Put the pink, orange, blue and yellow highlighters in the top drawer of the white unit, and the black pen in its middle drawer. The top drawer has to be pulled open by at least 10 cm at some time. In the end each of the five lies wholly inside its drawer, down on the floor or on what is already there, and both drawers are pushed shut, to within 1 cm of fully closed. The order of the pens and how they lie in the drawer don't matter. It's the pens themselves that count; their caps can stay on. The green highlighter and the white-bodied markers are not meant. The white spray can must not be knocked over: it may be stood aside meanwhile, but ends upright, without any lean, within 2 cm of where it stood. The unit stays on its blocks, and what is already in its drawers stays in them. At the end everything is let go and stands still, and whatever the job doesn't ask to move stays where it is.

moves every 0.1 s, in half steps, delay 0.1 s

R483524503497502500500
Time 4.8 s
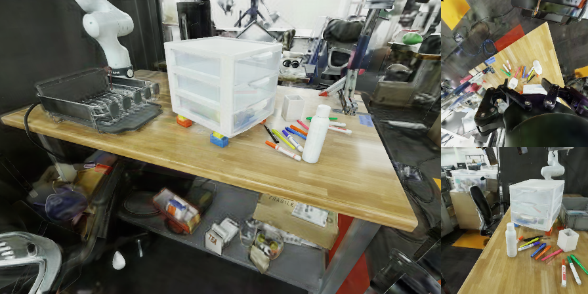C534 R608500384502597523423516438085e644426254

R466550503496504502500
R449572505493506503500
R454560506495504504500
R450564508495504504500
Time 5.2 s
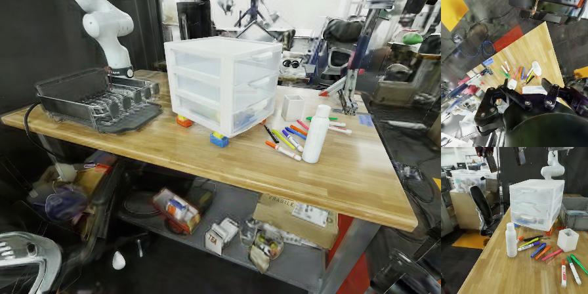C534 R605506383503598520423515438085e643426257

R446564510494506505500
R439572510495508506500
R450556508495506506500
R450560508495506506500
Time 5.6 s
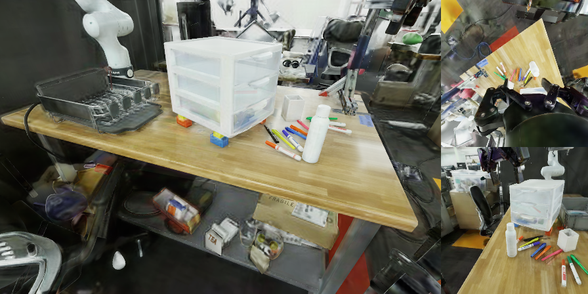C534 R599516384502599517422512439085e640424263

R447562509495508506500
R441572509494508505500
R450556508496506505500
R449560510495506504500
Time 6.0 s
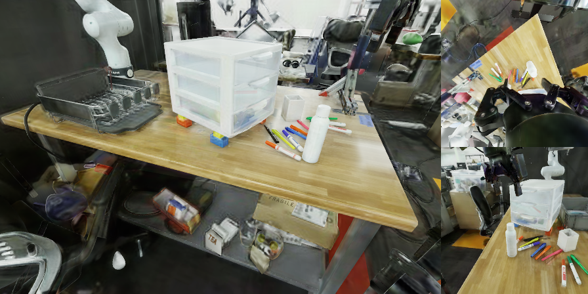C534 R592526384501599514420509441085e636424270

R446564510494508505500
R440570511494508505500
R449554513496506505500
R448556514496506505500
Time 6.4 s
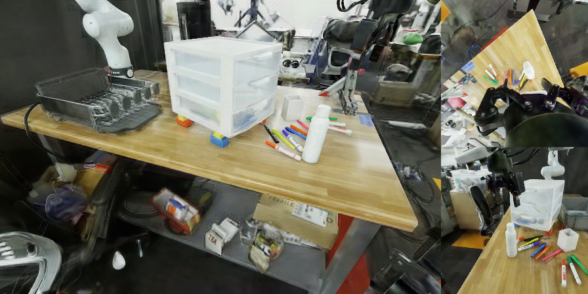C534 R586535384500599510419506442085e632424277

R447554516495508506500
R444554516494508505500
R447552516495508504500
R458536517498506503500
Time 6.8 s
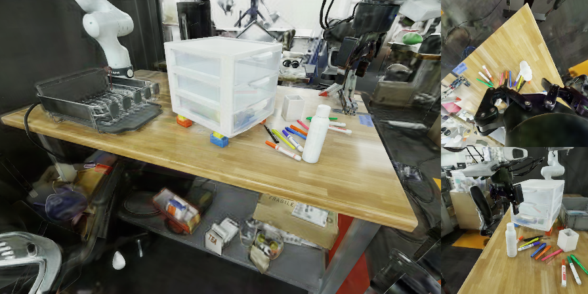C534 R580544384499600507418503443085e628425283

R464528516498506503500
R468522514499504504500
R469518512499504504500
R470518511499504504500
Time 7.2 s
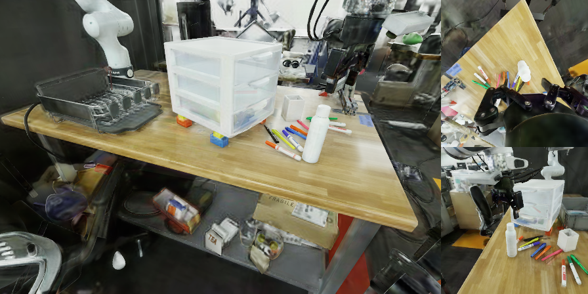C534 R577549385499600505417502444085e625426288

R472516512499504504500
R472516512499504504500
R475514511499506504500
R473514510499504504500
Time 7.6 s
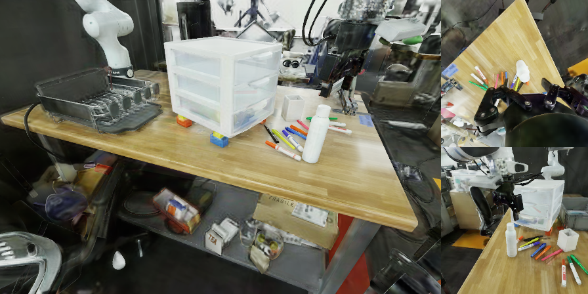C534 R575552385498600504417501445085e623427291

R476510510
R479506509
R483500510
R484498508
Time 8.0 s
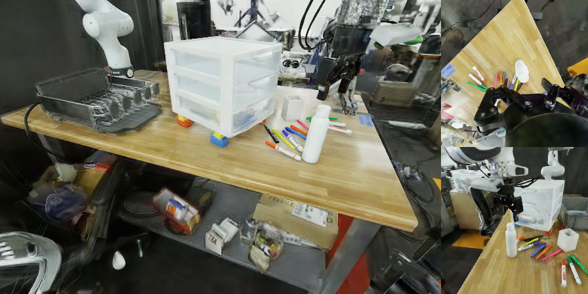C534 R574554386498600504416500445085e622427292

R486496509
R486496509
R486496509
R487498508
R487498508
R487498508
R487498508
R487498508
R488498506
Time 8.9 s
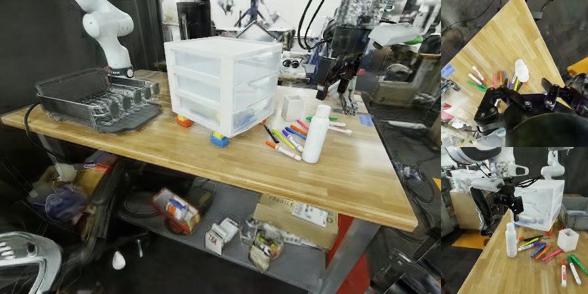C534 R573554386498600504416500445085e622427293

R490498503
R493500503
hold
hold
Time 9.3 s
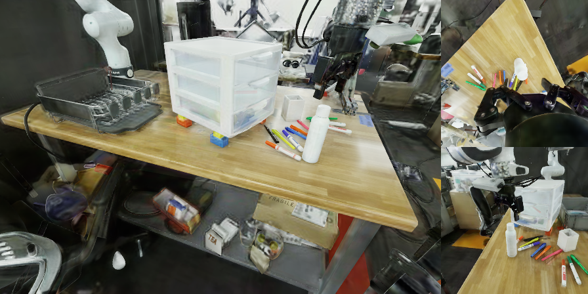C534 R572554387497600504416500446085e621428293

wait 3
R500530500
R502556501
R503560500
R504568495
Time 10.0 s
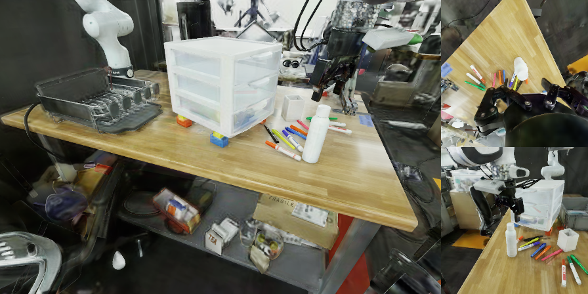C534 R571557388496600505416500446085e620428295

R504564495
R504556495
R505538494
R505530494
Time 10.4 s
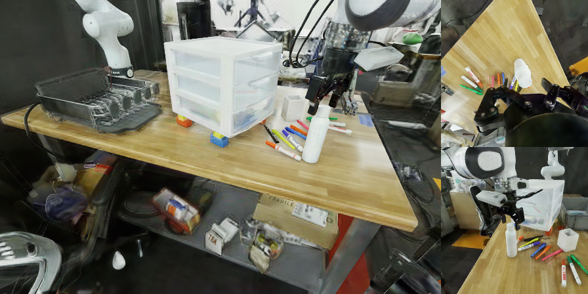C534 R571566388497600504416500447085e617431300

R505524494
R505522494
R505522494
R504522491
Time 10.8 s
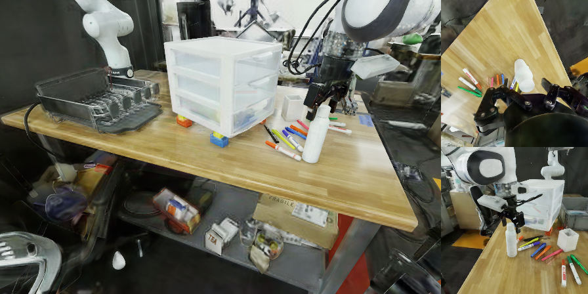C534 R571570388497600504415500447085e616432303

R504522491
R504522491
R506518492
R506512492500500500460
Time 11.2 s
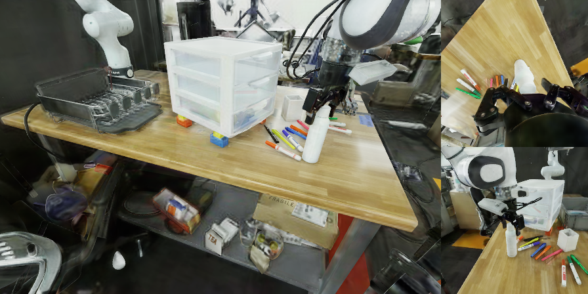C534 R571573388497600504415500447085e614433305

R506506492500500500460
R506502492500500500460
R505500494500500500460
R505500494500500500460
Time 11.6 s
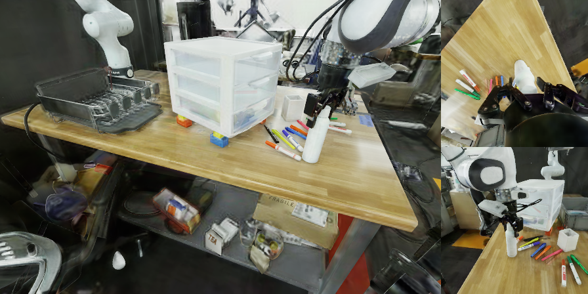C534 R571575388497600504415500447060e614434305

R505500494500500500460
R505500494500500500460
R505500494500500500460
R505500494500500500460
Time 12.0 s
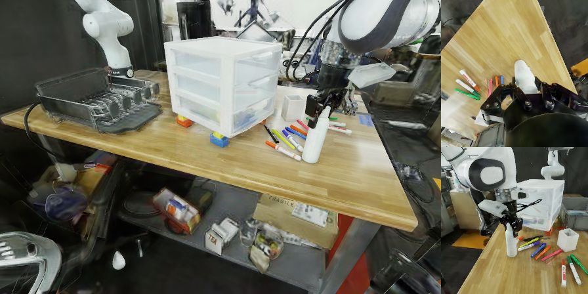C534 R571574388497600504415500447050e614434305

R505500494
R505500494
R505500494
R505500494
R505500494
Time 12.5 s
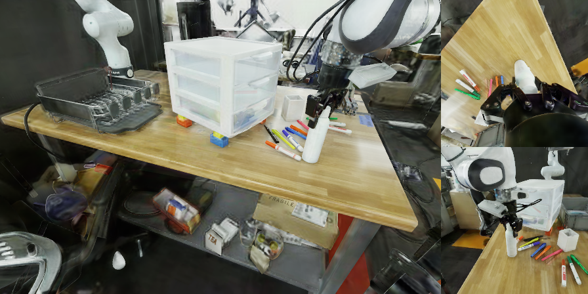C534 R571574388497600505415500447050e614433305

R505500494
R504500495
hold
hold
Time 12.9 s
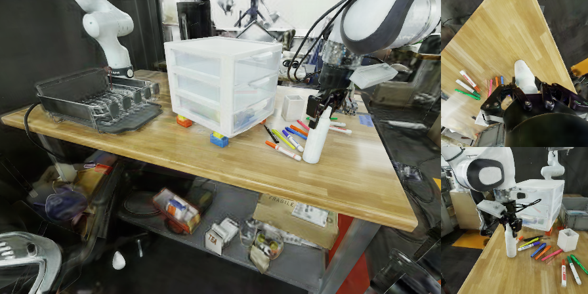C534 R571574387497600505415500447050e614433305

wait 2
R503476500
R504454498
R524450478
R542448459
R539456464
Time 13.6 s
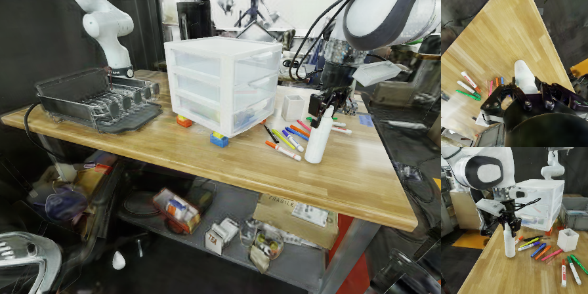C534 R573573385497600504415499447050e616432303

R550464452
R555470448
R553476454
R558476451504494501490
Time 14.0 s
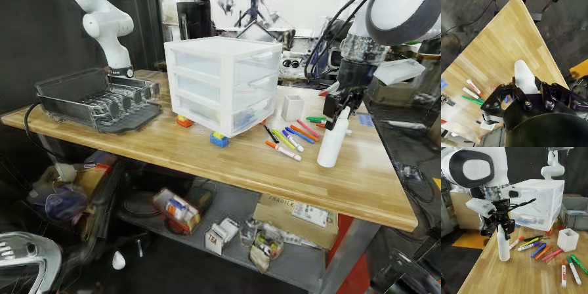C534 R580571377498600502414499449050e620428296

R561476450506494502490
R555476458507494500490
R559474456509494501490
R561474453509492501490
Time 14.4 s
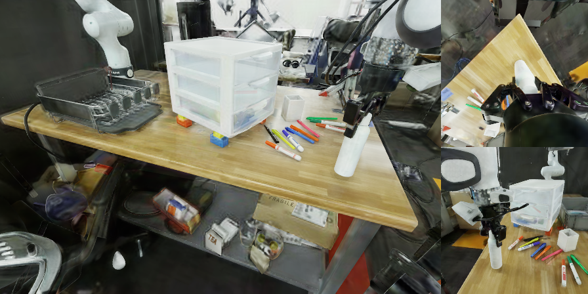C534 R588571367498600501414499449050e625426288

R555474461509492501490
R558474458509492501490
R559474456509492501490
R553476464508492503490
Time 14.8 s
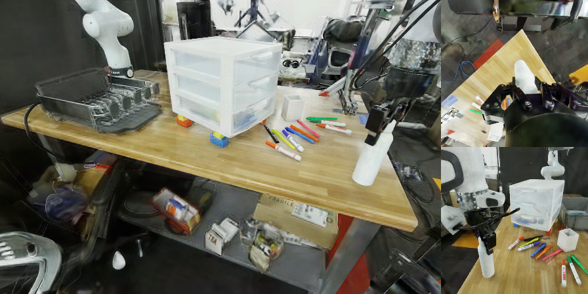C534 R596571358498600500414499449050e631424280

R549478466508492503490
R543482474510494503490
R538484481510494503490
R529484491509494501490
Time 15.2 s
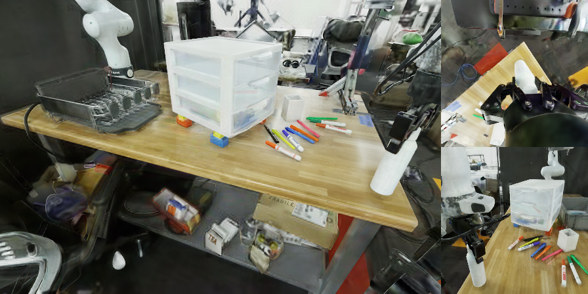C534 R604571350498600500414499449050e635424272

R518490503509492501490
R508496516509492501490
R505502524509492501490
R503506527507494500490
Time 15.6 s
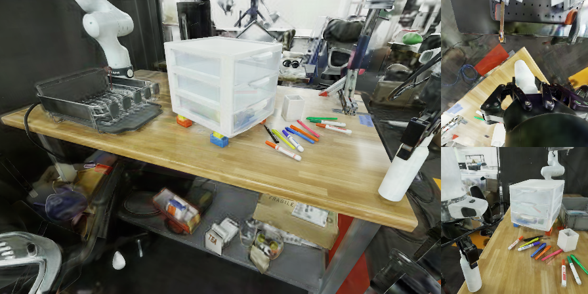C534 R606572346498600501414499449050e637424269

R504508528507494500490
R503506530504494501490
R503508530504494501490
R502510531504494501490
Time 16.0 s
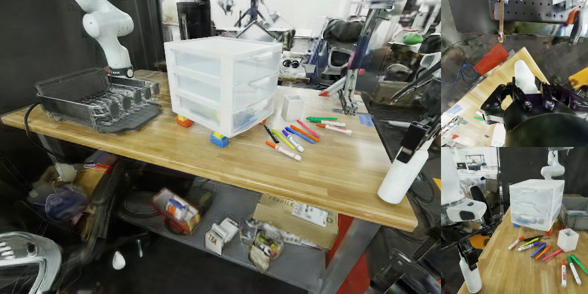C534 R606573346497600502414499449050e637424270

R499506532506492499490
R498504530506492499490
R499502529504492501490
R500502527503494500490
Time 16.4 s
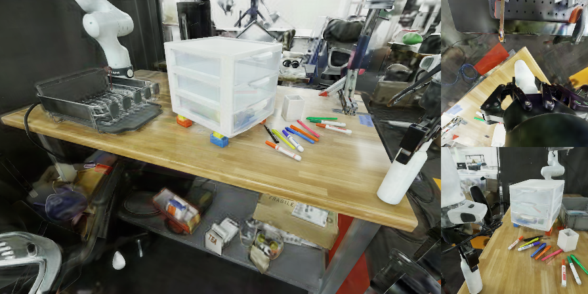C534 R607574346497600503414499449050e636424271

R498500526503494500490
R498500526503494500490
R498500526503494500490
R498500526503494500490
R498500526503494500490
R498500526503494500490
R500500524503494500490
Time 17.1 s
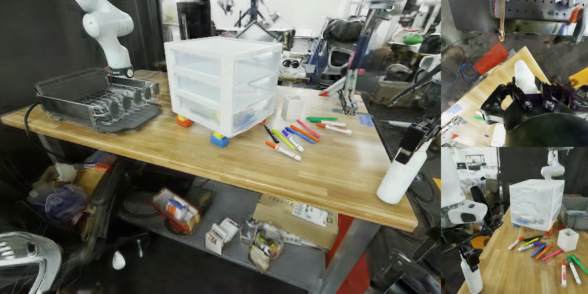C534 R607574347497600503414499448050e636424272

R499500522
R500500517
R499500514
R498500513
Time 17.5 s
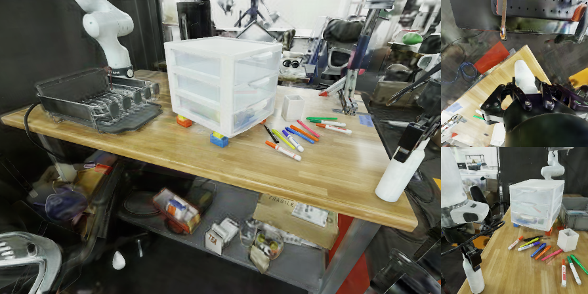C534 R607574348497600504415499448050e635424273

R499500512
R499500512
R499500509
R499500509
R499500509
R499500509
R499500509
R500500507
R498500506
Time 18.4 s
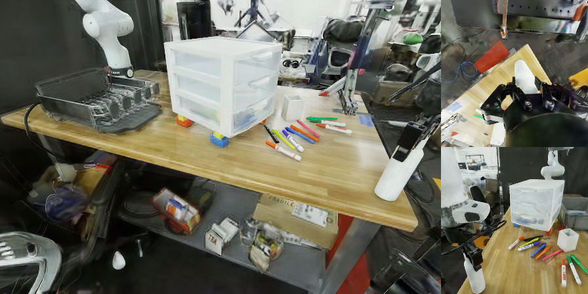C534 R607574349497600504415499447050e635424273

R499500504
hold
hold
hold
R499500502500500500536
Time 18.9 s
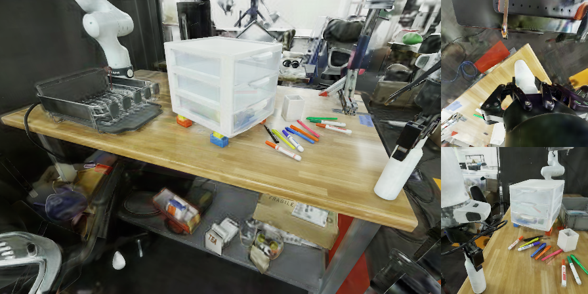C534 R607574349497600504415500447050e635424274

R497500500500500500536
R497500500500500500536
R497500500500500500528
R499498502500500500520
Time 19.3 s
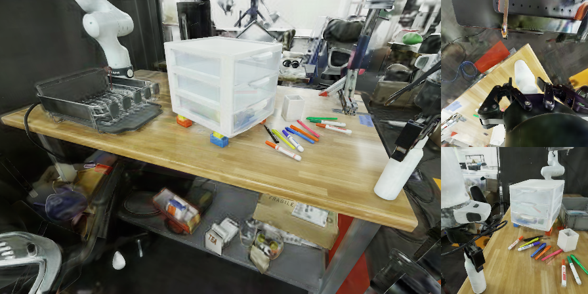C534 R607575349497600504415500447070e635424274

R499496502500500500512
R499496502
R497496500
R497496500
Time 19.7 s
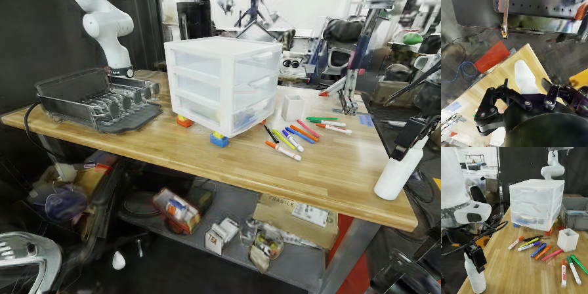C534 R607575350497600504416500446085e635424274

R497496500
R497496500
R497496500
R498496499
R498496499
R500452500
R500406500
R500364497
R502334494
R502366487
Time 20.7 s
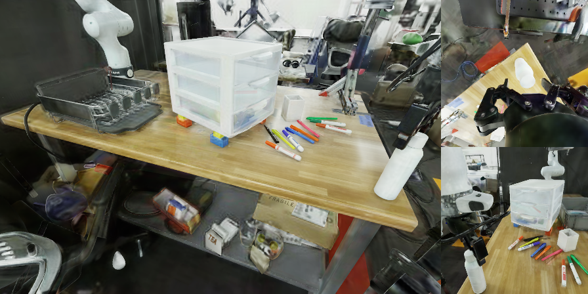C534 R606566352498600502416499446085e638424267

R504412481
R506460477
R506488477
R508500479
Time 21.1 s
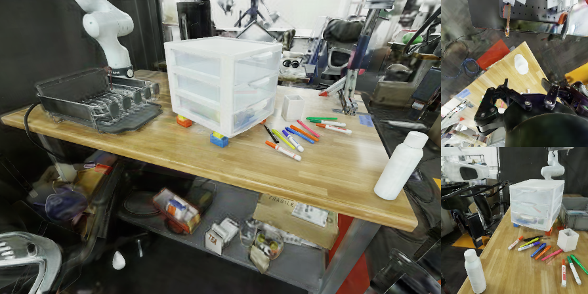C534 R606552352496600505416499446085e645427252

R507500480
R507500483
R506498485
R506498485
R506498485
R506498485
R506498485
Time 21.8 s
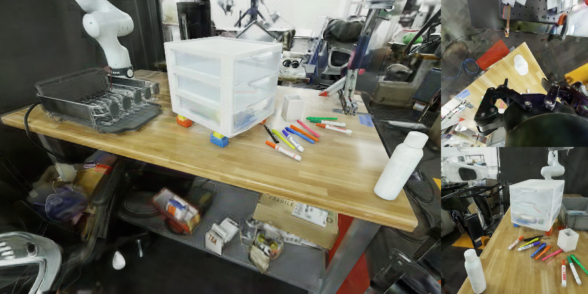C534 R606552351496600504416499446085e645427252

R505498486
R505496489
R505496494
R505496496
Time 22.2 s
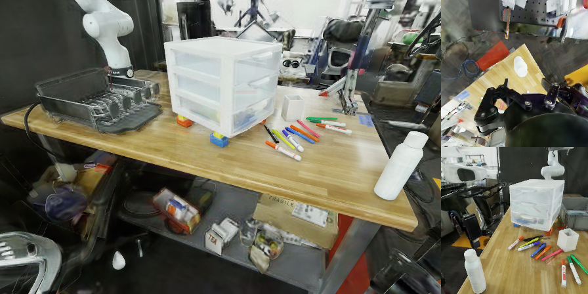C534 R606552350497600503416499445085e645427251

R504496498
R504496498
R504496498
R504498498
hold
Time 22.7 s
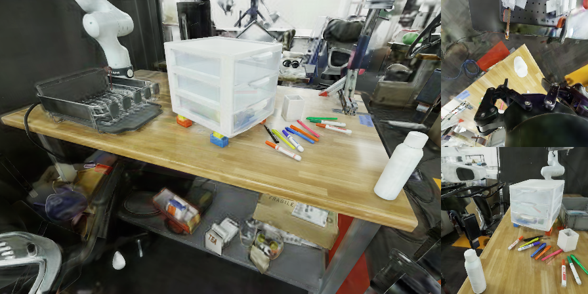C534 R606552350497600503416499446085e645427251

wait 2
R501498498e500502493
R497498500500504503500e497500498
R492498504498506503500e490498503
R487498508495508506500e485494511
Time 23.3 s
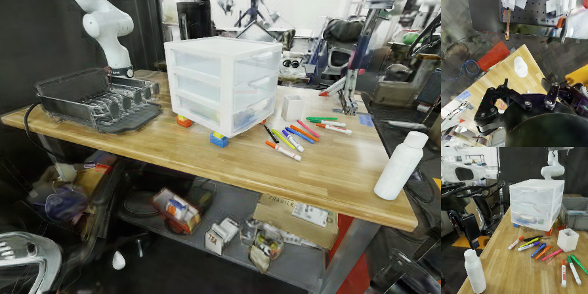C534 R607552350497600504416500446085e645427250

R476498512492510511500e476492522
R469496519491512516500e468488534
R460498528489512519500e460484548
R453500535485512521500e453482565
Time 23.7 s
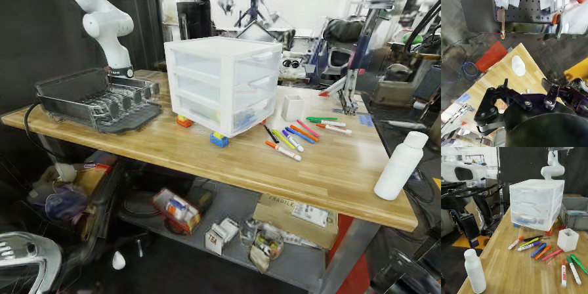C534 R604551350493600503413495452085e643427250

R445502542482512524500e448480579
R435506549482512529500e444480591
R426506555482514532500e446482599
R417508561484514535500e445484606
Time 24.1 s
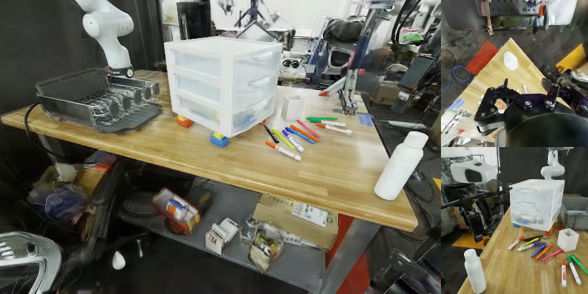C534 R597550354481598498410482460085e638425255

R409508568484516540500e449488611
R401508572486516544500e453492616
R395506580486518547500e458498620
R391504586489520549500e464502625
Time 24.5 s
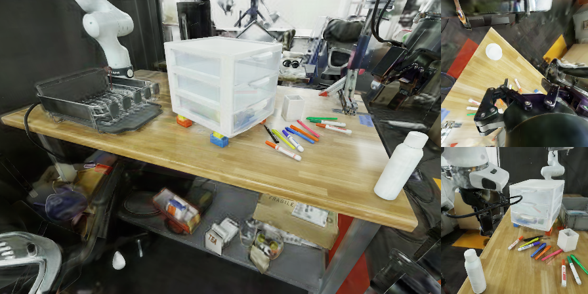C534 R585550360462593495412463471085e632424266

R389502592490520552500e470508627
R387498598491522553500e475512627
R388494604495524555500e480516626
R390490611496526556500e489522625
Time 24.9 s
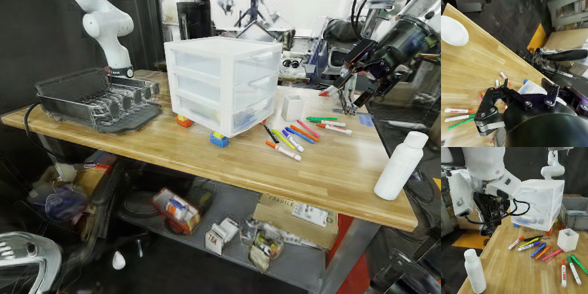C534 R570548370441580497421441483085e627424278

R397488615499528556500e493526623
R406484620500530554500e498530619
R414482623501530553500e506532615
R424478623500532552500e511534611
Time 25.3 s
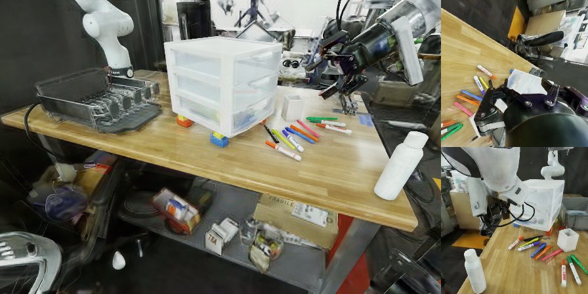C534 R555543383422562506438422494085e626426291

R434474622501532550500e515536605
R445472621502532548500e520538598
R454474618503532544500e522538590
R466476611504532540500e522536582
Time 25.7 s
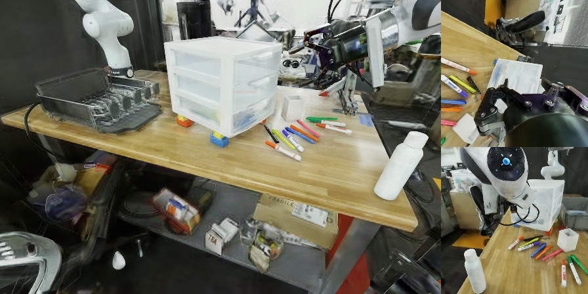C534 R545537398411542519458409503085e627430301

R475480603501530536500e522536575
R483484592502528531500e521534567
R490490579501524526500e519530558
R494496567502520518500e516526549
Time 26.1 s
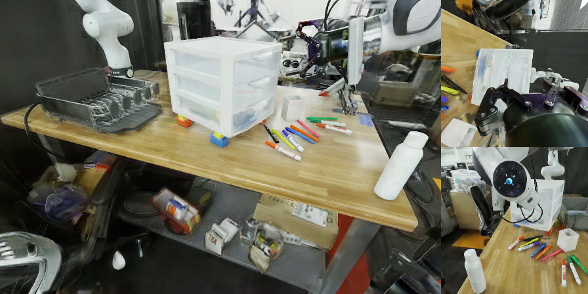C534 R541532410409527531474404507085e629433308

R497502552502514514500e512522541
R500508537501510508500e511518533
R500512527501508506500
R502516521502506504500
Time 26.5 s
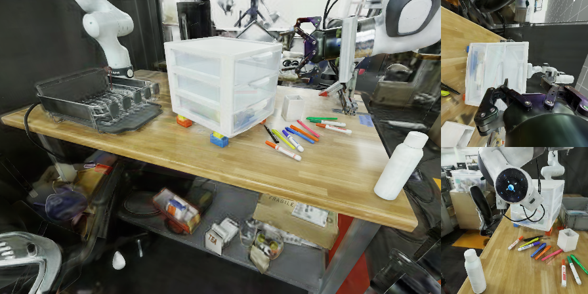C534 R540530414409521536480402508085e631434311

R503516520502506504500
R503516520500506503500
R503516520500506503500
R503516520500506503500
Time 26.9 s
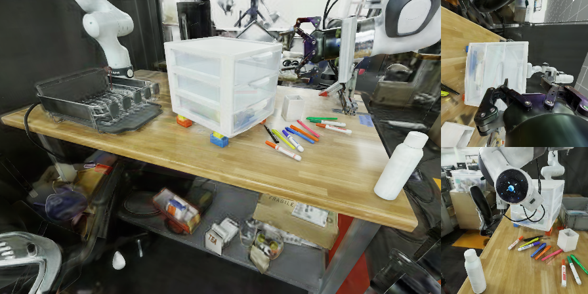C534 R540530415409521536480402508085e631434312

R503516520500506503500
R503516520500506503500
R503516520500506503500
R503516517
R502514514
R501508508
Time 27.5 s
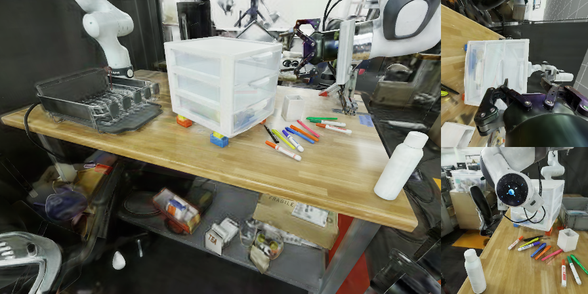C534 R540531416409520538482402508085e631435313

R499502504
hold
hold
hold
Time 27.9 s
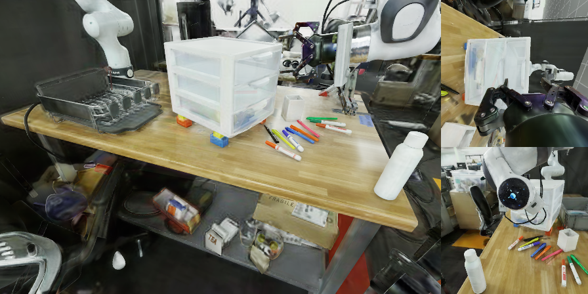C534 R540532417409519538483402508085e632436315

hold
hold
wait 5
R502498497
hold
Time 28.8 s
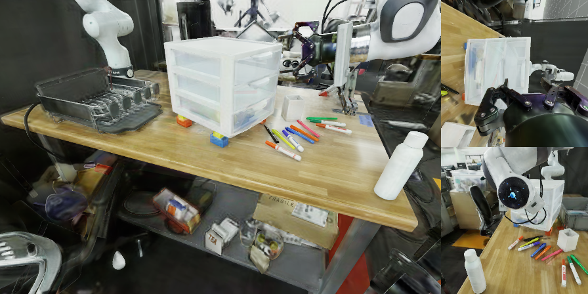C534 R540532418410519538482402508085e632436315

hold
R501500496
R501502496
R501502496
R487504501500500500460
R479506505500500500460
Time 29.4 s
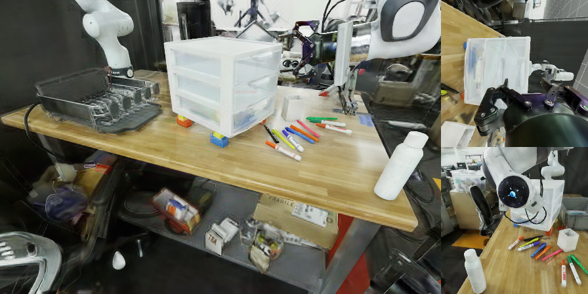C534 R540531418410519538482402508084e632436315

R471506509500500500460
R469506512500500500461
R471508516500500500470
R474512518500500500479
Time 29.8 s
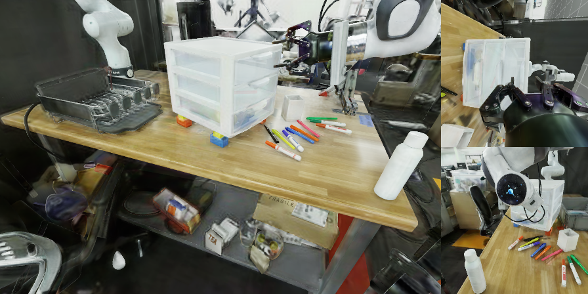C534 R537531417410520539481402508052e631436315

R479514519499500502487
R480516520
R480516520
R482516519
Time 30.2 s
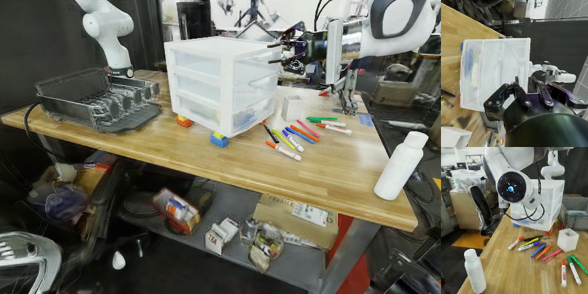C534 R535531418410521538481402508034e630437316

R485514517
R489514515
R492512514
R493512513
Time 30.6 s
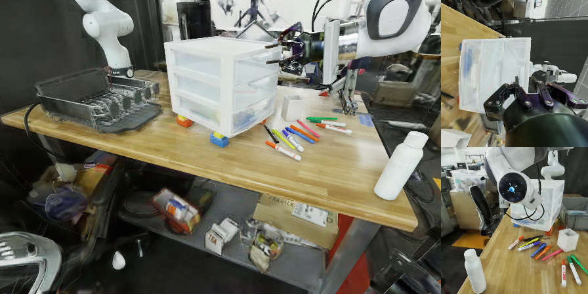C534 R534531419410521538481402508034e630438317

R493512513
R493512513
R493512513
R493512513
R495512511
R494510508
R496506505
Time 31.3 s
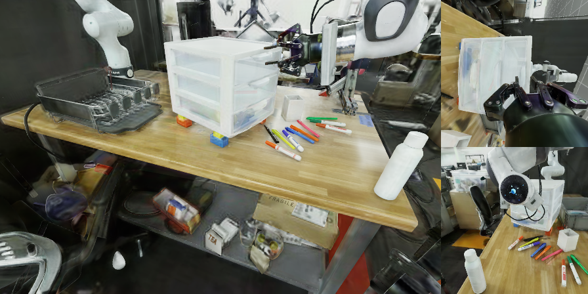C534 R533533420410520539482402508034e630439318

hold
hold
R500494497
R501494496
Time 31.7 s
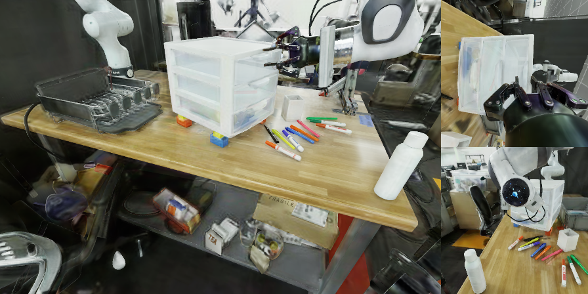C534 R533534421410520539482402508034e630440320

R502496497
R502496497
R502496497
R502496497
R504498495
R504498495500500500466
R504498495500500500466
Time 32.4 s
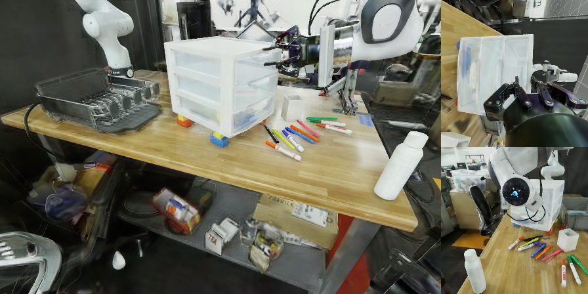C534 R532533421410520539482402508033e630440320

R504498495500500500469
R504498495500500500478
R504496495500500500485
R504496495500500500485
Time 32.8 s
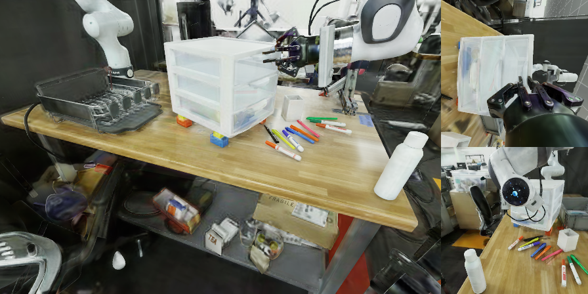C534 R532533421410520539482402508016e630440320

R504496495500500500485
R504496495
R504496495
R504496495
R504496495
R511496488
R520496480
R541496460
R558496443
R572496431
R577496425
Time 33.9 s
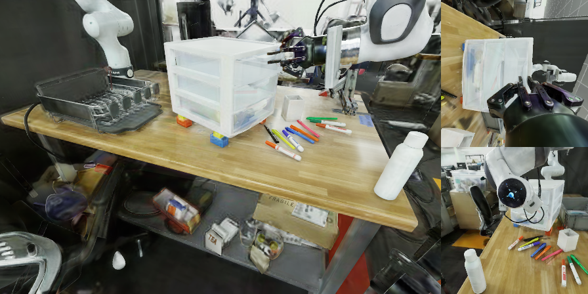C534 R537533417410520539482402508016e631437316

R561496440
R554496445
R547496452
R544496456
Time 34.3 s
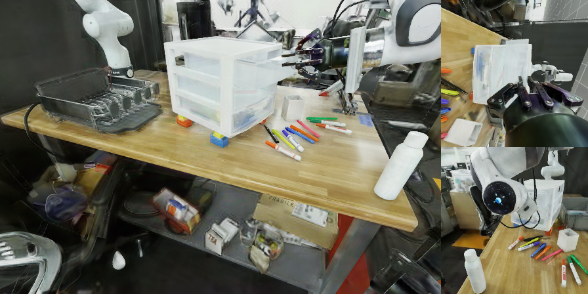C534 R545533409410520539482402508016e631433309

R541496460
R535496466
R529496469
R526496474
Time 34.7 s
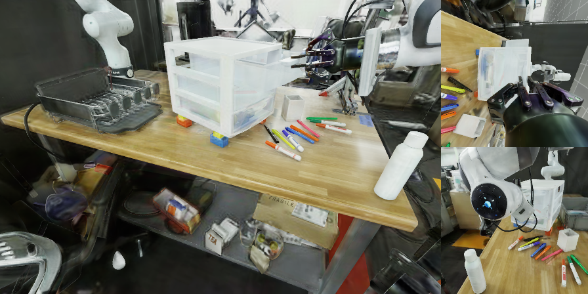C534 R550533405410520539482402508016e631431304

R522496476
R521496478
R521496478
R517496483
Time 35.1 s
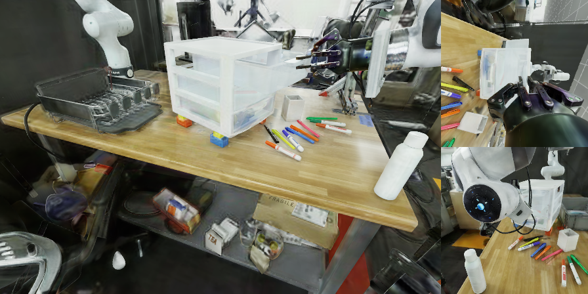C534 R552533402410520540482402508016e631429301

R513496485
R510496490
R506496492
R505496494
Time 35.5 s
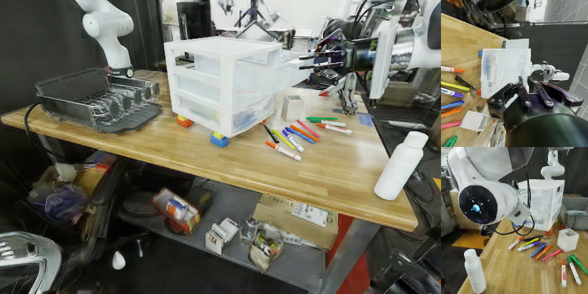C534 R554533401410520540481402508016e631429300

R505496494
R505496494
R505496494
R504496495
R502496497
R500496497
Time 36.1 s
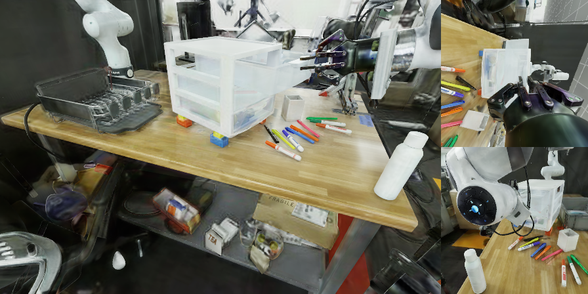C534 R554533400410520540482402508016e631429300

R498496499
R498496499
R498496499
R498496499
R498496499
R498496499
R497496500
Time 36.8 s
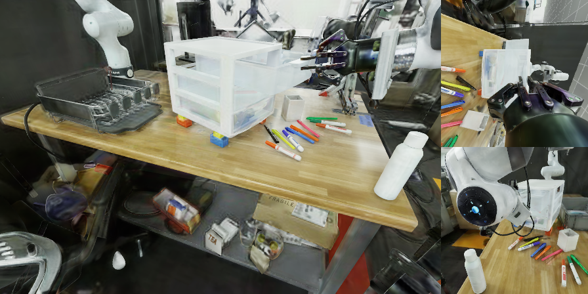C534 R555533400410520539482402508016e631429300

R497496500
R497496500
R497496500
R497496500500500500523
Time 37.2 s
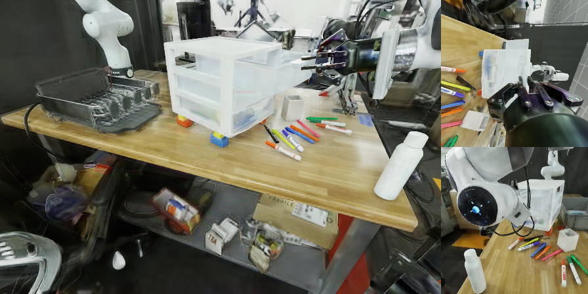C534 R555533400410520539482402508016e631429299

R497496500500500500523
R497496500500500500523
R497498500500500500514
R497502500500500500506
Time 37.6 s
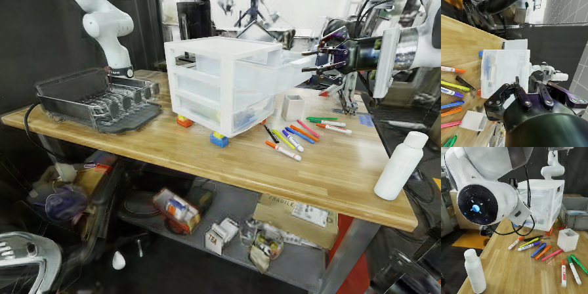C534 R555532400410520539482402507036e631428299

R497504500
R497506500
R497506500
R497506500
R497506500
R497506500
R497506500
R513504485
R532500469
R551504460495498486500
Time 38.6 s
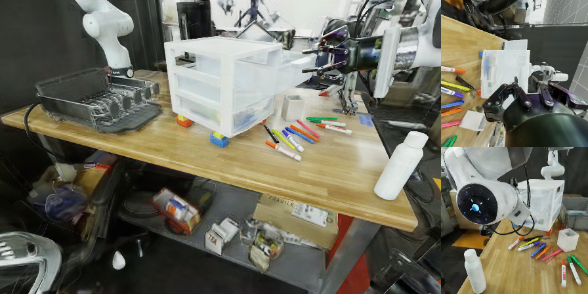C534 R555533399410520538482402508039e630428298

R566504459493498473500
R563520484494492461500
R556538508495486452500
R548554530497484449488
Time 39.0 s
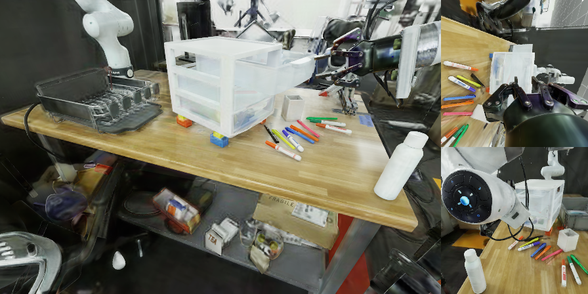C534 R563536394411531534470405510039e629427293

R541564549497482449488
R535570560499482450491
R530576568498482452500
R523578571498482452500
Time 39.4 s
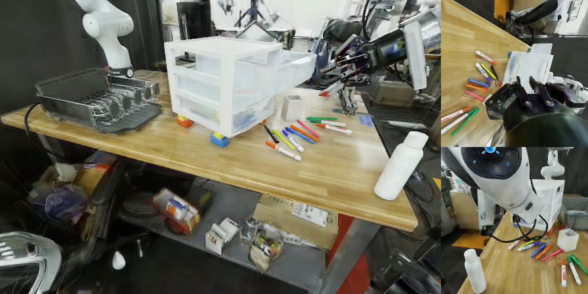C534 R571543397420555524445417507027e630427295

R521580570498482452500
R521580570501484451500
R523580571502484452500
R524582569505484452500
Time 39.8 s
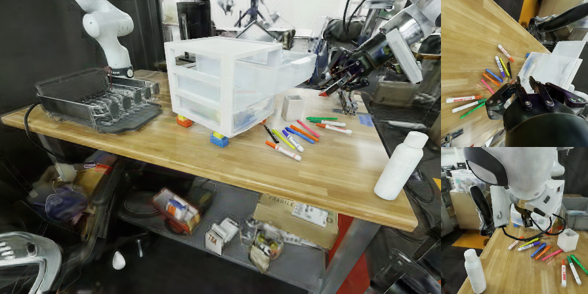C534 R576554403436575515424435501027e632430304

R526584570505484452500
R524588572507484453500
R524592572509484457500
R513574561508488469500
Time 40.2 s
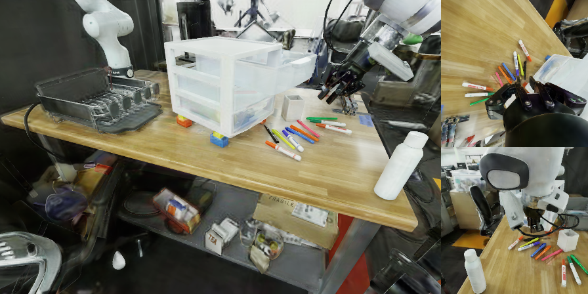C534 R582565410456589510410457492027e631435312

R512576563509488470500
R512580565512488469500
R510574564511488471500
R505580568512488474500
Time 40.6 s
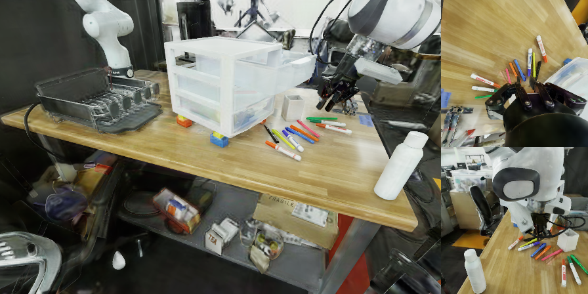C534 R586575415472595511405474485027e627440320

R502580568513488475500
R501576567512488477500
R498568560511490481500
R496558554511490485500
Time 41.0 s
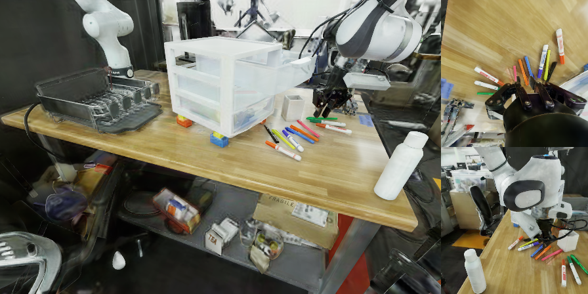C534 R588584421484598513403487478027e622446326

R496550549509492487500
R497542545510492490500
R496538539509494491500
R494534535509494491500
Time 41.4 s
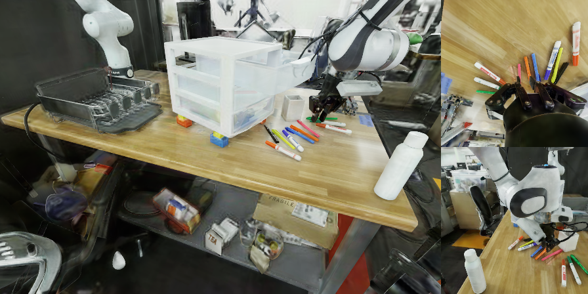C534 R589590425490598515403494475027e618451330

R494532533507496493500
R492532531507496493500
R492532531507494493500
R492528529508496496500
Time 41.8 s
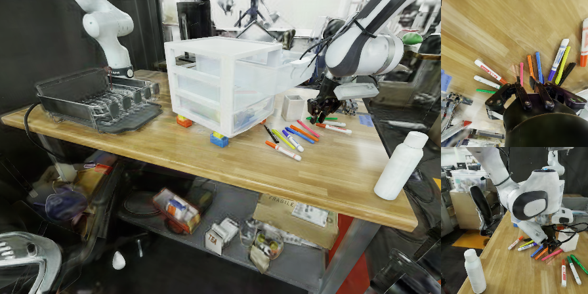C534 R590592427493598516404497473027e616453332

R491522526507496497500
R492518521506498499500
R492516519506498499500
R492514519
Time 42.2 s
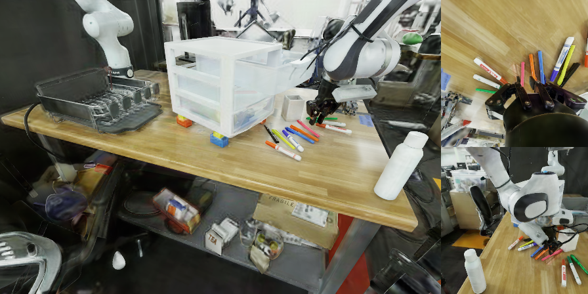C534 R590594428494598517404499472027e615454332

R490514517
R490514517
R490514517
R491514516
R493514517
R492514514
R493512513
R493510513
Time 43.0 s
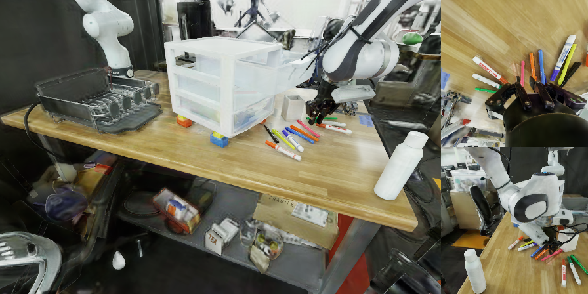C534 R590594429494598518404499472027e614455333

R495510511
R495510511
R495510511
R495510511
R495510511
R495510511
R496508509
R498506506
R499504504
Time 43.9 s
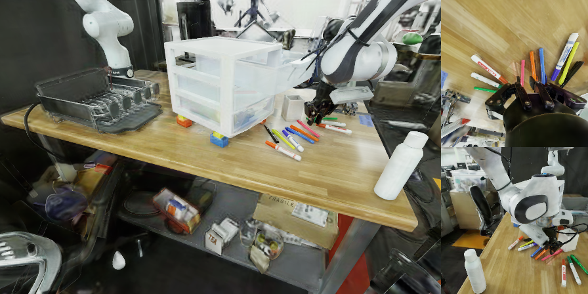C534 R589595430494598519404499472027e614456333

hold
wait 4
R500508500500498500500
R499518502500496500500
R500528503
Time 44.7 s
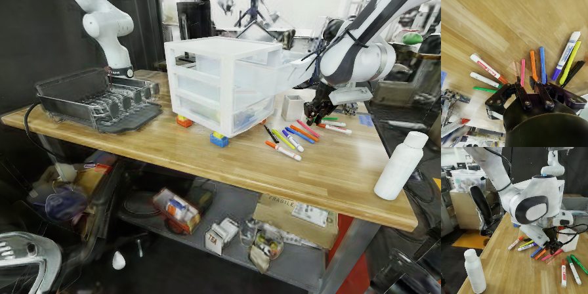C534 R589596431494598519404500472027e613457334

R499532504
R499526504
R499522504
R498518506
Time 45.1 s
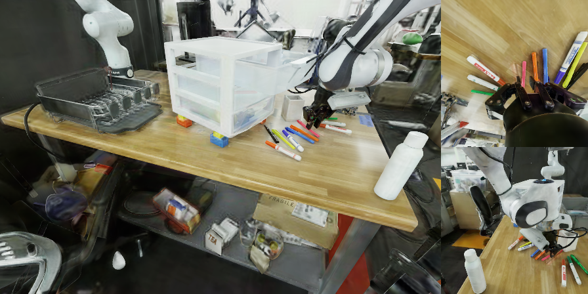C534 R589600431494598519404500471027e613459336

R498516503
R498514503
R498514503
R498512503
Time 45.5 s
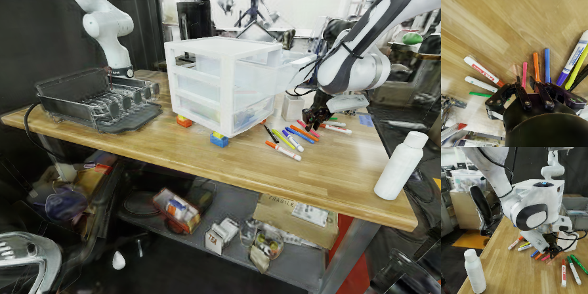C534 R589602431494598519404500471027e613461337

R498510503
R499508502
R499508502
R497508500
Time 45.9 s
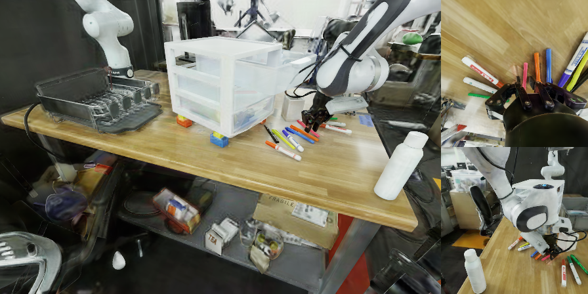C534 R589604431494598519404500471027e612462337

R497506500
R498506499
R498506499
R498506499
R498506499
R498506499
R498506499
R498506499
R500506497
R500506497
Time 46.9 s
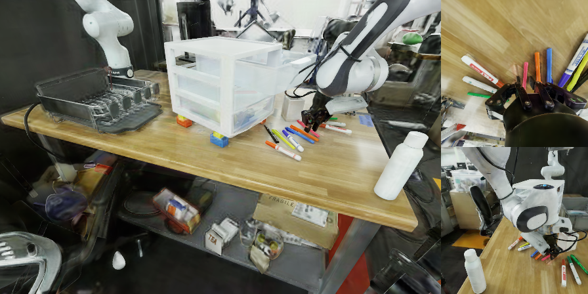C534 R589604432494598519405500470027e612462338

R500506497
R500506497
R500506497
R500506497499500502474
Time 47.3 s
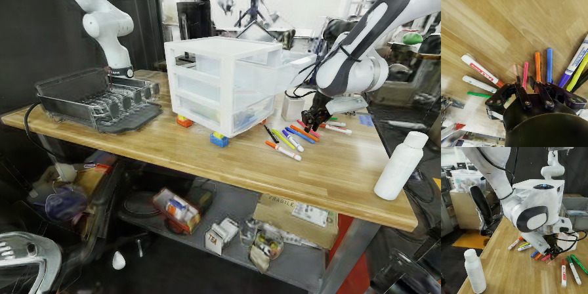C534 R589604432494598519405500470027e612462338

R500506497499500502474
R498506496499500502477
R495506494497500500486
R493506493497500500491
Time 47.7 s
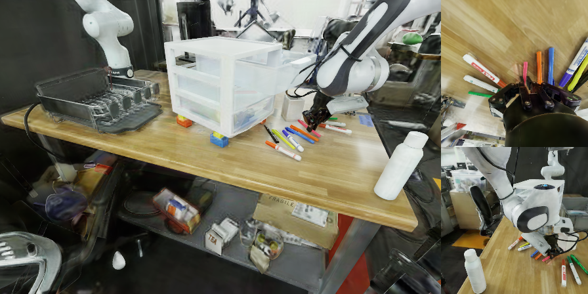C534 R590604432494598520405500470010e613462338

R493506493497500500491
R493506493497500500491
R493506493
R493506493
R493506493
R495506494
R496506492
R496506492
R496506492
R496506492
R496506492
R496506492
R496506492
R496506492
R496506492
R496506492
R496506492
R496506492
R496506492
R497480488
R497452483
R500412463493508500491
R505372442490512497491
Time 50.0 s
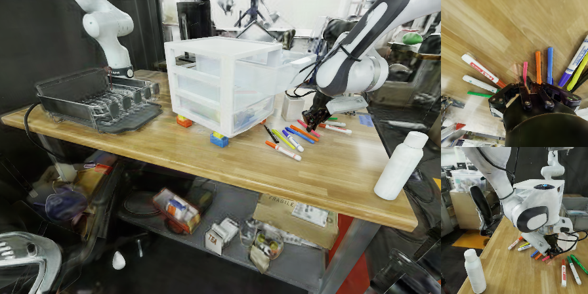C534 R589603432494598519405500470010e613461337

R511334424488518496491
R516354430491516496491
R519350420490520497491
R519348415488522496491
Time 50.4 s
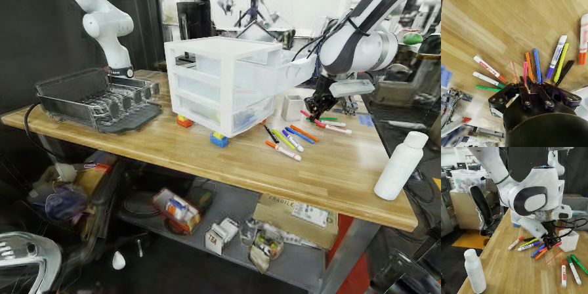C534 R588588428495599516404499474010e612452329

R520338411486526495491
R517368428491522496491
R512358432490522493491
R512354432490524490491
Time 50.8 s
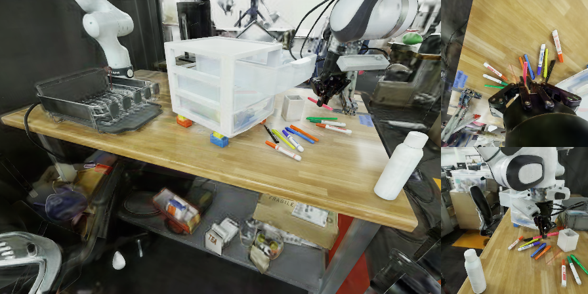C534 R587571420497599510402499482010e614441318

R507338436489528487491
R508368451493522490491
R503358458493522490491
R499354464492526487491
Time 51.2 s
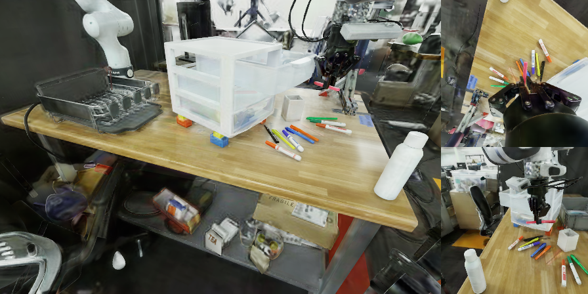C534 R585553414500600505400501490010e617434308

R489340470492528484491
R470330473495530486491
R456330476498528486491
R446366476500524490491
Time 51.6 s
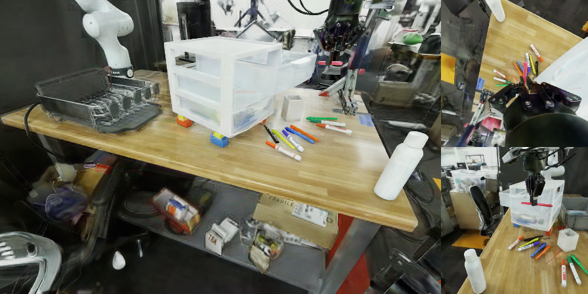C534 R579533410504600500400504500010e618432303

R439400475501520491491
R437430474500518493491
R462454480500516493491
R459470485502514494491
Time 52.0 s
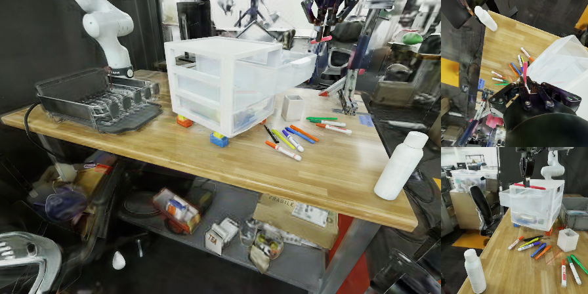C534 R567520407504600499400504506010e616431301

R452478488501514496491
R437482484500514497491
R451482486500512497491
R442484488500512500491
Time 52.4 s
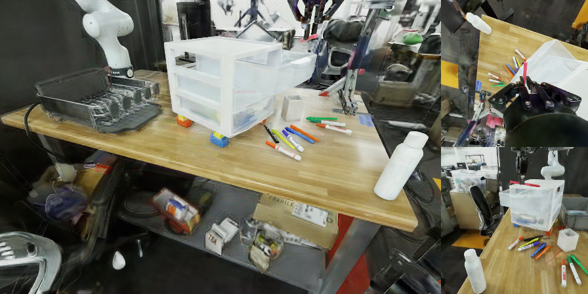C534 R557519404504600499400504508010e613432302

R438486487499512502491
R431486487500512503491
R423490487500512503491
R418496487500512503491
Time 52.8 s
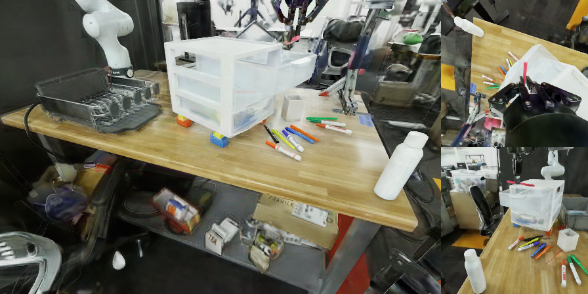C534 R545520402502600498400502509010e610434304

R442492495500512503491
R463506500502510501491
R478518506502510501491
R491534509503510500491
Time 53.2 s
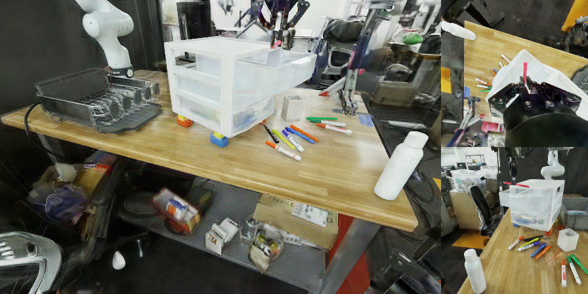C534 R535523400500600497400500510010e606437306

R497548508503510500491
R501552506503510500491
R506548502503510500491
R508538499503510500491
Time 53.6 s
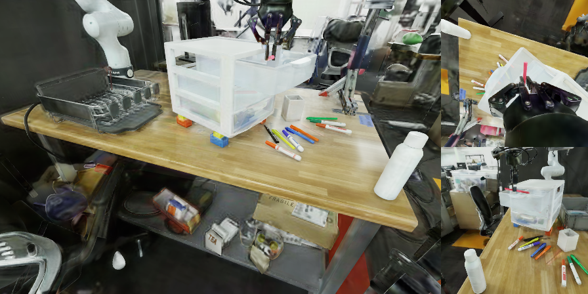C534 R533533401500600497401500510010e603439309

R510514497503510500491
R511506495504510501491
R509500494504510501491
R510500493504508501491
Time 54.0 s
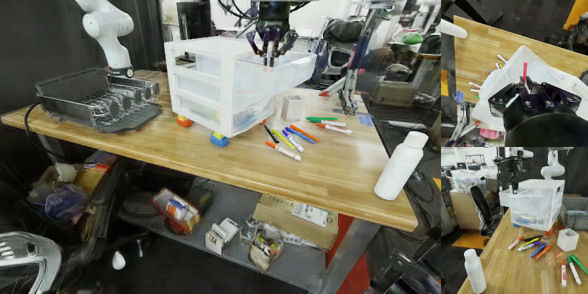C534 R532539402500600497401500511010e602441311

R510502493503508500491
R510502493503508500491
R509502494503508500491
R509504494506508499491
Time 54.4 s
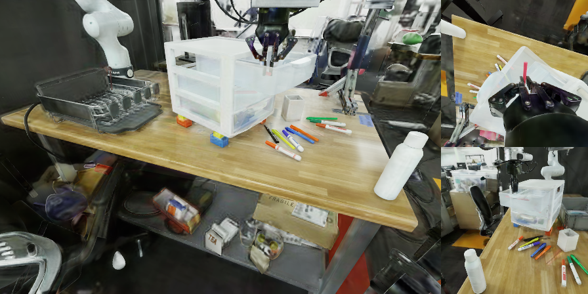C534 R532542401500600496401500511010e602441311

R511498495506508499491
R511492495506508499491
R512486497504508498491
R514486495504508498491
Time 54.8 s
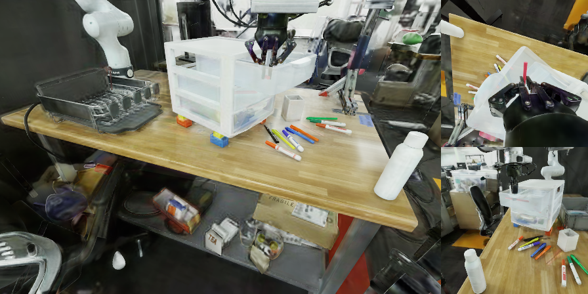C534 R532544401499600497401500511010e601441311

R514486495504508498491
R514486495504508498491
R514486495504508498491
R514486495504508498491
R514486495504508498491
R514486495504506498491
R515486496
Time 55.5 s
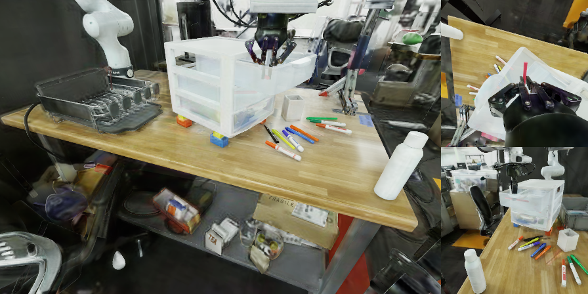C534 R532544401499600497401499514010e602441311

R513486499
R512488501
R512488501
R512488501
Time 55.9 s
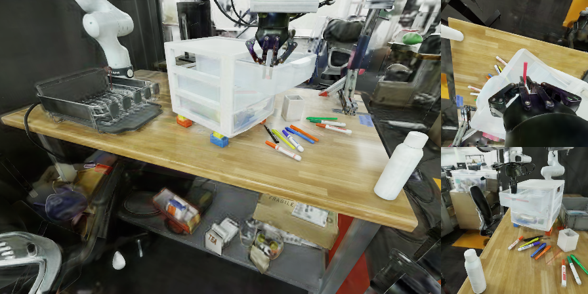C534 R532543400499600497401499515010e602441310

R512488501
R510488503
R510488503
R509488501
R509490501
R507492500
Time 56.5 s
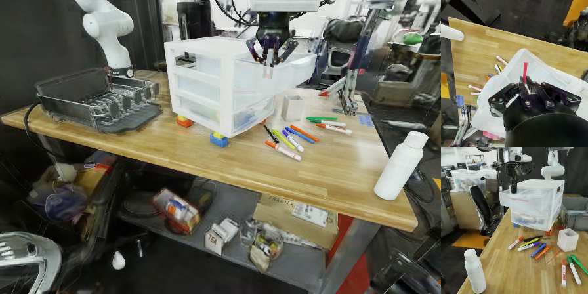C534 R533543400499600498401499515010e602440310

R507494500
R506496499
hold
hold
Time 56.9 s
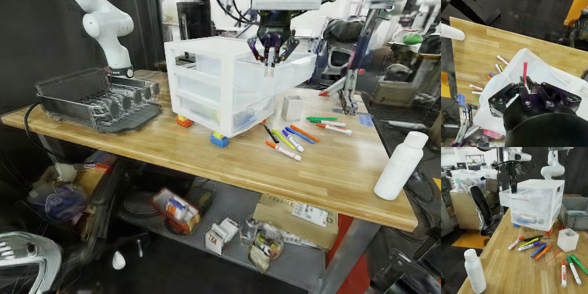C534 R533542400500600499401500515010e603440309

hold
hold
R500500500500500500517
R499500502500500500517
R499500502500500500517
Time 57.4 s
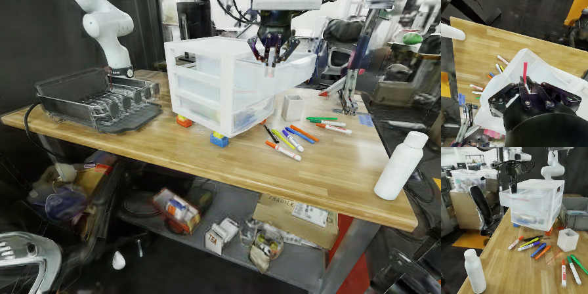C534 R534542400500600499401500515014e603440309

R499500502500500500508
hold
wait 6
R512458511496494499500
R525416520494488498500
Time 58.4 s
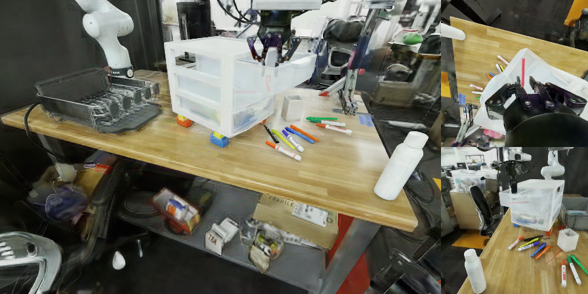C534 R534542400500600499401500515027e603439309

R557388517490482497500
R585378509487476498500
R601408497487474501500
R604442486487474501500
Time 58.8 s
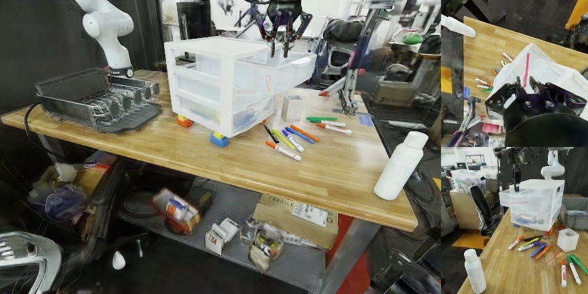C534 R541528403501600497400502509027e606437308

R596470476487476501500
R593500466486476502500
R593514464488476503500
R594522462488476503500
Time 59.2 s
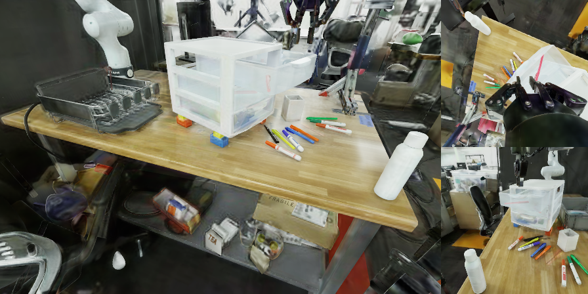C534 R556522403503600494400503499027e613433304

R588536467491476506500
R582546475494476508500
R570554482497476510500
R561566487500478510500
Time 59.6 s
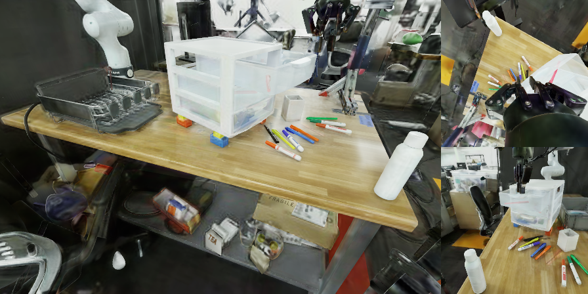C534 R570527401504599490401503490027e617431301

R553576491502478511500
R548580495503478512500
R540586499506478512500
R534586505509478514500
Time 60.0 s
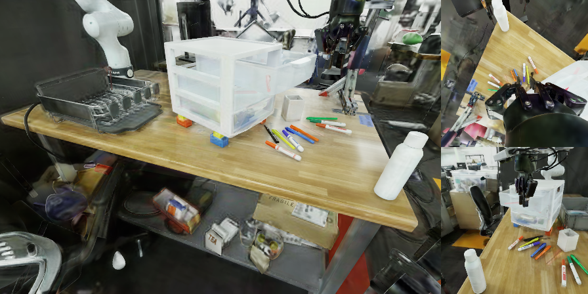C534 R579538401502600493402501481027e619430301

R529588508511478513500
R521590515511480513500
R518594523512480511500
R512596531512482511500
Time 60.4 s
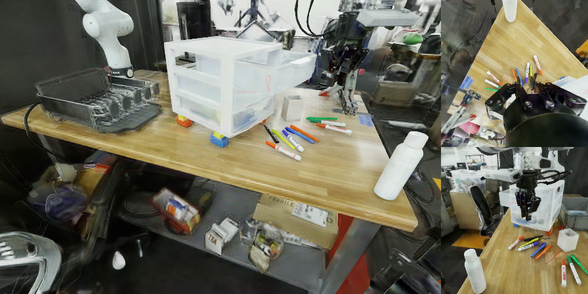C534 R584551402499600499404498472027e620431302

R506600539510482510500
R500600544510482507500
R496600549510482507500
R491598553510482507500
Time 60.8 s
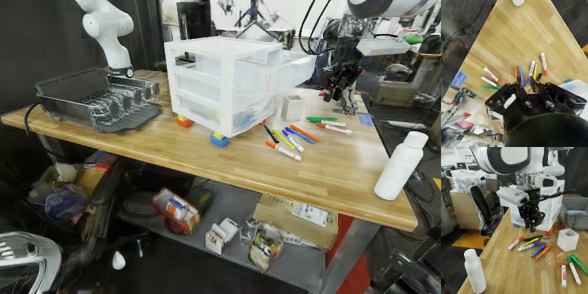C534 R586564407496600505406498465027e618434308

R487598555510482507500
R485596558510484507500
R482594563510484507500
R482588563508484506500
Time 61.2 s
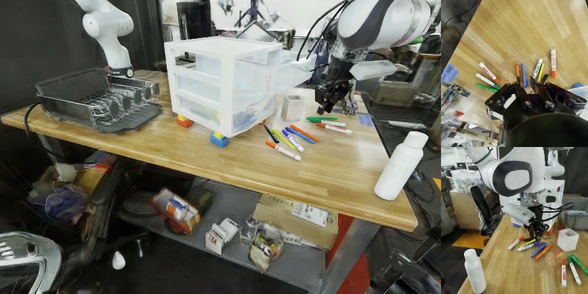C534 R586577412494599511409499458027e616440317

R482578559507486507500
R483568554505488506500
R483556547505490506500
R484546543504492505500
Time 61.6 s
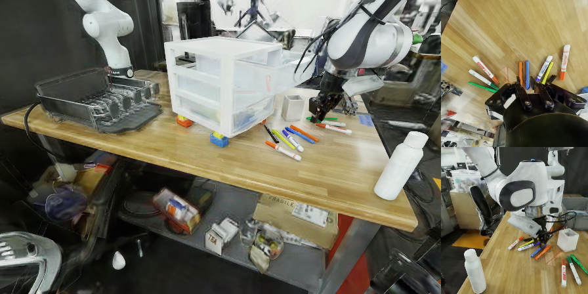C534 R585586418493599515412500453027e613446324

R483540537502492504500
R484534533501494506500
R486532529501494506500
R487530528501494506500
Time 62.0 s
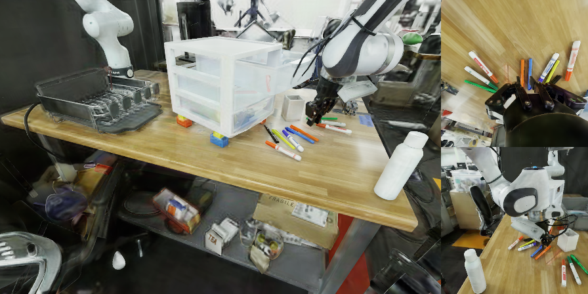C534 R584591421492598516413501451027e612450328

R488530526501494506500
R487530525501494506500
R488526523501496506500
R489520519501496506500
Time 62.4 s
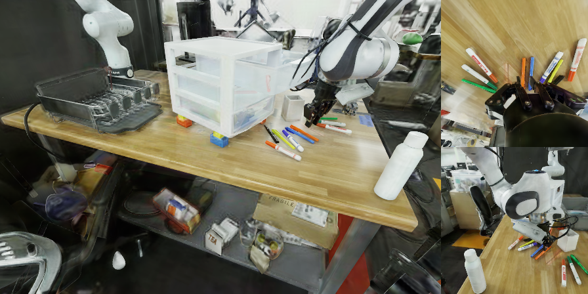C534 R583593423492598517413501450027e612452330

R491516516
R491514513
R491514513
R491514513
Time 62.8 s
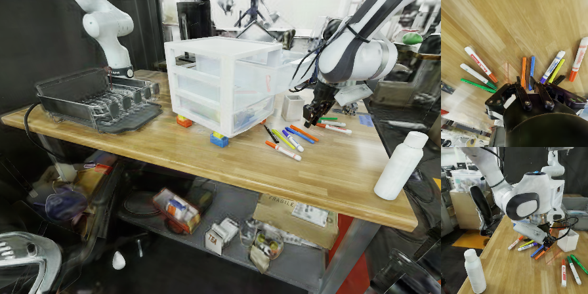C534 R583594424492598517414502450027e612453330

R492514511
R492514511
R492514511
R492514511
R492514511
R493512513
R497510510
R498506506
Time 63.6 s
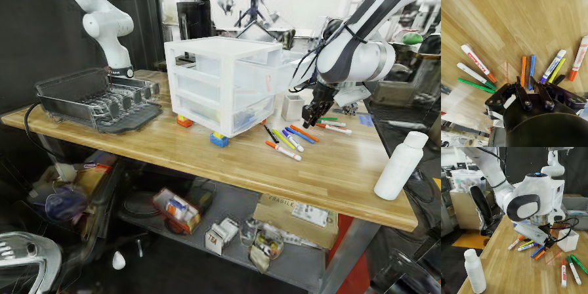C534 R582595425490598517414500449027e612454331

R498502503
R497498500
R497498500
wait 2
R497508500
R496518502
R495526504
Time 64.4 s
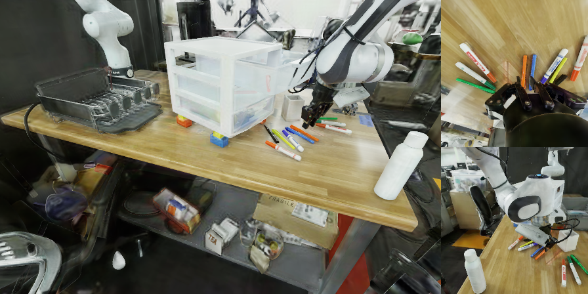C534 R582596425489598517414500449027e613455332

R495530504
R496524505
R496522505
R496518505
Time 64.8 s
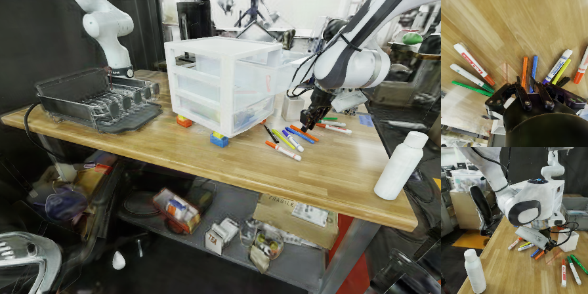C534 R582600425489598517414500449027e612458334

R498516503
R498514503
R498512503
R498510503
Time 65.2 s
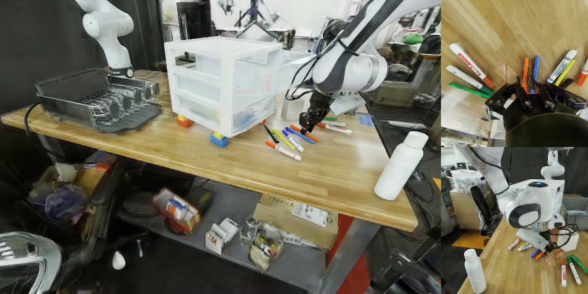C534 R582602426489598517414500449027e612459335

R496510502
R497508500
R497506500
hold
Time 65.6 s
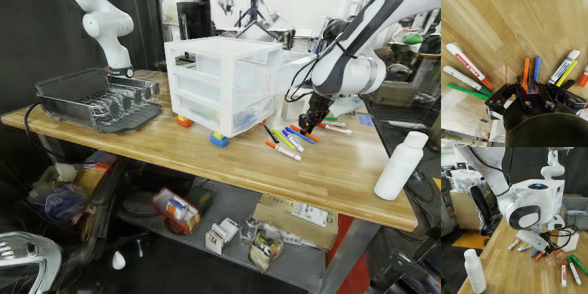C534 R582604426489598517414500449027e611460336

hold
hold
R499502502500500500474
R500502500500500500474
R500502500500500500477
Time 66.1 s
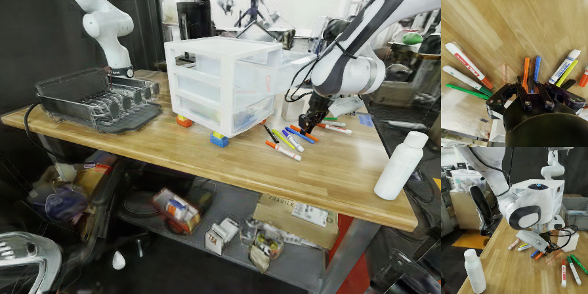C534 R582604426489598517414500449019e611461336

R500502497498500499486
R500502497498500499491
R500502497498500499491
R500502497498500499491
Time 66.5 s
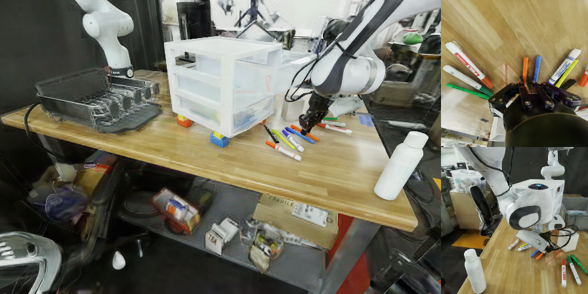C534 R581604426489598517414500449010e611461336

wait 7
R502502497
R504502498
R504502498
R504502498
R504502498
R504502498
R504502498
R504502498
R502502497
hold
hold
hold
R505476494
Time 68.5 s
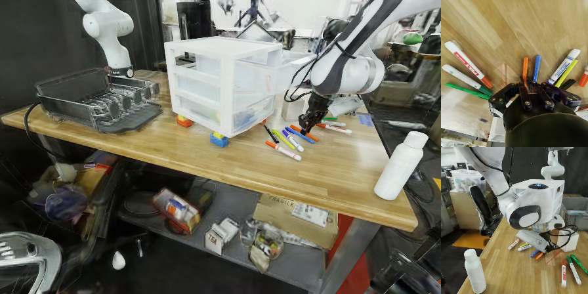C534 R581604426490598517414500448010e611461336

R507448490
R515408476496510502491
R520368465495516504491
R522336456494522505491
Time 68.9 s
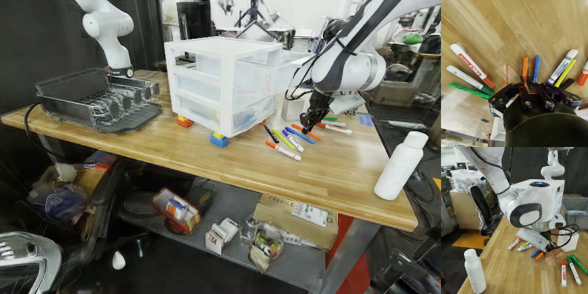C534 R583601426490598515413499450010e611458334

R516360457495518504491
R515356452495520504491
R513356448494522501491
R513346448493526500491
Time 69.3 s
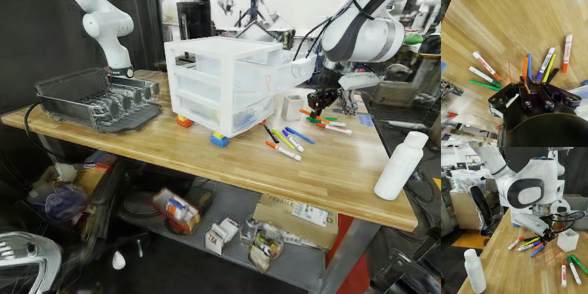C534 R585583423490599512409496459010e613447325

R510332453494526498491
R510322455495528496491
R507320463496528492491
R503322468496530492491
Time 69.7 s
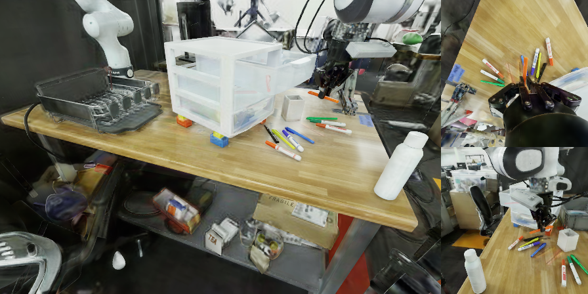C534 R586562418492599508404495472010e616438313

R494326481497530490491
R486328492500530490491
R467344498500530490491
R448356500503530490491
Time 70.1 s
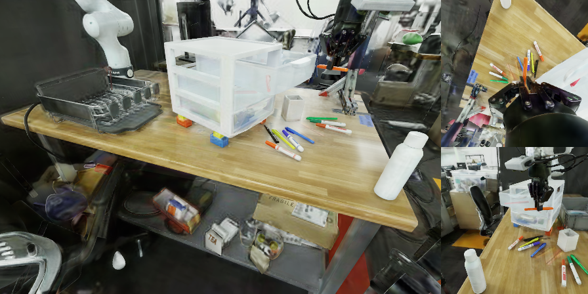C534 R583538415496600504401497486010e619432304

R432392498503526492491
R421420497503522492491
R424444497505518494491
R420464499505516494491
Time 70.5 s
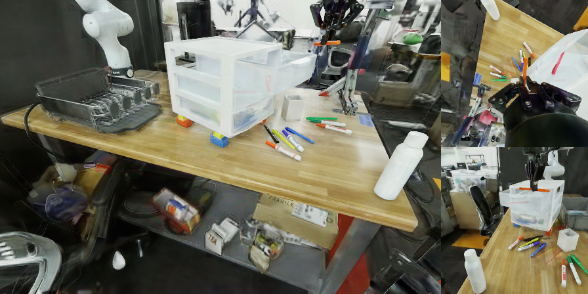C534 R573523412499600503400499499010e618431301

R417478502506516495491
R414486502505514496491
R412492503505514496491
R410496502505512496491
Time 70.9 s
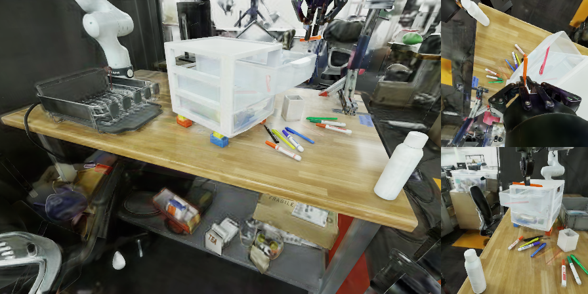C534 R559520410500600503400499506010e614432302

R420496504505512496491
R422502505505510496491
R424508507504510498491
R438522507506508499491
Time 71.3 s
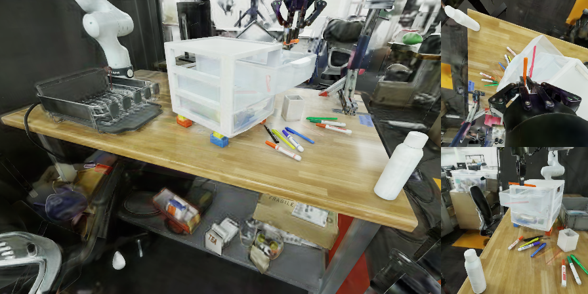C534 R546522407500600503401499511010e609435305

R451532509506508499491
R471546513506506499491
R483552520507504500491
R491536523509502501491
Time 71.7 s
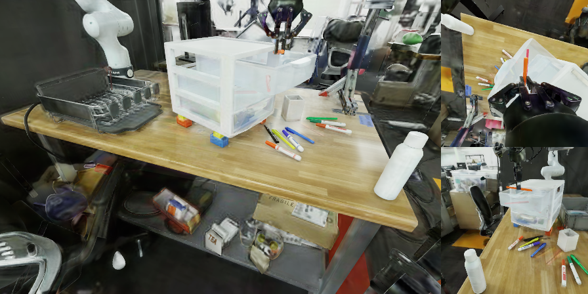C534 R540529406501600501401501513010e605437307

R493534520509502501491
R495530516509502501491
R497528515509502501491
R498518513509500501491
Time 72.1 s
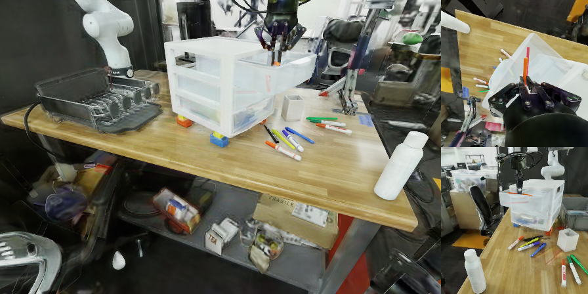C534 R539537407501600501401501514010e603440310

R499514512509500501491
R500512510509500501491
R500510510509500501491
R500510510509500501491
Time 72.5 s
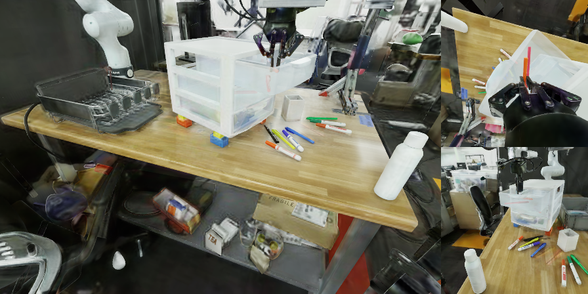C534 R539541407502600501401501514010e603441311

R500510510509500501491
R500510510509500501491
R500508510509500501491
R500502510510500503491
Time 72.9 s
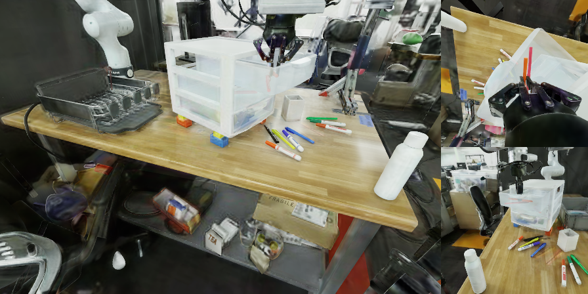C534 R539544407502600501401502514010e602441311

R500496510510500503491
R500492510509500501491
R500490510509500501491
R499488509509500501491
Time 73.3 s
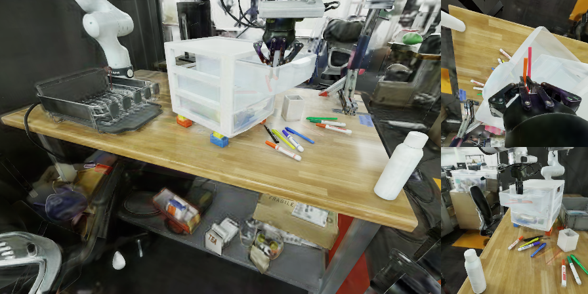C534 R539545407502600501401501514010e602441311

R499488509509500501491
R499488509509500501491
R499488509509500501491
R499488509509500501491
R501490506506500502491
R503490502
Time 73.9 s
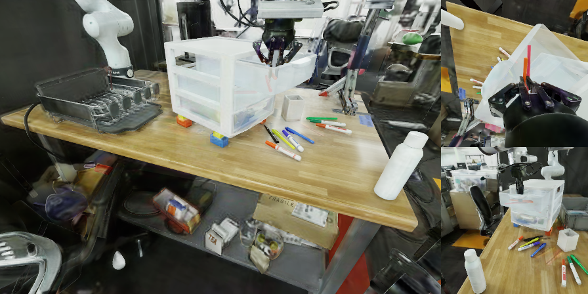C534 R538545408501600504401501514010e602441311

R506492499
R507492497
R505492496
R505492496
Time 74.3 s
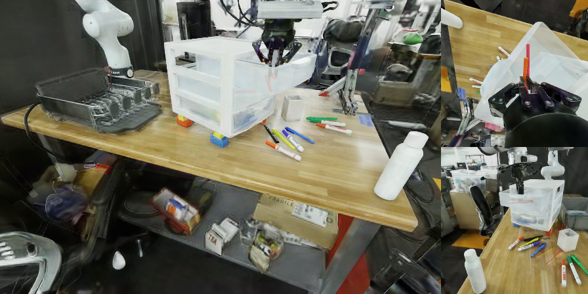C534 R538545408501600504401500514010e602441311

R505492496
R505492496
R505492496
R505492496
R505494496
R504496498
hold
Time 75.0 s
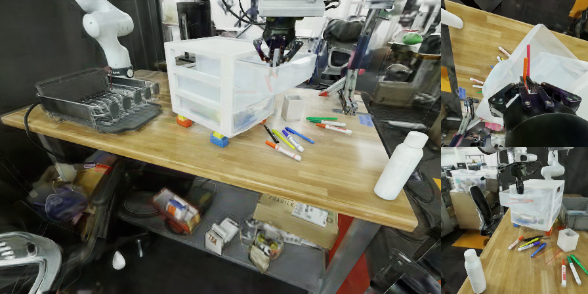C534 R539543408501600505401500514010e603440311

hold
hold
hold
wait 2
R499502502500500500517
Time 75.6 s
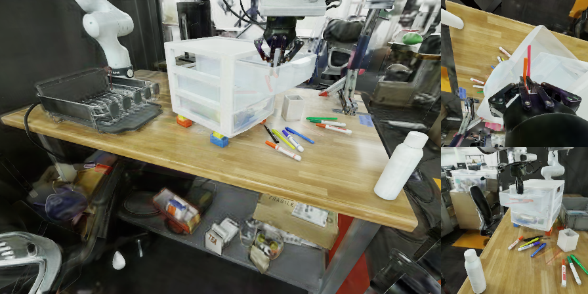C534 R539543408501600505401500514010e603440310

R499502502500500500517
R499502502500500500516
R499502502500500500508
hold
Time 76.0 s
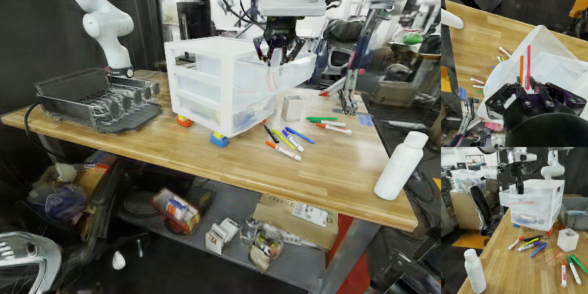C534 R539543408501600505401500514026e603440310

hold
hold
hold
hold
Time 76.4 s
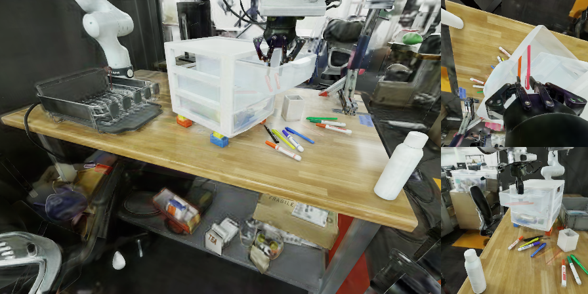C534 R539543408501600505401500514027e603440311

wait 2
R513458512498494499500
R528414523496488499500
R561382525494480498500
R588362519491474499500
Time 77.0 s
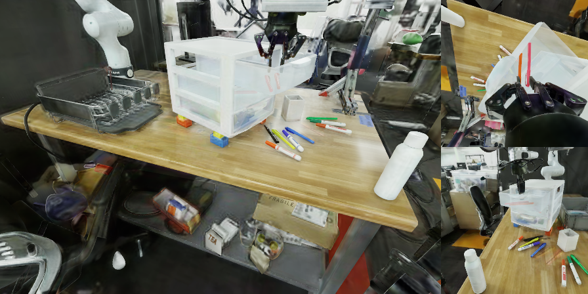C534 R541539410501600505401500512027e605439310

R601390504490472500500
R604426489489472502500
R598458477489474505500
R568484470489480505500
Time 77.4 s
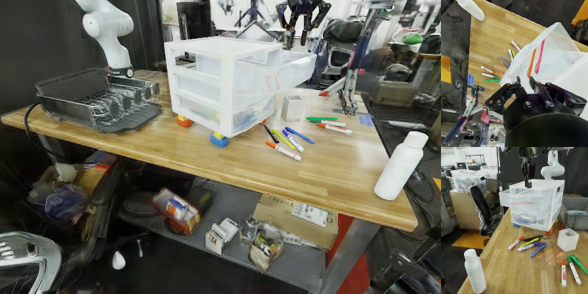C534 R555524414501600504400501502027e611436308

R569502466489478505500
R572510466491476506500
R582516465491476509500
R564510472494482508500
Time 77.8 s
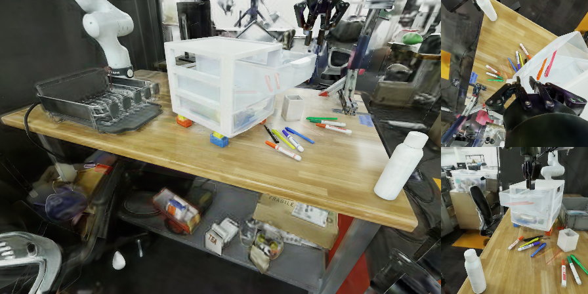C534 R566524412501600500400501492027e616433305

R558526475497482510500
R548542475500478510500
R549562474500476510500
R536550477499482509500
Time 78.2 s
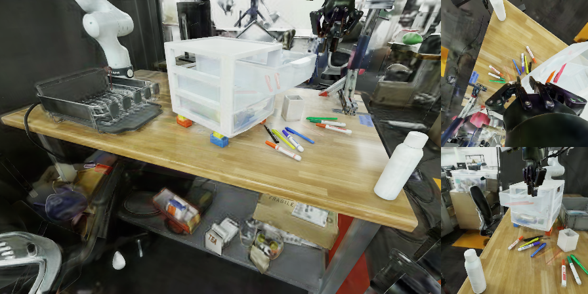C534 R576530411500600500401500484027e619431303

R534554477500482510500
R528558481503480512500
R531568481506478512500
R526554482505484511500
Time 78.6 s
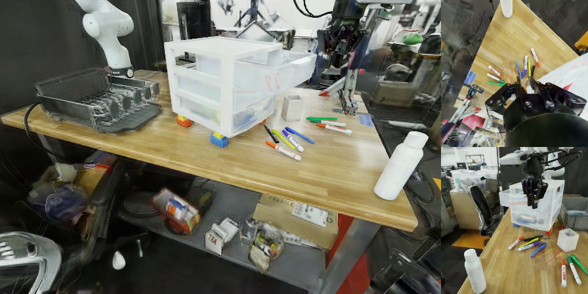C534 R581540409498600500403498476027e620431303

R521560485506484509500
R511564491507482510500
R509576494510480510500
R507562497507484507500
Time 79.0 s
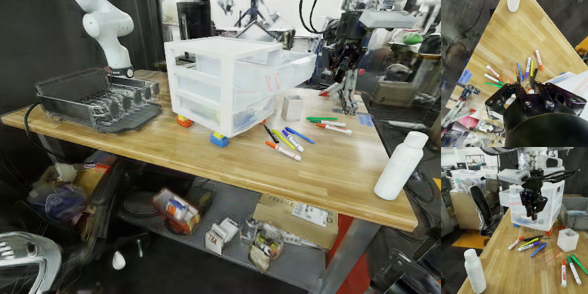C534 R585550408495600504405496469027e621431303

R500570507507486507500
R490576517508486506500
R482586524508484506500
R485570521506486505500
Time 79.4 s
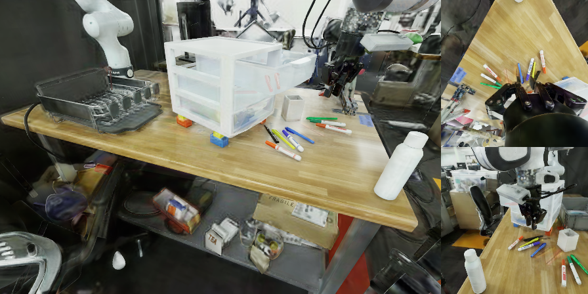C534 R585561408493599508407496463027e620433306

R484574525506486505500
R482576532508486506500
R479584536511484505500
R483568530506486505500
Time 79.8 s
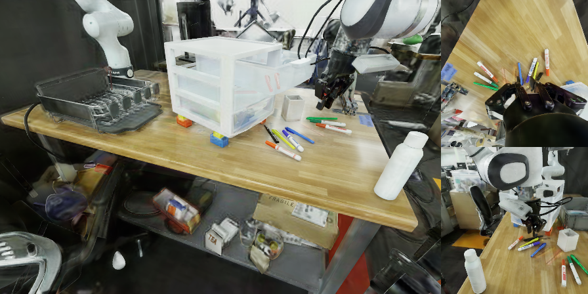C534 R583572410491599511410497458027e617437313

R483572534508486503500
R481568540509486504500
R478564544509488504500
R480562542509488504500
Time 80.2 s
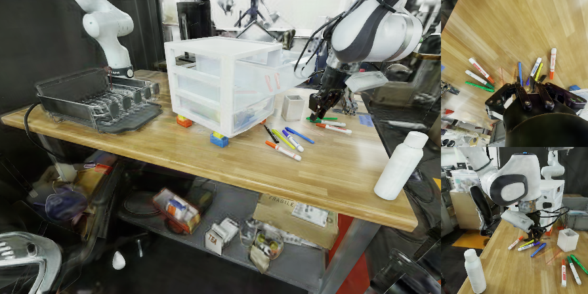C534 R581582412489598515412498452027e615442320

R485544534506492502500
R487536532505492504500
R488530531505492504500
R488526531505492504500
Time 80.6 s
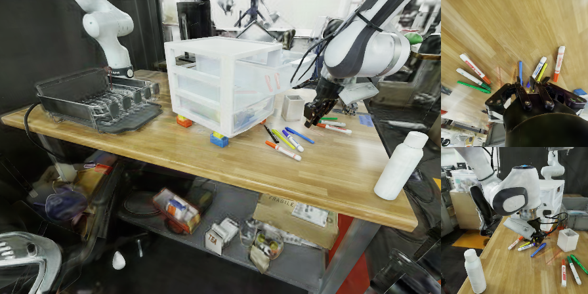C534 R579589415488598518414499449027e613447325

R492526529504494501500
R493524527504494501500
R491524526504494501500
R490522525504494501500
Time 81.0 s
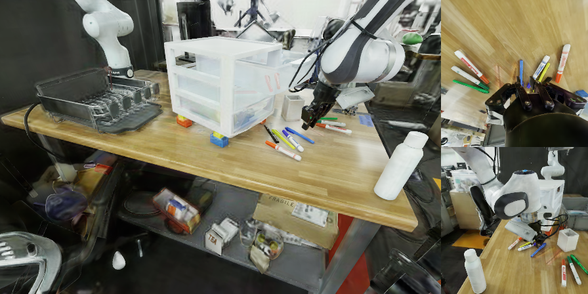C534 R578592416487597519415499448027e612449327

R490522525504494501500
R492518524
R495514521
R496508519
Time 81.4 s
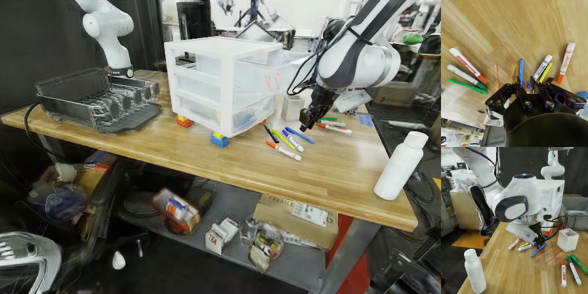C534 R577594418487597520415500447027e612451329

R497506518
R498504516
R497504515
R497504515
R497504515
R497504515
R499504514
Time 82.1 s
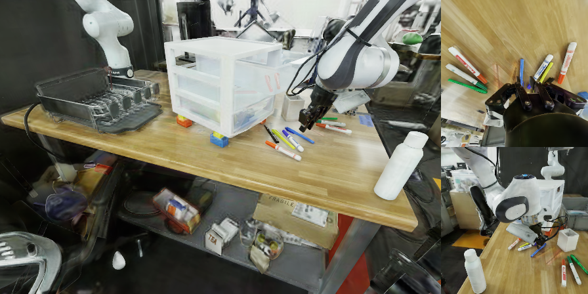C534 R577595418487597521416500446027e612452329

R498504513
R499504509
R500504507
R499502504
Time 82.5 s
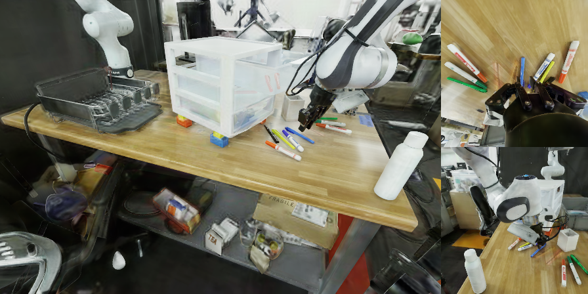C534 R576595419487597521416500446027e611452329

R500502503
hold
hold
hold
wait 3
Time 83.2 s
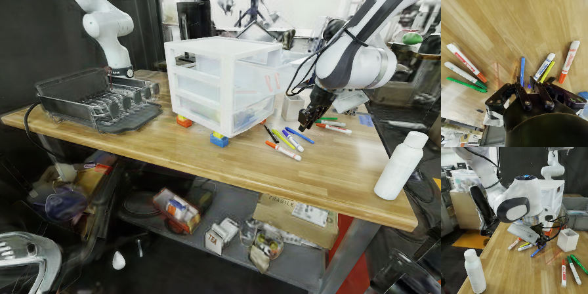C534 R576595419486597521416500445027e611452330

hold
hold
hold
hold
hold
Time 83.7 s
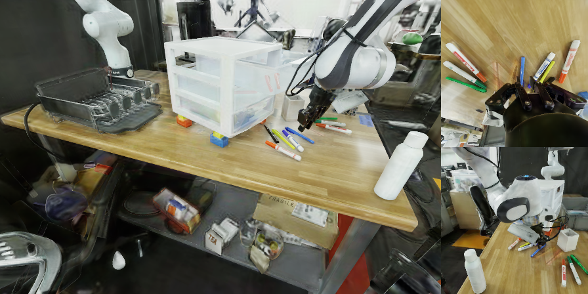C534 R576595420486597521416500445027e611453330

hold
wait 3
R499510502
R499520504
R498528506
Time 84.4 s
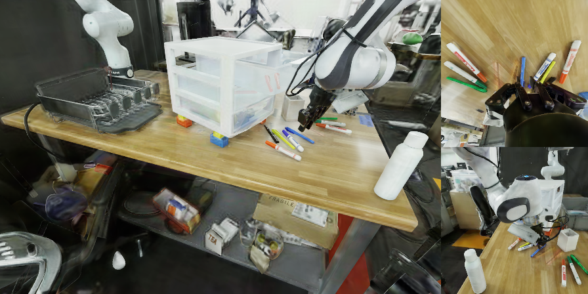C534 R576595420487597521416500445027e611453330

R498532506
R498526506
R497522508
R495518506
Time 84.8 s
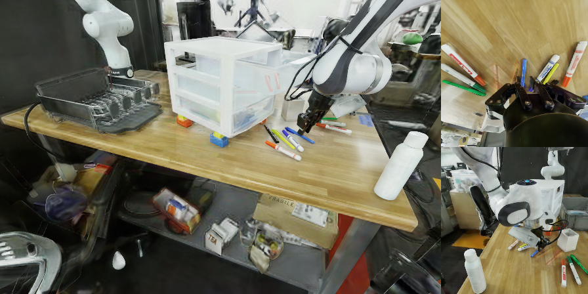C534 R577600420487597520416500445027e610455332

R495512506
R496510505
R496510505
R495510504
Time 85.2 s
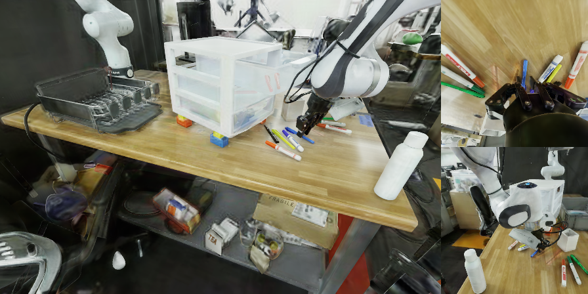C534 R576602420487597520416500445027e610457333

R495512504
R496510502
R496510502
R496506502
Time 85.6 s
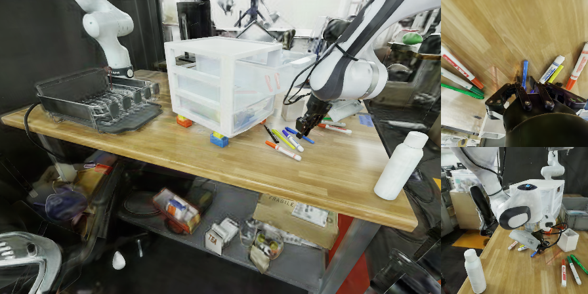C534 R576603420487597520416500445027e609458334

R496504502
R496500502
R496500502
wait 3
R497500500499500502474
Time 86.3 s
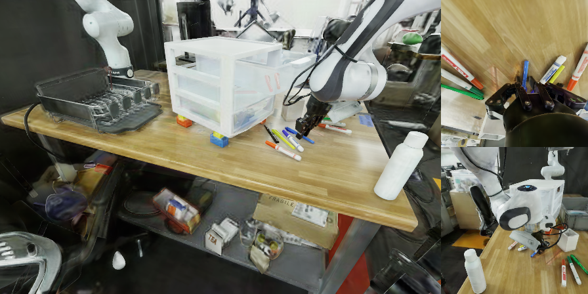C534 R576604421487597521416500445027e609459334

R497500500499500502474
R498500499499500502477
R497502498499500502486
R497502498499500502491
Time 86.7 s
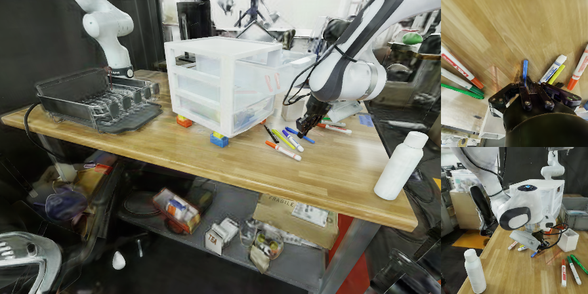C534 R576603421487597521416501445010e609459334

R497502498499500502491
R497502498499500502491
R497502498
hold
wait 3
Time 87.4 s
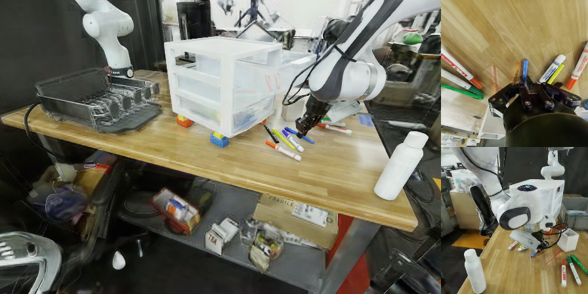C534 R576603421486597521416500445010e609459334

hold
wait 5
R506472495
R509444491498502499491
R522400484493510503491
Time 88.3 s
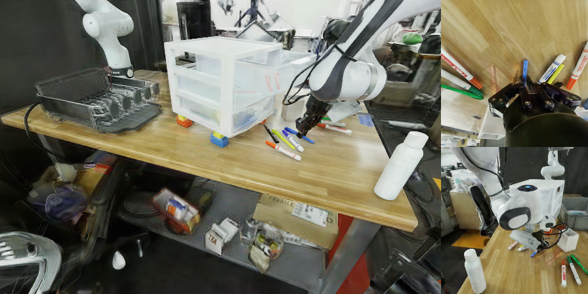C534 R576603421486597521416500445010e610458334

R534360473489518505491
R543328464486524505491
R538356461489520502491
R538354454489524502491
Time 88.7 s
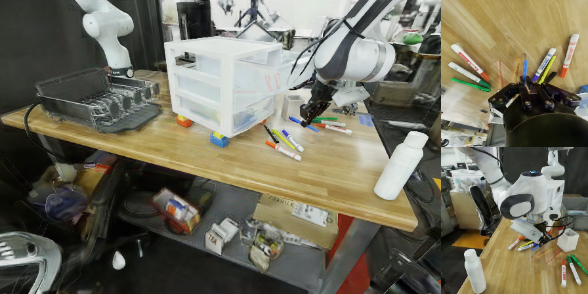C534 R578590422485597518413496450010e612451328

R535356451487528501491
R534346453484532498491
R529330459486534495491
R527322466487536493491
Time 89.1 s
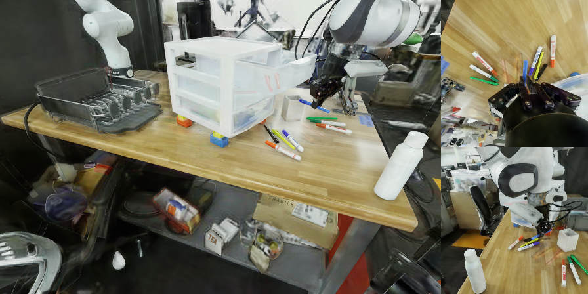C534 R582571420486598514408492461010e616440317

R519320474489536492491
R513322482488538489491
R501328488489538487491
R491332496491540489491
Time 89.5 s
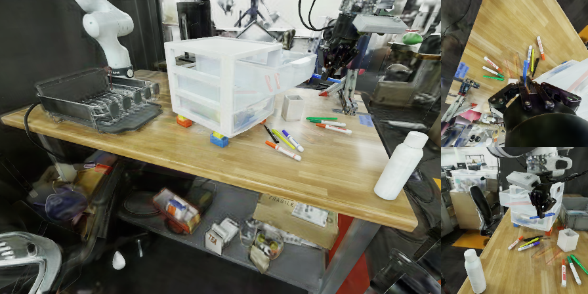C534 R583546418490599510403493476010e619433307

R466350495492538487491
R447366491494538488491
R432402488494534488491
R423434484495530489491
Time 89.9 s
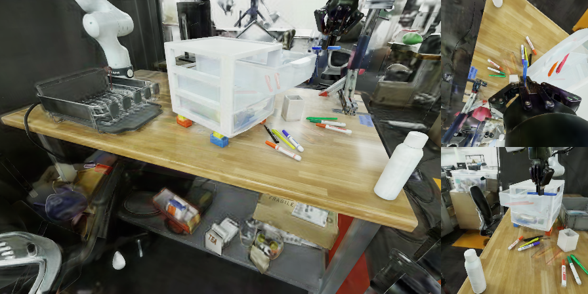C534 R576525418494600508401495491010e619431302

R422456485495528489491
R450476494497522490491
R449486495497520490491
R444492496497520490491
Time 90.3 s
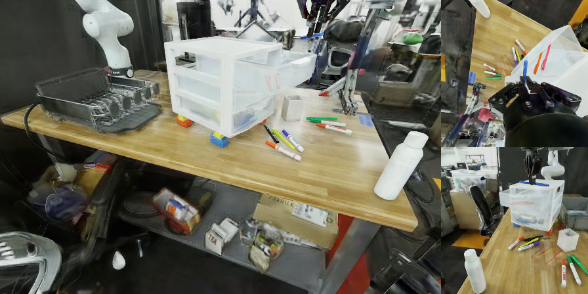C534 R563519415496600506400496500010e616432303

R436490493497520490491
R424496489499520492491
R419504489499520492491
R446502493499518492491
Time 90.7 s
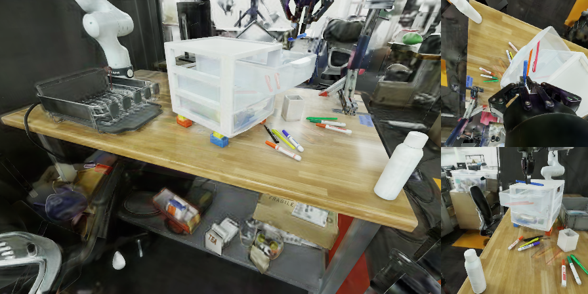C534 R552520413496600504400496506010e612435306

R464516499499516492491
R477526501499514492491
R490542503499512492491
R496554502500512493491
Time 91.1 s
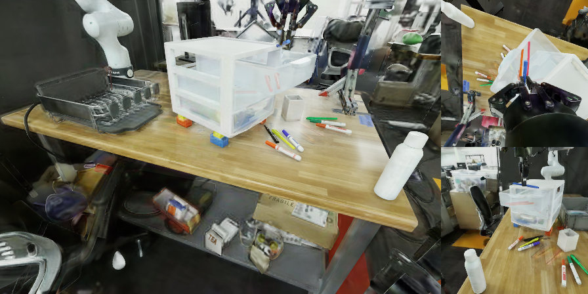C534 R544525411497600502401497510010e608437309

R501538506502510494491
R503538507506508495491
R504534505505508496491
R506532502505508496491
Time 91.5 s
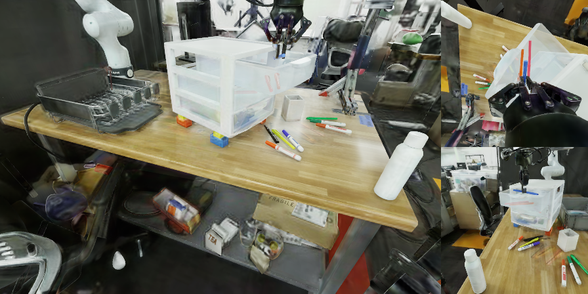C534 R542533412499600500401498511010e605440312

R508520499505508496491
R507516497505508496491
R508512496505508496491
R508512496505508496491
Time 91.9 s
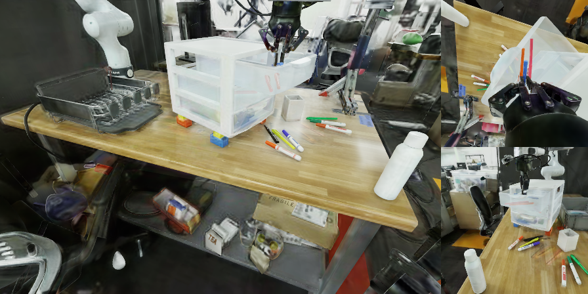C534 R542538412499600500401499511010e604441313

R510512497505508496491
R510512497505508496491
R511512495505508496491
R511512495505508496491
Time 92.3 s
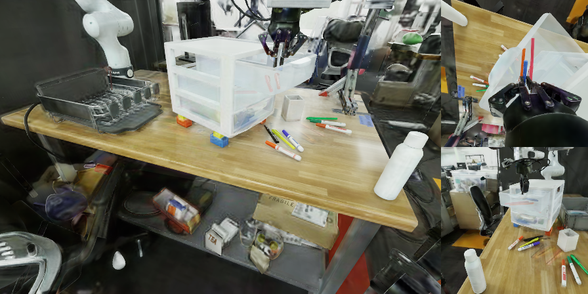C534 R542541412499600500401499511010e604442313

R510506497505508496491
R510500497505508496491
R511498495505508496491
R511498495505506496491
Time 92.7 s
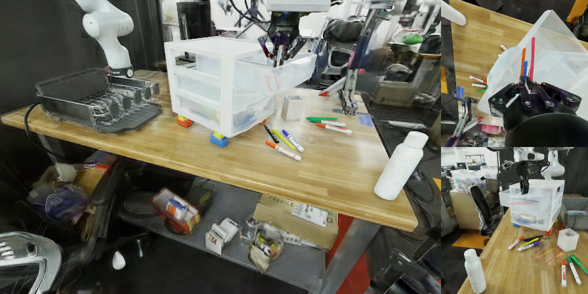C534 R542542412498600501401498511010e604442314

R511498495505506496491
R511496495504506495491
R512496494504506495491
R512496494504506495491
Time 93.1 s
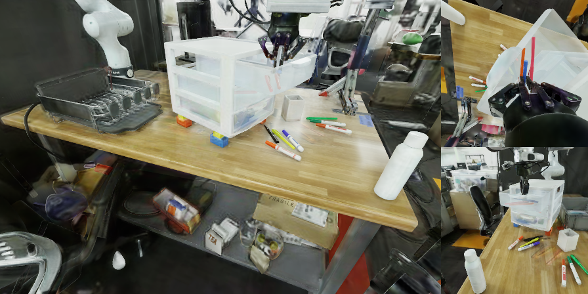C534 R542543412498600501401498511010e604442314

R512496494504506495491
R512496494504506495491
R512496494504506495491
R512494494504506495491
R509494494502506497491
R509494494
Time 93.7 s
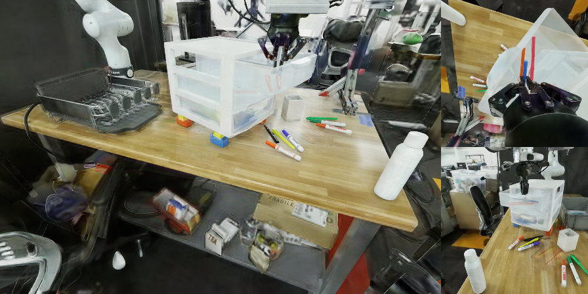C534 R542543412500600502401500513010e604442314

R508492496
R508488499
R507488500
R507486500
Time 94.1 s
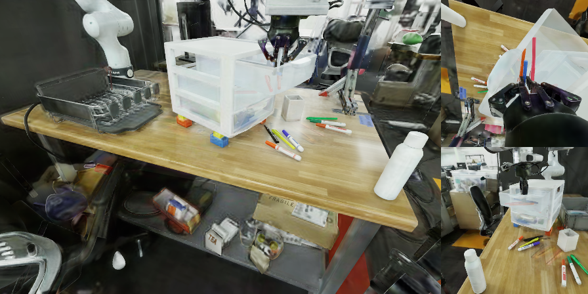C534 R543544412500600501401500514010e604442313

R507486500
R507486500503500500514
R507486500503500500509
R506486499503500500509
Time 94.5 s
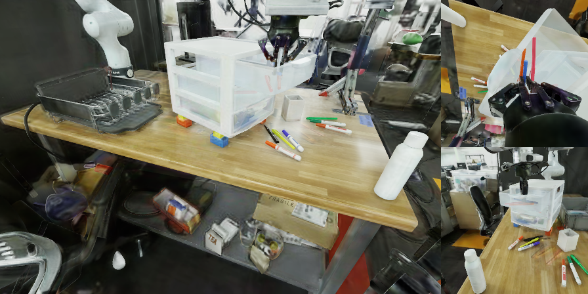C534 R543544412500600501401500514014e604442313

R506486499
R506486499
R506486499
R506486499
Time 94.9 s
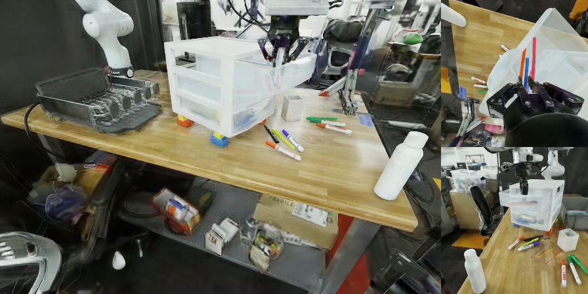C534 R543544412501600502401500514018e604442313

R506488499
R504490498
R504496498
R516456512499494502500
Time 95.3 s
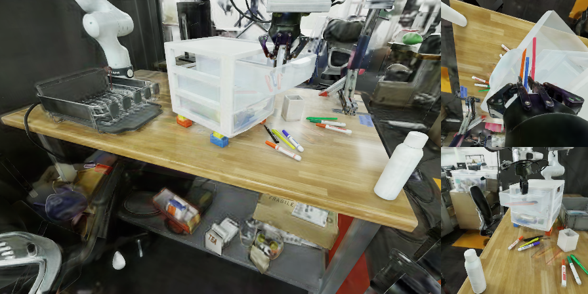C534 R543542412500600502401500514018e604441312

R530414524496488502500
R562388523495480504500
R590376516492476504500
R602410499491476506500
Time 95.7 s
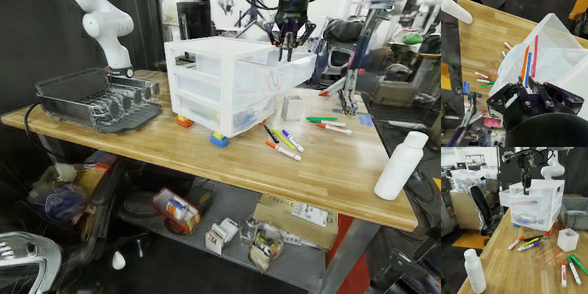C534 R548532414500600503401500510018e607439311

R601448484491476509500
R594482469490478510500
R563504467490482507500
R556522467493482510500
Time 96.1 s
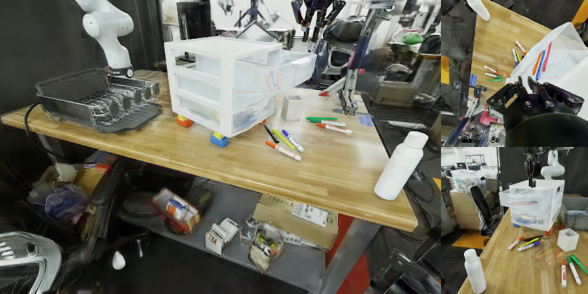C534 R564522415498600502400498501018e615434306

R554536470495482511500
R563548471496480512500
R550536479497484510500
R540548482500484510500
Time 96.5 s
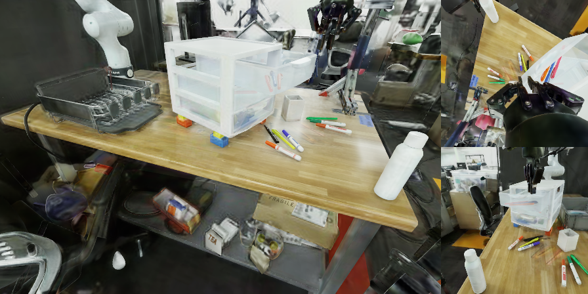C534 R574527411497600499400497495018e619431302

R531558485503484512500
R528574486503482512500
R523562489502486511500
R521566488506486512500
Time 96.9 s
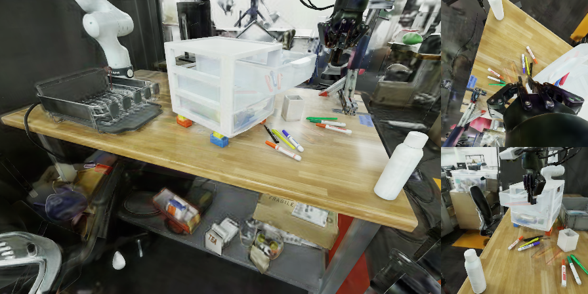C534 R580536409494600500401494489018e621430301

R515568489511486513500
R517578487512484514500
R512562487509486511500
R501564488513488509500
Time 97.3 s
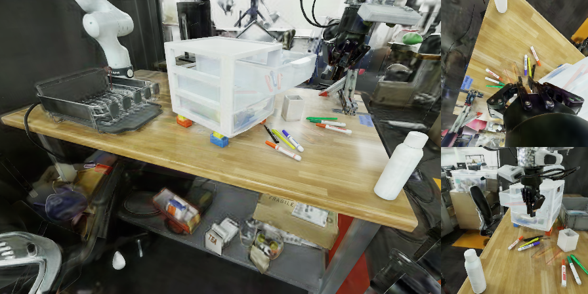C534 R584547407490599505402491483018e622430301

R486568495519488508500
R476580495521486508500
R478566496515488506500
R468570504516490505500
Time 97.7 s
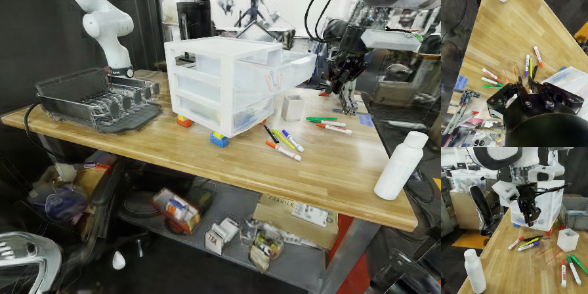C534 R584557405487598513403490478018e621430301

R458574517519490504500
R446584523522490504500
R453572520515492503500
R450576525516492502500
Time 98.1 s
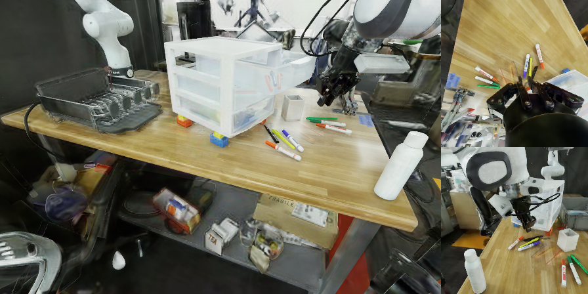C534 R579566404485596523404492473018e618432305

R447576533519494501500
R440582535523494502500
R452570529516496502500
R452576532516496502500
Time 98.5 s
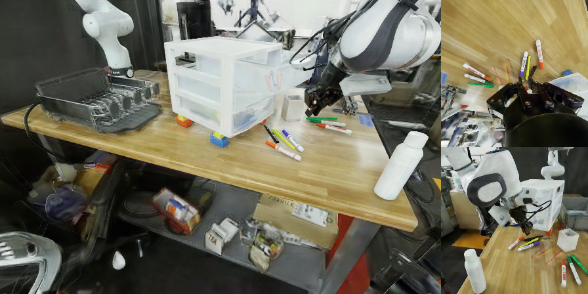C534 R572575406484593532405494469018e612437311

R453572538519498501500
R451568544519498501500
R452566542517500500500
R466552537512500501500
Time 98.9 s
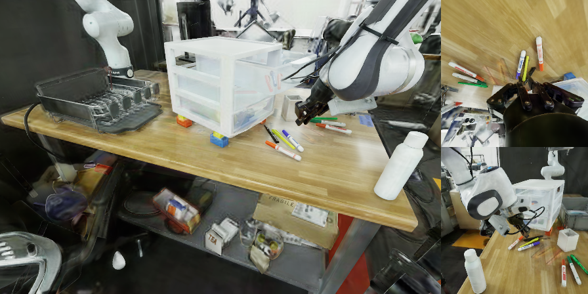C534 R566583407482590539406497465018e606443317

R472546539510502500500
R477540538509502501500
R477536538509502501500
R478536534507502500500
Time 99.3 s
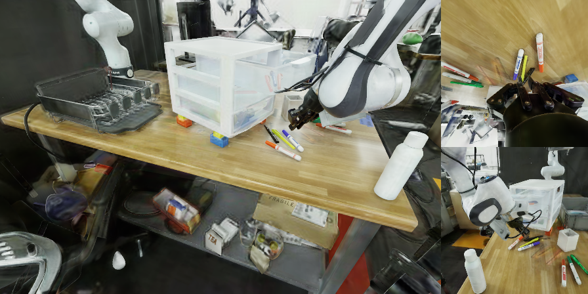C534 R562588409481588544407498464018e601448320

R478536531507502500500
R479536529507502500500
R479536529507502500500
R482536529506502499500
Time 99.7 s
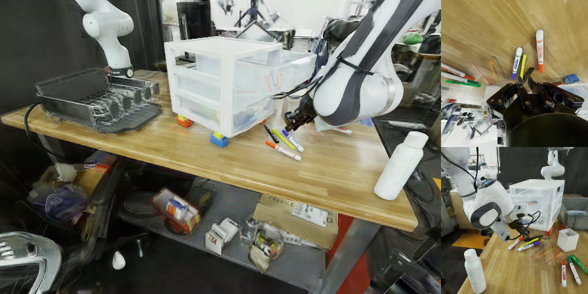C534 R560590410481586547407499463018e598452322

R487532528
R491526526
R494522525
R495518524
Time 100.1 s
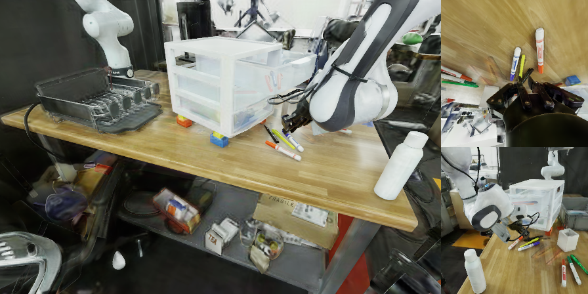C534 R558592411480586548407499463018e597454323

R496518522
R496518522
R496518522
R496518522
R498518520
R496520519
R497518518
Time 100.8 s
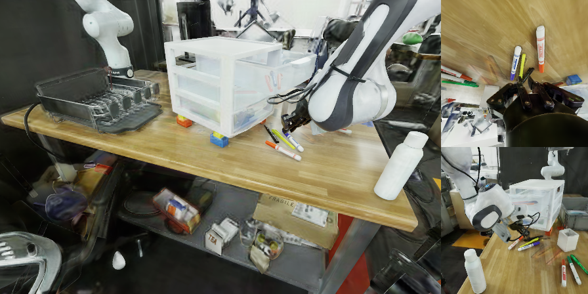C534 R558592411481585548407499464018e596454323

R497516515
R498514513
R498512513
R498512513
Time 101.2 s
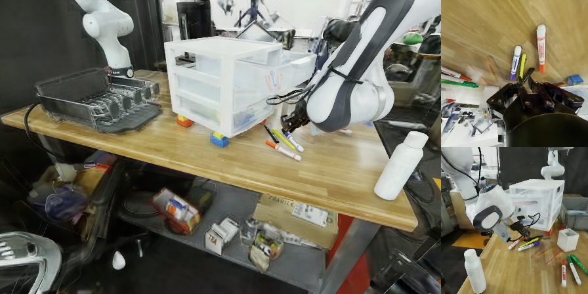C534 R558593412481585548407499464018e596455324

R498512513
R498512513
R498512513
R497512510
R500510507
R499506504
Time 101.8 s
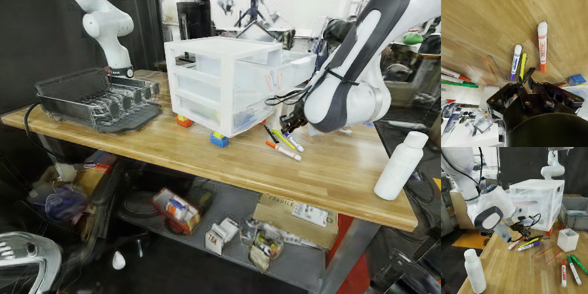C534 R558594413481585549406499465018e595456324

hold
hold
hold
hold
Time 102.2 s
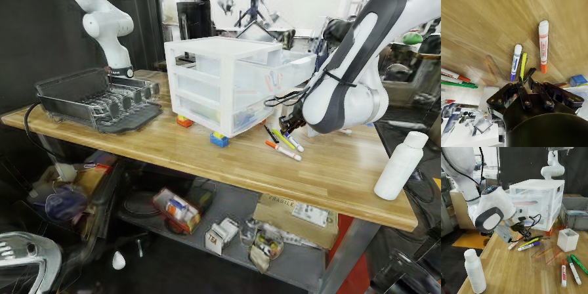C534 R558595414481585549406500465018e595457325

hold
R502510501
R502520504
R501528506
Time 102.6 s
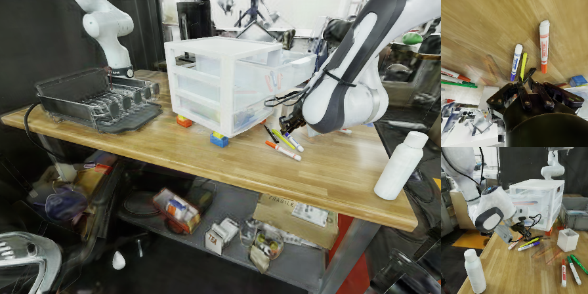C534 R558595414481585549407500464018e595457325

R500532507
R499526509
R497522510
R497518510
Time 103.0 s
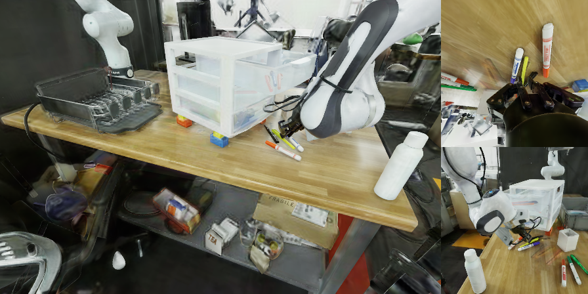C534 R558599414482586548407501464018e594460326

R499512509
R499512509
R497512508
R498512506
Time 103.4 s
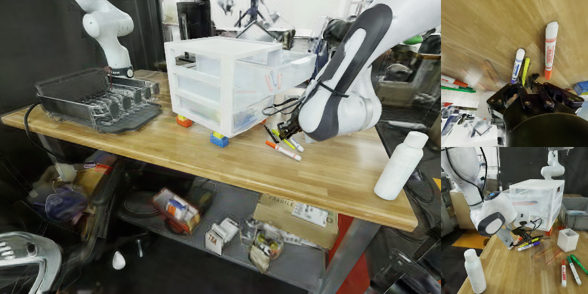C534 R558601415482586548407501464018e593462327

R496512505
R496510505
R498510503
R498506503
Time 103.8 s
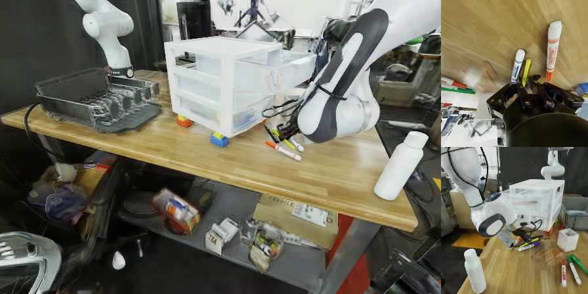C534 R558602415483586548407501464018e593463328

R496504502
R496502502
hold
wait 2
R497500500500502503482
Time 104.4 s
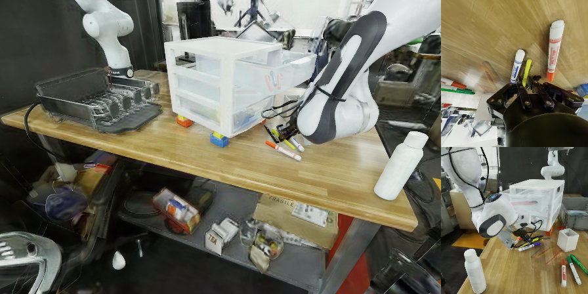C534 R558603415483586549407501464018e592464329

R497500500500502503482
R498500499500500503485
R498500499500500503491
R498500499502500501491
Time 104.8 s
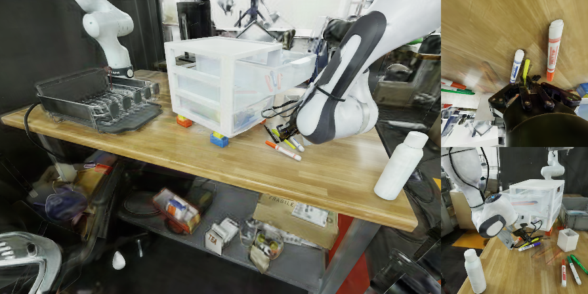C534 R558603416482585549406500465010e593464329

R500500500500500500491
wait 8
R503476492
R508452486
R538416485490504503491
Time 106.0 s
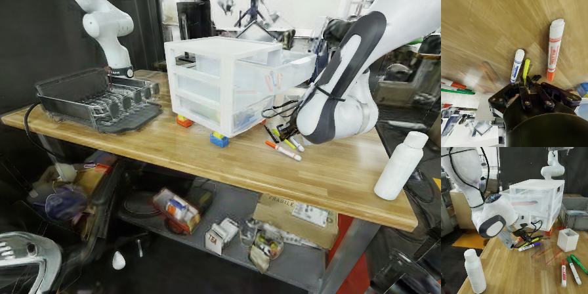C534 R558603416482585549406500465010e594463329

R564384482481506506491
R594362479473508507491
R582384478478506504491
R587380472478504504491
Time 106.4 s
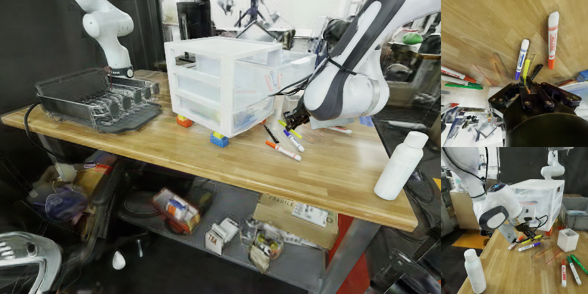C534 R564591418481587545405495469010e602454326

R582380465474506501491
R582372465472508502491
R582352478472512497491
R584340487472514495491
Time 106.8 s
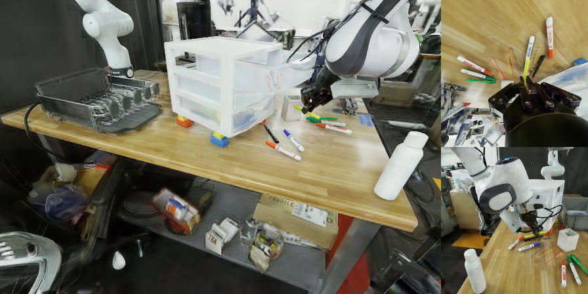C534 R575575419481592536404490474010e614441318

R569332493473518490491
R553330499474522488491
R529332508478526486491
R511336515480530483491
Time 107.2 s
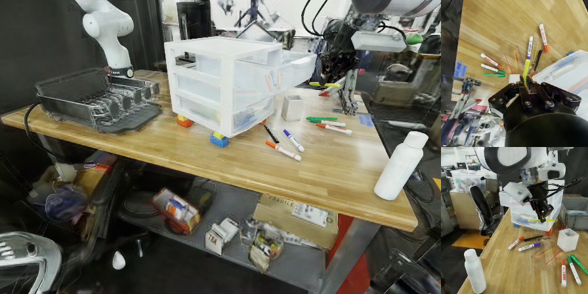C534 R584551420486596525402491482010e620432306

R485346517487532483491
R465354517492532484491
R450390508496530485491
R442420498499526487491
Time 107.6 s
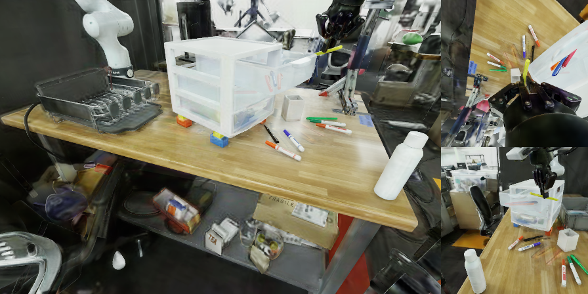C534 R579527422493598520400494493010e621430301

R440444494503526490491
R459468495503522490491
R456480496503520490491
R452486495504520491491
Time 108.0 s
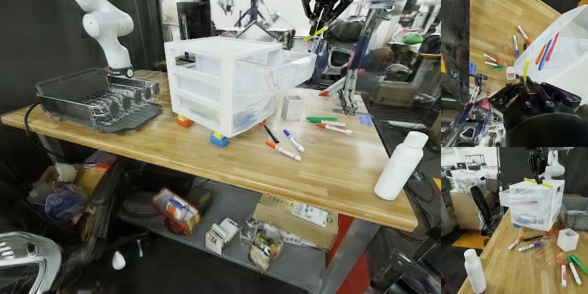C534 R567518421496598521400496501010e618430300

R437488494504520491491
R455492497504518491491
R452500495504518491491
R451506496504520491491
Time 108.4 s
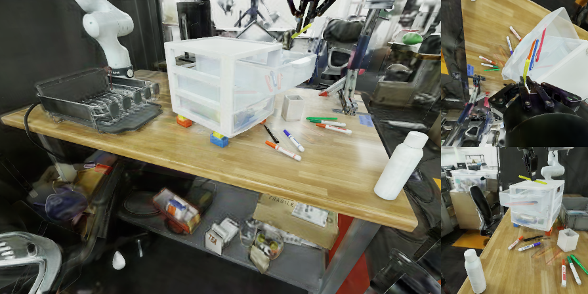C534 R555516418498597523400496505010e615431300

R460508498504518491491
R468526499503516492491
R482542502503514492491
R500562507503512492491
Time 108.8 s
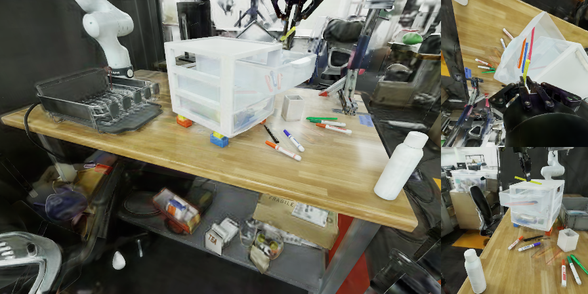C534 R546519416499597523400497509010e612433302

R509574514503512492491
R516578519505510494491
R522572518506508495491
R524560518505508496491
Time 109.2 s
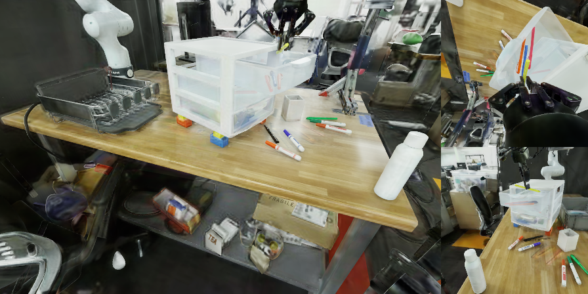C534 R544529416501597522401498511010e609435305

R527538514505508496491
R528528513505508496491
R526522512505508496491
R527522510505508496491
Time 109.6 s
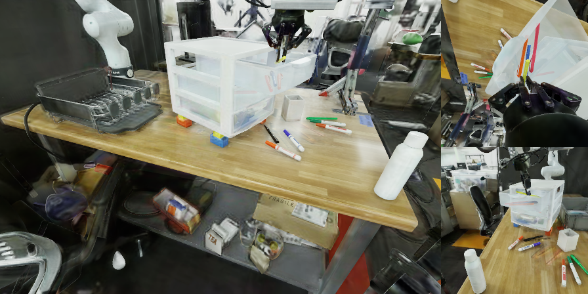C534 R545536418501598522401499511010e607437308

R527522510505508496491
R527524510505508496491
R526522512505508496491
R526522512505508496491
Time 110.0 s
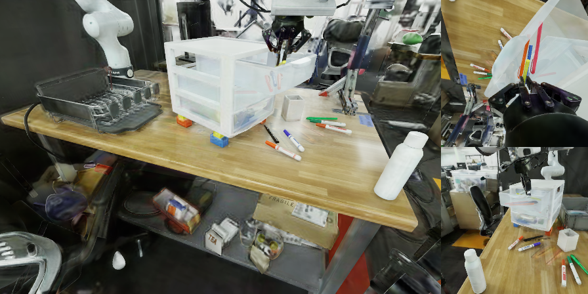C534 R545539418501598522401499511010e607437308

R526518512506508495491
R526512509506508495491
R524508508506506495491
R524504508505506496491
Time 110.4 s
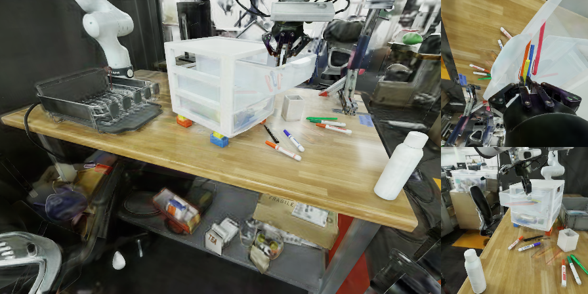C534 R546541418501598522401499511010e607438309

R524502508505506496491
R524502508505506496491
R523502506505506496491
R523502506505506496491
R523502506505506496491
R523502506505506496491
R523502506505506496491
R521502505505506496491
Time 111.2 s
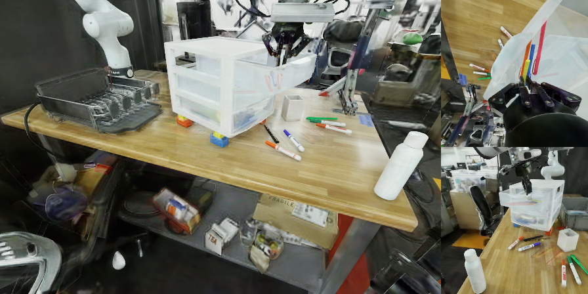C534 R546541419502597523401499512010e607438309

R516500502504506498491
R508496499
R505494496
R505494496
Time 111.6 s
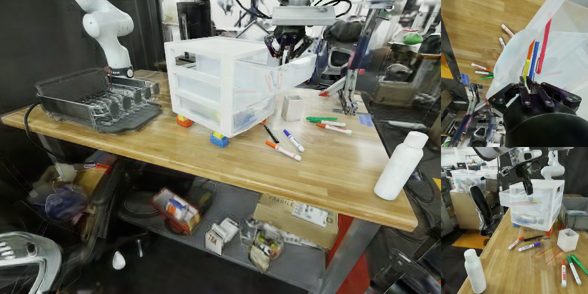C534 R548542420503597524401500514010e607438309

R504494495
R504494495
R504494495
R504494495
R504494495
R504494495
R504494495
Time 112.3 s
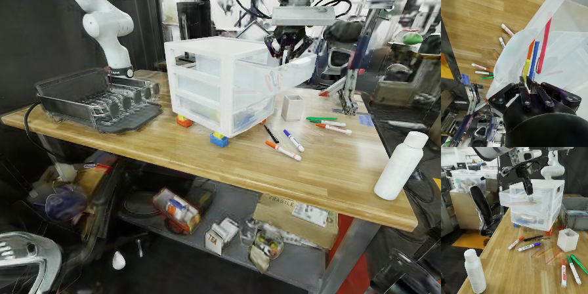C534 R548542420504597525401500514010e607438309

R502494497
R502494497
hold
hold
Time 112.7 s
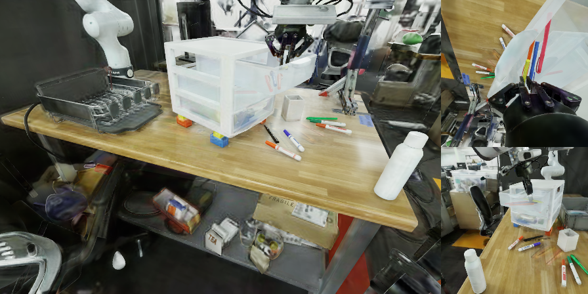C534 R549541419504597525401500515010e607438309

hold
hold
hold
R500502500500500500514
R498502499500498500510
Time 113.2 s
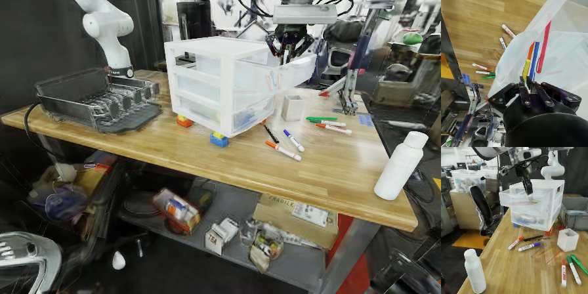C534 R549541419504597525401500515010e607437309

R498500499500498500510
R497500500
hold
hold
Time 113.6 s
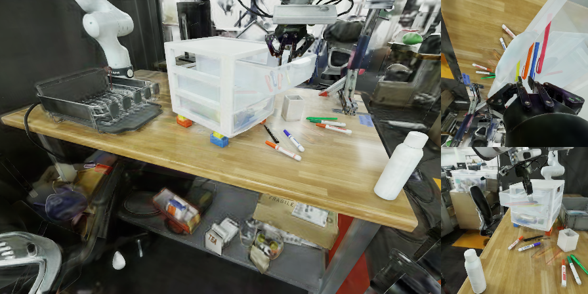C534 R549541419504597525401500515019e607437309

hold
hold
hold
hold
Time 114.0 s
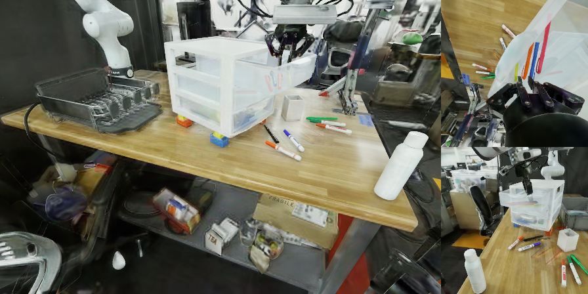C534 R548541419504597525401500515019e608437309

hold
R507468507494496515500
R514436515488494531500
R525418516484492543500
R535408513484492550500
R539422501483490552500
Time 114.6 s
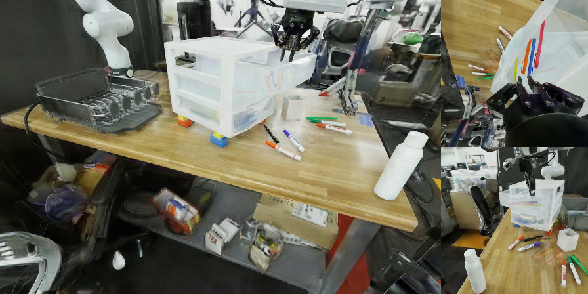C534 R551534422490597521402487513019e612435308

R539440486481488553500
R543460472480488552489
R546472467481488553489
R548484461483488554492
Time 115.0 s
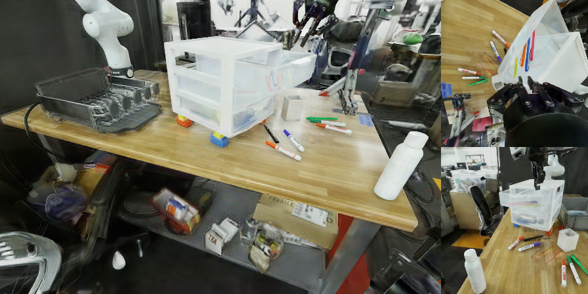C534 R559525423465593513408463512013e620432305

R549490459485488555500
R547504455486490557500
R543512454491492557500
R532528452495496558500
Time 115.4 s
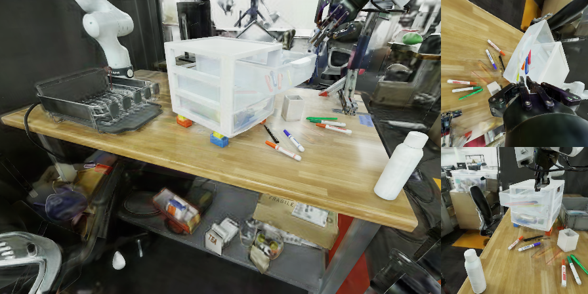C534 R568525418441581504420441512009e625431304

R524538450499500559500
R510548445505506558500
R501554444509512556500
R486552438514520552500
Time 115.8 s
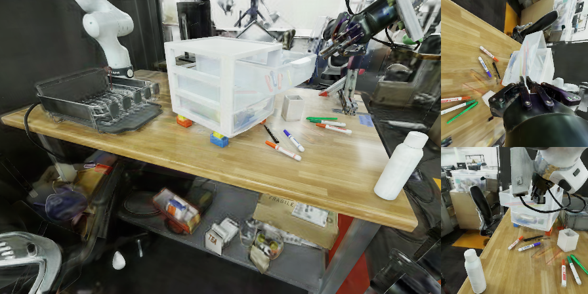C534 R573532412421561505440422514009e629431304

R475548432518524547500
R461534425520528541500
R451520420522532538500
R460500439517526527500
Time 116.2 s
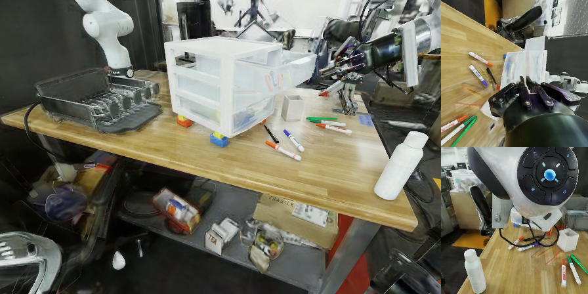C534 R571543402411542519461409514009e630430304

R460490446517526525500
R454482454518528523500
R443478491516520519500
R434478519511512513500
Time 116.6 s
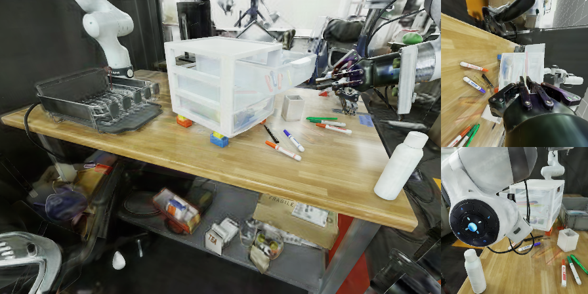C534 R565546393411530534473405513009e629429301

R429476554509506509500
R424478578508504506500
R419488592505504504500
R414500598
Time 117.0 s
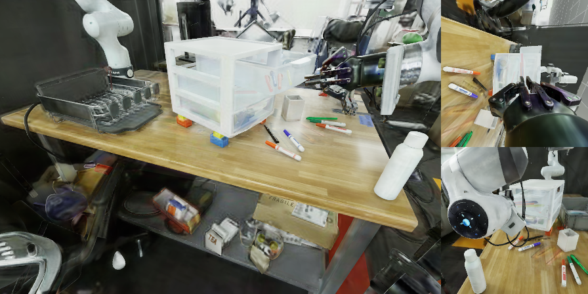C534 R556543395411526537476403510009e627429301

R429506584
R428508586
R428506586499504504500
R430504583498504506500
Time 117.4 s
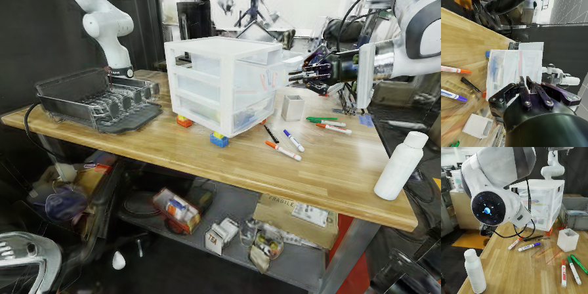C534 R548543403411526537475404508009e624432307

R433502580498504506500
R437502573496504505500
R444500568496506505500
R450498563496506505500
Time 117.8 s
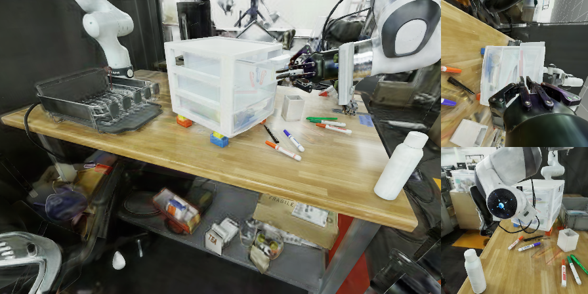C534 R541543410411526537475404508009e622436312

R455498556495506506500
R466498547497506508500
R468498544497504508500
R470498542498504506500
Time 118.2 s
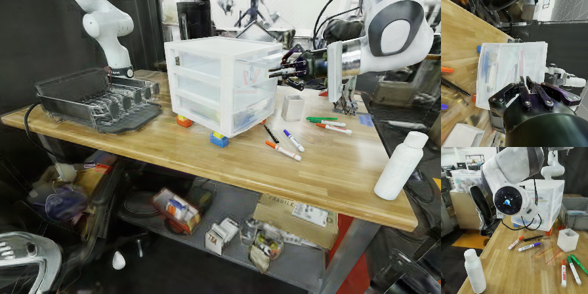C534 R537544414411526537475404508009e620438315

R470496542496504505500
R467496543496504505500
R465496541496504505500
R469496537495504506500
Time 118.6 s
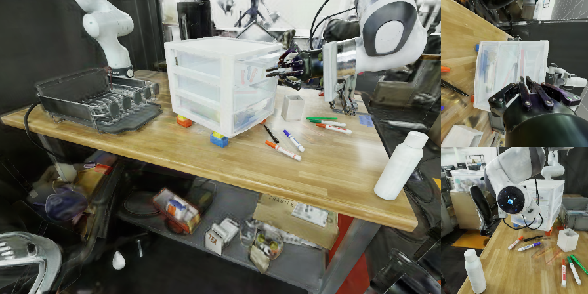C534 R535544416411527537475404508009e619439317

R475496531497504508500
R479496529497504508500
R481496526498504506500
R481494526498504506500
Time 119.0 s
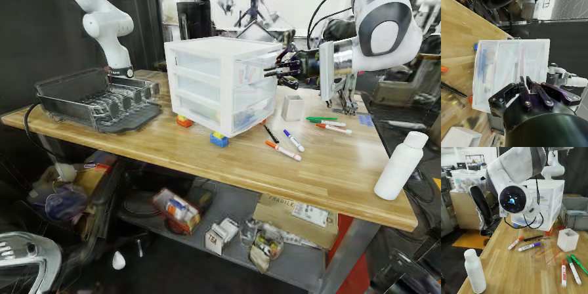C534 R534544417411527537475404508009e619440318

R481494526498504506500
R481494526498504506500
R481494526498504506500
R481494526498504506500
R484496523496504505500
R490498517496504505500
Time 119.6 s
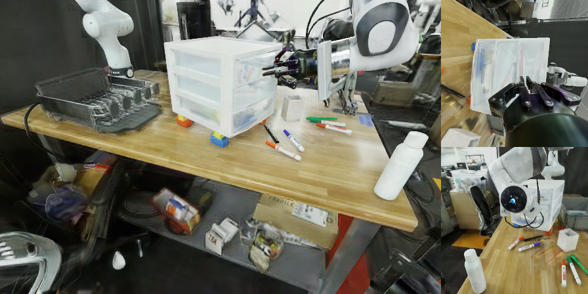C534 R532543419411526538476403508009e619440319

R496500509
R501500506
R502498504
R503498502
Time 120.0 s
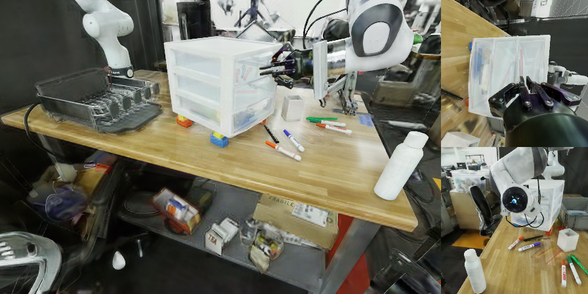C534 R531544420411525538477403510009e618441320

R503498502
R503498502
R503498502
R503498502
R503498502
R503498502
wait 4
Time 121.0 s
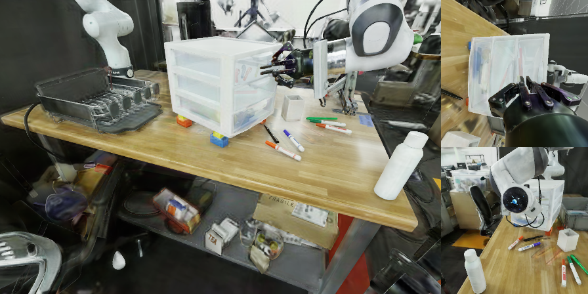C534 R532543421411524539478403510009e619441320

hold
R520502480
R535504466
R547506455
R543500454
R536498464504496501528
R527500473507496500528
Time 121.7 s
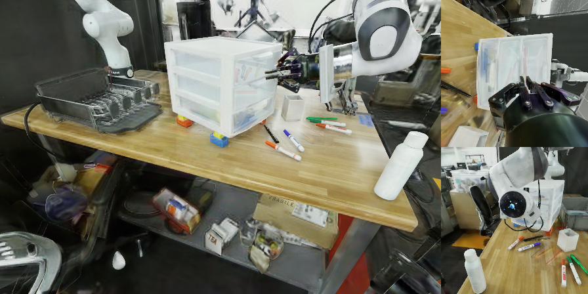C534 R536547419412526539477403513010e620441320

R520504480507496500525
R516508482507494500517
R513508485507494500508
R511512488506494502500
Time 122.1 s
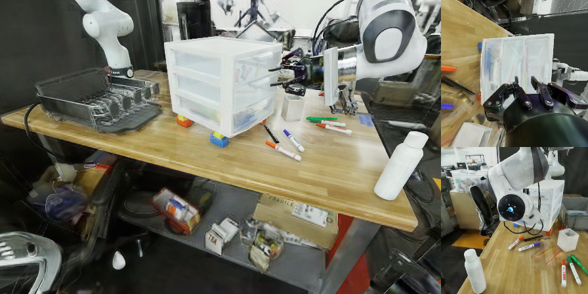C534 R539548418412526540477404513037e621441320

R513514489506494502500
R511518491506494502500
R511514491507494500500
R509508491507494500500
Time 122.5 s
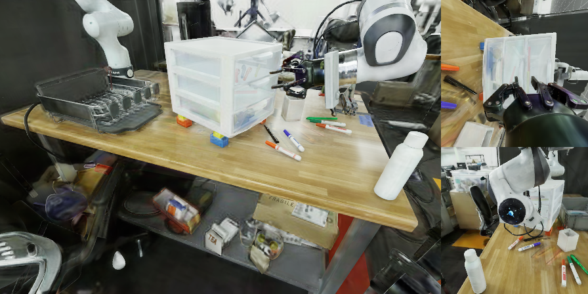C534 R540550418412526540477404513037e621441321

R506502492507494500500
R503498492507494500500
R503496492507494500500
R503496492507494500500
R503496492507494500500
R503496492507494500500
R503496492507494500500
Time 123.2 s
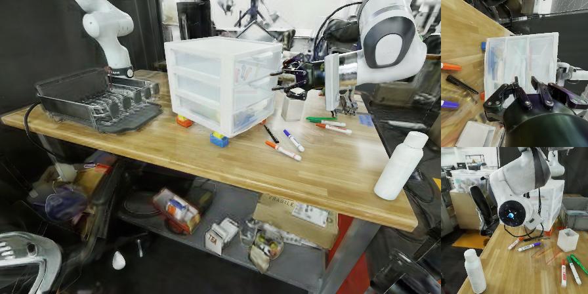C534 R540551418412526540477404513037e621442321

R504498491506494502500
R504500491
R501502491
R499504492
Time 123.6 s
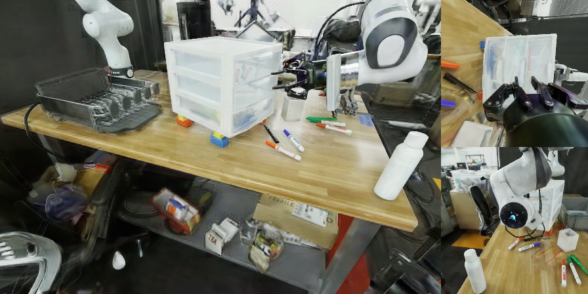C534 R541550418411524539478403510037e621442321

R499504492
R499502492
R499502492
R487506498
R476508502
R468510507
R465510511
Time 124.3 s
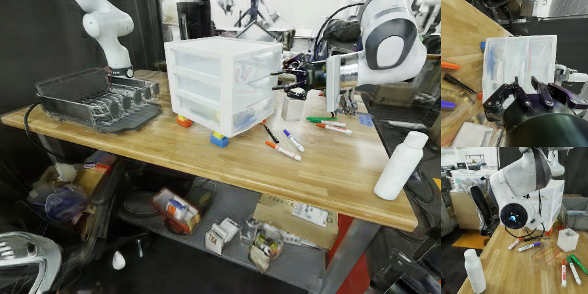C534 R540551418411524538478403510037e621442322

R468512514
R471512516
R477512515
R477510515
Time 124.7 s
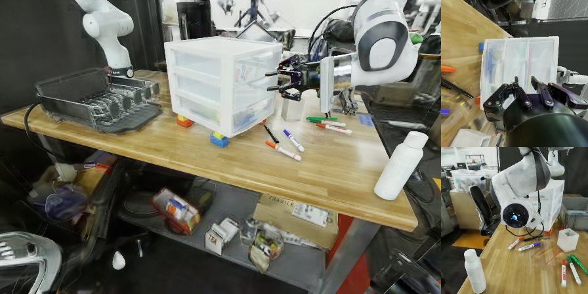C534 R536552418410523537478403509037e620444323

R475510517
R478510516
R482508514
R489508512
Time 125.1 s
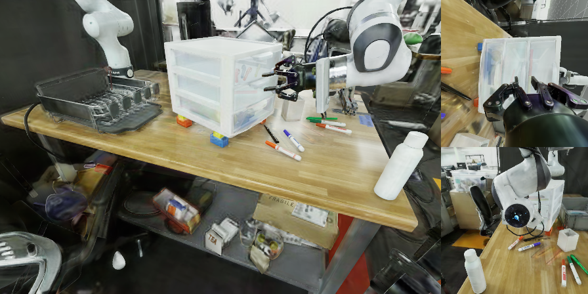C534 R534552419410523536479403509037e619445325

R492506511
R493506510
R493506510
R494506508
R494506508
R494504508
R494504508
R494504508
R494504508
R494504508
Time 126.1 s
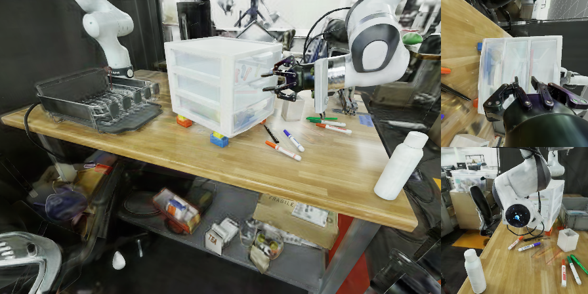C534 R533553419410523537478403509037e619446325

R493504507
R495504504
R496504502
hold
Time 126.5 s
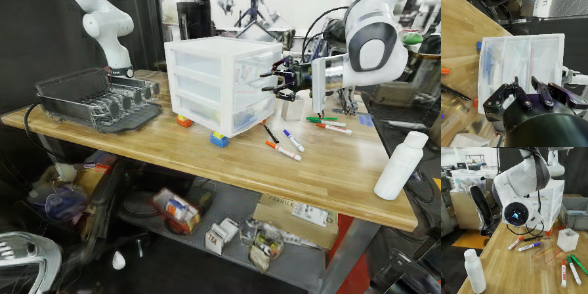C534 R532553420411524538478403510037e618446325

hold
hold
R500500503500500500464
R500500503500500500464
R500500500500500500467
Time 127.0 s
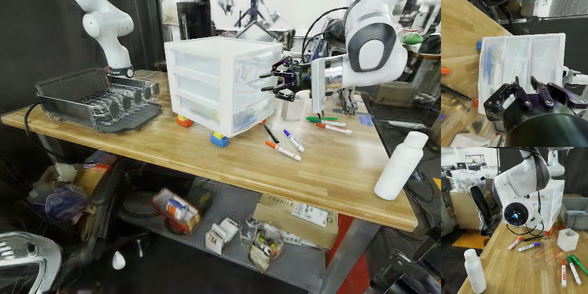C534 R532553420411524538478403510029e618446325

R500500500500500500476
R500498500500498500484
R500498500500498500484
R500498500500498500484
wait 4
R509498491
R517498483
R540498462
R560498445
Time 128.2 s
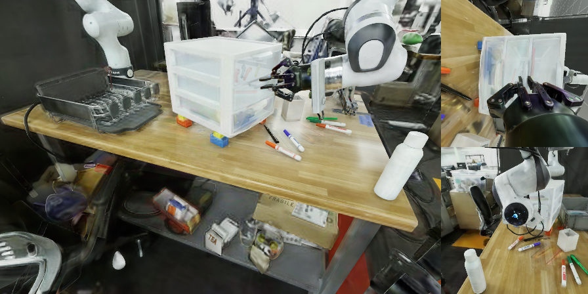C534 R533553420411525538477403510017e618446325

R561498443
R567496435
R567496435
R566496436
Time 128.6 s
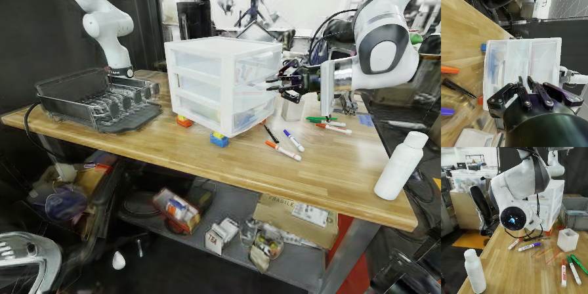C534 R537554416410524538478403509016e621444323

R561496440
R554496445
R550496452
R544496456
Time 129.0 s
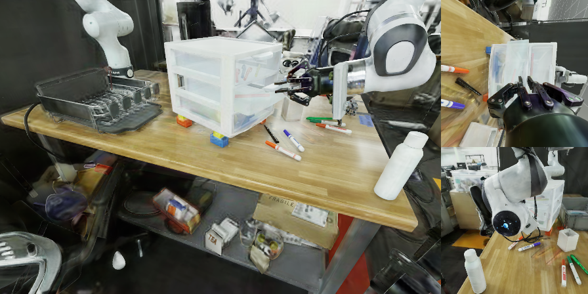C534 R543554411410524538478403509016e623441321

R542496459
R539496459
R538496461
R537496463
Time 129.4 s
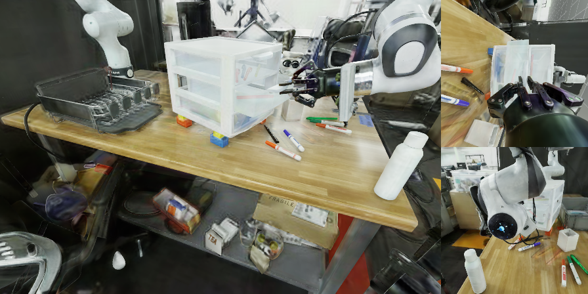C534 R545554409410524538478403509016e624440319

R532496466
R528496471
R524496473
R522496476
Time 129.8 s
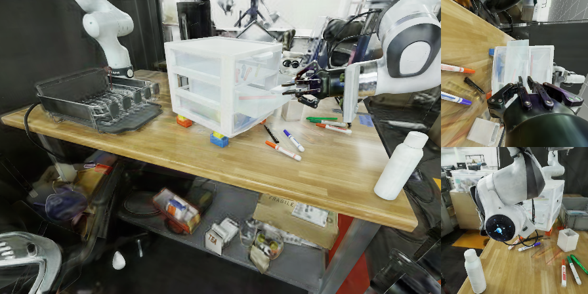C534 R547553407410524538478403509016e624439318

R522496476
R522496476
R522496476
R522496476
R521496478
R515496483
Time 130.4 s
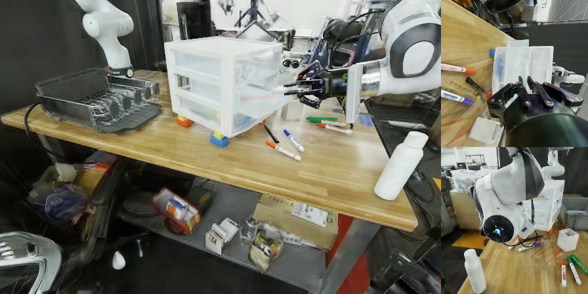C534 R548553406411524537478403509016e625438317

R507498490
hold
R496498502
R494498505
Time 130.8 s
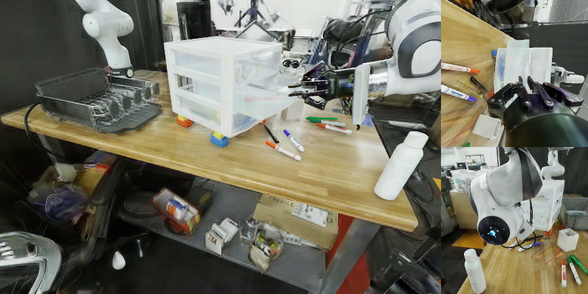C534 R551553404411525538477403510017e625437315

R494498505
R494498505
R494498505
R494498505
R494498505
R494498505
R494498505
R494498505500500500522
R494498505500500500522
R494498505500500500522
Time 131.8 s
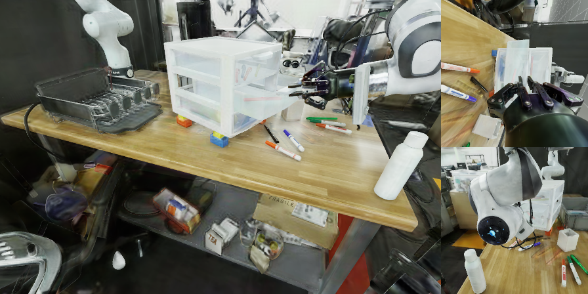C534 R551553404411525538477403510021e625437315

R494498505500500500514
R494498505500500500505
R494498505
R492498504
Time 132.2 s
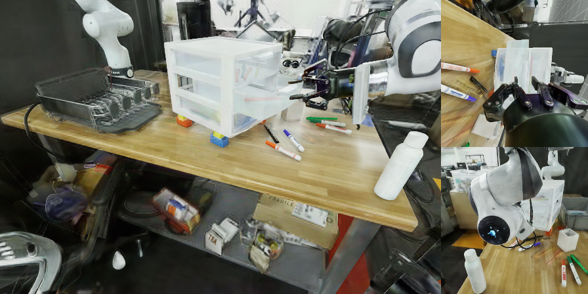C534 R551553404411525538477403509039e625437315

R493500503
R494502501
R497504500
R497504500
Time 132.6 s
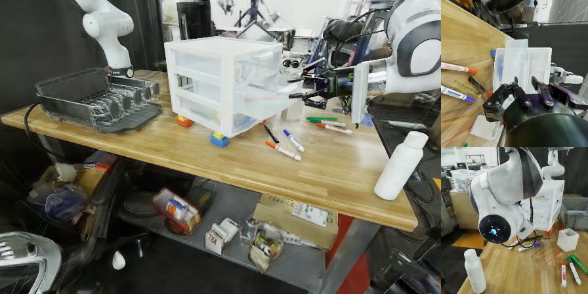C534 R550552404411525537477403509039e625437315

R499504502
R516502485
R535500469
R550500455495500486500
R564496445493500473500
R555502458494496461500
R539504469495494452500
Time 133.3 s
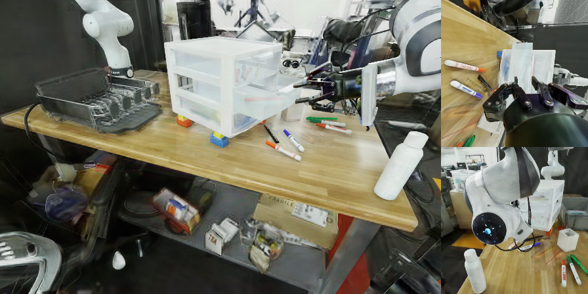C534 R555555400413533536469406511039e626435312

R522510479496492450500
R512520484497490449500
R505528489497490449500
R508532496497490449500
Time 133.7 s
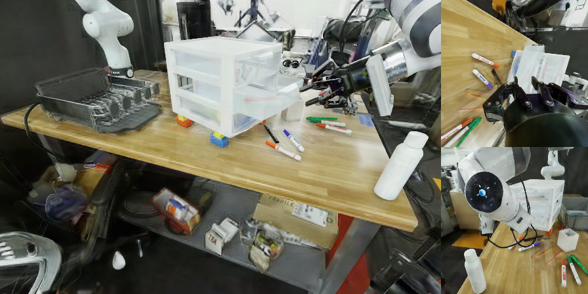C534 R560557397423555532445417509039e624431305

R510534497496490448500
R510534497496492448500
R508536499499492447500
R507540497499492447500
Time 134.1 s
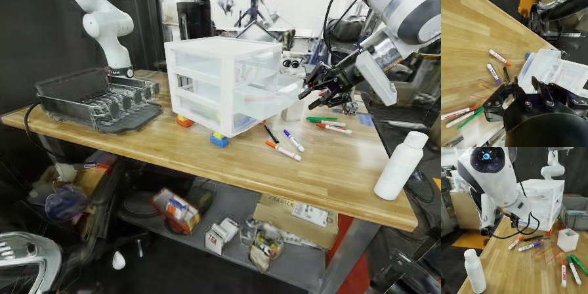C534 R561561397440575527423436505039e621431303

R507546497497492449500
R511552495497492449500
R517560490497492449500
R524564488497494446500
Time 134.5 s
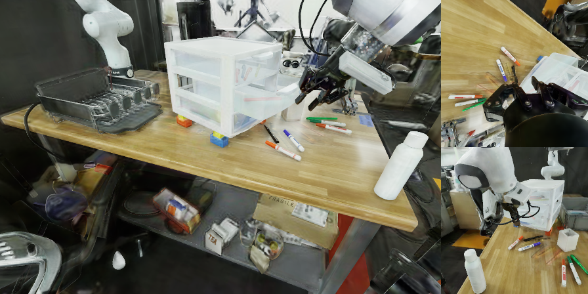C534 R561564397460588525409459499039e617432303

R528568486500494446500
R529570487505494445500
R526578492515496449500
R520586500526496454500
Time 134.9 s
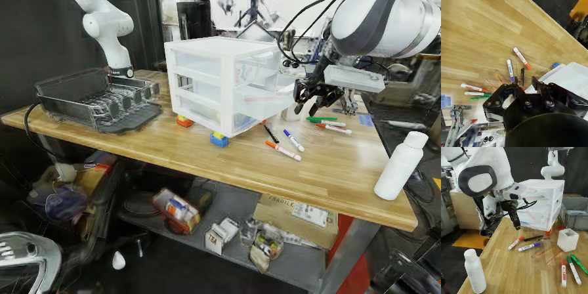C534 R563570397483595526401484493039e609434303

R508592513537498470500
R500594527546500481500
R495592538551500490500
R495590548554500494500
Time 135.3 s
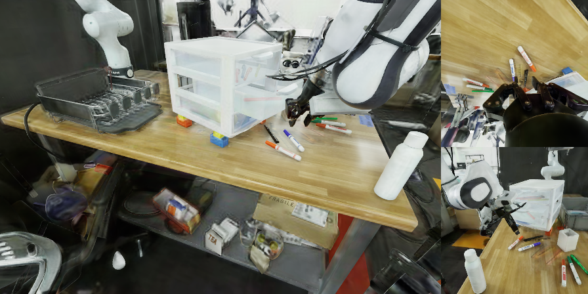C534 R560580397493590543401497490039e591442300

R492580556552500496500
R491570560547502497500
R491554560540502496500
R491538560531502498500
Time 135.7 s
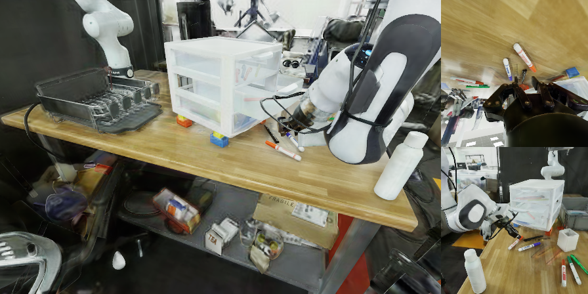C534 R555589401491578562401498488039e571459297

R493524557524502498500
R498514550520504497500
R503508544515504496500
R506508536512504497500
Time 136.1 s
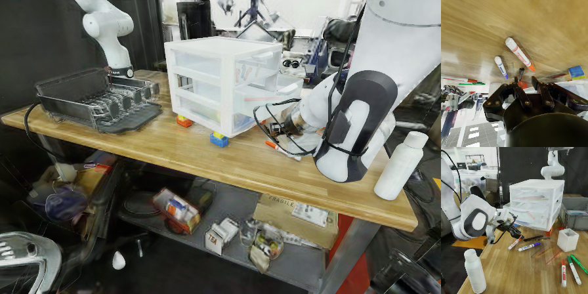C534 R551593406490570570401498487039e563471296

R507508532510504497500
R509510529510504497500
R511510530510504497500e478550486
R514510525508504496500e479546485
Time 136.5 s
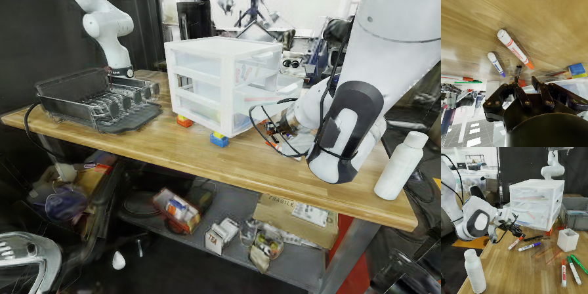C534 R548592409489568573401498487039e561475295

R518512520506504495500
R521514515505504494500
R523512512505504494500
R523510512502504494500
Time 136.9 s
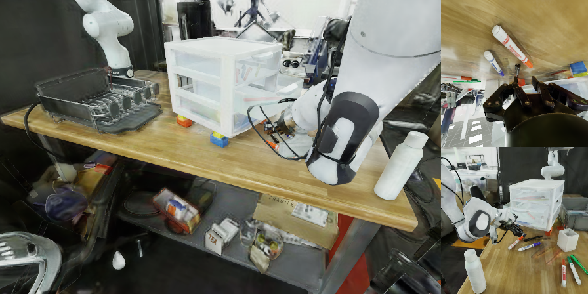C534 R547593410489566575401497487039e559478293

R525510513502504494500e495514504
R525508513502504494500
R525508513502504494500
R526510512502504494500
R526510512502504494500
R526510512502504494500
R526510512502502494500
R526510512502502494500
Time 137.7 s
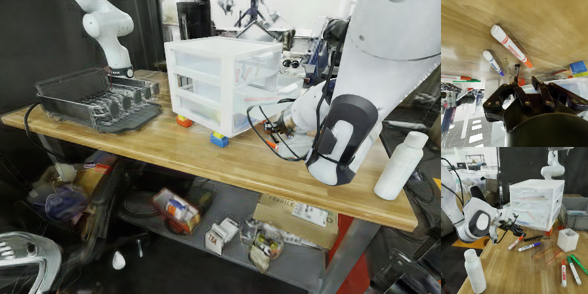C534 R547592410489565575401497488039e559479293

R525510510500502493500
R522508511502502494500
R520506510
R519506508
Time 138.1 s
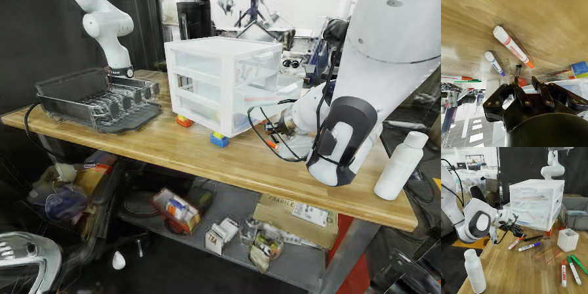C534 R548593411490565575401498488039e559480293

R519506508
R516506509
R516506509
R516506509
R517506507
R519506508
R515506506
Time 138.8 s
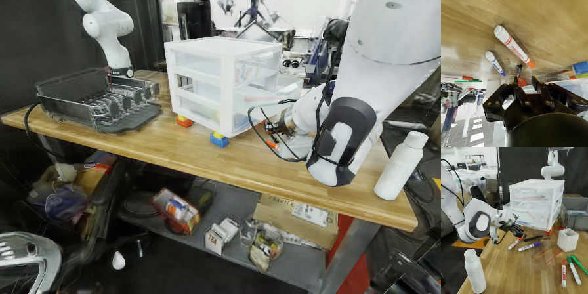C534 R548593411490565575401498488039e559480293

R513504507
R511504505
R510502507
R511502505
R511502505
R511502505
R511502505
R511502505
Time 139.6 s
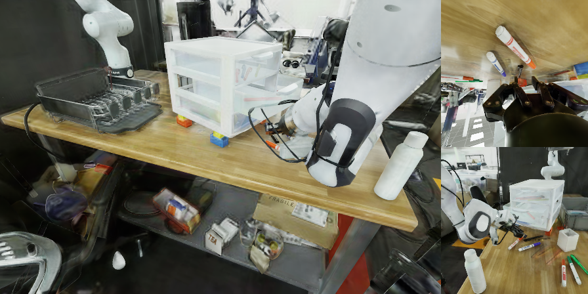C534 R549593411490565575401499489039e558480293

R511504505
R509504504
R505504504
R503502502
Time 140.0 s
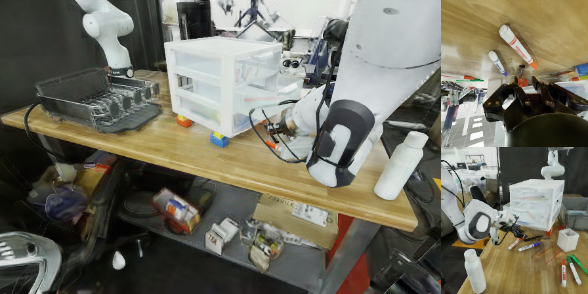C534 R550594411491565576401500488039e558481293

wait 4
R502512514498498499500
R501522523498496499500
R500524524
R498530520
R492532514497494500500
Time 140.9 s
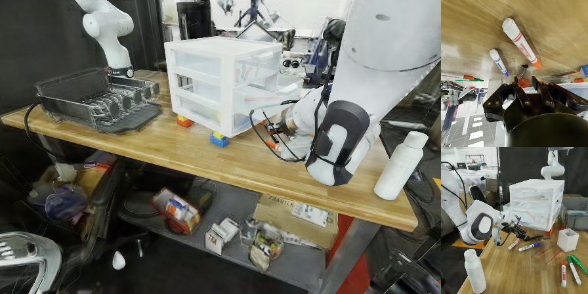C534 R551595414492565576401501488039e558482295

R491528506499494502500
R488526503498494503500
R489524502
R489522502
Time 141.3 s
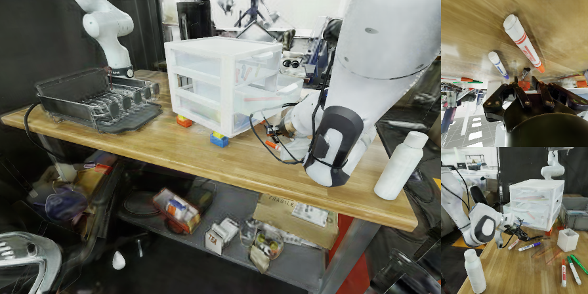C534 R551598416491565576401501488039e559485298

R490520503
R490518503
R490516500e498516503
R490516497e497516500
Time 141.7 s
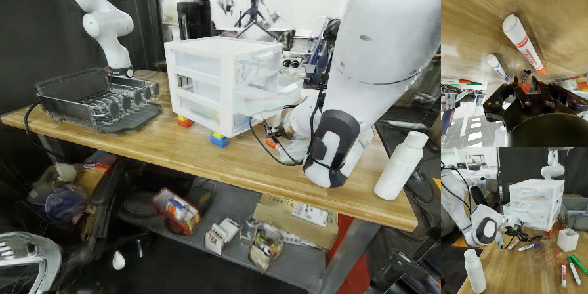C534 R551600417491565576401501487039e559487299

R491514499
R494510498
R494506498
R494502498
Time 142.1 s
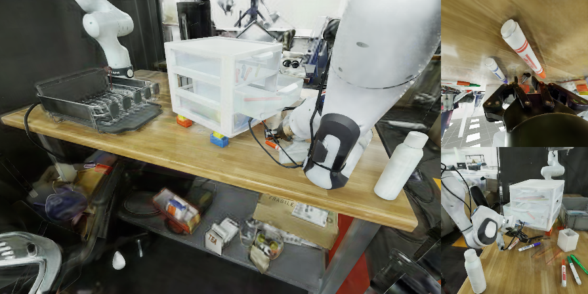C534 R550602417491565575401502486039e558488300

R494502498
R494500498
R496500499
R497502498
R497502498
R495502496
R495502496
R495502496
R495502496
R495502496
hold
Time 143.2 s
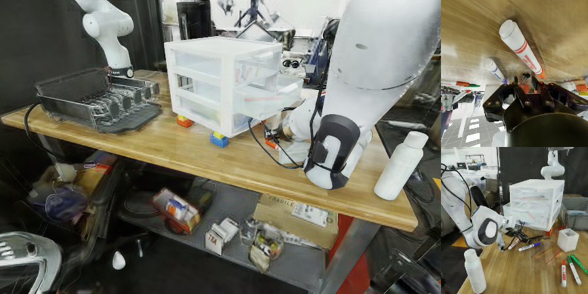C534 R550602417490565575401501486039e558489300

hold
hold
R501498498500500500462
R501498498500500500462
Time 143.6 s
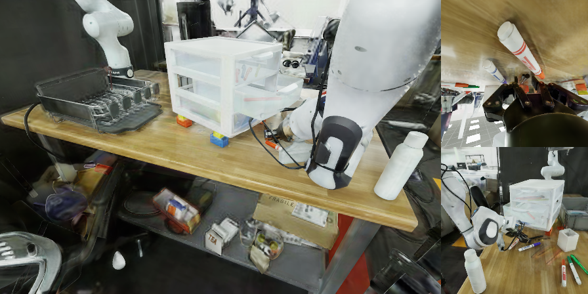C534 R550603417489565575401500486037e558489300

R501498498501500498465
R500498497501500498474
R500500497501500498482
R500500497500502500488
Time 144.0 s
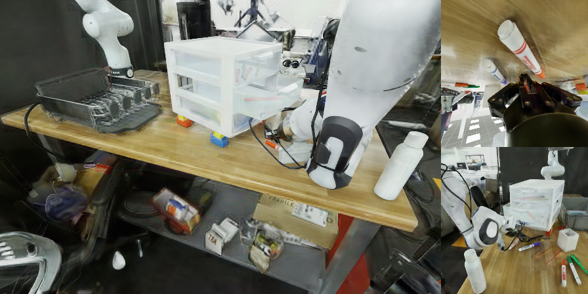C534 R550602417489565575401500486012e558490300

R500500497500502500488
R500500497498502499488
hold
hold
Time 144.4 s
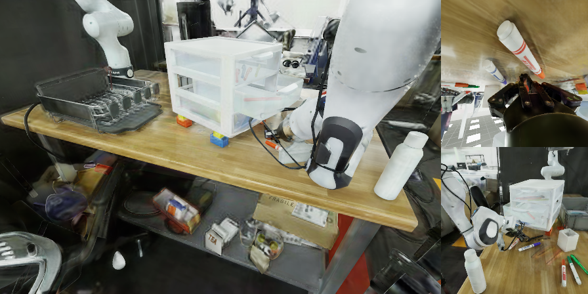C534 R550602417489565575401500486012e558490299

hold
hold
hold
hold
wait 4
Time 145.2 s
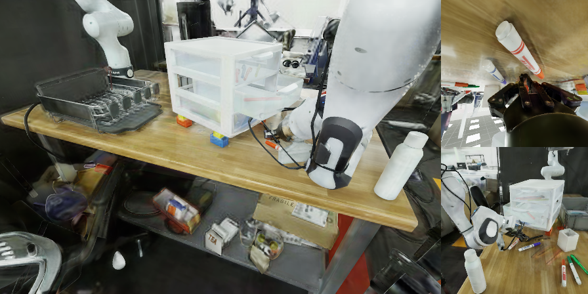C534 R549602417489565575401500486012e558490299

hold
R507478487
R512456474
R528446451496500495490
R543442430494500491490
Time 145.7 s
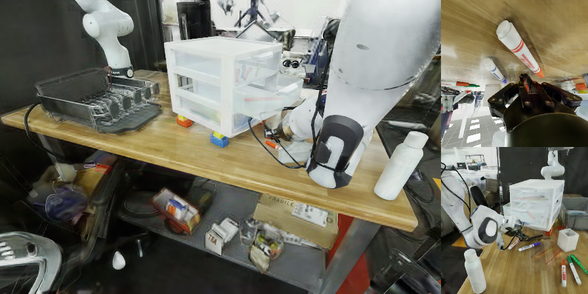C534 R550601416490565575401500486012e558488298

R553446417492500487490
R541446406488498482490
R525444400486494478490
R511442397484492474490
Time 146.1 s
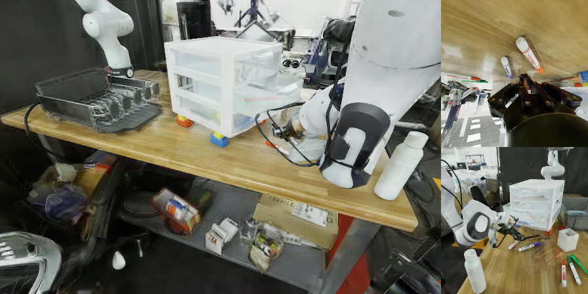C534 R555595407495568573401506488012e558479290

R495442395483492475490
R483446397484492478490
R475448398482490480490
R483460428488492486490
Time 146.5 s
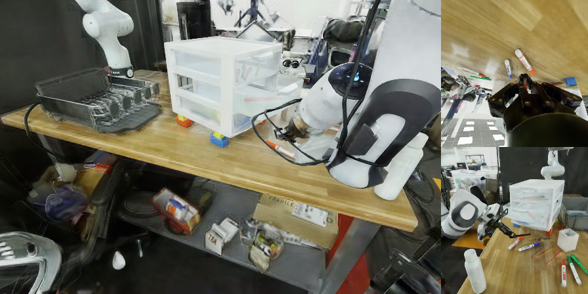C534 R554588393502573568403517485012e560469275

R480462432488492489490
R478462435490492490490
R471458427489490492490
R472462440492492494490
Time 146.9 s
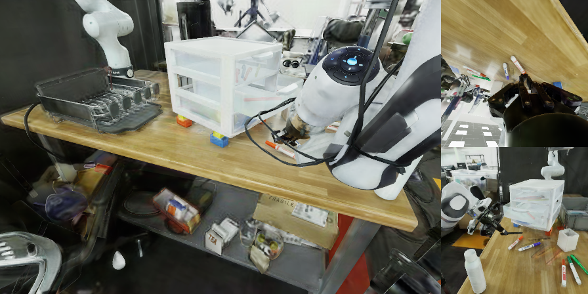C534 R550584382506577564404523482012e564462264

R467462437492492497490e538460444
R464460434491492499490
R457456430491492499490
R464462444493492500490
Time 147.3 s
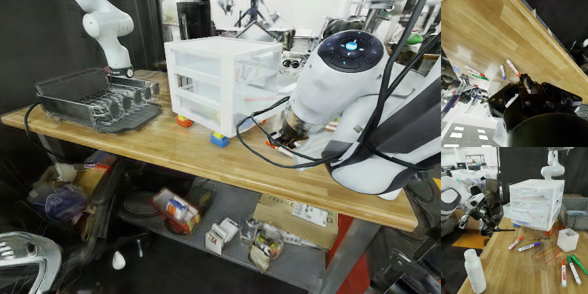C534 R545580372507579561405525479012e569458255

R458458445492494501490
R457456447492496501490
R448450443493498503490e541480446
R453458456495496504490e533486455
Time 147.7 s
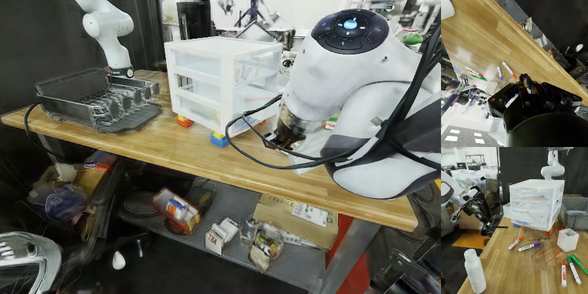C534 R539576363508581558406525477012e574454247

R434440452495498504490
R420420454
R411388473499502502490
R405366488503504502490
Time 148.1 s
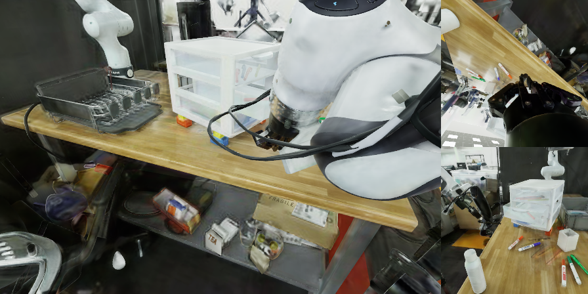C534 R532569354508583555406524477012e580452239

R417354519505504504490
R430348546506504505490
R455354579504498508490
R476362598502492511490e510466544
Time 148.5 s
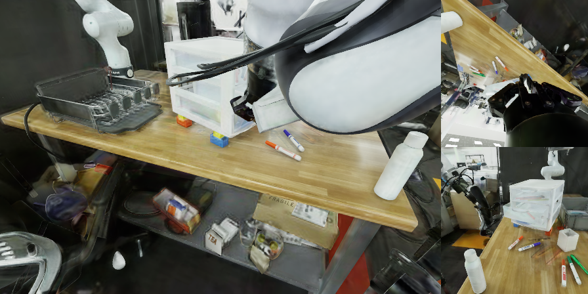C534 R521550353508584553404522480012e585449236

R501394604495488514490e518452564
R516422601488486516490
R520446591485484517490
R525464585485482521490
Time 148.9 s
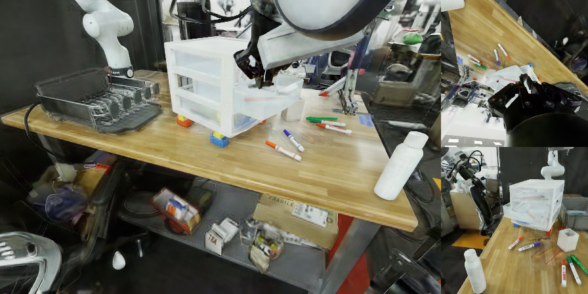C534 R524536367504585552404518478012e587445242

R527474582485482524490
R526482570488482523490
R529496565489484522490
R530506564489484522490
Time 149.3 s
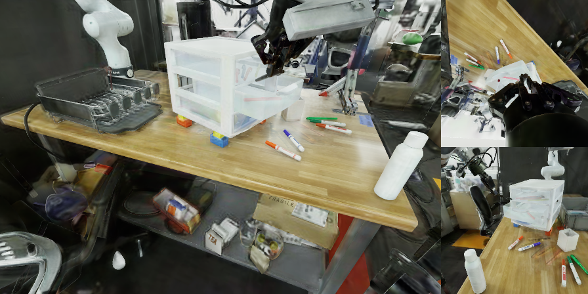C534 R531534377497589545404510473012e592437254

R522522555494486518490
R511534550498488516490e525480582
R493542544502490514490
R480544545506492509490
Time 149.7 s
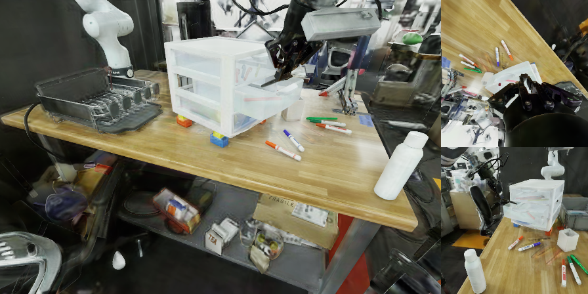C534 R537540383490592538405503469012e597432266

R472534559509494509490
R466524574510494507490
R459516591511494505490
R458512603512496504490
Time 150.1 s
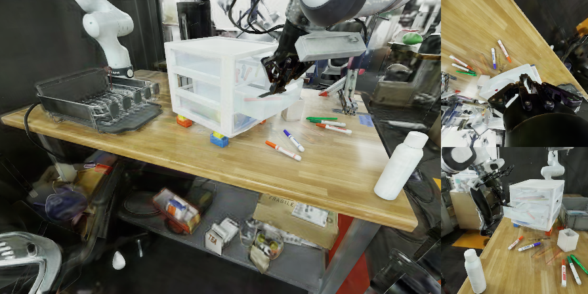C534 R535548387487592536405499468012e594434275

R461516605513496502490
R465520600513498499490
R470520587513498499490
R474520577514498498490
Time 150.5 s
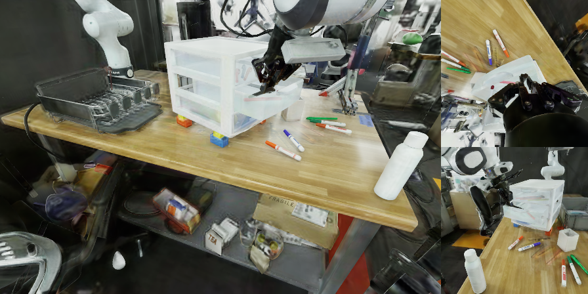C534 R531552397485592536406497467012e588438282

R478516568513498499490
R482512563513498499490
R485508558513498499490
R491508550519498501490
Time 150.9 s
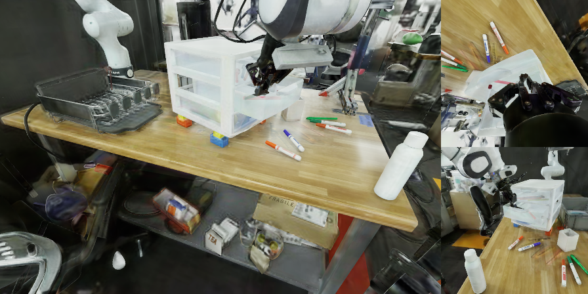C534 R529555402486592537405498467012e584442286

R494508540522498504490
R497512532526498504490
R501514526528498505490
R506512522525498503490
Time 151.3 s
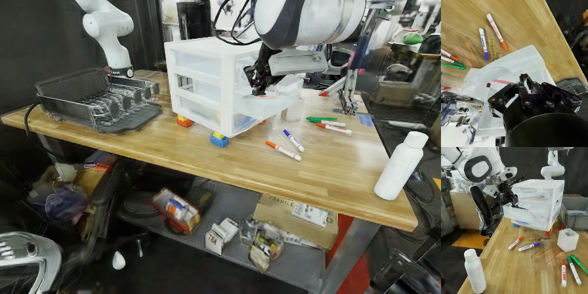C534 R527557404484589542405498467012e581444287

R508506523520498502490
R510498524514498501490
R508494526512498501490
R508494526510498500490
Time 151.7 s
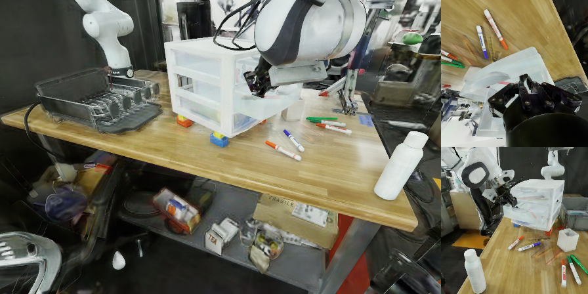C534 R527559404483587547405499467012e580445287

R507494525510498500490
R505494524510496500490
R505494521510496500490
R505494521510498500490
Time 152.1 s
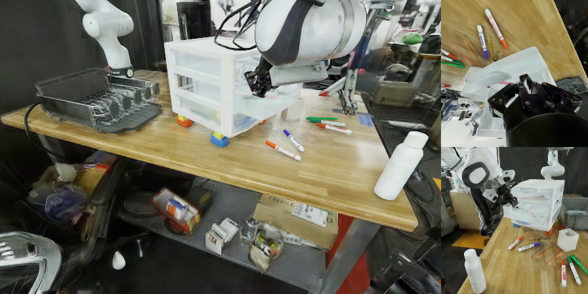C534 R528559404483587547406499467012e580445287

R505494521509498501490
R505494521509498501490
R505494521509498501490
R505492521510498500490
R503492520510498500490
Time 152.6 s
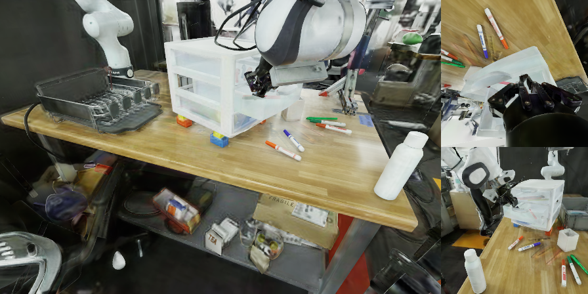C534 R528559405483587547406499467012e580445287

R504494518509498501490
R504494515507498500490
R504494515507498500490
R502494514507498500490
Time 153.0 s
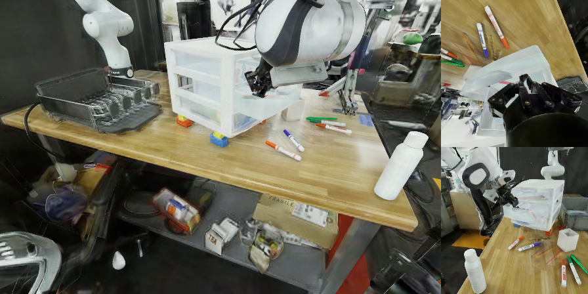C534 R528559405482586548406499467012e580445288

R502494514507498500490
R502494514507498500490
R502492514507498500490
R502492514507500500490
R502492514507500500490
R502492514507500500490
R502492514507500500490
R502492514507500500514
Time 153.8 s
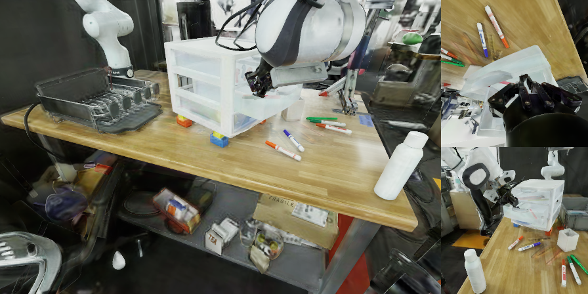C534 R528559405482586548406499467012e580445288

R502494511506498499510
R503498510504498498510
R504500505
R504502505
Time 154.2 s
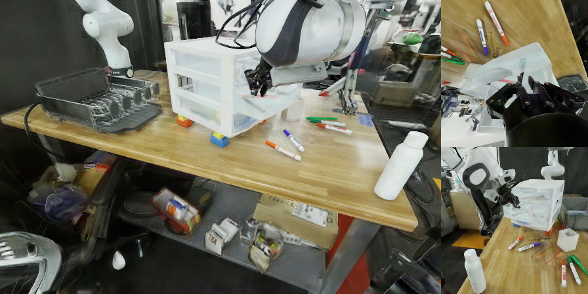C534 R528558406482585549406499466022e580445288

R504502505
R504502505
R504502505
R504502505
R502500504
hold
R504454491507504493500
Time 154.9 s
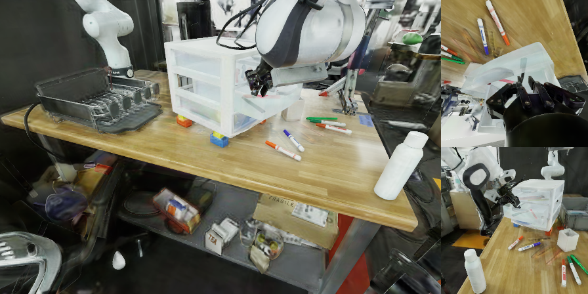C534 R528558407482585550406500466022e580445287

R508408481514506488500
R516400455517510483500
R519416425518514481500
R532442412518516481500
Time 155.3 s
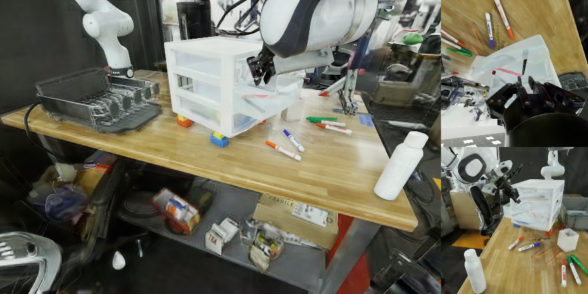C534 R529546405487582556406507467022e579445277

R549480412520516482500
R560506417519516484500
R567522420518514486500
R555516448515512489500
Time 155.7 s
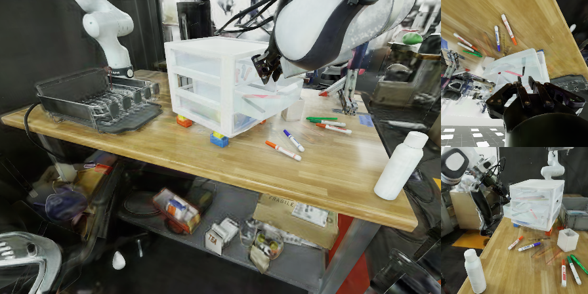C534 R533543391495578562405516472022e578446258

R548530461508504499487e500512458
R544546470501498506487
R544564470493494510490
R538574471480484518500
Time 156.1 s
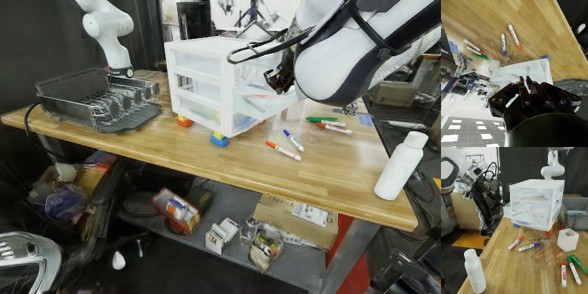C534 R540548385498575566406521474010e578449251

R530578472467478525500
R509558484461476531500
R486530495461474534500
R450490518472480532500
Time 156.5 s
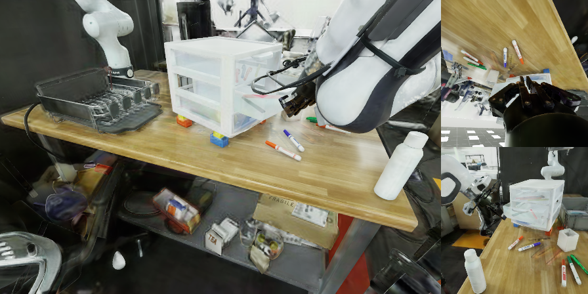C534 R549564384492581558407515466009e582442268

R425468532481486526500
R407464546490490517500
R400478549494494508500
R424496534495496504500
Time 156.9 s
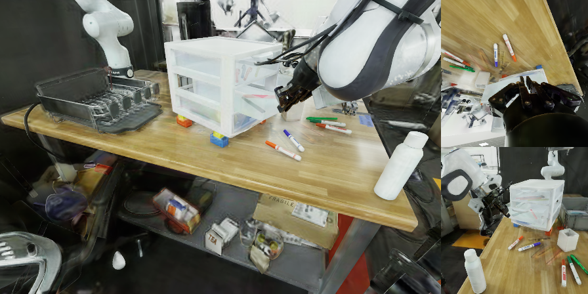C534 R542561390479584551408501460009e593436286

R431504541
R435510549
R439510550
R441508551
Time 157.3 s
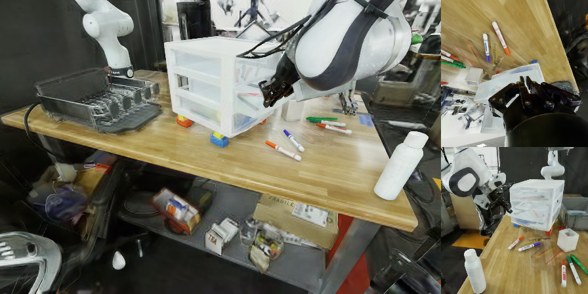C534 R533561395477584550409500459009e590438289

R444508546
R451506541
R455506534
R462506529
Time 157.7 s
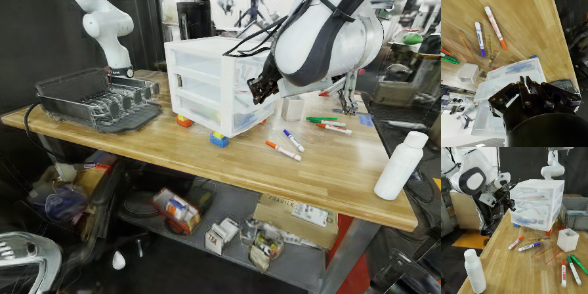C534 R527561401477584550409500458009e586442292

R470506521
R473506517
R474506516
R472504514
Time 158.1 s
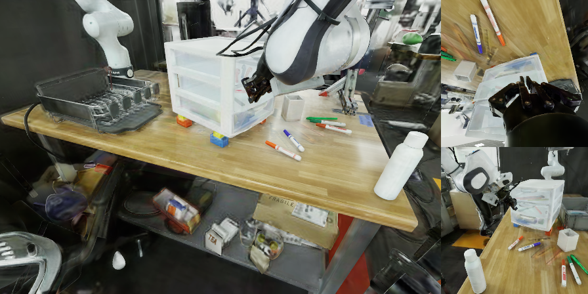C534 R524561404477584550409501458009e584444293

R472504514
R472504514
R477504511
R480504508
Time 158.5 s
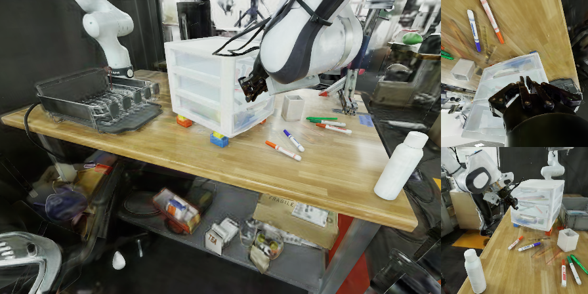C534 R522561406478584550409501458009e583445294

R485504504494504501500
R486504502494504501500
R487504501494504501500
R487504501494504501500
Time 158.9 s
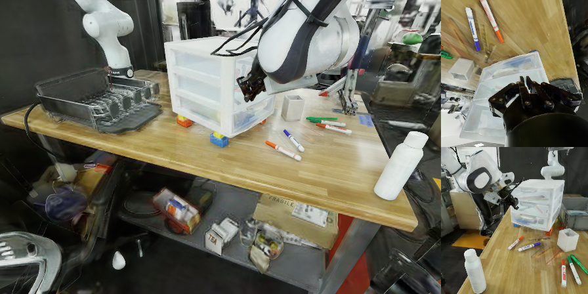C534 R521561406478584550410501457009e582446294

R487502501494504501500
R487502501494504501500
R489502502494504501500
R490502500494504501500
R490502500
R490502500
R490502500
R490502500
R492502501
R493502503
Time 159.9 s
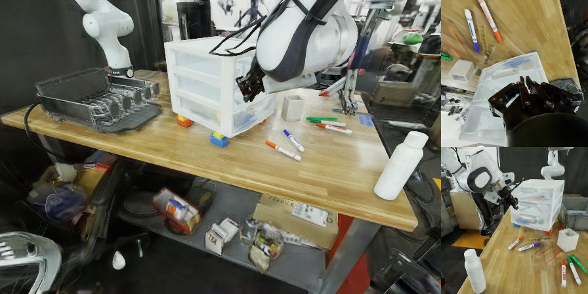C534 R520561406478584549409500459009e582446294

R494502501
R496502502
hold
hold
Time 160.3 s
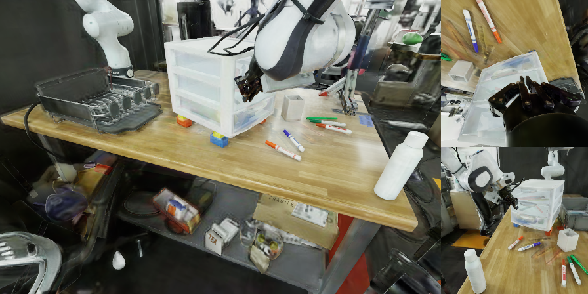C534 R520561406478585548409500459009e582446295

hold
R520490482
R543480464
R558474453497498500500
R581470445492498504500
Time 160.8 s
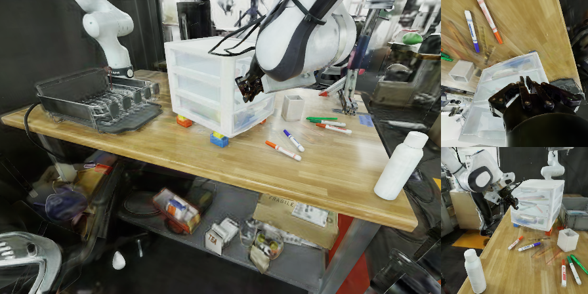C534 R521562406479585548409500459009e583445295

R597470441487496508500
R608468442484494508500
R588472450487492508500
R586470449486492509512
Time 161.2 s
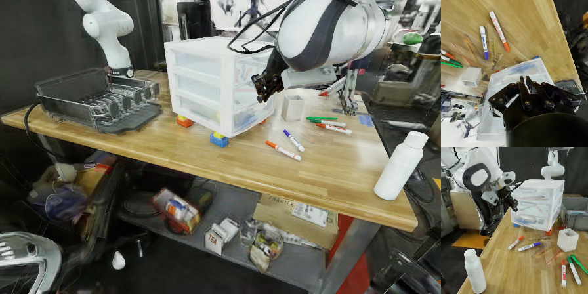C534 R533560402478587544408497461009e591439295

R585474443486490509512
R594478438481490509509
R580480444484490508500
R583478444484490508513
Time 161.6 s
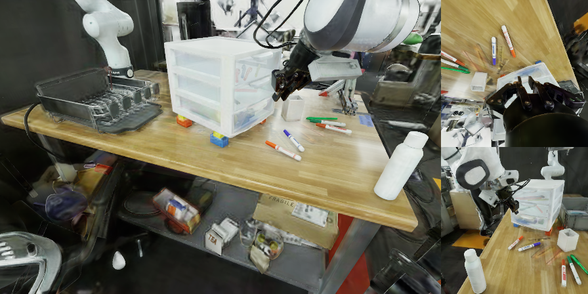C534 R544558399475589537409491460021e603434296

R584478442483490510513
R593480439481490509513
R576482446485492507505
R577482442485492507512
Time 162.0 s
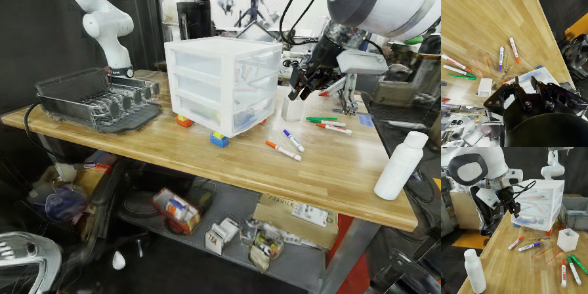C534 R556557396471591529410485459034e612430295

R578484436486490505512
R588486430484490505511
R572488441488492503500
R574486435490490500513
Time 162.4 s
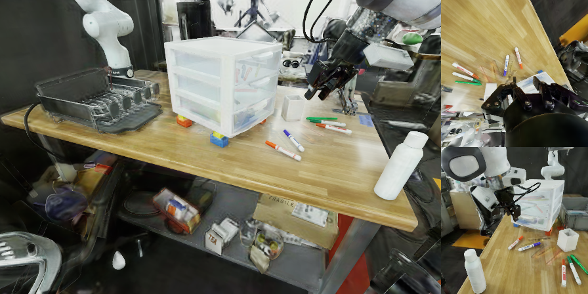C534 R566555391470593522411480459046e621427291

R574488425490488497513
R581490415487488493511
R563492427490492497500
R560490420492494494513
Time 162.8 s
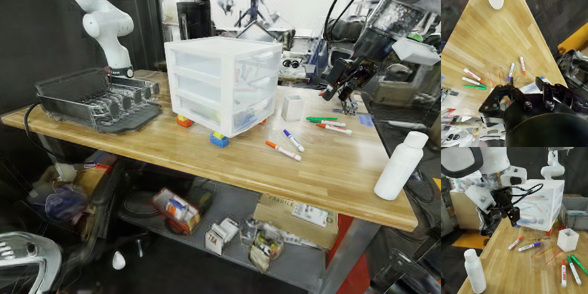C534 R577554385472595516412482456059e628425287

R558492413491492491513
R565494404492492487512
R550492417494494491500e548496426
R549492412495494489513e544498418
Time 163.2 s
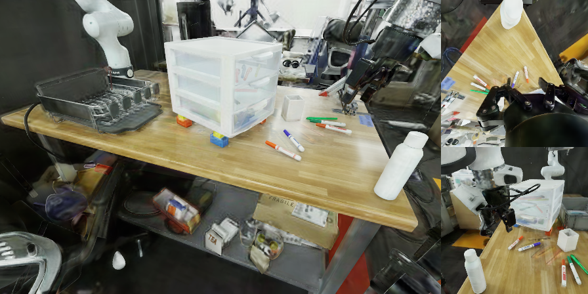C534 R586554377479597511412486454072e635424280

R550494408495492486513
R558496399494490481510
R548496414495492486500
R545494417497492488500
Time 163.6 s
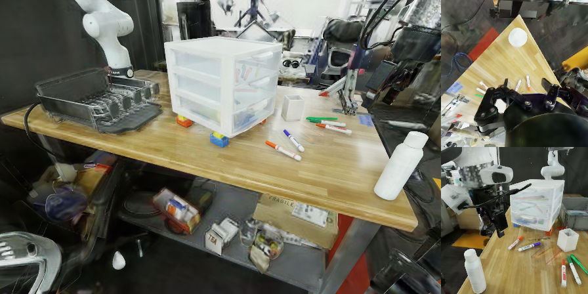C534 R594554368487599507413492451085e639424272

R542494422497494490500
R541496426497494490500
R535496431499496492500
R529498439499496494500
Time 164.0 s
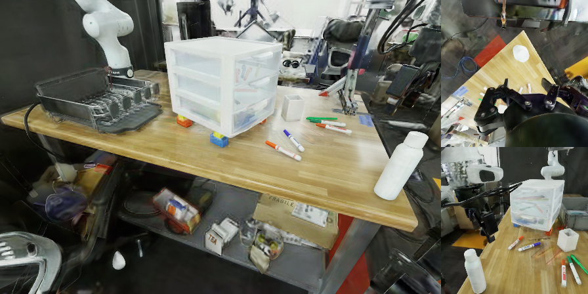C534 R601553360493600505414497449085e643425264

R523498445
R518500451
R514500456501496498500
R513500458e512512449
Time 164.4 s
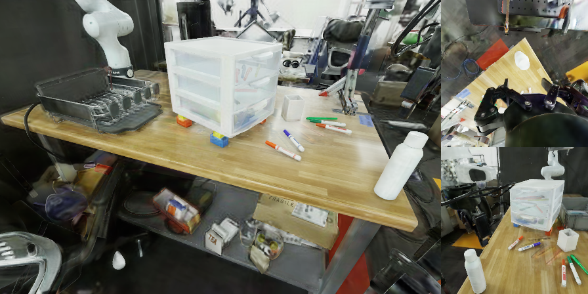C534 R604553356496600504415499448085e645425258

R512502459
R512502459501496498500
R510502463
R505502469
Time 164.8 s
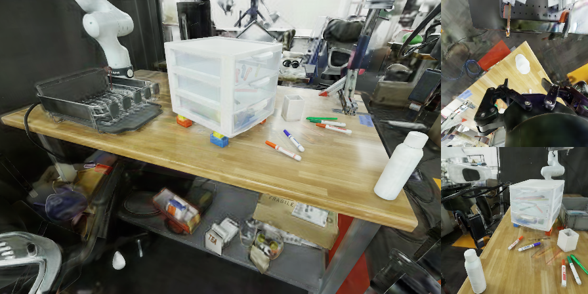C534 R606553353497600504415500448085e645426255

R502502474
R502502477
R501504478
R501504478
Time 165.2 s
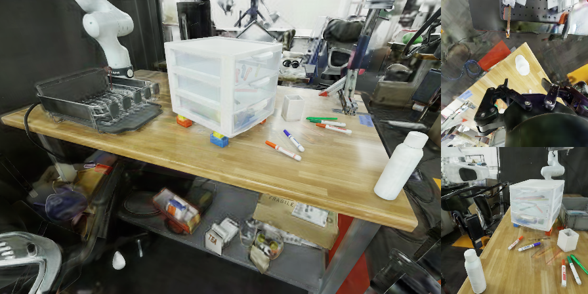C534 R607553352497600505415500448085e646427253

R501504478
R501504478
R501504478
R501504478
R501502481
R499500487
R499498494
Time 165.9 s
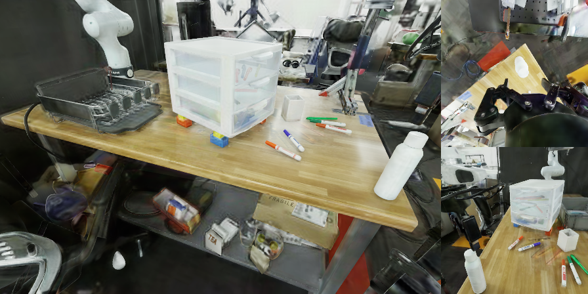C534 R607553350497600504415500447085e646427251

hold
hold
hold
hold
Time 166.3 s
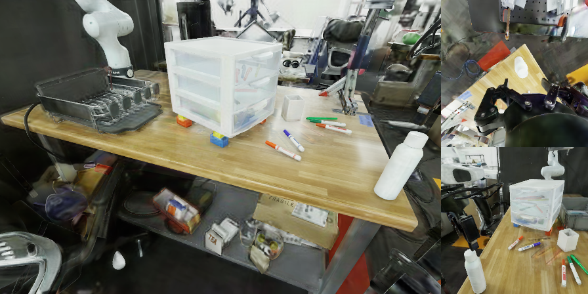C534 R607553349497600505415500447085e647428250

hold
R500532497
R501560496
R501564498
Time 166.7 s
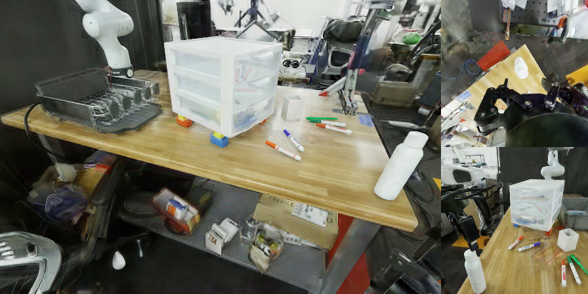C534 R607554349497600505416500446085e646427251

R500574503
R500570510
R501566513
R502552514
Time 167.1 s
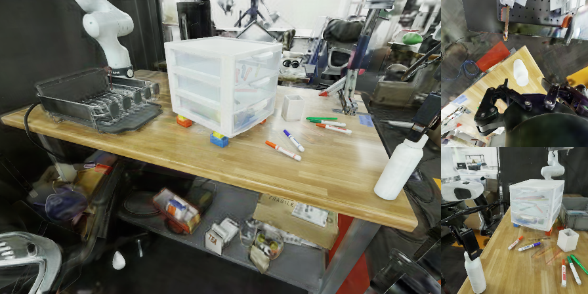C534 R607562347497600504416500446085e644426257

R502546514
R502540514
R502536514
R501534513
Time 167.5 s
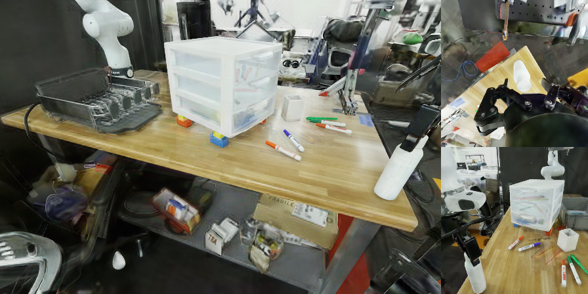C534 R607568347498600504416500446085e640424264

R502532511
R502532511
R502532511
R500528510
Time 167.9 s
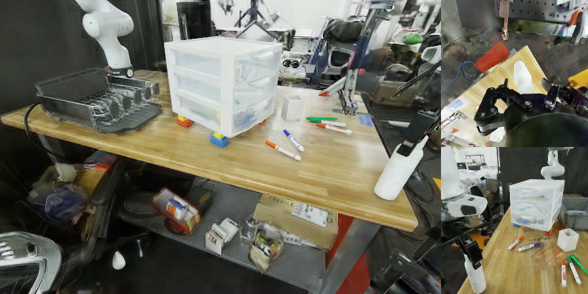C534 R607571348498600504416500446085e638424268

R500524510502502501460
R500518510502502501460
R500512510502502501460
R499510512502502501460
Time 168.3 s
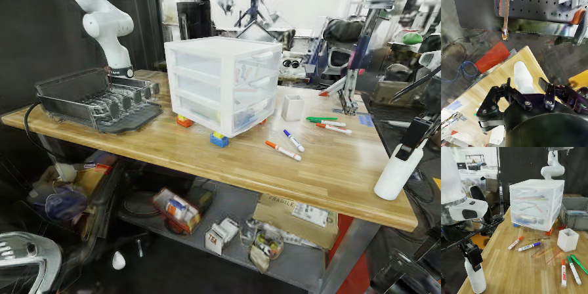C534 R607573348498600504416500446069e637424270

R499508512502502501460
R499508512502502501460
R499508512502502501460
R499508512502502501460
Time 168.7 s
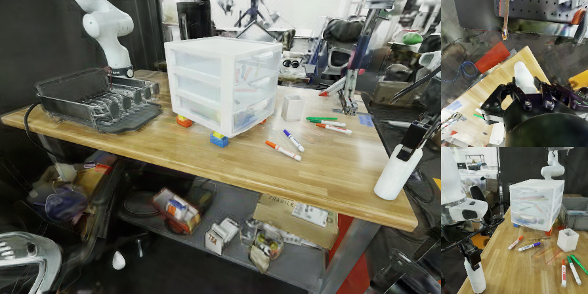C534 R607573348498600504416500446049e637424271

R499508512502502501460
R499508512
R499508509
R499508504
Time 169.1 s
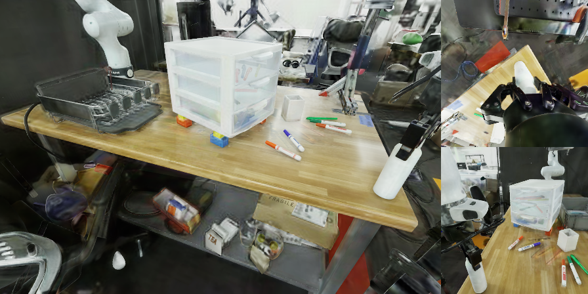C534 R607573349497600505416500446049e637424271

R499508502
R497508500
R498508499
R498508499
R498508499
R498508499
R498508499
R498508499
R498508499
R500508497
R500508497
R500508497
R500508497
R500508497
R500498497
R500488497
R497470500
R493450503
R472450524
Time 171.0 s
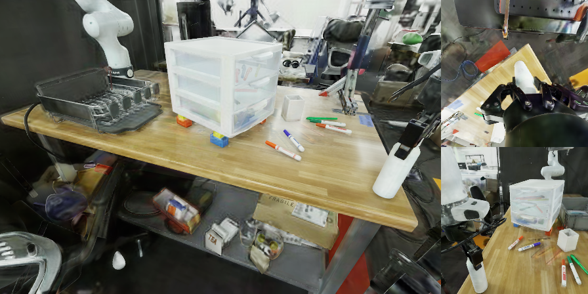C534 R607573349497600505416500446049e637424272

R453454545
R452466542
R443478548
R435490552494504501490
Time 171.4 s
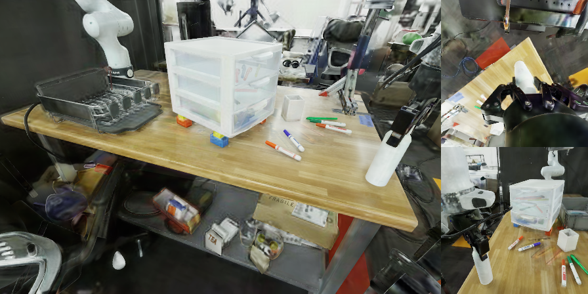C534 R603568355497600506417501445049e637424272

R440494545494506501490
R433498552494506501490
R429498557494506498490
R436496550496506499490
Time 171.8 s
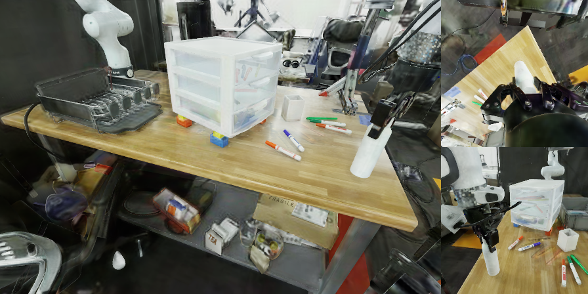C534 R596567363497600506417501445049e632424279

R430496556496506499490
R426496558494506501490
R433494548494506501490
R430492553494506501490
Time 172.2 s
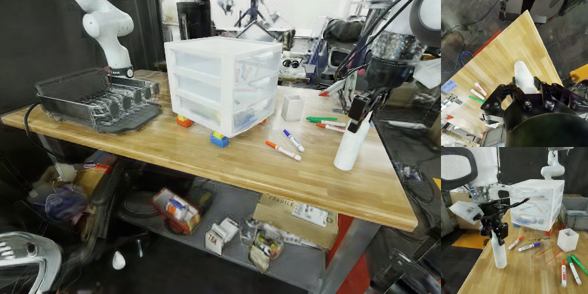C534 R588568372497600507417501445049e626426288

R426492555494506501490
R433490548494506501490
R434492546494506501490
R439494540494506501490
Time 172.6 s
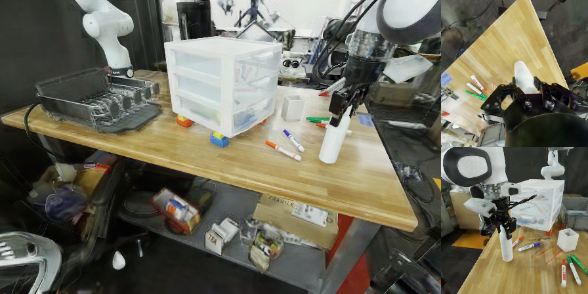C534 R581568380498600507417502445049e621428295

R443494535494506501490
R448492527493506503490
R459498515493506503490
R469502505495506504490
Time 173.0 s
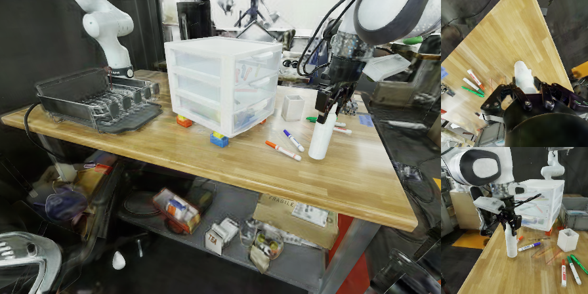C534 R575570386498600506417502445049e617431300

R477504498496504502490
R479504495496504502490
R477502494498504503490
R478500496498504503490
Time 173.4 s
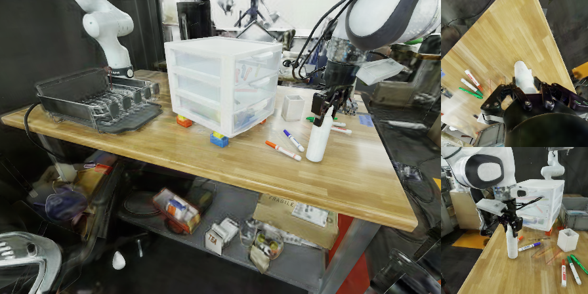C534 R574573387499600505417502445049e615432303

R478500496499504504490
R479500495499504504490
R479500495499504504490
R479500495499504504490
R479500495499504504490
R480500493499504504490
R480500493499504504490
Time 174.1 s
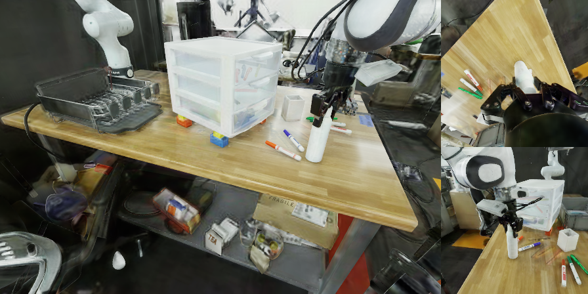C534 R574573387499600505417502445049e615432303

R483500493498504503490
R484500491498504503490
R486500492
R486500492
R486500492
R486500492
R486500492
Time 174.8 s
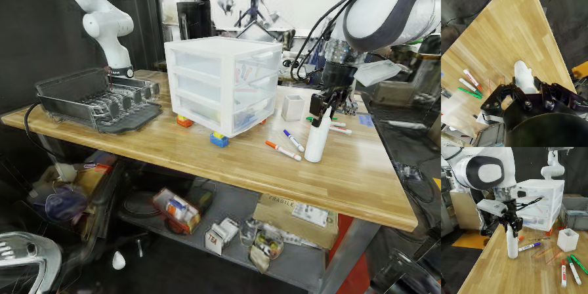C534 R573573387498600505416501445049e614433303

R487500493
R492500494
hold
hold
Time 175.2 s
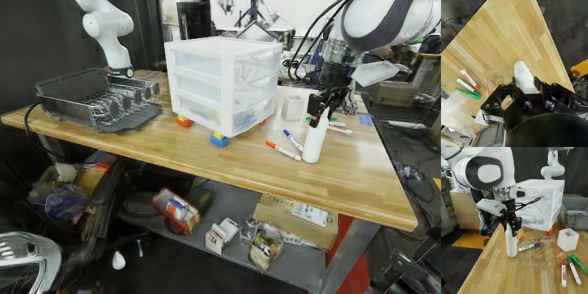C534 R571573387497600505416500446049e614433303

hold
hold
R501500498498502499536
R501500498498502499536
R503500500498500499536
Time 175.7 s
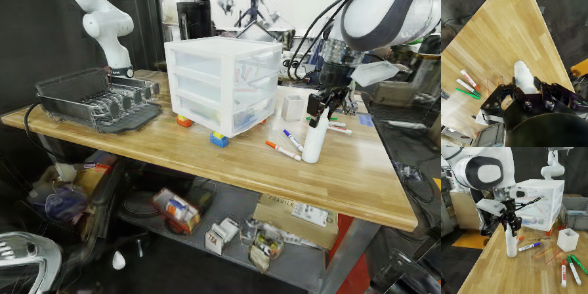C534 R571573387497600504416500446053e614433303

R503498500500500500528
R502492504500500500520
R503488507502500501512
R503486507
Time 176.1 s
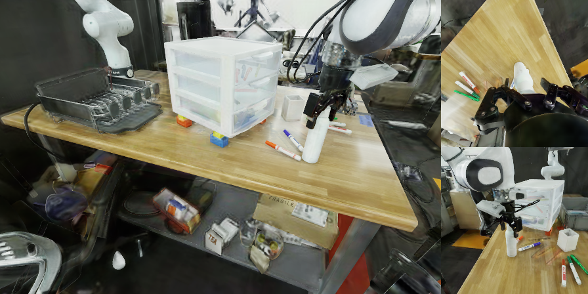C534 R571575386498600503415500447083e614433304

R503488507
R504488505
R504488505
R504488505
R504488505
R504488505
R504488505
R502450504
R503412502
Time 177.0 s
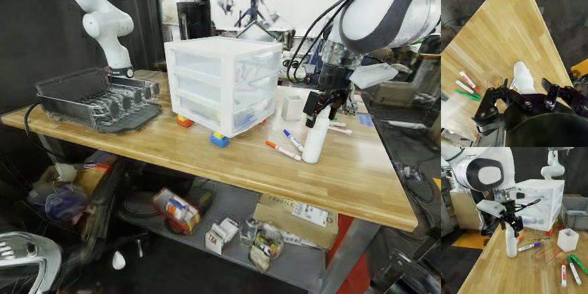C534 R571574387497600504415500447085e614433303

R504380498
R507358490
R511352488
R515356486
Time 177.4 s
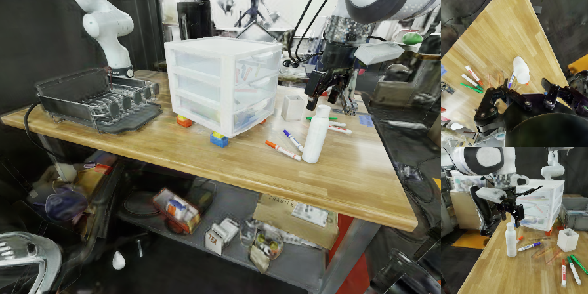C534 R570560388495600505415499447085e618429297

R518400486
R518442488499500494500
R518480488497500493500
R517500490497500493500
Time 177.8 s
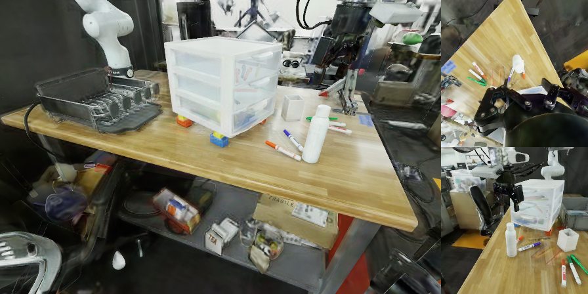C534 R569544388494600505415498447085e624426289

R516504492497500493500
R515504493497500493500
R515504493497500493500
R515504493497500493500
R515504493497500493500
R515504493497500493500
R512502497
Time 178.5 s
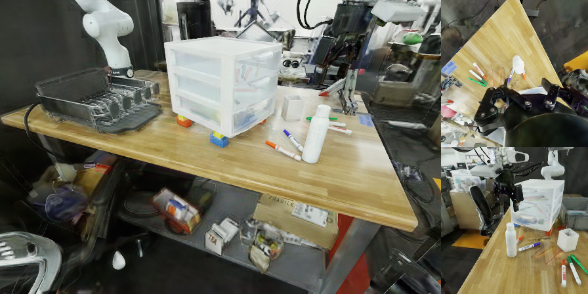C534 R570544387495600504416498447085e624426289

R508500499
R504500501
hold
hold
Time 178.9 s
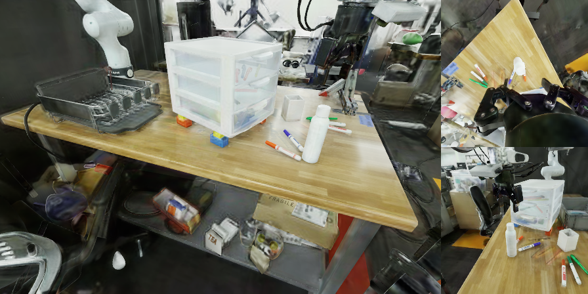C534 R571545386497600504415499447085e624426289

hold
hold
hold
hold
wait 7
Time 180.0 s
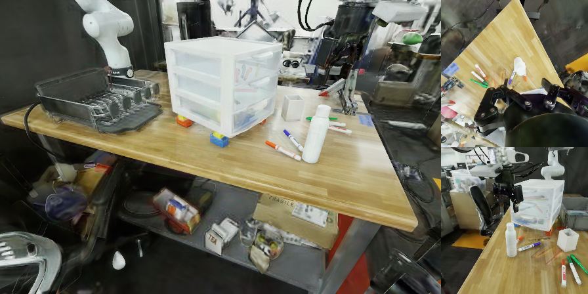C534 R572545386497600504415500447085e624426289

hold
hold
hold
hold
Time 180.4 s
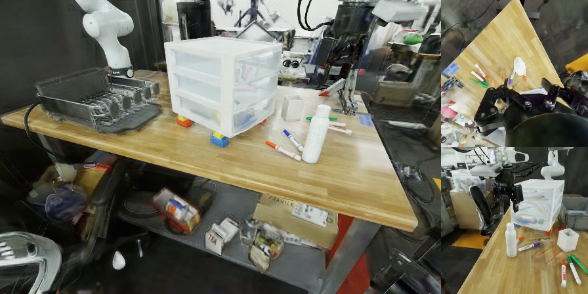C534 R571544387497600504415500447085e624426289

hold
hold
hold
hold
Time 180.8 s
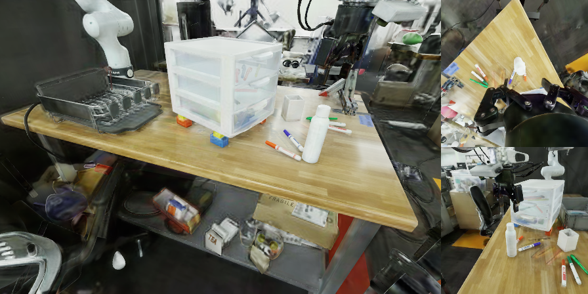C534 R571544387497600504415500447085e624426289

done
